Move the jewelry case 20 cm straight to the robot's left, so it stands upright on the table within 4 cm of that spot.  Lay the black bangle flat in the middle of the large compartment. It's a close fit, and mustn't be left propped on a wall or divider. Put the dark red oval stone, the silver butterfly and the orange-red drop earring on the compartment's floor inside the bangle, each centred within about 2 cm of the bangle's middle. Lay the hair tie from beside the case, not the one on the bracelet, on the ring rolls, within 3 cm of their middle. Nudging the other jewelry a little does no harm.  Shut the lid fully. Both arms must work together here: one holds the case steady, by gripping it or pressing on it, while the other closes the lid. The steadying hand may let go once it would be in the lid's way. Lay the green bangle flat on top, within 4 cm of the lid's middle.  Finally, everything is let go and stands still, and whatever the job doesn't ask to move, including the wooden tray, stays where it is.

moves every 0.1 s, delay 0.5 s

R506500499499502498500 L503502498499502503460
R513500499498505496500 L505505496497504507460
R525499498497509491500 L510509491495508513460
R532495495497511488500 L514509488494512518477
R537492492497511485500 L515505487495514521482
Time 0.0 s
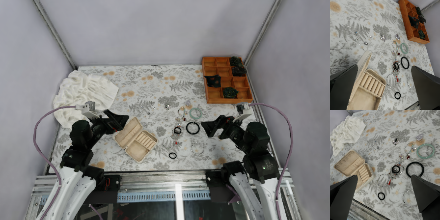C560 R545674334452523584581548533092 L448686346542522588574436481092

R537494490496510483500 L514504487495514523493
R536497489494509482500 L513507486495514525500
R533499489493507482500 L512509486494514526500
R532499489493506482500 L510509486495514526500
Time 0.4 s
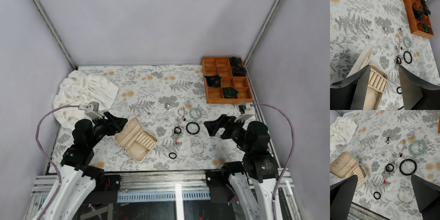C560 R553676335463530588587545521092 L452691344545532583578440481039

R533498489494507482500 L508509487495513526500
R533496490494507481500 L508509487495514525500
R533495492494507481500 L508509487495514525500
R531494494495506482500 L507509488495514524500
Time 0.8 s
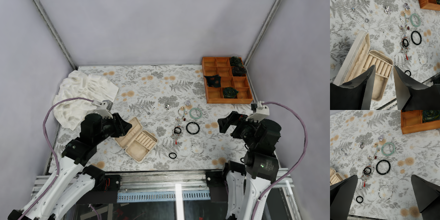C560 R568675334487539591595532500092 L458694339550549571585455472032

R533494494495508483500 L507509487495515524500
R524493495497507487500 L506509488495515523500
R514491497499503490500 L507508488495516523500
R506489498501501492500 L506510489494516523500
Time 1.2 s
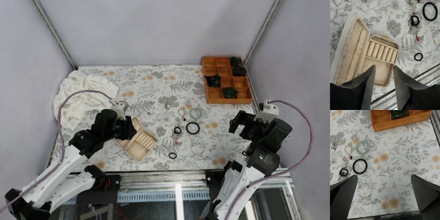C560 R580675332507546588597516484092 L463700335546567558588472463032

R503488499502499494500 L506510489494516523500
R502488500502499495500 L508517487496512516500
R501488500502499495500 L511522485499508510500
R500488501503499496500 L511525484501504504500
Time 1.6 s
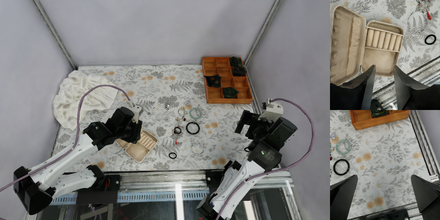C560 R588677331518550585597505476092 L467705331536582544586488451032

R500489501502499496500 L510526487
R500489501503499496500 L509524492
R500489501503499496500 L510519497502498499500
R501489501503499497500 L510515499502498498500
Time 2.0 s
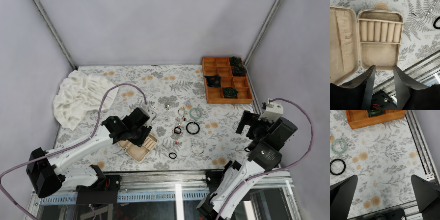C560 R588677330519550584597503476092 L471711327527591533580498440032

R501489501503499497500 L508513499
R500489501503499496500 L507511499
R498489501503498497500 L506510499
R498489502503498497500 L505509499
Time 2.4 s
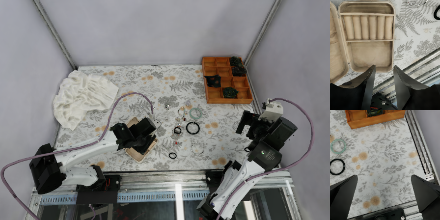C560 R588677330519550584597503476092 L474720322525592531578500437032

R499489501503498497500 L504509499
R499489501503498497500 L503509499501499500500
R499489501503498497500 L503507500
R498489502503498497500 L502504500
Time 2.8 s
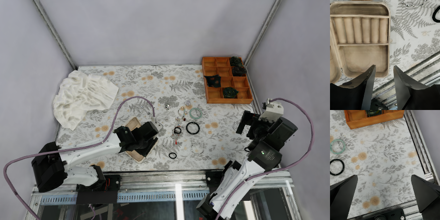C560 R589677330520550584597503475092 L476723321526591531578499438032

R497489502503498497500 L501502500
R497490502503498497500
R498491501503499498500
R500491501503499498500
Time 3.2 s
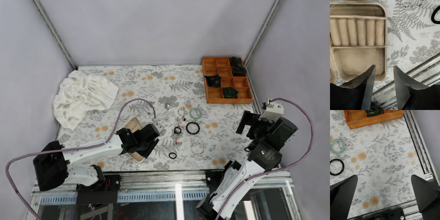C560 R589677330520550584597502475092 L477726321526591531578499438032

R500491501503500498500
R499491501503499498500
R498491502502498498500
R499491501502499498500
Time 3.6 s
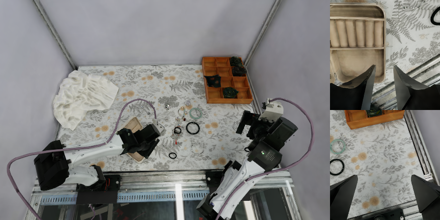C560 R589676330520550584597502476092 L477726321527591532578499438032

R498491502502499498500
R499492501502499498500
R499492501502499498500
R501492501502500498500
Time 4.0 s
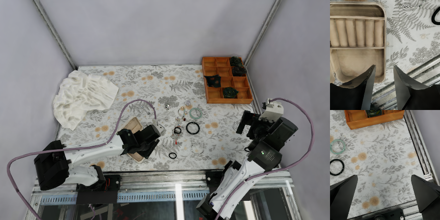C560 R589676330520550584597502476092 L477726320526591532579499438032

R500492501
R500492501
R500492501
R500492501
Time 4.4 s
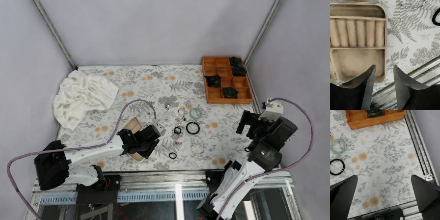C560 R588676330519550585597502477092 L477726321526591533579500439032

R500492501
R501492501
R501492501
R501492501
R500492501
R500492501
R501492501
R501492501
R501492501 L501508500
R500492501 L502514500
R500492501 L502514500
R500492501 L503514501
R501492501 L504512502
R501492501 L504512502
R501492501 L503509501
R500492501 L504508501
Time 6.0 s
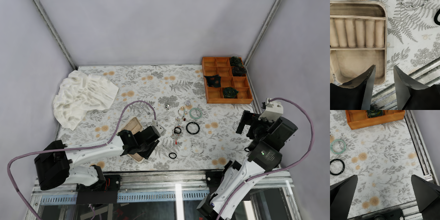C560 R588676330519550585597502477092 L476729320525591532579500438032

R500492501 L504508501
R500492501 L503510501
R501492501 L501511501
R501492501 L502508502
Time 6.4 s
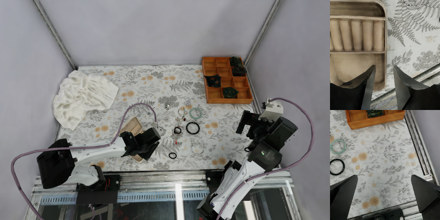C560 R588676330519550585597502477092 L477733320525591532579500438032

R501492501 L502504502
R500492501 L502502502
R500492501 L501501501500499500494
R500492501 L501501501500499500494
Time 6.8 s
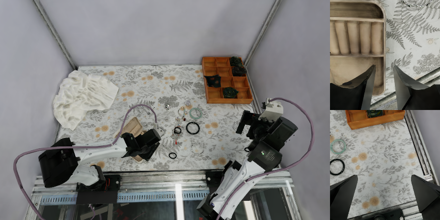C560 R588676330519550585597502477092 L477735320526591532578500438032

R501492501 L500501501499499500489
R501492501 L500501501500499500489
R501492501 L500501501500499500489
R500492501 L500501501500499500489
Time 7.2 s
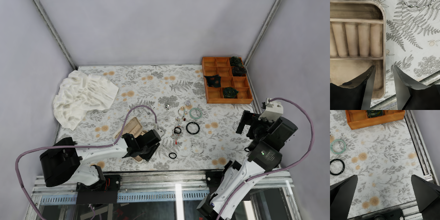C560 R588676330519550585597502477092 L477736320526591533578500438031

R500492501 L500501501499499500491
R501492501 L500501501499500500493
R501492501 L500501501500500500495
R501492501 L500501500500500500495
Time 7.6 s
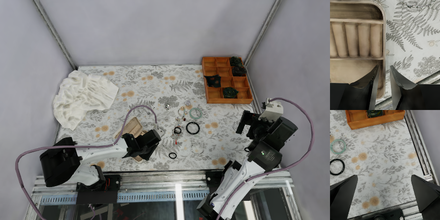C560 R588676330519550585597502477092 L477736320526591533579499438016

R500492501
R500492501
R500492501
R501492501 L500501501500500500504
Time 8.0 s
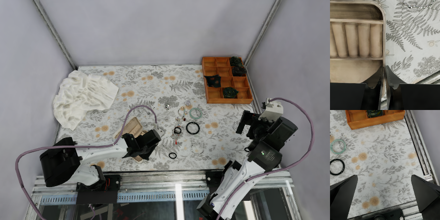C560 R588676330519550585597502477092 L477736320526591533579499438003

R501492501
R501492501
R500492501
R500492501
R501493501
R501495501
R501495501
R501495501
R500495501
R500495501
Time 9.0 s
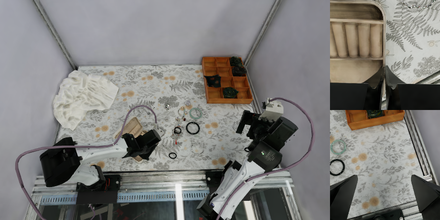C560 R588675330520549585597501477092 L477736320526591533579499438003

R501495501
R501495501
R501495501
R500495501
R501495501
R501495501
R501496501
R501496501
R501496501
R500496501
R500496501
R500496501
R501496501
R501496501
R501496501 L499491500499500500490
R501496501 L498482500
R501496501 L484477499
R500496501 L470472499
R500496501 L458474500
R501497501 L451482500
R501497501 L447494497500503503497
R501497501 L447498496499504504497
R501497501 L449497496500505503497
R501497501 L452495497500505502497
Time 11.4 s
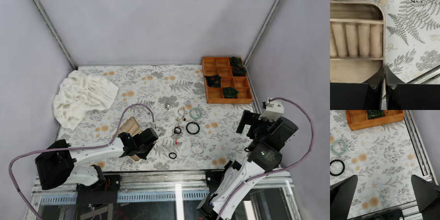C560 R588675330520549585597501477092 L472731321528590533580497440003

R501497501 L453495496500506502497
R501497501 L453496495500507502497
R500497501 L453497494499508502497
L457498493499509502497
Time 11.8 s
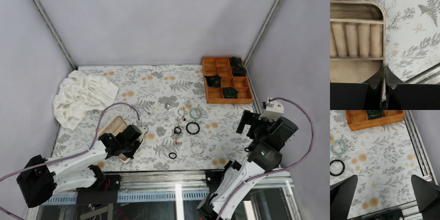C560 R588675330520549585597501477092 L456731321526591533582498442003

L464499492499510502497
L473500492499511501497
L485498492500511500497
L491501495500510499497
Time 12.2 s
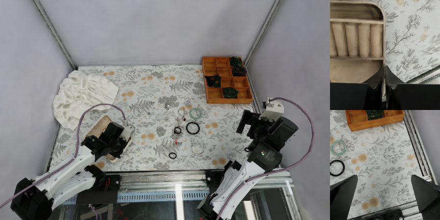C560 R589674330520548585597501477092 L441731321525590535584498445003

L496504496501509498497
L497506497501507498497
L498506499502506498497
L502503503503506498497
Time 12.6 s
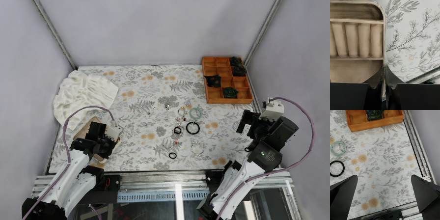C560 R588674331520548586597500477092 L430732320522592533584499445003

L503503505504505498497
L504502504503504498497
L504503503503503497497
L504504503502503497497
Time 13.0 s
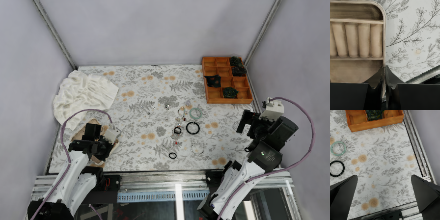C560 R589674331520548585597500477092 L427735318524592530581498442003

L504503503502503497497
L504503503502503498497
L504503503502503498525
L504503503502503498525
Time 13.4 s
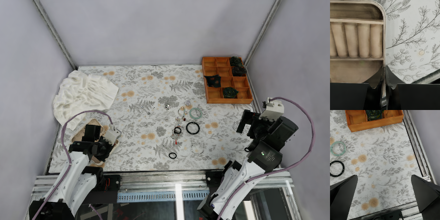C560 R589674331520548585597500477092 L427736319524592532580500440003

L504502502502503498522
L504498501502503498500
L504498501502503498500
L504498501502503498500
L504498501501502498500
L504498501501502498500
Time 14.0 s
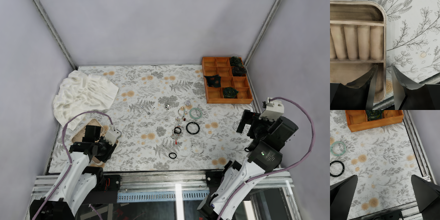C560 R589674331520548585597500477092 L427738319524592532580500440026

L503498501501502498500
L503498501502502498500
L503498501502502498500
L504498501502503498500
L504498501501503498500
L504498501501503498500
L504498501501503498500
L504498501501503498500
L504498499500502498500
L504498498500502498500
L503498497499502498500
L503499497
L503498497
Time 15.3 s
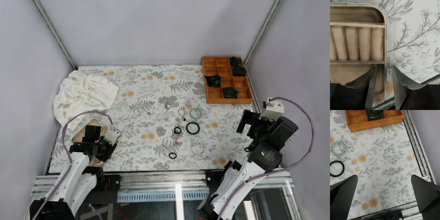C560 R589674331520548585597500477092 L427737320524591534580501440027

L504498497499502498500
L504498497499502498500
L504498497499502498500
L503498497
L503498497
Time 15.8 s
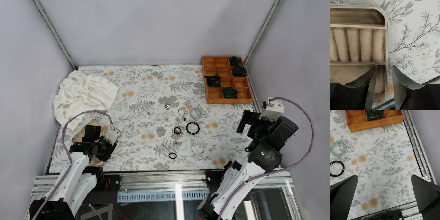C560 R589674331520548585597500477092 L427737320524591534580501440027

L503498496499502498500
L504498496499502498500
L504498496499502498500
L504498496499502498500
L503498497
L503498497
L503489497
L503479497500502499500
L510462498501503499500
L516447501502504500500
L528452505502509500500
L536466503499512500500
L533482500497511501500
L534490503496509501500
L537489510499508500500
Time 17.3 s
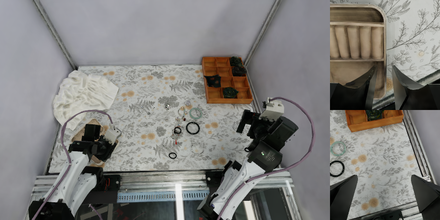C560 R589674331520548585597500477092 L429731321525590534578502437027

L545486516502509498500
L549485519504508497500
L551485520505506496500
L552485521505505495500
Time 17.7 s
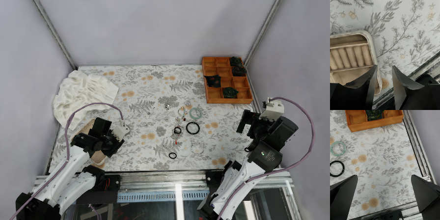C560 R589674331520548585597500477092 L440725321529592527566501425027

L538485518505502496500
L539486517504501496500
L541485517504500496500
L550486517503502496500
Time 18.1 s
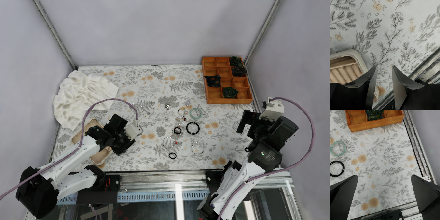C560 R589674331520548585597500477092 L452725324530593521555500417027

L539486515503501496500
L539486515503500496500
L541486514503499496500
L551486515503500496500
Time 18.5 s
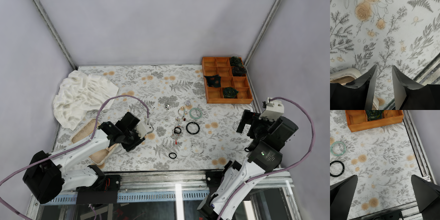C560 R589674331520548585597500477092 L463725327532593520551501414027

L540487512502499496500
L539487513502498496500
L540486514502498497500
L550487515502499497500
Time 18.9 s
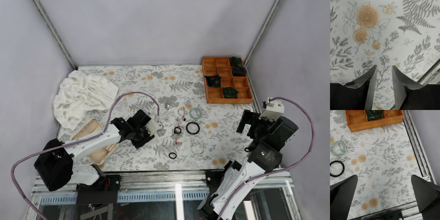C560 R589674331520548585597500477092 L473724331533592520549501413027

L539488510502499497500
L537489509502498498500
L538487510502497498500
L548487513502497498500
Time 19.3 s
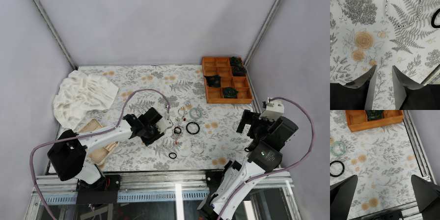C560 R589674331520548585597500477092 L485724334534592520548501412027

L536489508501497498500
L532490506500497499500
L533490507499496500500
L544488510500497500500
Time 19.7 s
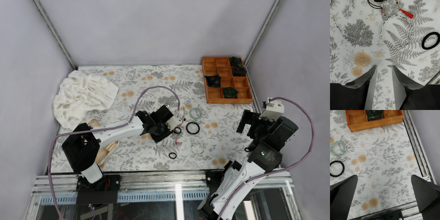C560 R589674331520548585597500477092 L496724338535592520547502412027

L534490506
L530492504500497501500
L529491504499496501500
L541489509500495500500
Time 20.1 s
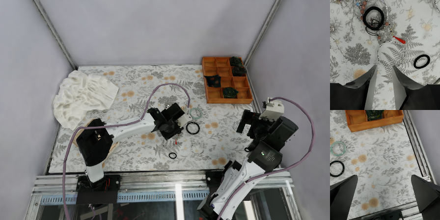C560 R589674331520548585597500477092 L508723342536591521548502412027

L530491505500496500500
L528493503499496501500
L526493502498496502500
L532491505499496501500
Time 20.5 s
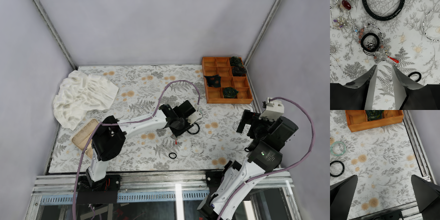C560 R589674331520548585597500477092 L519723345536591522549502413027

L528493503499497501500
L512494497498497503500
L505498496498498503500
L502502496498498502500
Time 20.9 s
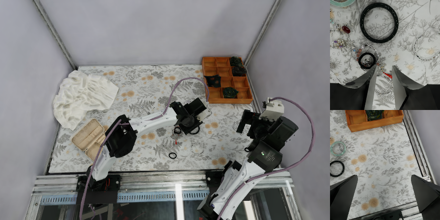C560 R589674331520548585597500477092 L531723348536590522551501414027

L504504497
L505504498
L507502498
L509498499
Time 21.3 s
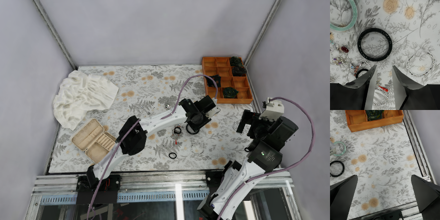C560 R589674331520548585597500477092 L539724351536591522552500414027

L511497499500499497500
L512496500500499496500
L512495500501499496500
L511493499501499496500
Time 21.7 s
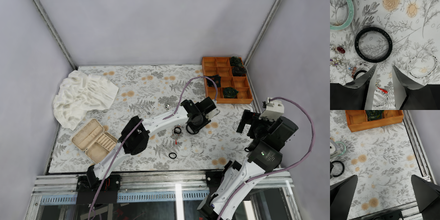C560 R589674331520548585597500477092 L538728350533592520552500415027

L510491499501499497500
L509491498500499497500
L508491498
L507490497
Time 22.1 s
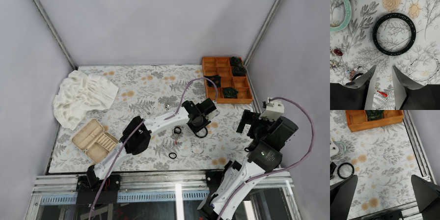C560 R589674331520548585597500477092 L539731351533592520552500415027

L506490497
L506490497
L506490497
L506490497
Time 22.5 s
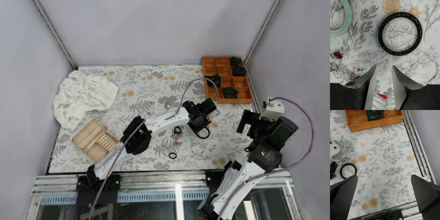C560 R589674331520548585597500477092 L540731351533592521553500415027

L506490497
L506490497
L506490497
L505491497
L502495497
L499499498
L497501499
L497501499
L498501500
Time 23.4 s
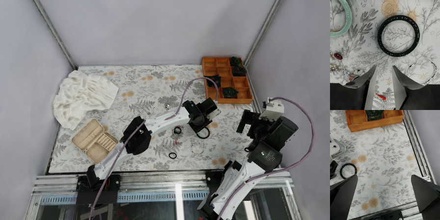C560 R589674331520548585597500477092 L542729351536591522553499415027

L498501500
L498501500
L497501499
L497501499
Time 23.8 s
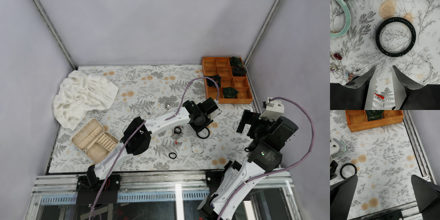C560 R589674331520548585597500477092 L542728351536591522553499415027

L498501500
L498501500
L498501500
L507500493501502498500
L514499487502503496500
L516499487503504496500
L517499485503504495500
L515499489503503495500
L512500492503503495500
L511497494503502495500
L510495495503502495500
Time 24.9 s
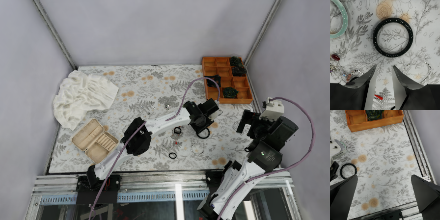C560 R589674331520548585597500477092 L545728348538590521551499414027

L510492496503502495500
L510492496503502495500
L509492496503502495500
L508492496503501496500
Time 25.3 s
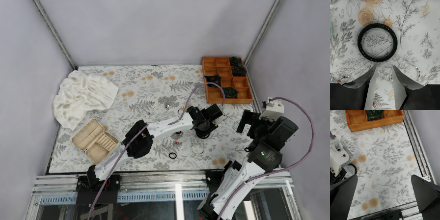C560 R589674331520548585597500477092 L549730344541589521548499412027

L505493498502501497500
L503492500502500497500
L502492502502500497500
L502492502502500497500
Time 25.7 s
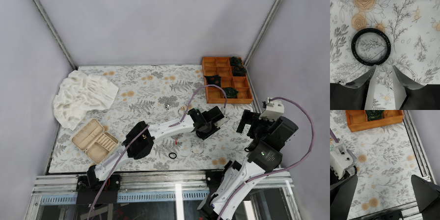C560 R589674331520548585597500477092 L552730343544587521546498411027

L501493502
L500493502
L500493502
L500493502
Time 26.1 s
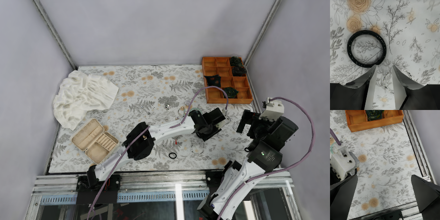C560 R589674331520548585597500477092 L553730341545587521545498411027

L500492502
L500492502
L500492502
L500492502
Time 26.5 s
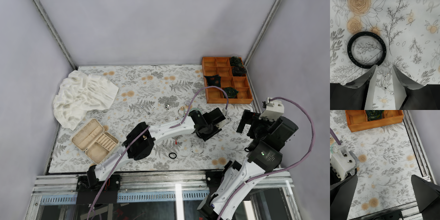C560 R589674331520548585597500477092 L553730341545587521545498411027

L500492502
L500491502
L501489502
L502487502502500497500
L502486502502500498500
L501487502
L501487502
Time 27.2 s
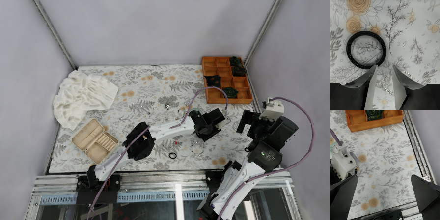C560 R589674331520548585597500477092 L552731341545587521545498411027

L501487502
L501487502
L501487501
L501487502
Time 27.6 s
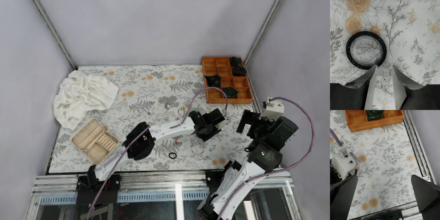C560 R589674331520548585597500477092 L553731342545587521545499411027

L501487501
L501487502
L503493503
L506500504
L508506505
L510512506
L509516506
L508521505
L505522504
L503522503
L502522502
L500525502
L499526501
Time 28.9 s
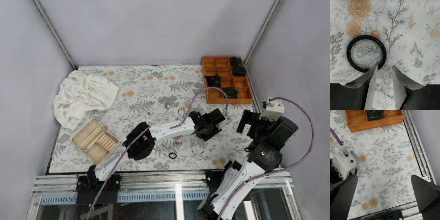C560 R589674331520548585597500477092 L555732342547585522545498411027

L498528501
L497529500499500503500
L497529500499500503500
L497525500499500503500
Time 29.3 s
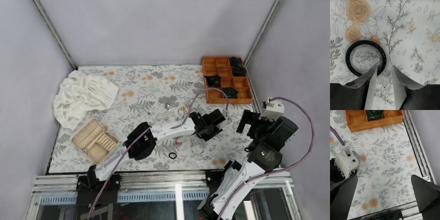C560 R589674331520548585597500477092 L556733343549584523545498411027

L498521500
L499516500
L498514500
L497514500499500503495
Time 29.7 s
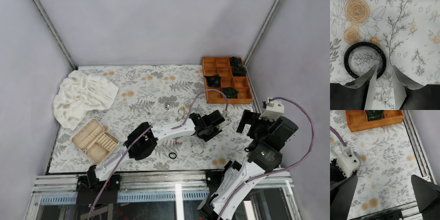C560 R589674331520548585597500477092 L556736343549584523545498411027

L497514500499500503495
L497514500499500503492
L497514500499500503492
L497514500499500503492
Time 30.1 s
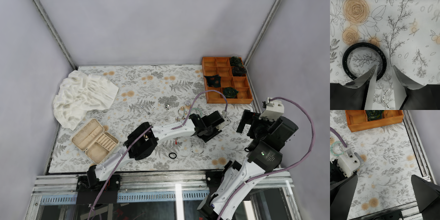C560 R589674331520548585597500477092 L556737343549584523545498411027

L497514500499500503492
L498511500499500503493
L499505500500500501494
L499504500500500501495
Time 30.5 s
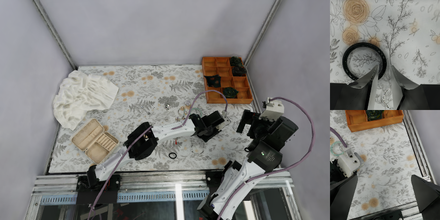C560 R589674331520548585597500477092 L556737343549584523545498411018

L498504500500500501495
L498504501500500501495
L498504501500500501495
L498504501500500501506
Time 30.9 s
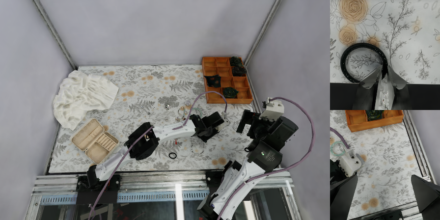C560 R589674331520548585597500477092 L556739343548585522545498411009

L498504501
L498504500
L498504500
L498504500
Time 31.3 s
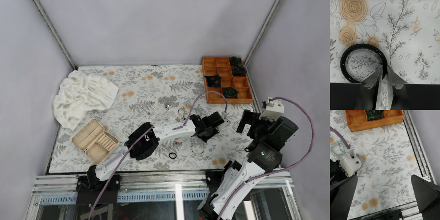C560 R589674331520548585597500477092 L556739343548585522545498411009

L498504501
L498504500
L498504500
L498504500
L498504500
L498504500
L498504500
L498504500
L498503501
L498504500
L498504500
L498504500
L498503500
L498503500
L498504500
L498503500
L498503500
L498503500
L498504500
L499503500
L499493499500500501490
L499483499
L492464499499503502492
L485445498499505502492
L475444496500506501492
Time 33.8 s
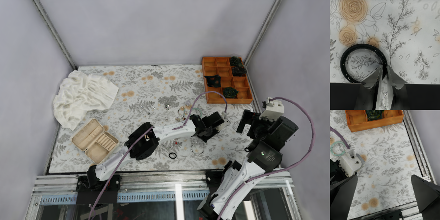C560 R589674331520548585597500477092 L556739343548585522545498411009

L465446494500507500492
L457446494501506498492
L469448498502505495492
L472455500502504493492
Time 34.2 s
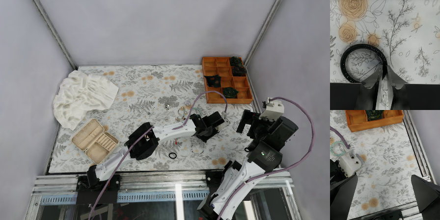C560 R589674331520548585597500477092 L554737342544587521544499410009

L473464499503504493492
L463471497502504495492
L474469500502504494492
L477465501503504492492
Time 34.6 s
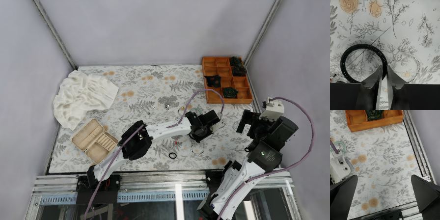C560 R589674331520548585597500477092 L540731338538591517541500409009

L476466501503504491492
L465470497503504493492
L474470499503503493492
L476470500503503492492
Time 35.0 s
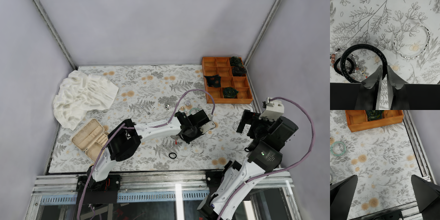C560 R589674331520548585597500477092 L528730336535592515539500408009

L475473500503503493492
L464477497502503495492
L472476499502503495492
L473476498502503494492
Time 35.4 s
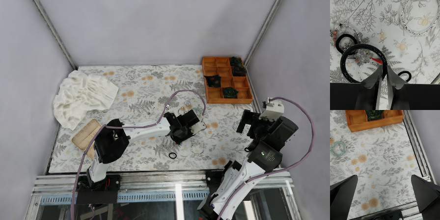C560 R589674331520548585597500477092 L516728334535592515538500408009

L471477497502503494492
L461481494501502496492
L470480497502502496492
L470480497502501496492
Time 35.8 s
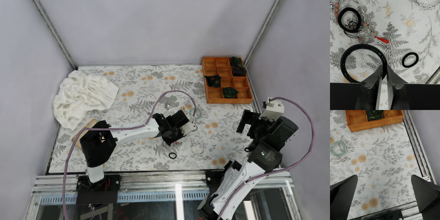C560 R589674331520548585597500477092 L505727332535592515538501407009

L467484494501501497492
L457487492
L465486494500501498492
L466485493500500498492
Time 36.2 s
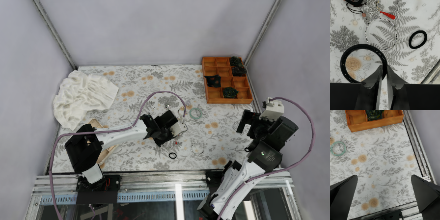C560 R589674331520548585597500477092 L494725331536592516538501408009

L465487492500500499492
L456490489499499500492
L463490491
L464490491499498499492
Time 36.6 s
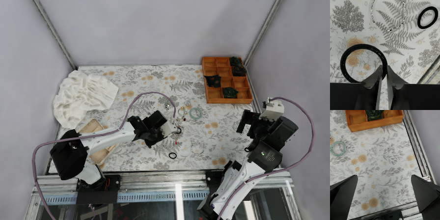C560 R589674331520548585597500477092 L483723329535592517540502408009

L462491490498498500492
L455493488498496501492
L463492489498497500492
L463493488498496500492
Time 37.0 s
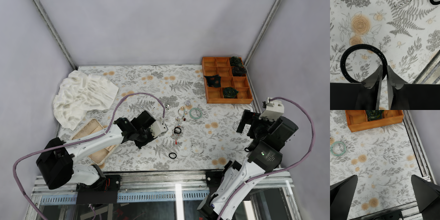C560 R589674331520548585597500477092 L472722328533592519543503410009

L461494487498494500492
L455495486498491501492
L464495487498494500492
L464495487497492500492
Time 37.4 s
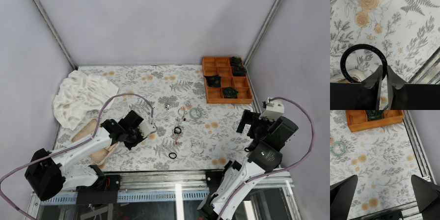C560 R589674331520548585597500477092 L460721326531593521549503413009

L462497486496489501492
L461497485496488501492
L459496484497485500492
L459497484497483500492
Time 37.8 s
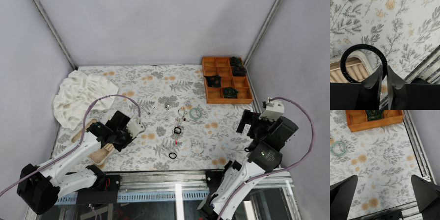C560 R589674331520548585597500477092 L448720324528593524558503419009

L470498485497487500492
L475499485497488500492
L479500487497489500492
L479501488497488500492
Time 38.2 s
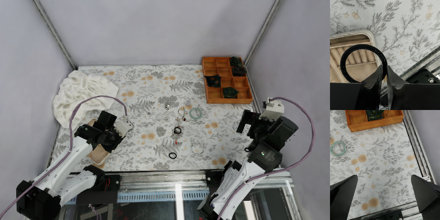C560 R589674331520548585597500477092 L436719323522594527570503429009

L484505490498491500492
L490508491499496500492
L494510493
L495508496
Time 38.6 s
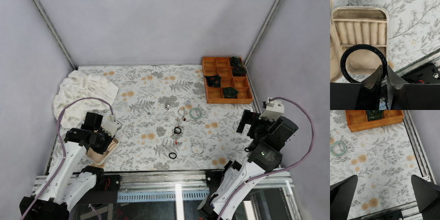C560 R589674331520548585597500477092 L426719320516594528582503443009

L496506500502500500492
L496505502
L497505502503500500492
L496505502503500500492
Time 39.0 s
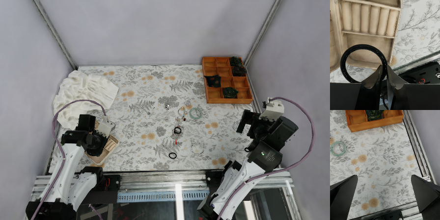C560 R589674331520548585597500477092 L422722318513596526587502451009

L497502502503500500492
L498499503503501499492
L499497503504501499492
L500497503503501499492
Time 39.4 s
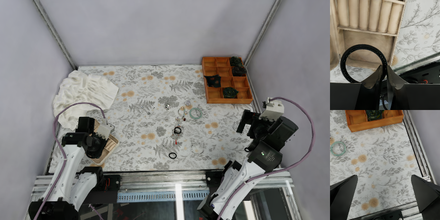C560 R589674331520548585597500477092 L420725317512596526588502452009

L501497502503501499492
L502497501503501499492
L502497501
L502497501
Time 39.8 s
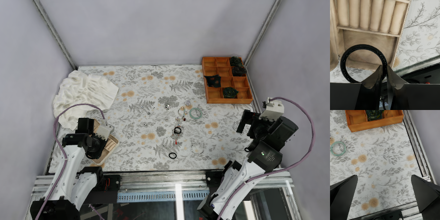C560 R589674331520548585597500477092 L419727317511596526588502453009

L501497501
L501497501
L501497501
L502497501
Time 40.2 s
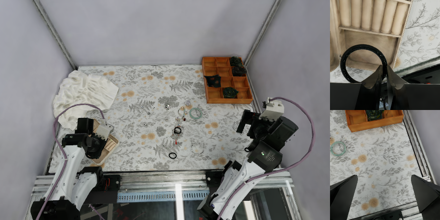C560 R589674331520548585597500477092 L419727317511596527588503453009

L502497501
L502498501
L501498501
L501498500
L502498500
L502498500
L502498500
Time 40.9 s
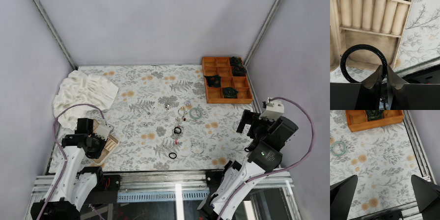C560 R589674331520548585597500477092 L419726317511596527588503453009

L501498500
L501498500
L502498500
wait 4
L501504500
L501509500
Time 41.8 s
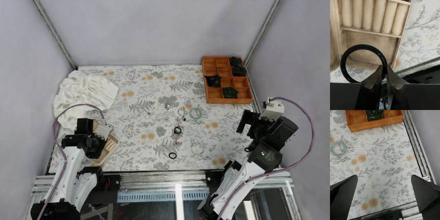C560 R589674331520548585597500477092 L419726317511595528588503453009

L501513500
L501514502
L502512505
L503511507
L505508510
L506507511
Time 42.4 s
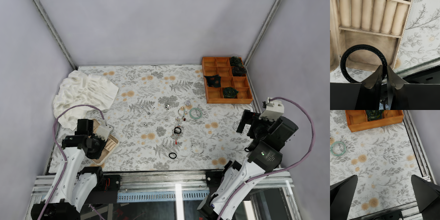C560 R589674331520548585597500477092 L419728317511595527588503453009

L507506511
L506507509
L504507507503497497492
L502508505506497495492
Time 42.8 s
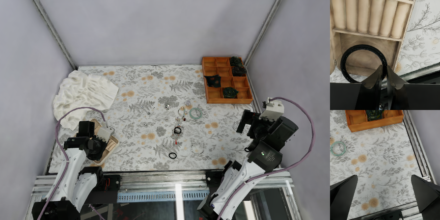C560 R589674331520548585597500477092 L419732317511595529588504453009

L501508504508497493492
L501506504510498492492
L501504504511500492492
L502505504511502492492
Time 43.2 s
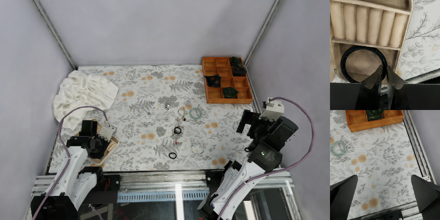C560 R589674331520548585597500477092 L421734319512595528587503451009

L502505503510503492492
L502505502509503493492
L503503502506504495492
L503502502503504497492
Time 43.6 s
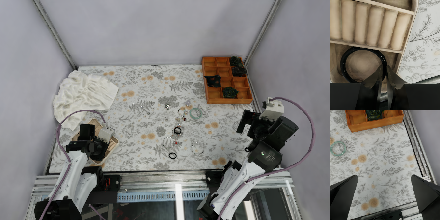C560 R589674331520548585597500477092 L420736319517592536589501455009

L503502502501504498492
L503502502501502498492
L503502501
L503502501
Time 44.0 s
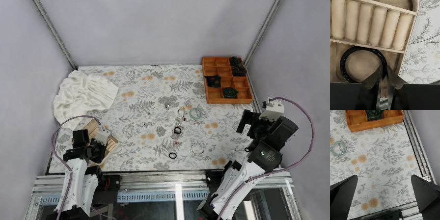C560 R589674331520548585597500477092 L420737319522587545590500456009

L503502501
L503502501
L503502501
L503502501501502498514
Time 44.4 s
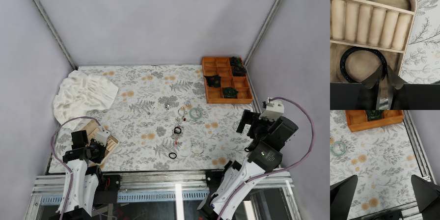C560 R589674331520548585597500477092 L420737319523586545589500454008

L503502501500501498507
L503502501500501498506
L503503499
L503503499
L503503499
L503502499
L503502500
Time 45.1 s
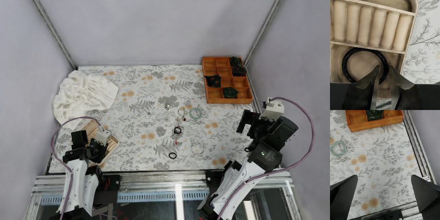C560 R589674331520548585597500477092 L420737320523586546589501454016

L503502499
L503502499
L502502499
L503502500
L503503499
L503503499
L503502499
L503502500
L503503499
L503502499
L502502500
L503502499
L503502499
L502492499500500499500
L502481500500499499500
L510463503501497499500
L516445508502496500500
L527451514502499500500
L533468514499500500500
L535485513496500500500
L524490514497497500500
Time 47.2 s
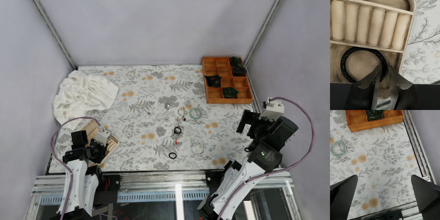C560 R589674331520548585597500477092 L421735319523586546589500454016

L525486523502495500500
L530485529505495499500
L540485532506498499500
L534486530506497498500
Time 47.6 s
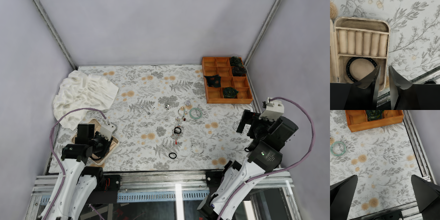C560 R589674331520548585597500477092 L432724322529586542582500443016

L534485532507494498500
L537484533507493497500
L545483535507495497500
L538484531507495497500
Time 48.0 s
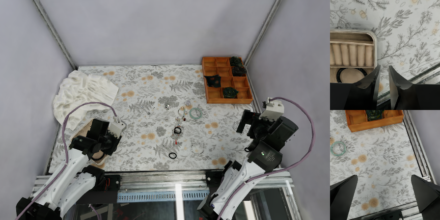C560 R589674331520548585597500477092 L441725325529588537580499440016

L537486531507493497519
L540484531507492496519
L547485534506491497514
L540486529506492497500
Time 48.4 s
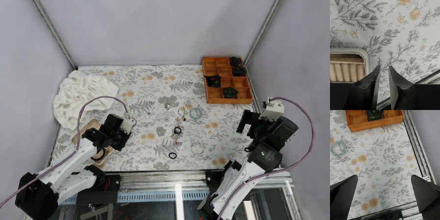C560 R589674331520548585597500477092 L451725330528589536579499439016

L539486529506491497500
L540486529506490497500
L547487531506489497500
L540488527506490497500
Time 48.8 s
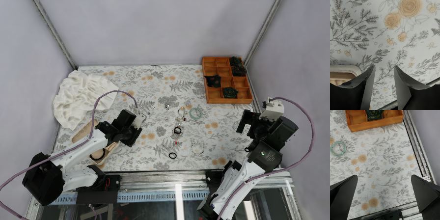C560 R589674331520548585597500477092 L461725336527589536580500440034

L538489526505490497500
L539488527505489497500
L546488530505488498500
L538490523504490499500
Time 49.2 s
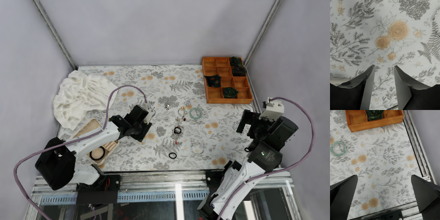C560 R589674331520548585597500477092 L472724342525589538583500444034

L536491521504489499500
L534491521503488500500
L540491524503487500500
L533492520503489500500
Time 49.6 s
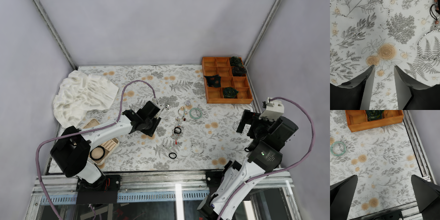C560 R589674331520548585597500477092 L484724349524588541586500449034

L531493518502488501500
L531493517502487502500
L539493522502486502500
L531495517502488502500
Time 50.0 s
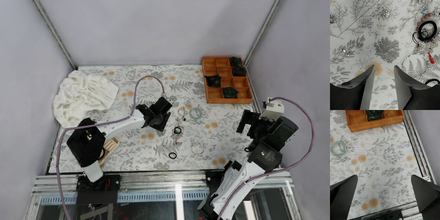C560 R589674331520548585597500477092 L496723355523587543589499454034

L527497515501488502500
L525496514501487503500
L530494517502487502500
L528496514502488502500
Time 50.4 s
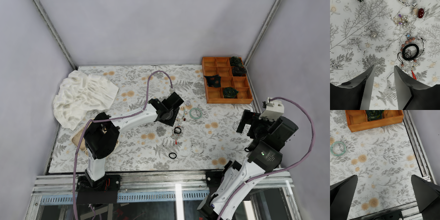C560 R589674331520548585597500477092 L507722362520587545592499461034

L513498506501491503500
L505503503501492503500
L501506503501493503500
L505507505502494502500
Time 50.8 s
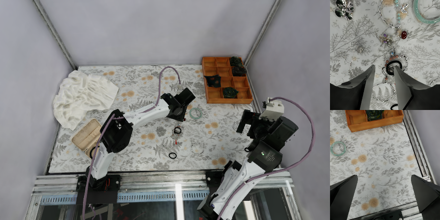C560 R589674331520548585597500477092 L518722367517587546595498469034

L507508506502495501500
L506506506503495501500
L506503505503495501500
L507501506503495500500
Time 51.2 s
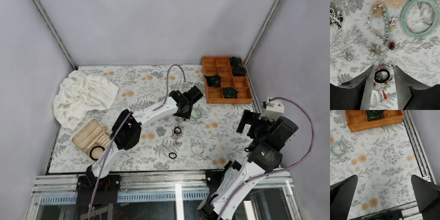C560 R589674331520548585597500477092 L522724369514589544596499473034

L507501506504496500500
L505501505503496500500
L504500504503496501500
L504498504504496500500
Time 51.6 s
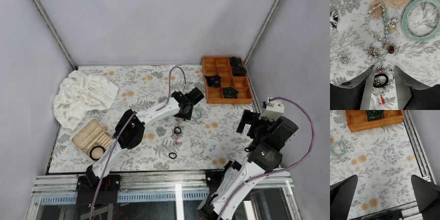C560 R589674331520548585597500477092 L524729369512589543597499475034

L504496504504496500500
L503495503504496500500
L503495503504497500500
L502495503504497501500
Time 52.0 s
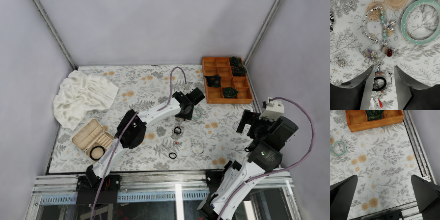C560 R589674331520548585597500477092 L525730370512589543597499476034

L503495503504497501500
L502495504504497501500
L503495504504497501500
L502495503504497501500
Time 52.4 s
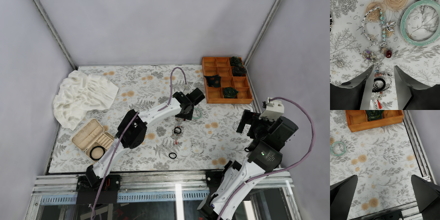C560 R589674331520548585597500477092 L525731370512589543597499476034

L502495503504497501500
L502495503504497501500
L501495503504497501500
L502495503504497501500
L502495503504497501500
L502495503504497501500
L502495503504497501500
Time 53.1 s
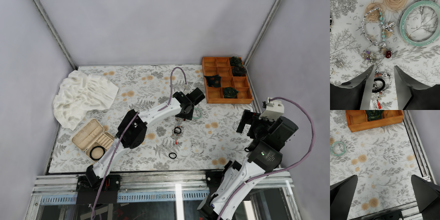C560 R589674331520548585597500477092 L525730370512589543597498476034

L501495503504497501500
L501496502503497501500
L500498502
L500499502
L499499502
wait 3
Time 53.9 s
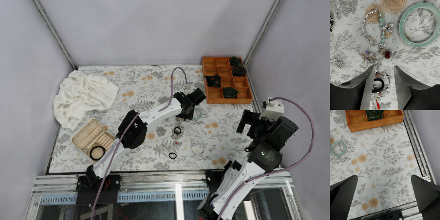C560 R589674331520548585597500477092 L526730371511588545597499478034

L500507501500501501500
L502514501499503501500
L503520501498504501500
L504524501497505501500
L503522501498505500500
L503519500498505499500
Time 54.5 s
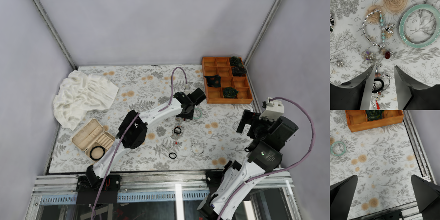C560 R589674331520548585597500477092 L526730371510588546598500478034

L502515501499504499500
L502514500499503499500
L502514500499503499500
L500516500499503500500
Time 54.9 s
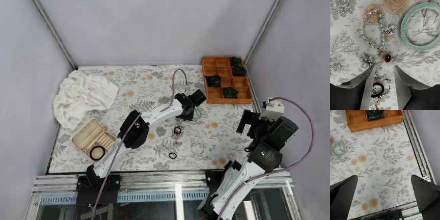C560 R589674331520548585597500477092 L526735371509589544597501477034

L499518499498503500500
L499518499498503500500
L499516499498503500500
L499513499498503500500
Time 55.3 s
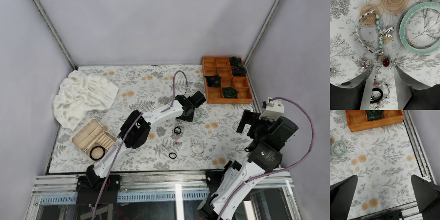C560 R589674331520548585597500477092 L527737371511589545597500477034

L498510498498503501500
L497507498498503501500
L497507497498503501495
L497507497498503501495
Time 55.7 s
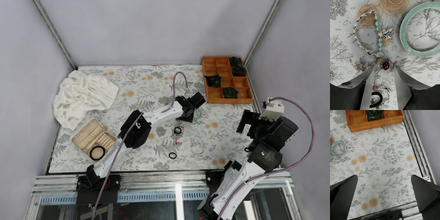C560 R589674331520548585597500477092 L527739372511589545597500477034

L497507497498503501492
L497507497498503501492
L497507497498503501492
L497507498498503502492
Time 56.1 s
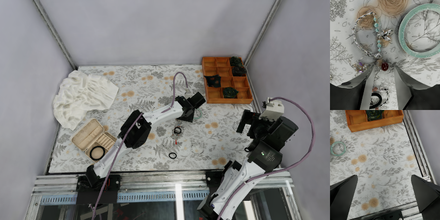C560 R589674331520548585597500477092 L527739372512589545597499476033

L495506498498502502492
L495506498498501502492
L495506498498501502492
L495506497498501502495
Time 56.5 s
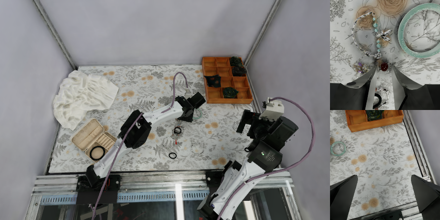C560 R589674331520548585597500477092 L528739372513589545597498476023

L495506497498501502506
L495506497498501502500
L495506497498501502500
L495506498498501502500
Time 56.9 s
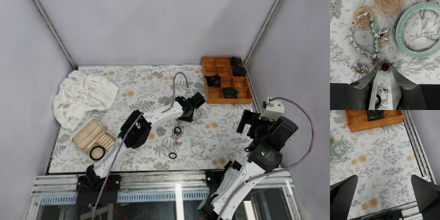C560 R589674331520548585597500477092 L528739372513589544597498475020

L495506497498501502500
L496506497
L496506496
L496506496
L496506496
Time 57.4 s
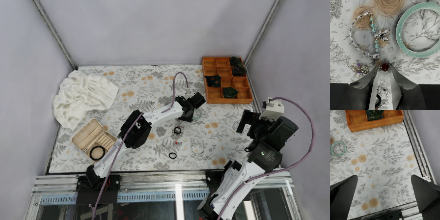C560 R589674331520548585597500477092 L528739372513589544597498474020

L496495497
L496485497
L490465494498504501500
L486446493499507499500
L478443491501508497500
L468442490503506495500
L461448491504505494500
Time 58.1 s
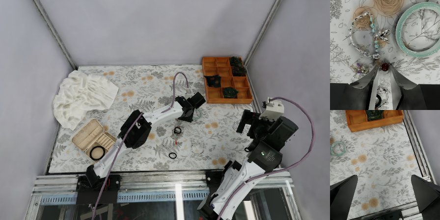C560 R589674331520548585597500477092 L528739371513589544597499474020

L476459499505503492500
L479470501505502492500
L477479499505502492500
L467483494505502493500
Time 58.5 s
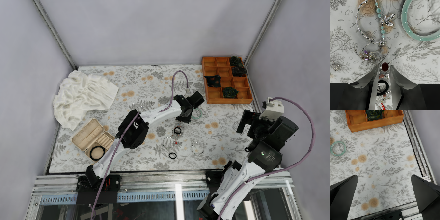C560 R589674331520548585597500477092 L520733365511592539594502467020

L476477499506502492500
L480472503507501491500
L481473503508501490500
L470480496506501492500
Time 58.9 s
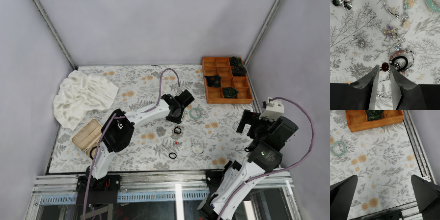C560 R589674331520548585597500477092 L509728361513592538594502465020

L475481498505501493500
L477480500506500493500
L477481500507500492500
L468484494506500493500
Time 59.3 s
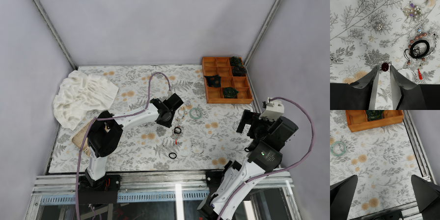C560 R589674331520548585597500477092 L498727357514591539593501464020

L475483498505500494500
L477481500506499493500
L476484499506499494500
L465489493505499495500
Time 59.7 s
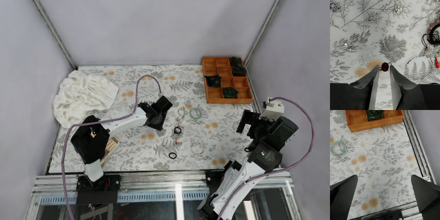C560 R589674331520548585597500477092 L486727352515591539593500463020

L473487496505499495500
L474486497505498495500
L474487497505498495500
L465490493504497496500
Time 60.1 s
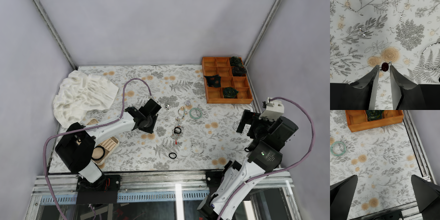C560 R589674331520548585597500477092 L476726348516590541593499464020

L472490495504497496500
L472490494504496497500
L469493491503495498500
L460495487502494498500
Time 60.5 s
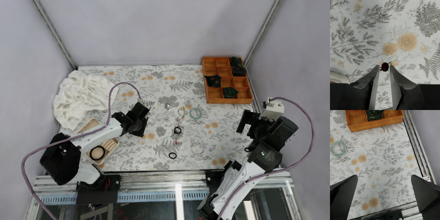C560 R589674331520548585597500477092 L464725344516589542594499467020

L467494490502495498500
L468493490502494498500
L468495489502492499500
L460497485501490500500
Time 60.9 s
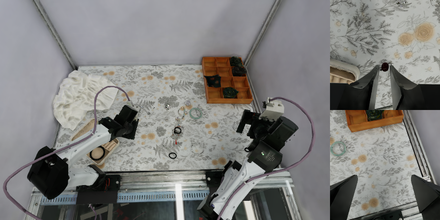C560 R589674331520548585597500477092 L454724341516588546596498471020

L468497487501492500500
L467496487501490499500
L466498486500488500500
L460499484500485500500
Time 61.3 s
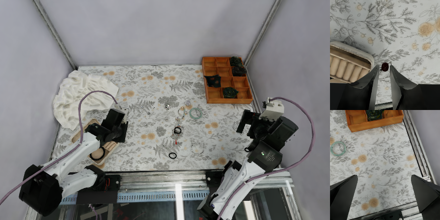C560 R589674331520548585597500477092 L443723337513587548598497479020

L460499484501483500500
L463501485500484500500
L469502486500486500500
L481501491500491500500
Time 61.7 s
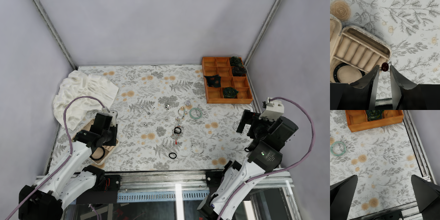C560 R589674331520548585597500477092 L431723333506586551600497492020

L490505495500496500500
L495509497
L494511499501499500500
L494508502503499500500
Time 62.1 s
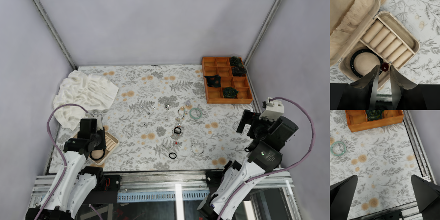C560 R589674331520548585597500477092 L418723328495585552599498513020

L496503507505499500500
L497501509506499500500
L497501510506499500500
L496501509506499500500
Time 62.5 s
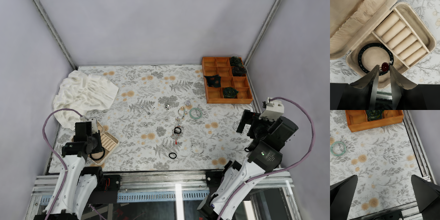C560 R589674331520548585597500477092 L415728324492587548599500517020

L496501509505499500500
L497498509505499499500
L498495510505500499500
L499494510505500499500
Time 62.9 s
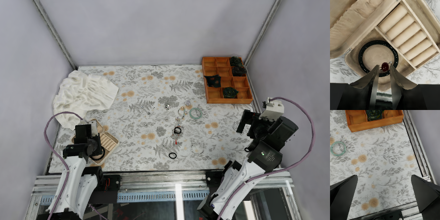C560 R589674331520548585597500477092 L414731324491587548598500517020

L500494509505500499500
L500494509505500500500
L500494509505500500500
L500494509505500500500
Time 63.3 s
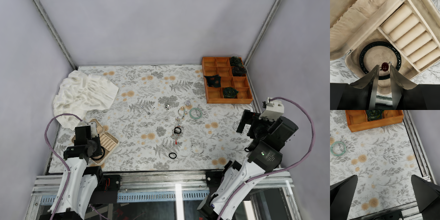C560 R589674331520548585597500477092 L413732324491587549598500519020

L500494508504500499500
L500494508504500499500
L500494508504500500500
L500494508504500500500
L500494508504500500500
L500494508504499499500
L500494508504499499500
L500494508504500500500
L500494508504500500500
L500494508504500500500
L499494508504499499500
L499494508504499499500
L500494508504500500500
L500494508504500500500
L500494508504500500500
L499494508504499500500
L499494508504499500500
L500494508504500499500
L500494508504500499500
L500494508504500499500
L500494508504500500500
L500494508504500500500
L500494508504500500500
L500494508504499500500
L499494508504499499500
L499494508504499499500
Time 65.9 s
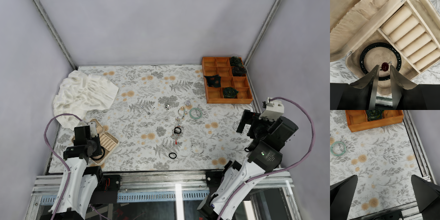C560 R589674331520548585597500477092 L413732324491587549598500518020

L500494507504499499500
L500495507504500500500
L500495507504500500500
L500495507504500500500
L500495506503499500500
L500495506503499500500
L500495505
L500496505
L500496505
L500496505
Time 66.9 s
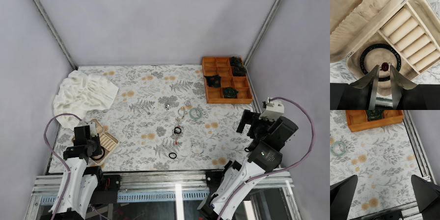C560 R589674331520548585597500477092 L413732325491586550598500518020

L500496505
L500496505
L500496504
L500497503
L500497503
L500497502
L499502503
L498507503
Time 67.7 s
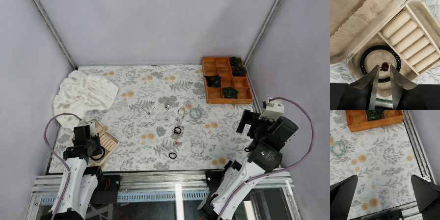C560 R589674331520548585597500477092 L413732325491585551598500518020

L498508503
L499511501
L499510502
L499508502
L499507501
L499506501
L499508501
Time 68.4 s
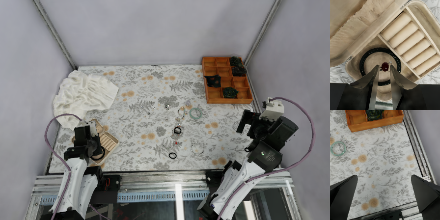C560 R589674331520548585597500477092 L413734326490585552598500518020

L499509500
L499505500
L500501500
L500501500500499499514
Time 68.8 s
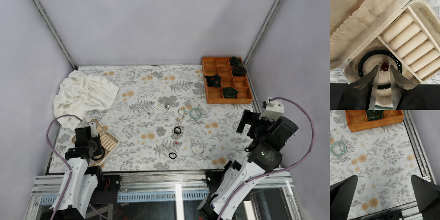C560 R589674331520548585597500477092 L413736326490585552598500518020

L500501500500499499506
hold
L500501500500499499495
hold
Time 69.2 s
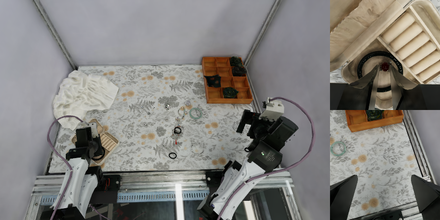C560 R589674331520548585597500477092 L413737326490584553598500518020

hold
hold
hold
hold
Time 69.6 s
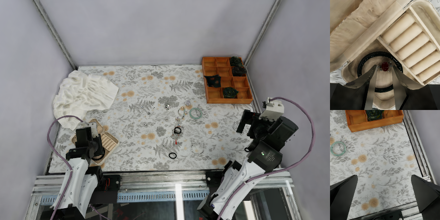C560 R589674331520548585597500477092 L413737326490584553598500518026

hold
hold
hold
hold
L500491499
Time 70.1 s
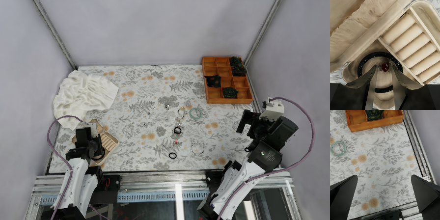C560 R589674331520548585597500477092 L412737326491584553598499519026

L500481499
L504465502499505499500
L508450505499509498500
L518451512499517498500
L526464512497523499500
L535482511494527500500
L540490514495529501500
L541490519498528501500
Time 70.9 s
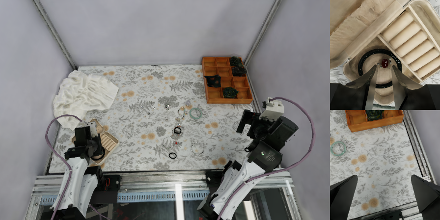C560 R589674331520548585597500477092 L413730327493584553598498518026

L541489525501526501500
L532487525504520501500
L534485529505519500506
L536485531505519500506
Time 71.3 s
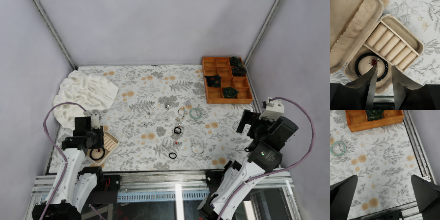C560 R589674331520548585597500477092 L422724331505587548600496496026

L540486532505520500505
L543487532505519500500
L544487532505518499500
L546486533504518499500
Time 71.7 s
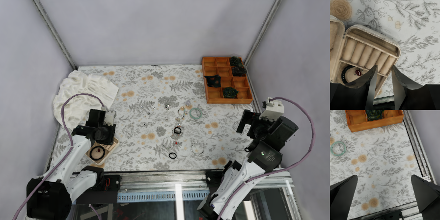C560 R589674331520548585597500477092 L431725336514590541597496476027

L547487534504518499500
L547487532504517499500
L548488531504517499500
L548490530503515500500
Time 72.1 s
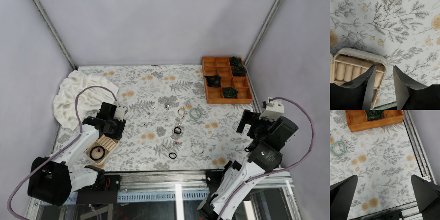C560 R589674331520548585597500477092 L442726343520591536592496461031

L545492528503514500500
L541493524503513500500
L533493519503511500500
L525497514504509500500
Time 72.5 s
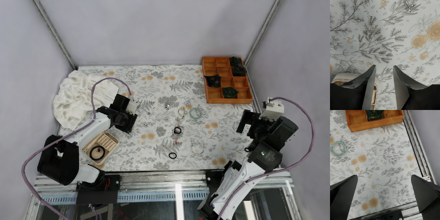C560 R589674331520548585597500477092 L455726352524591532585496448031

L519500510504507500500
L515502507504505500500
L513502506504505500500
L511502506504504500500
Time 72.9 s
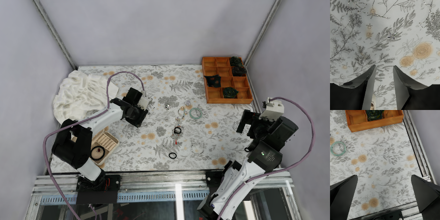C560 R589674331520548585597500477092 L465727360526592529580496440031

L510503505503504501500
L508504504503503501500
L508506502502503502500
L507504502503503502500
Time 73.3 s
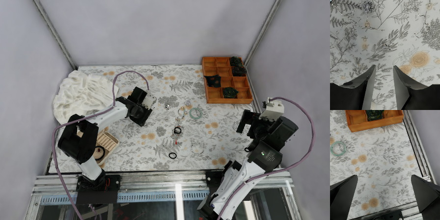C560 R589674331520548585597500477092 L469730362527592529579496438031

L506502500502503502500
L504500499502502501500
L503499499501502501500
L502499498501502502500
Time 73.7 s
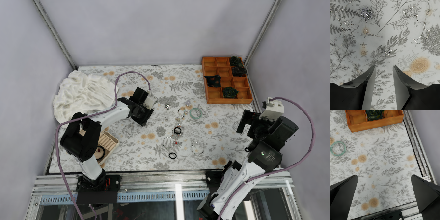C560 R589674331520548585597500477092 L470732363528591530578497438031

L502498498501502502500
L502498498501502502500
L502498498501502502500
L502498498501502502500
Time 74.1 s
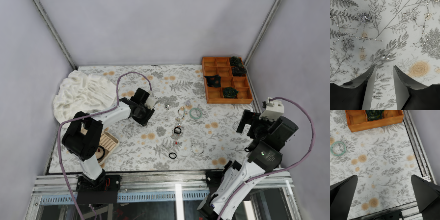C560 R589674331520548585597500477092 L471732363528591530578497437031

L502498498501502502500
L502498498501502502500
L502498498501502502500
L502498498
L501498499
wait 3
L501498500
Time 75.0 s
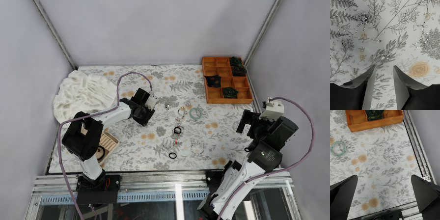C560 R589674331520548585597500477092 L472733363528591531577498436031

L501498501
L502498502
L502497502
L502498502
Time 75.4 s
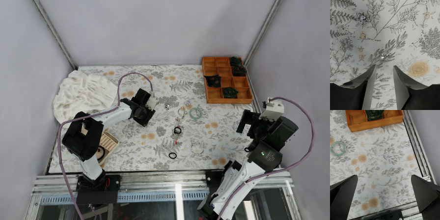C560 R589674331520548585597500477092 L471733363527591531577499436031

L502498502
L502497502
L502497502
L502497502
L503505503
L504512503
L504516503
L504519503
L502518501
L500517500
L500515500
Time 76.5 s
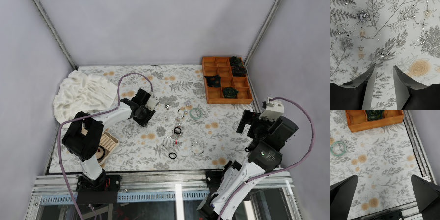C560 R589674331520548585597500477092 L471733363526592530577499436031

L500515500
L500515500
L499516499
L499513498
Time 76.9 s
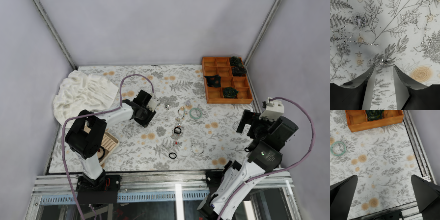C560 R589674331520548585597500477092 L472737363527592530577499436031

L499511498
L499508498
L499505498
L499506497500500500495
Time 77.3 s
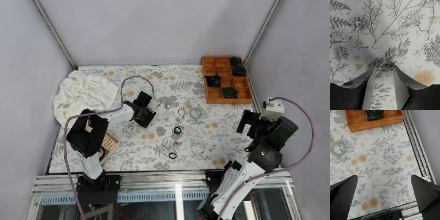C560 R589674331520548585597500477092 L472739364527591531576499436031

L499505497500500500495
L498506497500500500495
L498506497500500500492
L498506498500500500495
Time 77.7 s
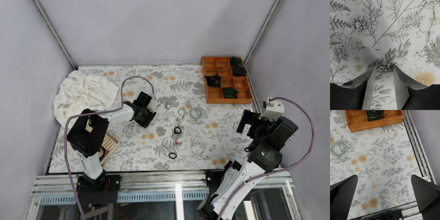C560 R589674331520548585597500477092 L472739364527591531576499436031

L497506498500499500492
L497506498500499500492
L497506498500499500495
L497506498500499500492
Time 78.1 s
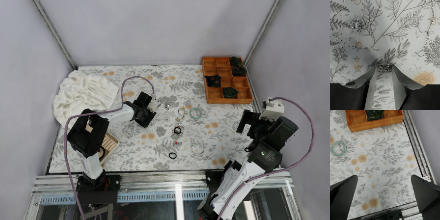C560 R589674331520548585597500477092 L473739364527591531576499435024

L497506498500499500495
L497505498500499500495
L497506498500499500506
L497506497
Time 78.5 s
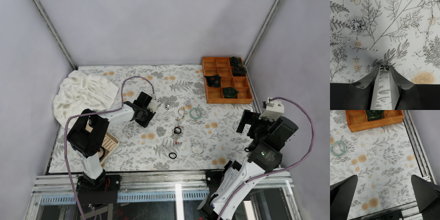C560 R589674331520548585597500477092 L473739364528591531576499435017

L497506498
L497506498
L497506498
L497506498
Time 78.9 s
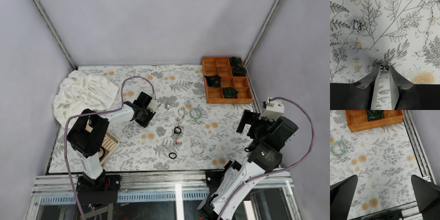C560 R589674331520548585597500477092 L473739364528591531576499435017

L497506498
L497506498
L497496498
L497485498
L493466495501497500500
L490447493502494500500
L482443489504492498500
L475449486506489497500
L466465478503488497500
L470486478499489499500
L465498477497488500500
L463503477498487500500
L457503472499486499500
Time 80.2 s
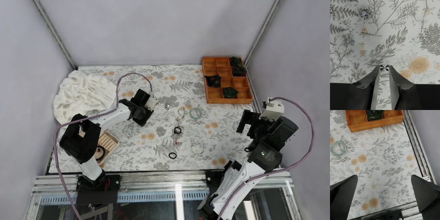C560 R589674331520548585597500477092 L470725361527589536578501437017

L466498479501488498500
L468496481502487498500
L467499480501486498500
L460502474500483498500
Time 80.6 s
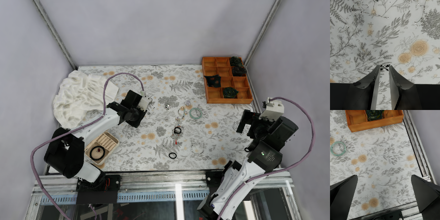C560 R589674331520548585597500477092 L461723354524589538582502443017

L467501479500486498500
L468501478500485498500
L466503477499483499500
L459506471499480499500
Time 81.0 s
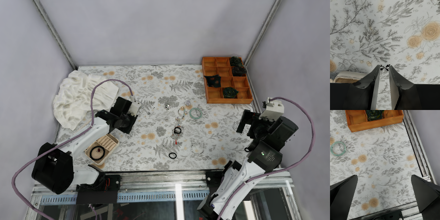C560 R589674331520548585597500477092 L451722347522588542587502451017

L469504477499484499500
L469504477499483499500
L468505476498481499500
L467507475497480499500
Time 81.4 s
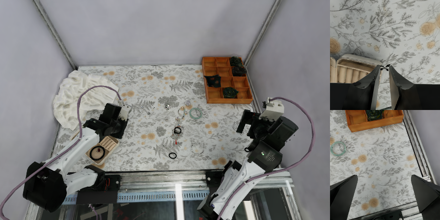C560 R589674331520548585597500477092 L442721341518587547593502462017

L465506473498477499500
L465506472498475499500
L473508476497480499500
L474510477497479499500
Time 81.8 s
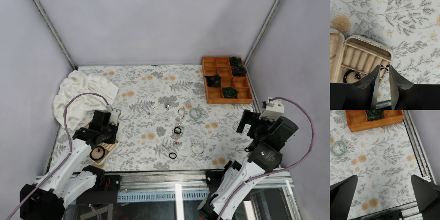C560 R589674331520548585597500477092 L432721335511585551597502476017

L477511479497480499500
L478513480497480498500
L483516484498485498500
L490518488498491498500
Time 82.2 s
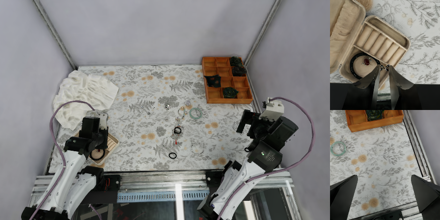C560 R589674331520548585597500477092 L422720328500584555600501498017

L494520491497494498500
L497516495499497498500
L497512498
L497510500
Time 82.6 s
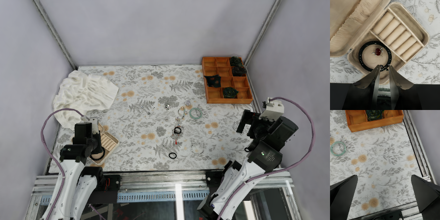C560 R589674331520548585597500477092 L416722324492583555599501513017

L498510501
L498510502502499498500
L499508503
L500505504
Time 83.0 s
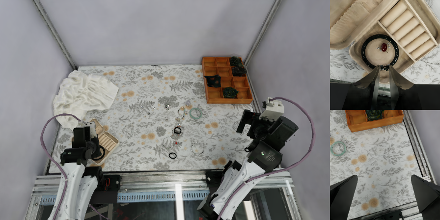C560 R589674331520548585597500477092 L414727321490585551598501518017

L501503504
L501502504
L501502503
L501502503
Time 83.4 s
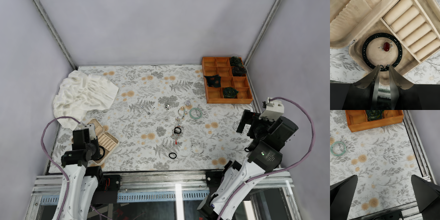C560 R589674331520548585597500477092 L413730320489586551598501520017

L501502503
L501502503
L501502503
L501502503
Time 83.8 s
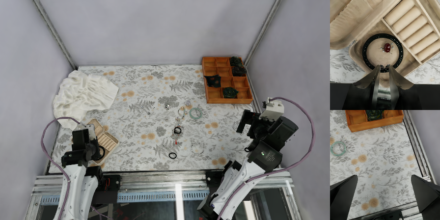C560 R589674331520548585597500477092 L413730320490585551598500520017

L501502503
L500502502
L500501502
hold
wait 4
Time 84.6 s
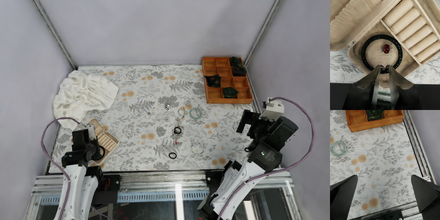C560 R589674331520548585597500477092 L413731321490585552598499520017

L500506500
L500511500
L500511500
L500509501
L500506503
L500505503
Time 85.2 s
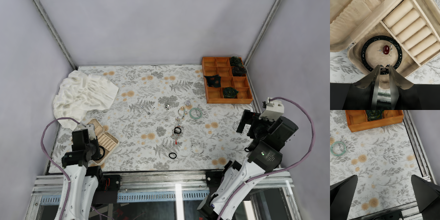C560 R589674331520548585597500477092 L413731321490585553598499520017

L500505502
L500504502
L500505502
L500506502
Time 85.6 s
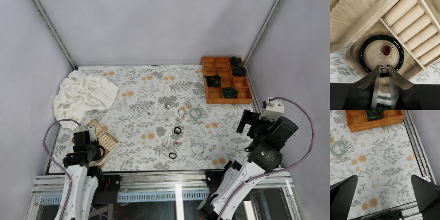C560 R589674331520548585597500477092 L413735320491585552598499520017

L500502502
L500500502
L500500501500500500514
L500500501500500500506
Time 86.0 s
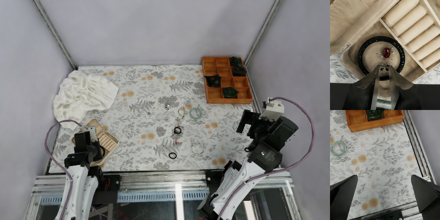C560 R589674331520548585597500477092 L413737321491585552598499520017

hold
L501501500500500500495
hold
hold
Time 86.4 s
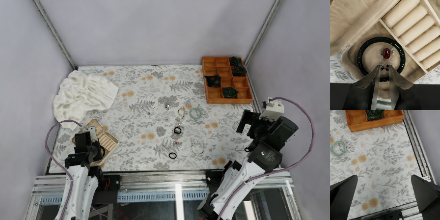C560 R589674331520548585597500477092 L413737321490585552598499520019

hold
hold
hold
hold
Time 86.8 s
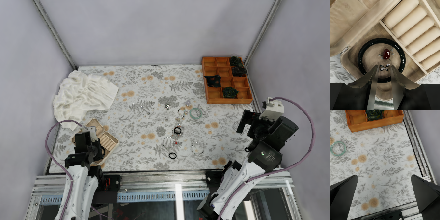C560 R589674331520548585597500477092 L413737321490584553598499520022

hold
L500491500
L500482500500499500500
L506464500500498501500
L511448502501496501500
L524450504501502501500
L530465501498506500500
L526483496495506501500
L527490498495507501500
L530491503498508501500
L530490506500508500500
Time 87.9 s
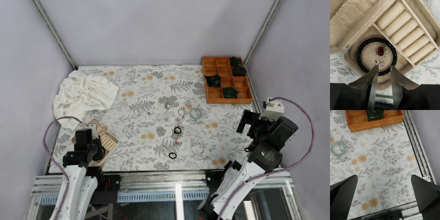C560 R589674331520548585597500477092 L418725324493582556599498515022

L534489510501508500500
L538487515503506499500
L544486518504507498500
L549486518504506498495
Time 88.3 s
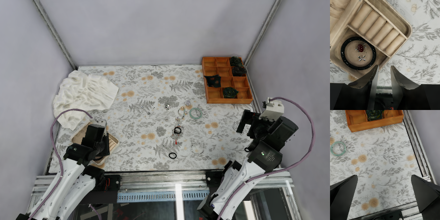C560 R589674331520548585597500477092 L429724322501586551600499500022

L549486519504504497495
L551485519505503497500
L536486517505500496500
L536486517505498496500
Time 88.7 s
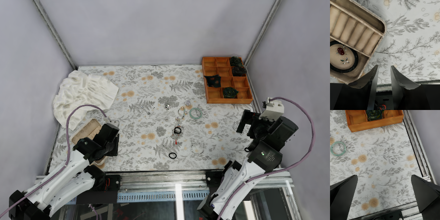C560 R589674331520548585597500477092 L440725322506588546599501485022

L538486517504497497500
L548487517503498498500
L537488514504498498500
L537488514504497497500
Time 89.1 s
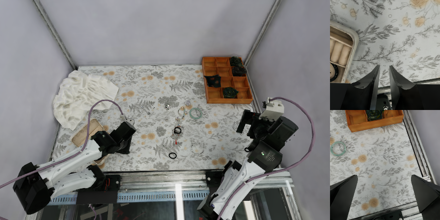C560 R589674331520548585597500477092 L453726325509589544597501476018

L538488514504496498500
L547489515503496499500
L536490513503496499500
L535490513503495498500
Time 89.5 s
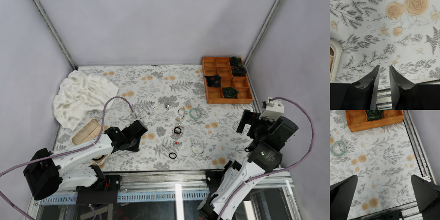C560 R589674331520548585597500477092 L465725328510590543597501475018

L536490513503494499500
L545490514502493500500
L533492510502494501500
L529493508501493501500
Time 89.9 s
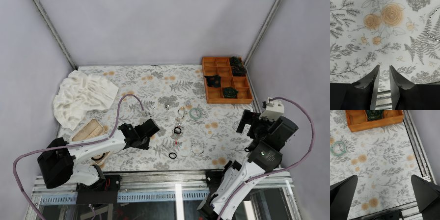C560 R589674331520548585597500477092 L476725330510590543597500475018

L528493508501493502500
L539492510501492503500
L529494508501494503500
L526496507500493503500
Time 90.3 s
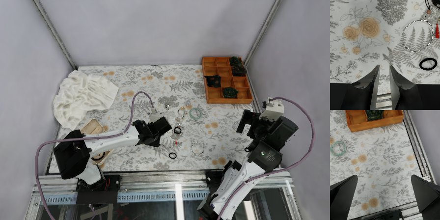C560 R589674331520548585597500477092 L489725333511589544598498478018

L522497506500492504500
L528496508500492503500
L526498507500493503500
L514503504500494504500
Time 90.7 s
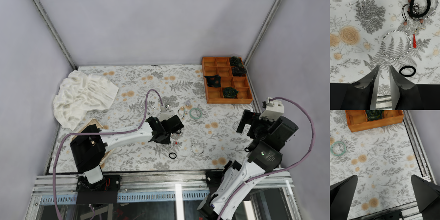C560 R589674331520548585597500477092 L501724335510590543598498483018

L505505503500495504500
L501508502500496504500
L501507502501497503500
L502505503501497502500
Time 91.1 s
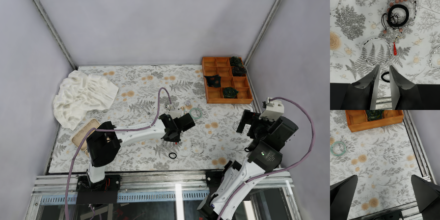C560 R589674331520548585597500477092 L510725337508590542599497487018

L504504504
L505504504
L506505504
L505503504
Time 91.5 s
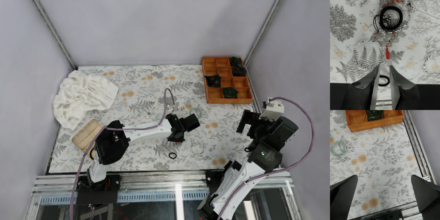C560 R589674331520548585597500477092 L512729337505591541600499491018

L504500504
L503498504
L502497504
L502497503
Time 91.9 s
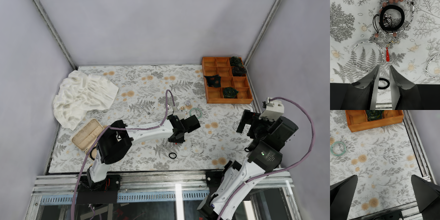C560 R589674331520548585597500477092 L512732337504591540600500492018

L501497503
L501497503
L501497503
L501497503
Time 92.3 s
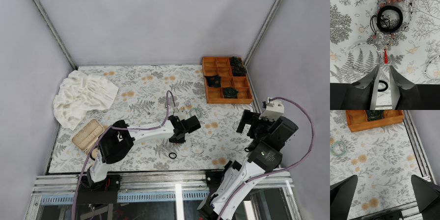C560 R589674331520548585597500477092 L513732337504591540600499492018

L501497504
L501497503
L500497503
L499497502
L499497502
L499497502
L499497502
L499497501
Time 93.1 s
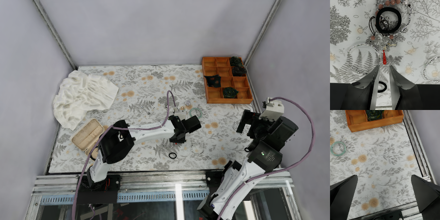C560 R589674331520548585597500477092 L514732338504591541600499492018

L498498500
L498500500
L498501500
hold
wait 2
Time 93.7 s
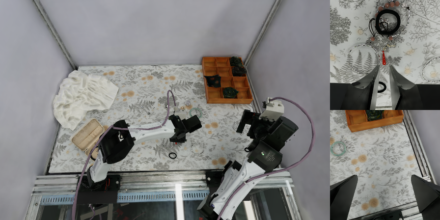C560 R589674331520548585597500477092 L514731338504591542600499493018

hold
L498506499499498500500
L498513499499495500500
L498516499499495500500
L498519499500495500500
L498517499
L498517499
L497516498
L497516498
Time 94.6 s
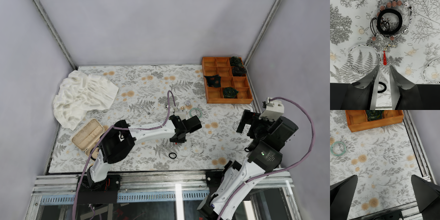C560 R589674331520548585597500477092 L513733338502591541600500495018

L496516498
L496516498
L496516498
L496516498
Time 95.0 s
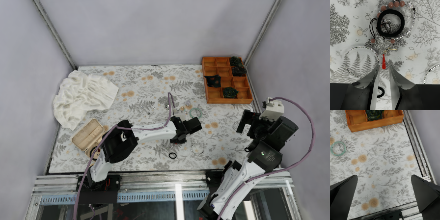C560 R589674331520548585597500477092 L514736339501591542600500498018

L496513498
L496513498
L496510498
L495508498
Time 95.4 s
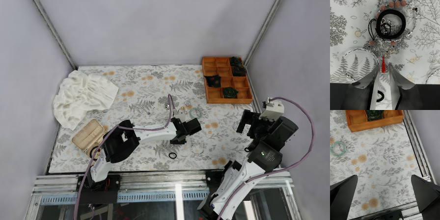C560 R589674331520548585597500477092 L514739339501591542600500498018

L496508497499500501495
L495508498499500501495
L496508497499500501492
L496508497498500501494
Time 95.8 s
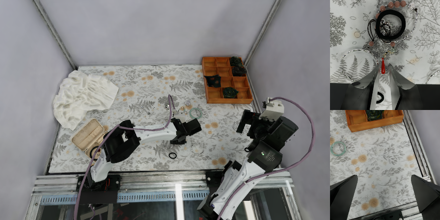C560 R589674331520548585597500477092 L514739339501590543600500498018

L496508497498501501495
L496508497498501501495
L496508497498501501495
L496508497498501501495
L496508497
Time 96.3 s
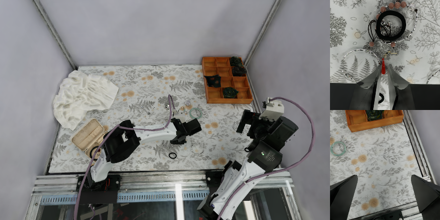C560 R589674331520548585597500477092 L514738339501590543600500498009

L496508497
L496508497498501501506
L496508496
L496508497
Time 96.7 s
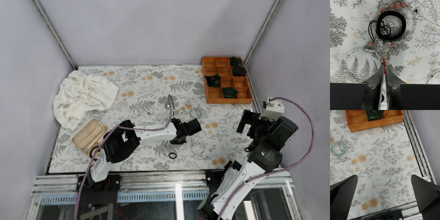C560 R589674331520548585597500477092 L514739339501590543600500498005

L496508497
L496508497
L496508497
L496508497
L496508497
L496501497
L496494496
L496483496
L496473497
L497473497
L500474498
L503478499500501497500
L503479500500501497500
L505479501500500496500
L505479501500500496500
L506479501501501495500
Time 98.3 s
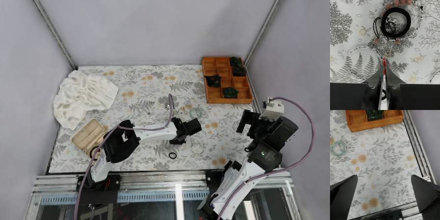C560 R589674331520548585597500477092 L512737338498591541600503498005

L506479501501501495500
L506480501501501495500
L506480502501500495500
L506480502501500495500
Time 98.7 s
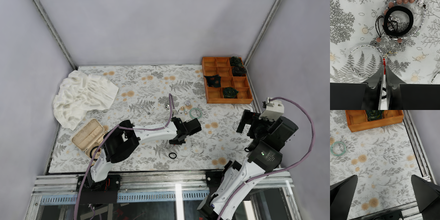C560 R589674331520548585597500477092 L511737338497591541600504498005

L506480502501500495500
L506480501501501495500
L506480501501501495500
L506480501501501496500
L505481502501500496500
L505481502501500496500
L505482502501500496500
L505482501501501496500
L505482501501501496500
L505482501501501496500
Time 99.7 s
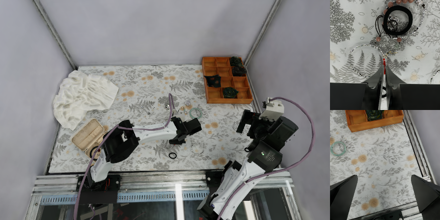C560 R589674331520548585597500477092 L512736338497591541600504498005

L505482501501501496500
L505482501501501496500
L505484501501501496500
L503488501
L501496501
hold
L499503500
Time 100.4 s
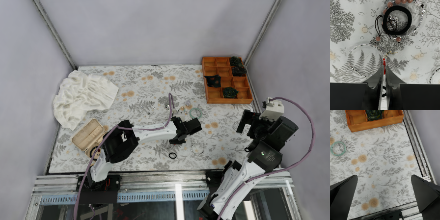C560 R589674331520548585597500477092 L512735338498591541600503498005

L499503499
L500493499
L500484500
L487474499500507500500
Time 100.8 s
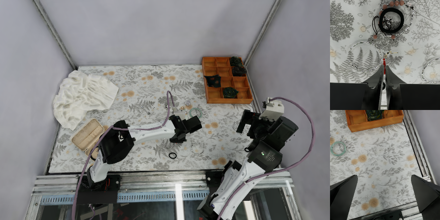C560 R589674331520548585597500477092 L513731338502591542600499498005

L474469497501512499500
L458478493501513499500
L451491495501512500500
L451506498501510501500
L468514500500508502500
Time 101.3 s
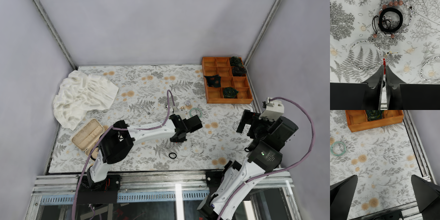C560 R589674331520548585597500477092 L514728338503591542600499497005

L470515500500507501500
L470512500501507500500
L459512498501507500500
L469509499501506500500
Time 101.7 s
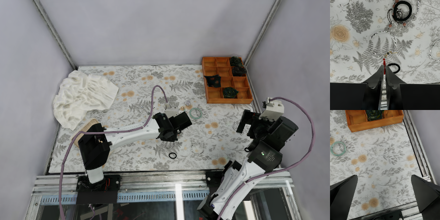C560 R589674331520548585597500477092 L500718335510590543599496485005

L471508500502506499500
L469511499501506500500
L458514497500505501500
L468511498500504501500
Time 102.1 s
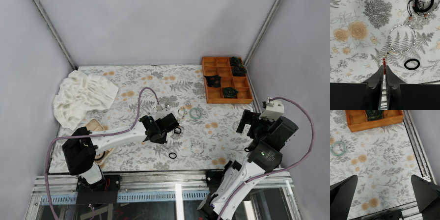C560 R589674331520548585597500477092 L488720333511590543598497480005

L470510498501504500500
L467512497500504501500
L456515496500503502500
L467513497500502502500
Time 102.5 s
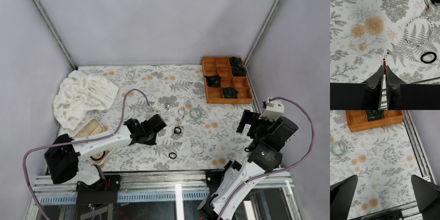C560 R589674331520548585597500477092 L478720331515589544597496475005

L468512496500502503500
L465515494498502504500
L453517492497500504500
L463515493497500504500
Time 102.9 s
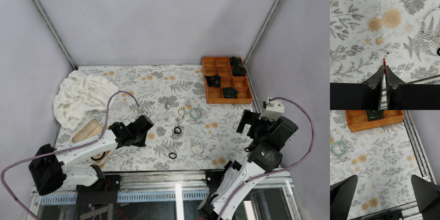C560 R589674331520548585597500477092 L467719330517587546596495474005

L464515491497499504500
L463516490496499504500
L453519489496496505500
L464516490496497504500
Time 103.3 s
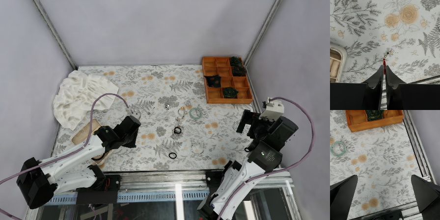C560 R589674331520548585597500477092 L456719330518585549597494475005

L467516490496496504500
L464517489494494504500
L455518489494490504500
L451517488495487503500
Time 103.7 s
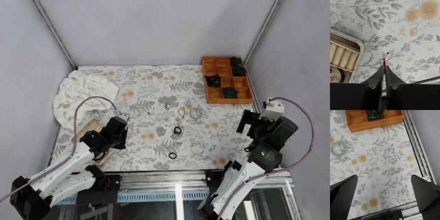C560 R589674331520548585597500477092 L445718329516584552598494480005

L454515487495487503500
L464517488494490502500
L467519488493490502500
L471520490493491501500
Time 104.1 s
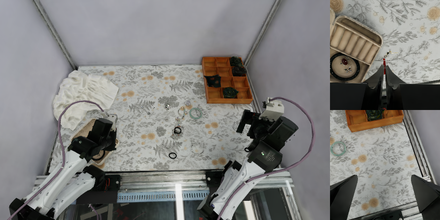C560 R589674331520548585597500477092 L433718327509583554599495491005

L472519491495491501500
L482517494495495500500
L491521496496500499500
L497524499496503499500
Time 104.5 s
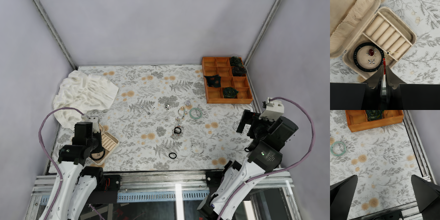C560 R589674331520548585597500477092 L418718325497582557600497509005

L497526500496503499500
L497522502498502499500
L496519504
L497518505
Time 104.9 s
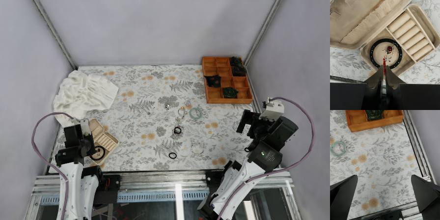C560 R589674331520548585597500477092 L410720322489583555598499521005

L497518505
L498517505
L498516504
L499514504
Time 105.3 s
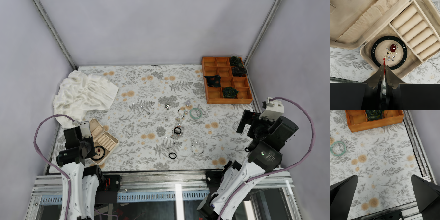C560 R589674331520548585597500477092 L409725321489584552598500520005

L500512504
L501511503
L501511502
L501511502
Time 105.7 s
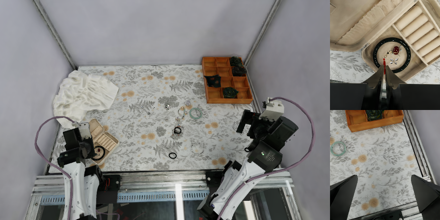C560 R589674331520548585597500477092 L408728321489584553598500520005

L501511502
L502511502
L502511502
L502511502
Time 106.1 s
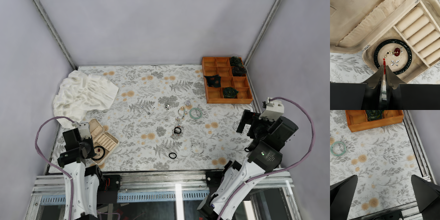C560 R589674331520548585597500477092 L408728321489584554598501520005

L501511502
L502511502
L502510501
L501508501
L501508501
L501507501
L501507501
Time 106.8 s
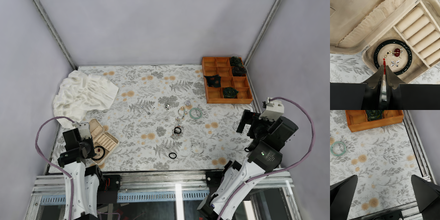C560 R589674331520548585597500477092 L408729322489584553598500519005

L501507501
L501507501
L501507501
L501507501
L501507501
L501507500
L500504500
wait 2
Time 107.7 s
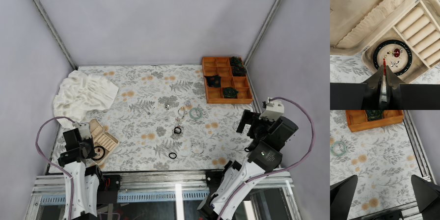C560 R589674331520548585597500477092 L408729322490584553598500519005

hold
hold
L500506500
L501511500
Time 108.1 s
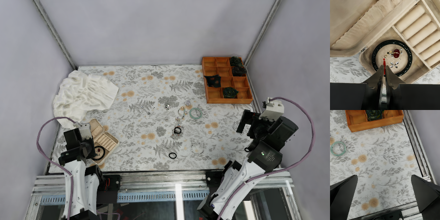C560 R589674331520548585597500477092 L408731322491585552598499519005

L501512500
L501510501
L500508502
L500506502
L500506501
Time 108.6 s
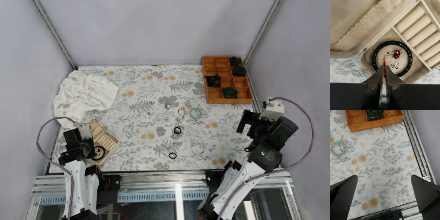C560 R589674331520548585597500477092 L408732322491585552598499519005

L500506502
L500507501
L500508501
L501506501
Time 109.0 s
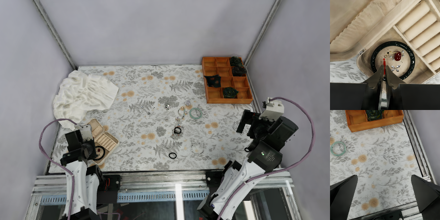C560 R589674331520548585597500477092 L408735322491585552598499519005

L501504501
L501504501500499500514
L500504500500499500505
L500503500
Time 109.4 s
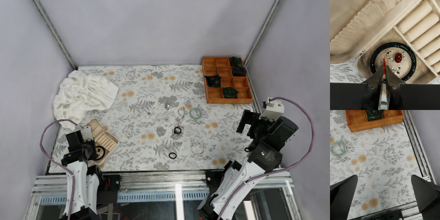C560 R589674331520548585597500477092 L408736322491585552598499519005

hold
hold
hold
hold
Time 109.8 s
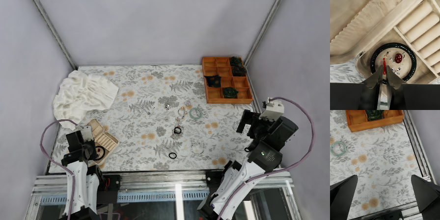C560 R589674331520548585597500477092 L408737322491585552598499519014

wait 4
L500491500
L500480500
L507463499499503501500
L513447500499507502500
L524452499498515501500
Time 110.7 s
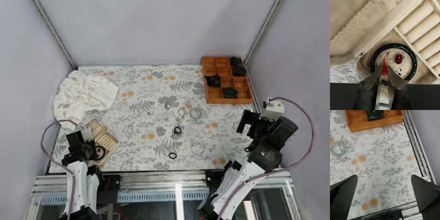C560 R589674331520548585597500477092 L408737322491585552598499519010

L530467493496519501500
L533486488494522500500
L533494487494523500500
L531493491496522500500
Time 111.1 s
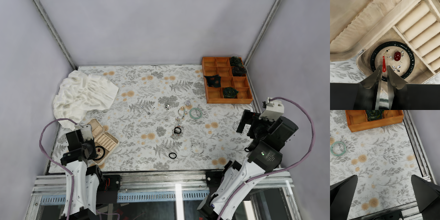C560 R589674331520548585597500477092 L410730323492584553599500515010

L531492495498523500500
L533491497499523500540
L534491499500523500540
L538490501501524500535
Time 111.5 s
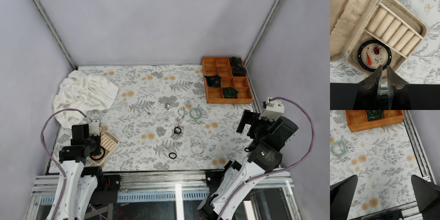C560 R589674331520548585597500477092 L421723322505586551599500490010

L540488504502523499508
L544487506503523499505
L547487507504522498500
L537487508505515497500
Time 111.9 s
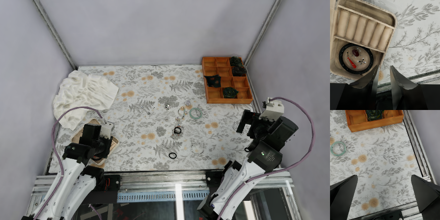C560 R589674331520548585597500477092 L431724320518588544593500463048

L538486509505513497500
L541486509504512497500
L545485509504514496500
L550486508504514496500
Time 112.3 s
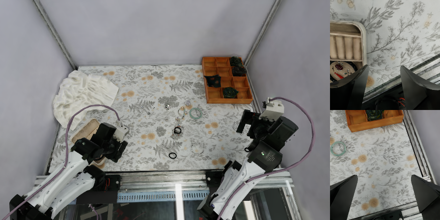C560 R589674331520548585597500477092 L443725318527590534579500438055

L550487507503512496500
L554485506503513495500
L545484507504509495500
L544486507503508495500
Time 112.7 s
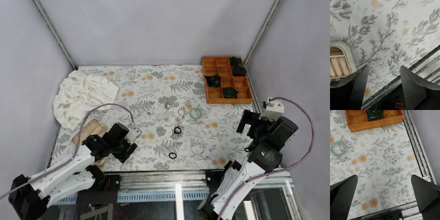C560 R589674331520548585597500477092 L454725318531591529567500426055

L545487505502507496500
L552488505502508497500
L544488505502507496500
L543487504502506496500
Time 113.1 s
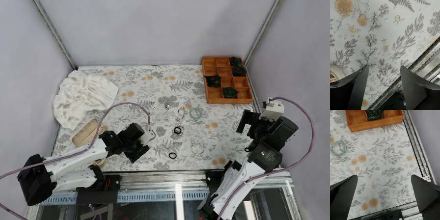C560 R589674331520548585597500477092 L467726318534591523556500417055

L544487504502505496500
L552487503502506497500
L543489503502505497500
L541490503501504497500
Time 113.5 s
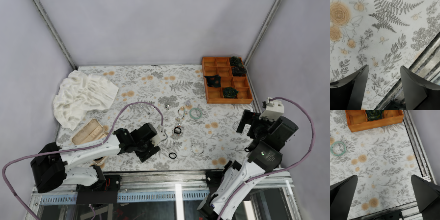C560 R589674331520548585597500477092 L480726318535592519548500412055

L540491503501504497500
L544491502501504498500
L541492501501504498500
L530497501500502498500
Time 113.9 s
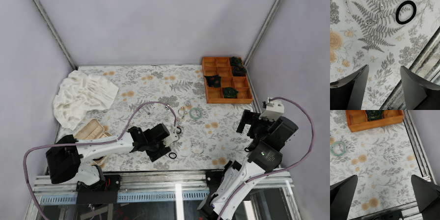C560 R589674331520548585597500477092 L492726318536592517542500409055

L519501502
L513504502
L513503502
L512502502501501497500
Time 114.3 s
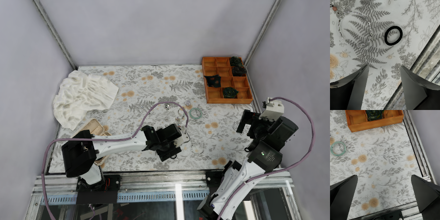C560 R589674331520548585597500477092 L503727318537592515538500407055

L511502502501501497500
L510502502
L508503501
L507504500
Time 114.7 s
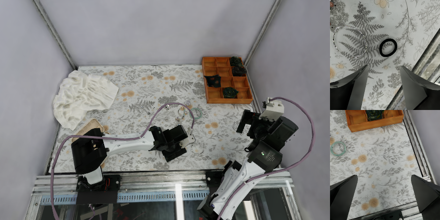C560 R589674331520548585597500477092 L506730318536592514537500407055

L505502500
L503501500
hold
hold
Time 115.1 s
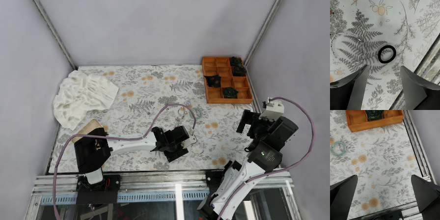C560 R589674331520548585597500477092 L509731319538591515537500407055

hold
hold
hold
L499501499499504500495
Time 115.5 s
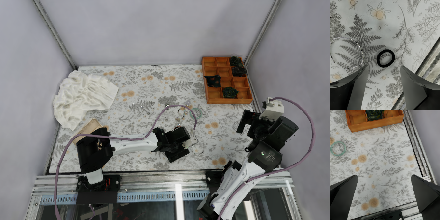C560 R589674331520548585597500477092 L510732319539591515537500407055

L499503499499508500495
L499507498499515500495
L498511498500520500500
L498512497500520500500
L499510498500518500500
L500509500500513499500
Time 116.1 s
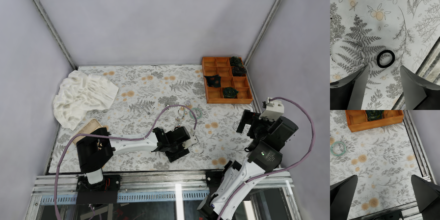C560 R589674331520548585597500477092 L510732319539591514536499407051

L501510502500509499500
L500511502500506499500
L500510503499504499500
L500509503499503499500
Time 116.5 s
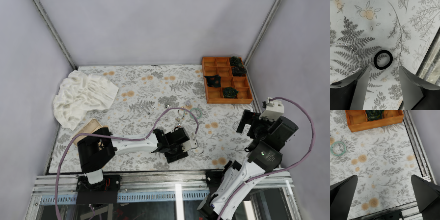C560 R589674331520548585597500477092 L510736317540591508521499402050

L501508503500503499500
L500508503
L499511503
L497511503
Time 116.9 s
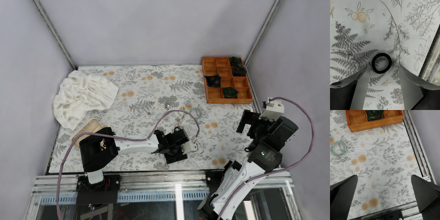C560 R589674331520548585597500477092 L510739317540591506516500401050

L496511503
L495508502
L494505502499502502500
L494505502499502502495
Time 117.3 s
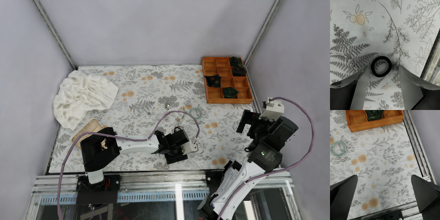C560 R589674331520548585597500477092 L511739317542591506515499401050

L494506502499502502495
L494505502499502502492
L494505503500502502492
L494505503500502502492
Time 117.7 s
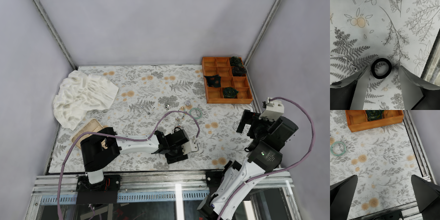C560 R589674331520548585597500477092 L511739317543590506515499401050

L493505504500502502492
L493505504500502502492
L493505504500502503492
L493505504500501503492
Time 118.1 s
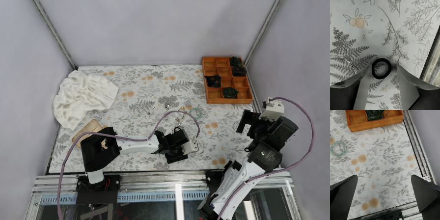C560 R589674331520548585597500477092 L511739317543590505515499401041

L493505504500501503495
L493505504500501503495
L493505504500501503506
L493505504
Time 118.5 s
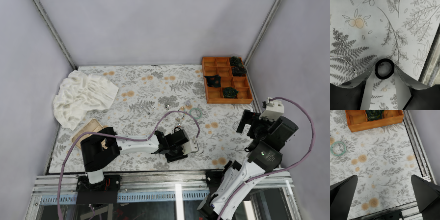C560 R589674331520548585597500477092 L512739317543590505514499401033

L493505504
L493505503
L493505503
L493505503
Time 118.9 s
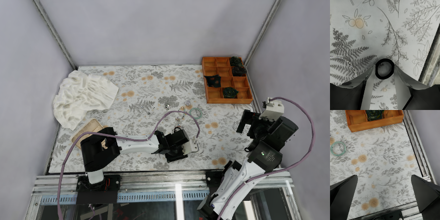C560 R589674331520548585597500477092 L512739317543590505514499401033

L493505503
L493505503
L493495503
L493486503
L490468504501497502500
L488449504502494501500
L480443507503491498500
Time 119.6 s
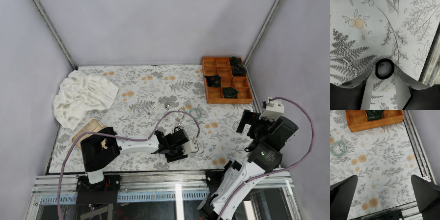C560 R589674331520548585597500477092 L512739317543590504513498401033

L475442510504488495500
L468450512503486494500
L459468512501484496500
L452484509500484498500
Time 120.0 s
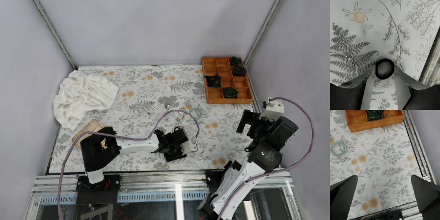C560 R589674331520548585597500477092 L507738317537593504515499401033

L451491509499483499500
L467491505500487498500
L471488507501486496500
L469489507501485496500
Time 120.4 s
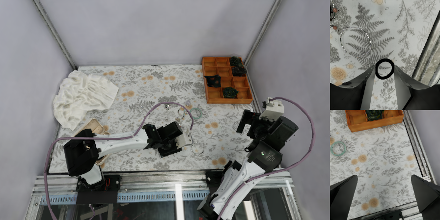C560 R589674331520548585597500477092 L500724321541590512524502403033

L460490509501482496500
L456489511502480495500
L456489511502479496500
L462491509501481496500
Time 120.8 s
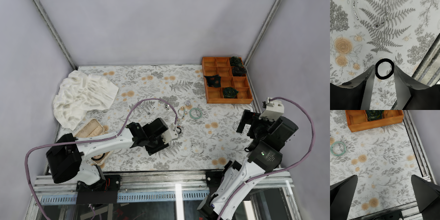C560 R589674331520548585597500477092 L486724323537591517537502407033

L462492509501480497500
L460494508501479497500
L467494506501482498500
L466494506501480497500
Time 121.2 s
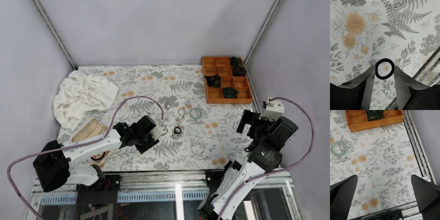C560 R589674331520548585597500477092 L473723326535590524552502415033

L464494507501478497500
L471496505501482498500
L470495505502481498500
L470495506502480498500
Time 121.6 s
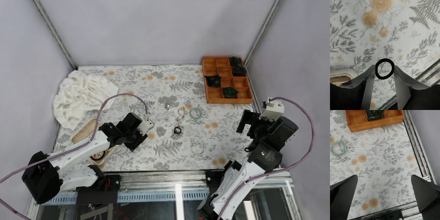C560 R589674331520548585597500477092 L460722329531590531568502427033

L462496507501475498500
L458495509502472498500
L461495508502473498500
L462496507502473498500
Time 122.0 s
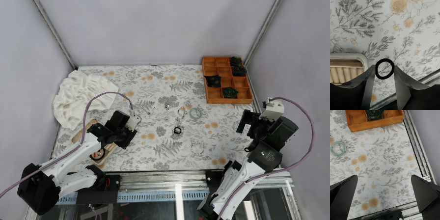C560 R589674331520548585597500477092 L450722331525589537580502440033

L464497507502474498500
L468498506502477497500
L474499505503481497500
L484503504503487497500
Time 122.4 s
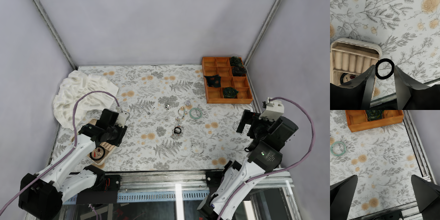C560 R589674331520548585597500477092 L438721334515589543593502462033

L492506504504493497500
L496506506504496497500
L498504508505497497500
L499502510506498497500
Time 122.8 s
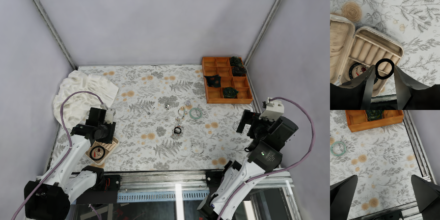C560 R589674331520548585597500477092 L426722336505590544599502486033

L500503509506499497500
L500504508505499497500
L500503509505499498500
L501500509505500498500
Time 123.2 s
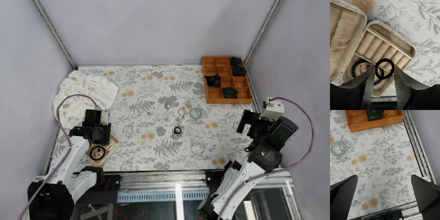C560 R589674331520548585597500477092 L423726335502590543600501493033

L502498509505501498500
L502496508505501498500
L503495507505501498500
L503496506504501498500
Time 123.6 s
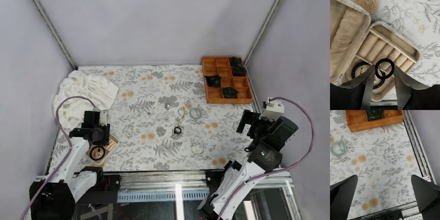C560 R589674331520548585597500477092 L421728335502590544600501495033

L503496506504501498500
L503496506504501498500
L503496506504501499500
L503496506504501499500
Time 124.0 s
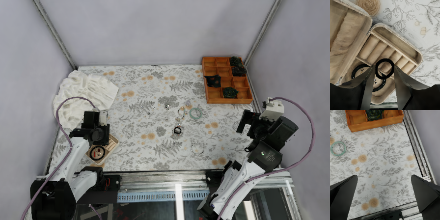C560 R589674331520548585597500477092 L421729336502590544600500495033

L503496506504501499500
L503496506504501499500
L503496506504501499500
L502496505503501499500
L502496504503500499500
L502497503
L502497502
L501497501
L501497501
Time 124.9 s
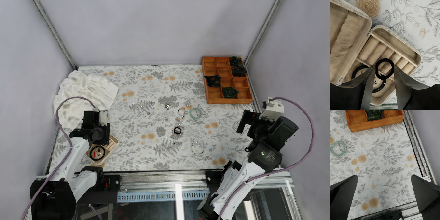C560 R589674331520548585597500477092 L421729336502589546600500495033

L501498501
L501498501
L501498501
L501498501
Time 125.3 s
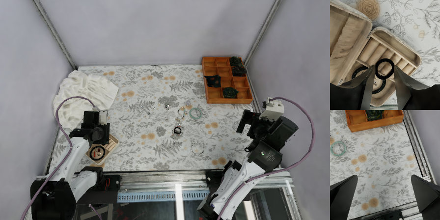C560 R589674331520548585597500477092 L421728337502588547600500495033

L502498501
L502498501
L502498500
L502502501
L503505501501501499500
L503506501
L503506501
L503506502
L503505502
L503506502
L503506502
L503505501
L503503501
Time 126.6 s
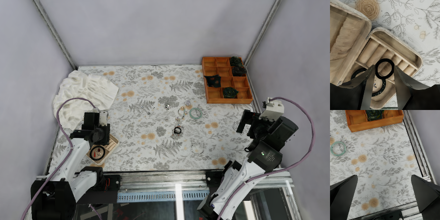C560 R589674331520548585597500477092 L421730337502588547600500495033

L503501501500501499514
L503501501500501499509
L503501501500501499507
L503501500
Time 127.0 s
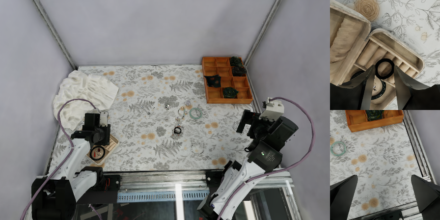C560 R589674331520548585597500477092 L421732337502588547600500495033

L502501500
L502501499
L502501499
L502501499
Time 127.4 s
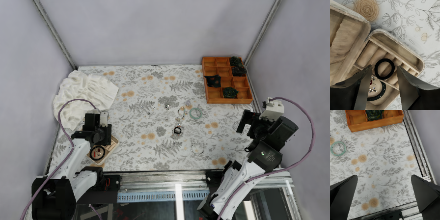C560 R589674331520548585597500477092 L421732337502588548600500495043

L502501499
L502501499
L502501499
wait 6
R489503499500498501460 L500491500
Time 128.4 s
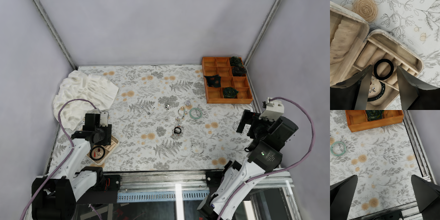C560 R589674331520548585597500477092 L422732337503588548600499494043

R478506499500495502460 L500482499
R466509498499493502460 L499470497499499500500
R463513497498495503460 L498458497
R468514496498500504460 L497452497500498500500
R477513497499508504468 L493451494499497500495
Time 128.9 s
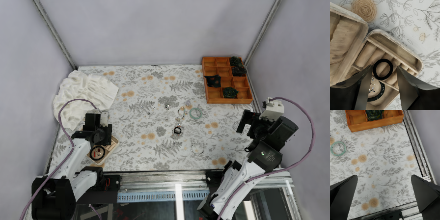C560 R588674331520548585597501477080 L422732337503588548600499494043

R487513499499516504488 L491453490496497500495
R489514502499518503500 L488453488496497501492
R501512505500520500500 L490464489496498501492
R497511506501516500500 L485468491495499501492
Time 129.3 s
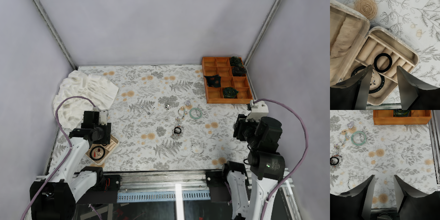C560 R568676330492550586600503508013 L422724337504588548600499494043

R490510504502511501500 L479469494495499500492
R477512503502505501500 L473463498495498500492
R481511502501503499500 L480469499498500501492
R480512504501503499500 L478478503497502500492
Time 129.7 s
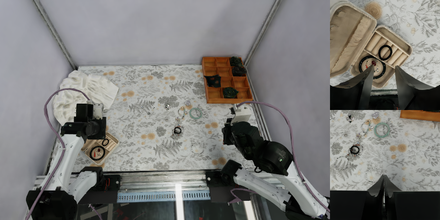C560 R556680327485553583599508513000 L420711337502588547600499497034

R477510505502501501500 L473487506497502500492
R468510504503498502500 L463487512496500500492
R473508504503498501500 L472487512499501501492
R470507505503498502500 L473487513500503501493
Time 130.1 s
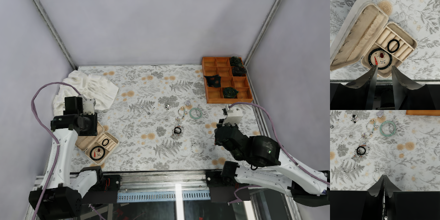C560 R548683327485554583599510512000 L413702337500590544600499501023

R468507505503498503500 L471488515501503501494
R460508504503495503500 L463489519500501500495
R469507503502496502500 L470491515500501500495
R467508503502495503500 L473492514501501500500
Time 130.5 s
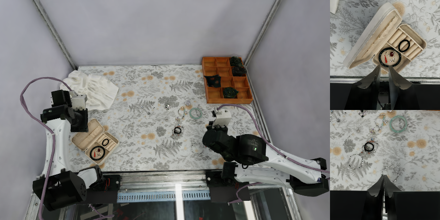C560 R539687326480555581598512516000 L404701340500592539600499504013

R464508502501494504500 L474493514501501501500
R457510500501492504500 L468494517
R465509500501493502500 L474494514
R464509499501492502500 L480499510
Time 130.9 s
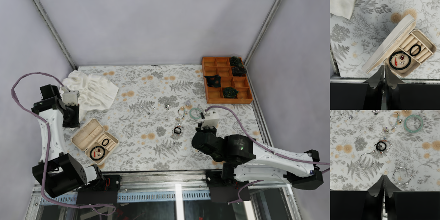C560 R528689326475555580597514520000 L395701344500593537600498504000

R463511499501491502500 L486502508503501501500
R456509499501490504500 L487506508503501501500
R465509499501492502500 L489506506
R464510498500491502500 L492512503
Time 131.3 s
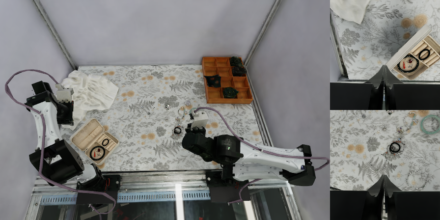C560 R517692327469554578595518525000 L387702348501594534600498504000

R462509498500491503500 L496515500
R455510498500489503500 L497519498
R464508498501491502500 L497513499
R462505497501491504500 L497512500
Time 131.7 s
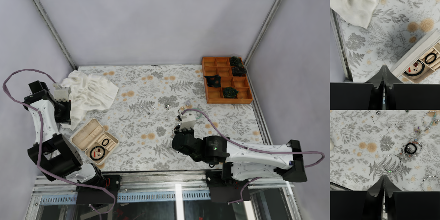C560 R506695326462554575592520532000 L384704350500593535600499503000

R459501497501490506500 L497512501503499501500
R452502498501489506500 L499517499
R460500498501491505500 L499511499
R457496498502491506500 L497502502504499501500
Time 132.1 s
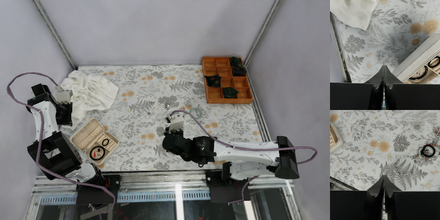C560 R495700325456556570589522539000 L385710349501594534600498503000

R454493498502491508500 L496495503504499501500
R447495498501489508500 L497493503504499501500
R458496498501491506500 L499494501
R458496498501491506500 L499494500
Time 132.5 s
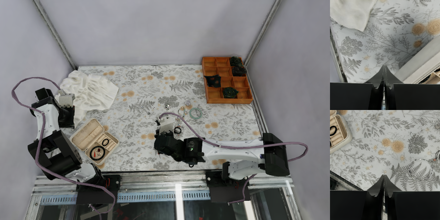C560 R485705324449556565586524546000 L385716348501594533600498503000

R456495498502490507500 L499494499
R449496499501489508500 L499494499
R459496499502491506500 L499494499
R460498501501491506500 L499494499
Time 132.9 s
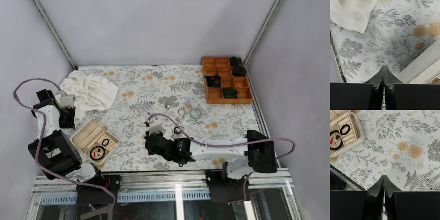C560 R473708324442555560581528552000 L384716349500594535600499503000

R458498504501491507500 L499494499
R450501506501489508500 L500494499
R461501504502491506500 L499494499
R464503510502494505500 L499495499
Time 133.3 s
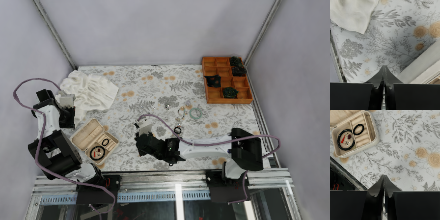C560 R462711323436554554575531558000 L384716349500594535600499503000

R465502514503497505500 L499497498
R461501518503499505500 L499498498
R467504517503500504500 L499498498
R475505516502500503500 L499498498
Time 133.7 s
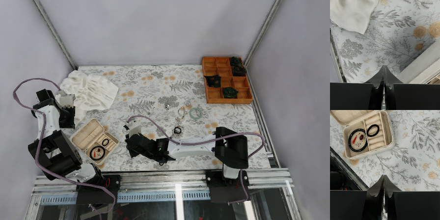C560 R450715322429553547568535564000 L385716349500593536600499503000

R480501516502500503500 L499498498
R482498516502500503500 L499498498
R484497515503500503500 L499498498
R486497512503500503500
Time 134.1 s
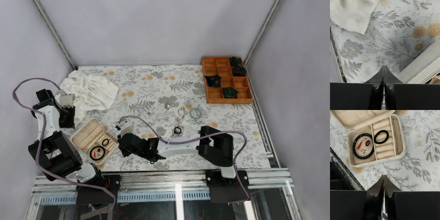C560 R440720324428552545566536566000 L385716349500593536600499503000

R488497511503500503500
R489497511503500502500
R488497512502500502500
R488496512502500503500
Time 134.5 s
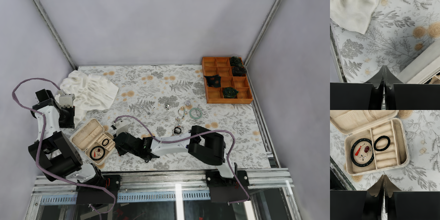C560 R436723327427552545566536565000 L384715349500593537600499503000

R491495510502500502500
R495495509502500502500
R495493508503500502500
R495493507503500502500
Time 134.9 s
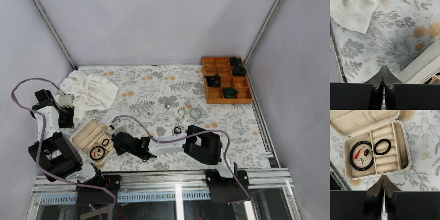C560 R434725327427552545566536566000 L384715349500593537600499503000

R495493508503501502500
R495493507503501502500
R496493507502501502500
R495493508502501502500
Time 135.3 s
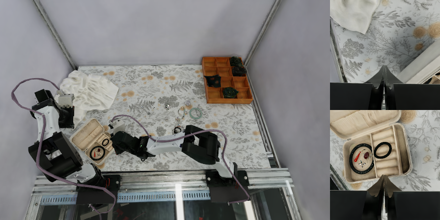C560 R433725328427552544566536566000 L384715349500593537600499503000

R496493508502501502500
R496493507502501502500
R496493507502501502500
R496493507502501502500
R496493507502501502500
R496493507502501502500
R496493507502501502500
R496494507502501502500
R498496506
R499498504
R500500503
R500500502
R500500502
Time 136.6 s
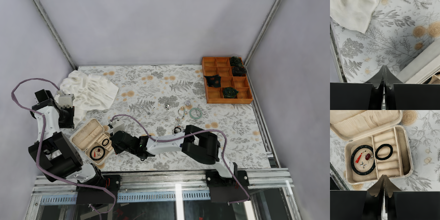C560 R431724329426550545565537566000 L384715349500593537600499503000

R500500502
R500500502
R500500502
R500500502
R500500502
R500499502
R501499502
R500504501
R499510501
R498515501
R499518500
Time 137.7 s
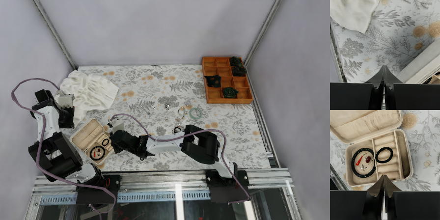C560 R431724330426550545565537566000 L384715349500593537600499503000

R500515499
R501511499
R501510499
R503512498
R505515497
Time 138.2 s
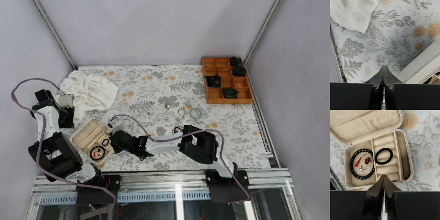C560 R430727330426549545565537566000 L384715349500593537600499503000

R507517496
R509519495
R510521494500500497500
R510520494500500497500
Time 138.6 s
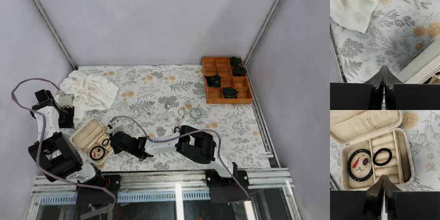C560 R429728330425548546565537566000 L384715349500593537600499503000

R510519494500500497500
R511519494499500497500
R511520493499500496500
R511520493499500496500
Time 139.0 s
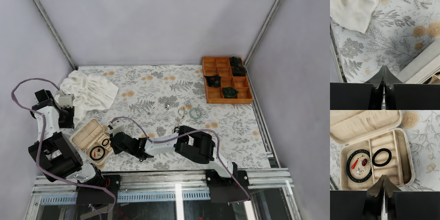C560 R429730330425547546564538566000 L384715349500593537600499503000

R511520493499500495500
R512520494499500495500
R512520495498500494500
R512520495498500494500
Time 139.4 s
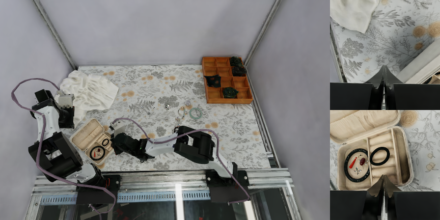C560 R429731331424545546564539567000 L384715349500593537600499503000

R512520494498500494500
R511520493498500494500
R511520493498500494500
R511520493498500494500
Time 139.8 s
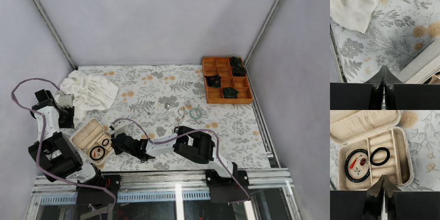C560 R429731331424544547563539567000 L384715349500593537600499503000

R511520494498500494500
R511520494498500494500
R512520495498500494500
R512520495498500494500
R512520495498500494500
R511520494498500493500
R511520495498500493500
R512520495498500493500
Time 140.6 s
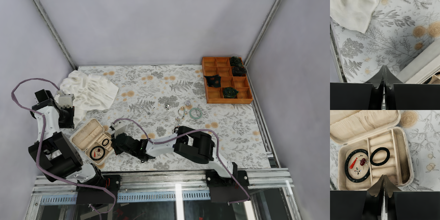C560 R429731331423544547563539567000 L384715349500593537600499503000

R512520495498500493500
R512520495498500493500
R511520495498500493500
R512520495498500493500
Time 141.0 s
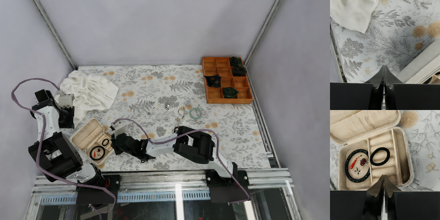C560 R429731331423544547563539567000 L384715349500593537600499503000

R512520495498500493500
R512520495498500493500
R512520495498500493500
R512520495498500493500
R512520496498500493500
R511519496498500493500
R511519496498500493500
R511519496498500492500
R511519496498500492500 L508500493
R511519496498500492500 L517500487
R511519496498500492500 L527498479
R511519496498500492500 L533492476
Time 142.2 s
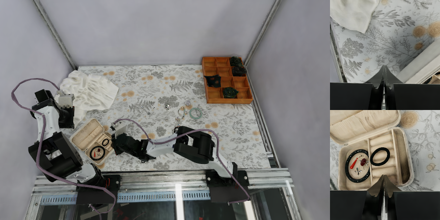C560 R429731331423543547563540567000 L384715349500593537600499503000

R511519496498500492500 L536485475
R511519496498500492500 L539485471
R511519496498500492500 L540491467496498498500
R510517496498500493500 L540496464495497498500
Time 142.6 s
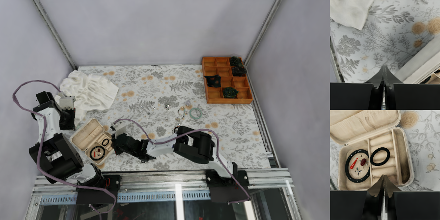C560 R429731331423543547563540567000 L387716345501593536600498504000

R510516496498500493500 L538504464495497498500
R510516496498500493500 L535509466495497498500
R510516496498500493500 L527512471495496498500
R510516496498500493500 L521513476495496499500
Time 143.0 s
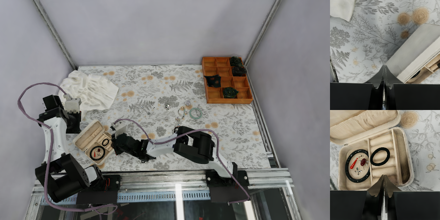C560 R429731331423543547563540567000 L397710340499591541600501501000

R510516496498500493500 L515512481496495500500
R510517496498500493500 L512511484496496500500
R510517496498500493500 L509510487497496500500
R510517496498500493500 L507509489497497500500
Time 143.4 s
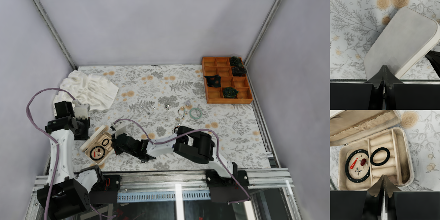C560 R429731331423543547563540567000 L409711331500592540600500500000

R510503494498500493500 L506510491498497501500
R511489493498500493500 L506509492498498501500
R523485485501498490500 L505510493
R533481478504496488500 L505509494
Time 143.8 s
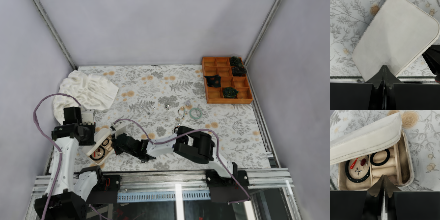C560 R429731331423543547563540567000 L413714327501592539600499501000

R534479476506494489500 L504508496
R535473483508492489500 L504509497
R525452497511491497500 L504510498
R517436506512492503500 L504510498
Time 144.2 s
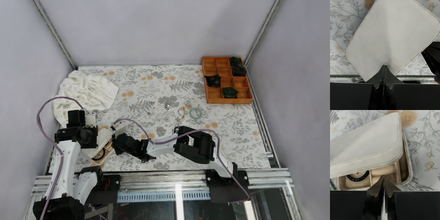C560 R432731330425547547565537566000 L416717325501593537600498502000

R516432513513491504500 L503509499
R515434519513491505500 L502509501501498502500
R516439523512492504500 L502509501
R506447517509493507500 L501506502
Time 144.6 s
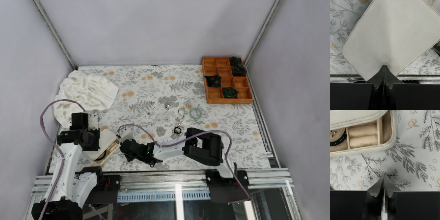C560 R449737323436564543567518572000 L418720323502593536600498502000

R500449513508493508500 L500504503502498502500
R497452510507492508500 L499503504502498502500
R498452511507493508500 L499504504502499501500
R497450513507494510500 L499503504
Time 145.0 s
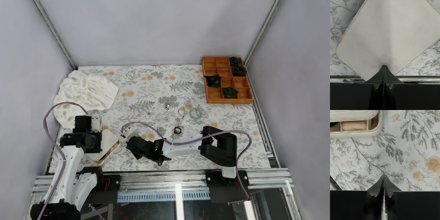C560 R461729326439566545563505578000 L419724321501594535600498502000

R493451511506494512500 L499502504
R488455507505495513500 L500504504
R483458506504496514500 L500506503
R481460505504497514500 L500508503
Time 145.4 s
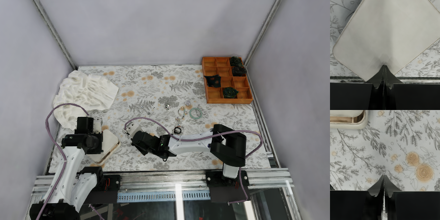C560 R467726329442568544559498581000 L419725321501594535600498503000

R479459505504498515500 L501508503
R479458505504498516500 L501507503
R478458506504498516500 L501507504502499502500
R478458506504498516500 L501506504
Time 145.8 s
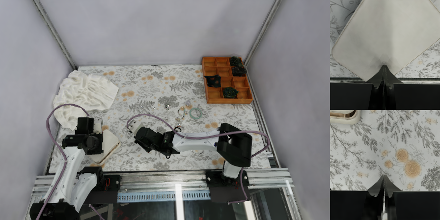C560 R470724330443569544556494582000 L419726321501594535600498503000

R478458506504498517500 L501506504
R478458506504498517500 L500505504
R477457506504498517500 L500505504
R477456506504498517500 L500505504
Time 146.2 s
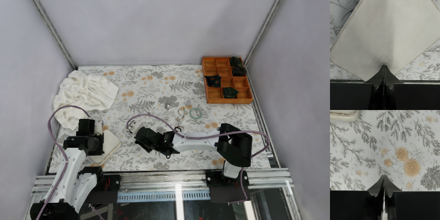C560 R470724330443570544556494583000 L420728320501593536600498503000

R476455506504498517500 L500505504
R476456506504498517500 L500505504
R476456506504498517500 L500505504
R476455506504498517500 L500505504
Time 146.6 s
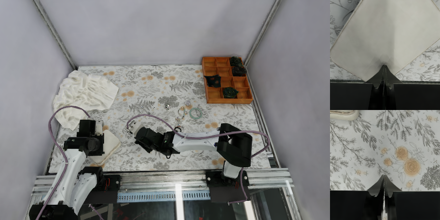C560 R471725330444570544556493583000 L420728320500593536600499503000

R476455506504498517500 L500505504
R476455506504498517500 L500505504
R476455506504499518500 L500505504
R476455506504498518500 L500505504
R476457506504499517500 L500505504
R477461507503499516500 L500505504
R477464507503499515500 L500505504
R478464507503499515500 L500505504
R478464507503499515500 L500505504
R478464507504499515500 L500505504
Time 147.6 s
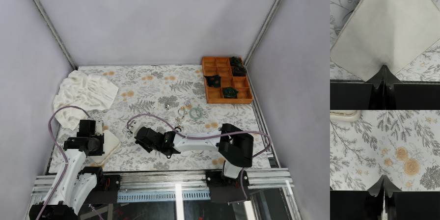C560 R471723330442569543555494583000 L420728320500593536600499503000

R478464507504500515500 L500505504
R478464507504500515500 L500505504
R478464508504500515500 L500505504
R478464507504500515500 L500505504
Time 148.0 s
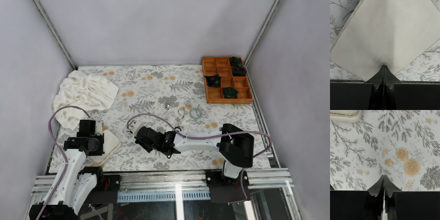C560 R470723330442569543555495583000 L420728320500593536600499503000

R478464507504500515500 L500505504
R478464507504500515500 L500505504
R478464508504500515500 L500505504
R478464508504500515500 L500505504
R479465507504500514500 L500505504
R480467507503500514500 L500505504
R480468507503500513500 L500505504
R480468507503500513500 L500505504
R489468512503501513540 L500495504
R498468518502502513540 L500486504
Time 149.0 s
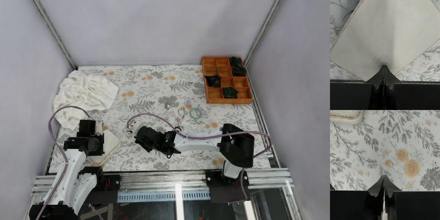C560 R470722330441568543555495583000 L420728320500593536600499503000

R511469524502504513540 L492475506501500501530
R522474527502504511540 L484465508501500501530
R524480525501504510540 L479462510501500501523
R524482524501503509535 L472468509
R523483524502503508514 L469475507498506501500
R525483525502503507507 L465478507498507500500
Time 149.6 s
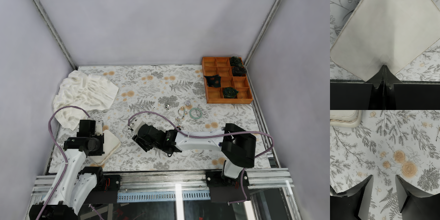C560 R472719333440566545558497582043 L420727320500593536600499503006

R514483518503501507500 L476483507499508500500
R516484518502501506500 L476483509500510501500
R519487518502502505500 L474482510501509501500
R528489522501503505500 L466477513501508501500
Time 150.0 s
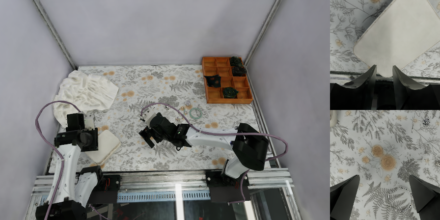C560 R485718342443566549564499577091 L411717323497593536599499510029

R520489518502503505500 L473481511502506501500
R520489518502502505500 L478484510501507501500
R520489518502501504500 L480485508501507501500
R527490522502502504500 L474482510501506501500
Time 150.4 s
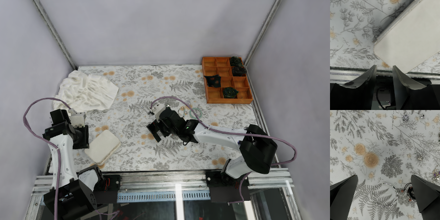C560 R492716347444566551567501574092 L402714324499595533600498508029

R520489519502502504500 L479485509501505501500
R519489517503501504500 L489489507502505501500
R520489518502501504500 L498492504501505500500
R527490522502502503500 L500493503501504500500
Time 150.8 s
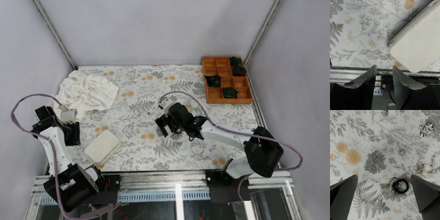C560 R502716353448566554572501569092 L393711326499595532600498507029

R521489520503502504500 L500493503501503500500
R519489518503501503500 L499493504
R519488519503501504500 L499493504
R527488524503502503500 L499493504
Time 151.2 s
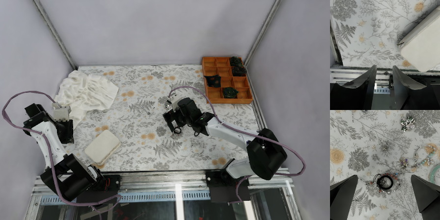C560 R511716359451567556576501565092 L388709327499595532600499505029

R520487521504502504500 L499493504
R519486522505501503500 L499493504
R518485524505500504500 L499493504
R525485529505501503500 L499494504
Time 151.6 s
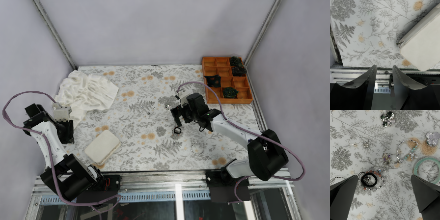C560 R521717365456569558580502560092 L388709327500595532600499505029

R519484527505501503500 L499496503
R516490528505501502500
R514497527504501502500
R517501528504502502500
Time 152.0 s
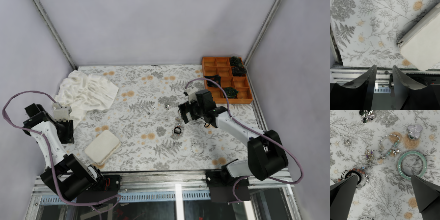C560 R531718369460570559584502554092 L388708327500595533600499504029

R516499529505502502500
R506497526508500503500
R497496524510498503500
R494497522510498503500
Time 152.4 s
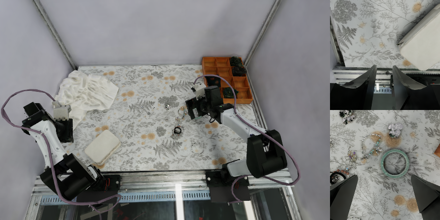C560 R540718374464571561587502550092 L388707328500594533600499503029

R495501518509498503500
R495504515507498503500
R496504514506498503500
R496502515507498503500
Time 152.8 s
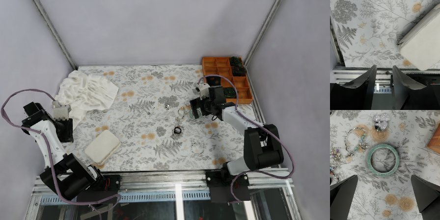C560 R546722377468573560589502545092 L388707328500594533600499503029

R496501515507498503500
R496501514507498503500
R496498514506498503500
R495496514506498503500
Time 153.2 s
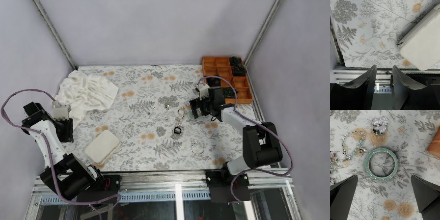C560 R546725378468572561589501545092 L388707328500594533600499503029

R495494514506498503500
R495493513506498503500
R495493513506498503500
R495493513506498503500
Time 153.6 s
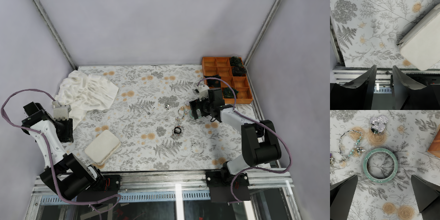C560 R547728379468572562589501545092 L388707328500594533600499503029

R495493513506498503500
R495493513506498503500
R495493513506498503500
R495493512506499503500
R496493510505499502500
R497494507504500502500
R498496504
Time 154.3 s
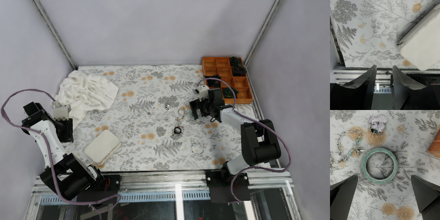C560 R546728379468572562589501546092 L388707328500594533600499503029

R498497503
R499498502
R499498501
hold
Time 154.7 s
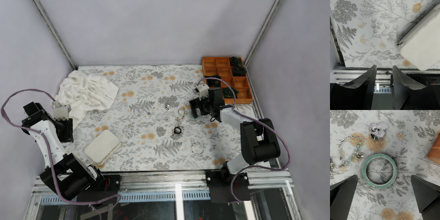C560 R546727381466569564589501546092 L388707328500594533600499503029

hold
hold
hold
hold
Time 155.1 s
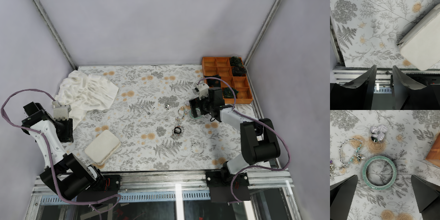C560 R545726382465568565588501547092 L388707328500594533600499503029

R497507500
R496515498
R494522496
R493526496
R493522499
R492517501
R494509503
R496507503
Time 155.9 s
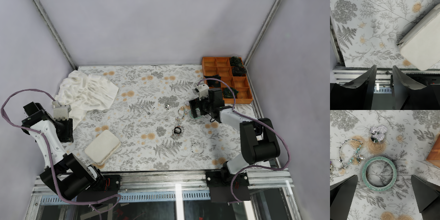C560 R545730381465568565589501546092 L388707328500594533600499503029

R498507503
R498507502
R498509501
R498509501
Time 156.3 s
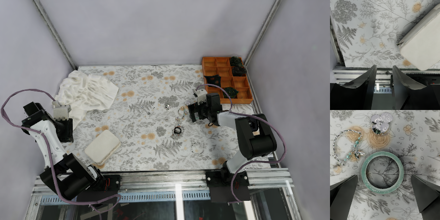C560 R544737380464568564588502547092 L388707328500594533600499503029

R499511499
R499514497
R500512495497501498500
R500511493496501498500
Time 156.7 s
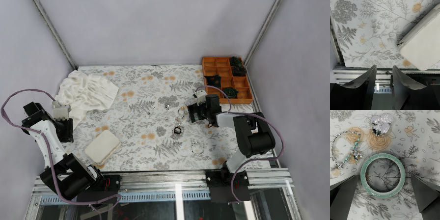C560 R544738381464566566588502547092 L388707328500594533600499503029

R500511491495501498494
R500511491495501498494
R500511491495501498489
R500511491495501498489
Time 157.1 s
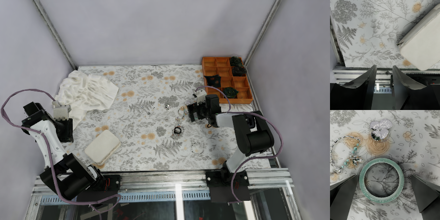C560 R543738383464564568588501547092 L388707328500594533600499503029

R500511491495501498489
R500511491495500498489
R500510491495500498489
R501510492495500498489
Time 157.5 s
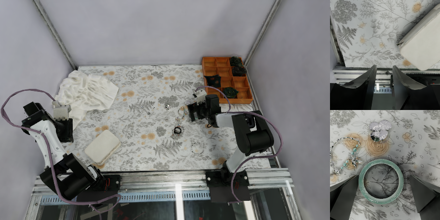C560 R543738383464564568588500547084 L388707328500594533600499503029

R502510492495500498494
R502510492495500498494
R501510492495500498494
R501510492495500498504
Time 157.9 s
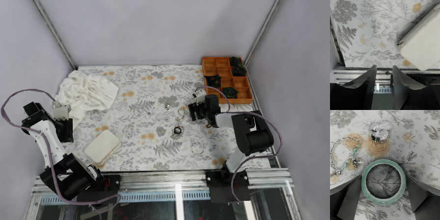C560 R543738383464564568589500546073 L388707328500594533600499503029

R501510492495500498500
R501510492495500498500
R501510492495500498500
R501510492495500499500
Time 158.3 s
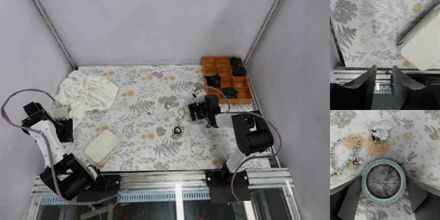C560 R543738383464564568589500546073 L388707328500594533600499503029

R501510491495500499500
R501510491495500499500
R501500492495500498500
R501490492495499498500
R501471492495496498500
R501452492496493498500
R496431496499490499500
R490414501503486501500
R477428495504486501500
R468450486502486501500
R461471478500487500500
R469481483500489500500
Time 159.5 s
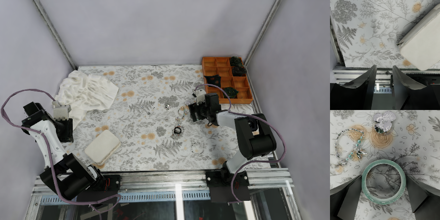C560 R543732379464570562587502549073 L388707328500594533600499503029

R470476490503492501500
R468472495506494502500
R459471494508494503500
R465471498508495503500
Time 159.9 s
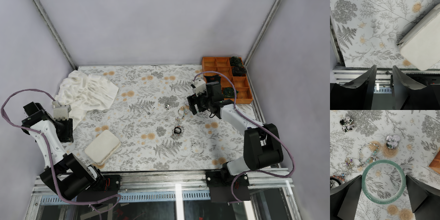C560 R535717377457570557581502559073 L388707328500594533600499503029

R467471499508497504500
R467470502508498504500
R460470499508496504500
R465472501508496504500
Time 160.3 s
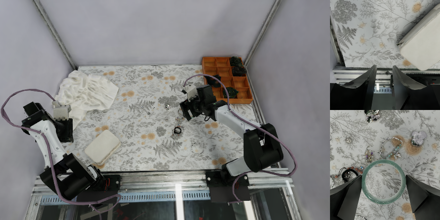C560 R525718370452573549574503567073 L388707328500594533600499503029

R465475501507497504500
R464479500506498503500
R456479498506497503500
R463478500506497504500
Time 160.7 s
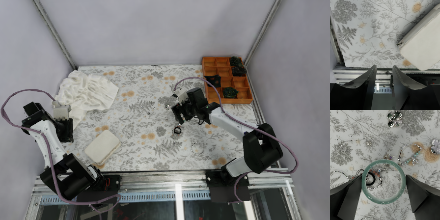C560 R515716365449572547569502572073 L388707328500594533600499503029

R464477501506497505500
R464477502506498505500
R455476499506496505500
R461477500506497505500
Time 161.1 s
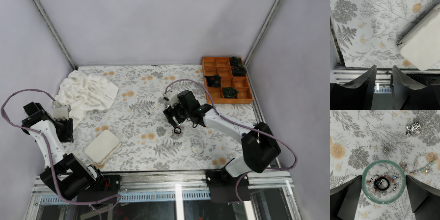C560 R505715360446572543564502577073 L388707328500594533600499503029

R461477499506497505500
R461477500506498505500
R454476498506496505500
R461477498505497505500
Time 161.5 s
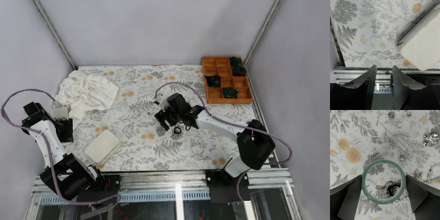C560 R495715355444572540560502580073 L388707328500594533600499503029

R462478498504497505500
R462478498504497505500
R454478495504496505500
R462479495504496505500
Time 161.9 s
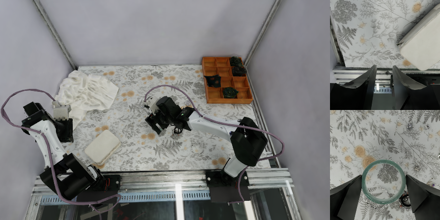C560 R484714351441572537554501584073 L388707328500594533600499503029

R463480494504496504500
R463479495504497504500
R454478494504496505500
R462479495504497505500
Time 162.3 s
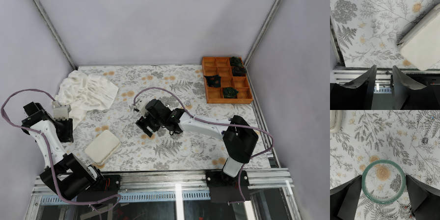C560 R473714347438571534549501587073 L388707328500594533600499503029

R463480494503496504500
R463480494503497504500
R455478493503496504500
R463480494503496505500
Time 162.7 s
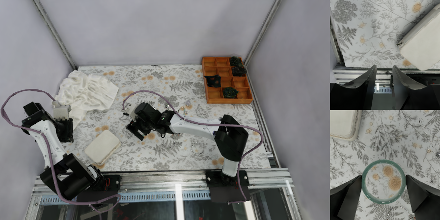C560 R462713342436571530544501590073 L388707328500594533600499503029

R464481492503496504500
R464482492502496504500
R455479491502495504500
R463480492503496504500
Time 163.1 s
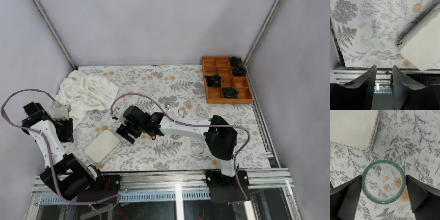C560 R451712338434571527538501592073 L388707328500594533600499503029

R464485492502495504500
R466489493502495503500
R462489496502495504500
R465489495502495504500
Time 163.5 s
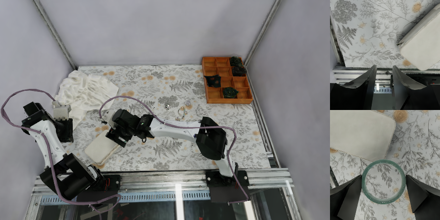C560 R440712334433570523533501594073 L388707328500594533600499503029

R473492496502496503500
R479492500502497504500
R482491503502498504500
R484491504502499504500
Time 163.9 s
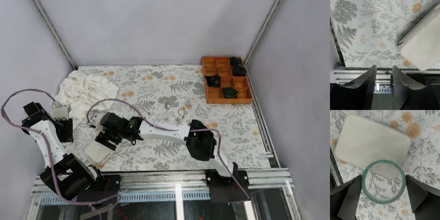C560 R429713331431570520529501596073 L388707328500594533600499503029

R484488504503499505500
R485487503503499505500
R485486503503499505500
R484485503503499506500
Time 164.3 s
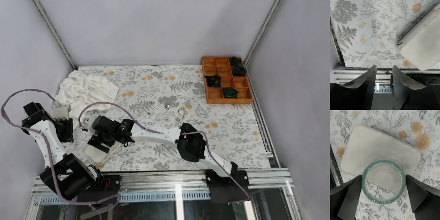C560 R424717329432571518527501596073 L388707328500594533600499503029

R485485504503499506500
R488484503502499505500
R488481503502499506500
R489479503503499506500
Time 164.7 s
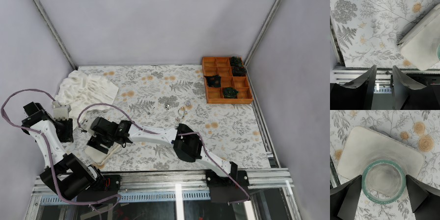C560 R421720329433572518527501596073 L388707328500594533600499503029

R491479503503499506500
R491479503503499506500
R491479503503499506500
R491479503503499506500
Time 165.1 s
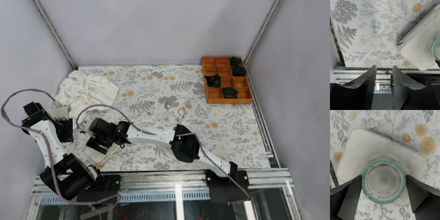C560 R420722329433572518526501596073 L388707328500594533600499503029

R492479503503499506500
R491479503503499506500
R491479503503499506500
R491479503503499506500
R491479503502499506500
R491479503502499506500
R492479503502499506500
R493481503503499505500
R493482503503499505500
R493482503503499505500
R493482503502499505500
R493482503502499505500
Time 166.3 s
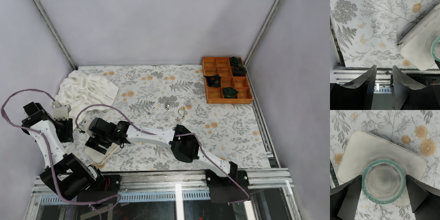C560 R420721329432571518526501596073 L388707328500594533600499503029

R493482503503499505500
R493482503503499505500
R493482503503499505500
R493482503502499505500
R493482503502499505500
R493482503502499505500
R494483503502499505500
R494484503502499504500
R494485502502500504500
R495486502502500504500
R496490502502500503500
R497491501
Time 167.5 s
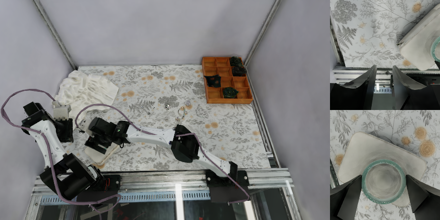C560 R419720329432571518526501597073 L388707328500594533600499503029

R497491501
R497494501
R496497501
R496498501
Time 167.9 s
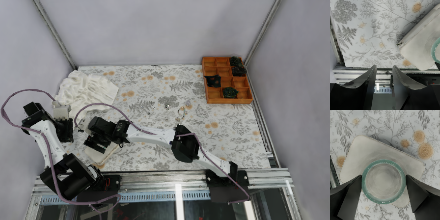C560 R418719330431570518526501597073 L388707328500594533600499503029

R496501501
R497505501
R498507500
R499510500
R498511500
R498509500
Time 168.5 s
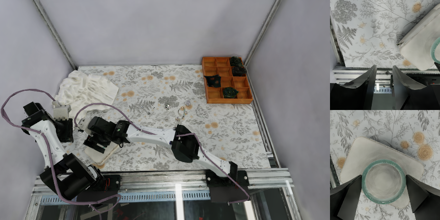C560 R418718330430569518526501597073 L388707328500594533600499503029

R497509501
R498512501
R498512500
R499515500
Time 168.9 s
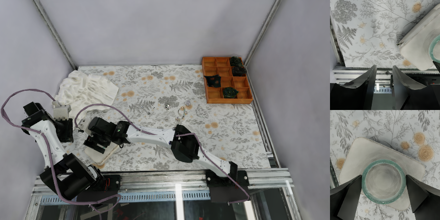C560 R418720330429568518526501597073 L388707328500594533600499503029

R498516500
R498516500
R498516500
R499518500
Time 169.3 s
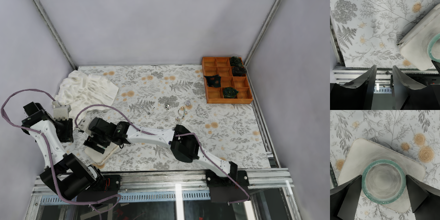C560 R417721330429568519526501597073 L388707328500594533600499503029

R499516500
R499517500
R498517500
R499516500
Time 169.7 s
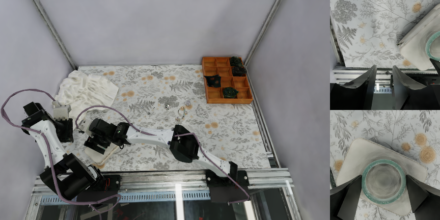C560 R417722330429567519526501597073 L388707328500594533600499503029

R499517500
R499518500
R499516500
R499518500
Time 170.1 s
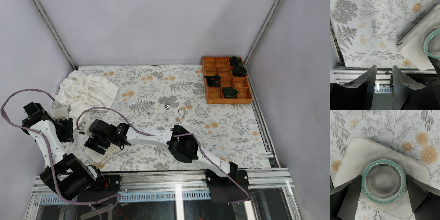C560 R416725330428567519526501597073 L388707328500594533600499503029

R500521500
R501522500
R502521499
R503521499499499497500
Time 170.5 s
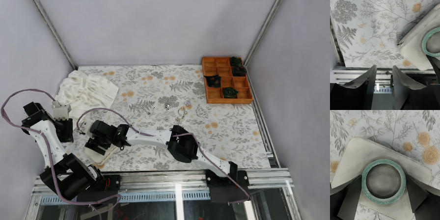C560 R416726330428567519526501597073 L388707328500594533600499503029

R504521499499499497500
R504521499499500497500
R504521500499500496500
R500500500500500500500
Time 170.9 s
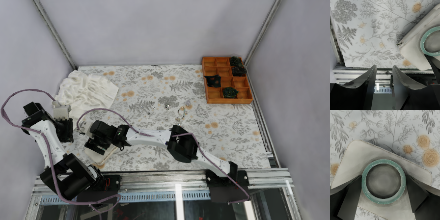C560 R415726330427565519526501597073 L388707328500594533600499503029

hold
hold
hold
R500501500500500500520
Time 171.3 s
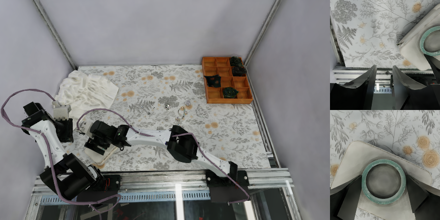C560 R415726331426565519526501597073 L388707328500594533600499503029

R500501500500500500520
R500501501500500500517
R502502504
R502502504
R502502504
R502502504
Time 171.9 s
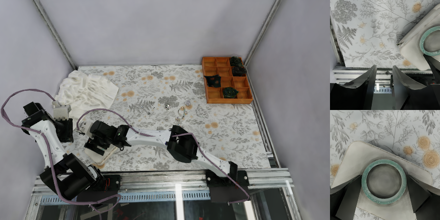C560 R414726329426565518524501597091 L388707328500594533600499503029

R503493504
R504485503
R510469500
R515453498
R528442493
R540431490
R533437491501500504500
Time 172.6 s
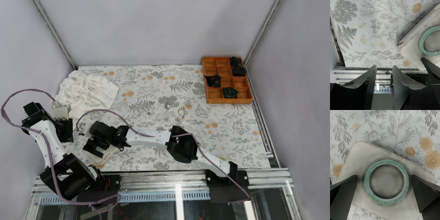C560 R414726329426565518524501597092 L388707328500594533600499503029

R532444492501500504500
R530458493501501503500
R528481494
R519487497
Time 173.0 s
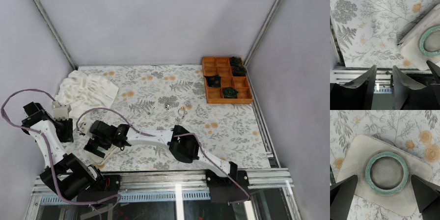C560 R420720328429568517524501597092 L388707328500594533600499503029

R509486500
R507488500
R507488500
R507488500
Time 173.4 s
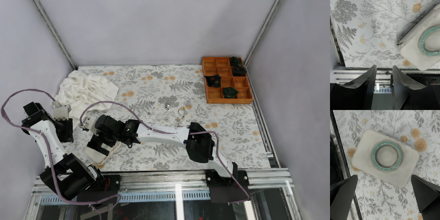C560 R429707325427566518524501597092 L388707328500594533600499503029

R507487500
R507487500
R506487500
R505488501
R505489501
R505489501
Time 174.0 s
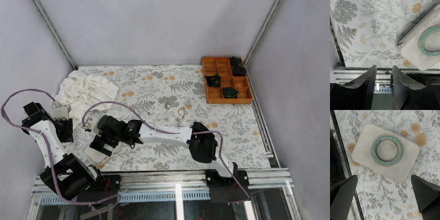C560 R429707325427566518524501597092 L388707328500594533600499503029

R505490501
R505489501
R504490501
R504492501
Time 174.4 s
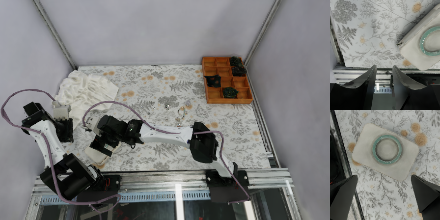C560 R430706325427566518524501597092 L388707328500594533600499503029

R504494501
R504494501
R504494501
R504494501
R503494501
R503494501
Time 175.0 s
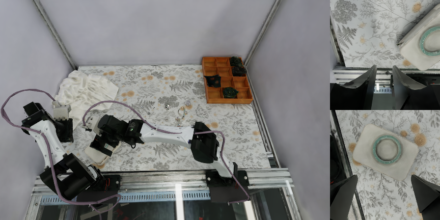C560 R430705325427566518524501597092 L388707328500594533600499503029

R502495501
R502495501
R502495501
R502495501
R502495502
R502495502
R502495502
R501496502
R501497502
R501497502
R501497502
R501497502
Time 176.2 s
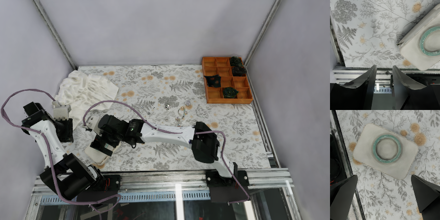C560 R430705324427566518524501597092 L388707328500594533600499503029

R501497502
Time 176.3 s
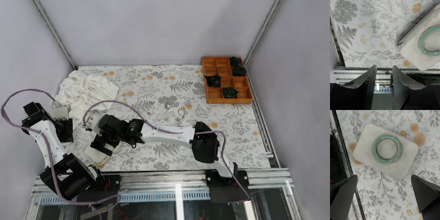C560 R430705324427566518524501597092 L388707328500594533600499503029

done
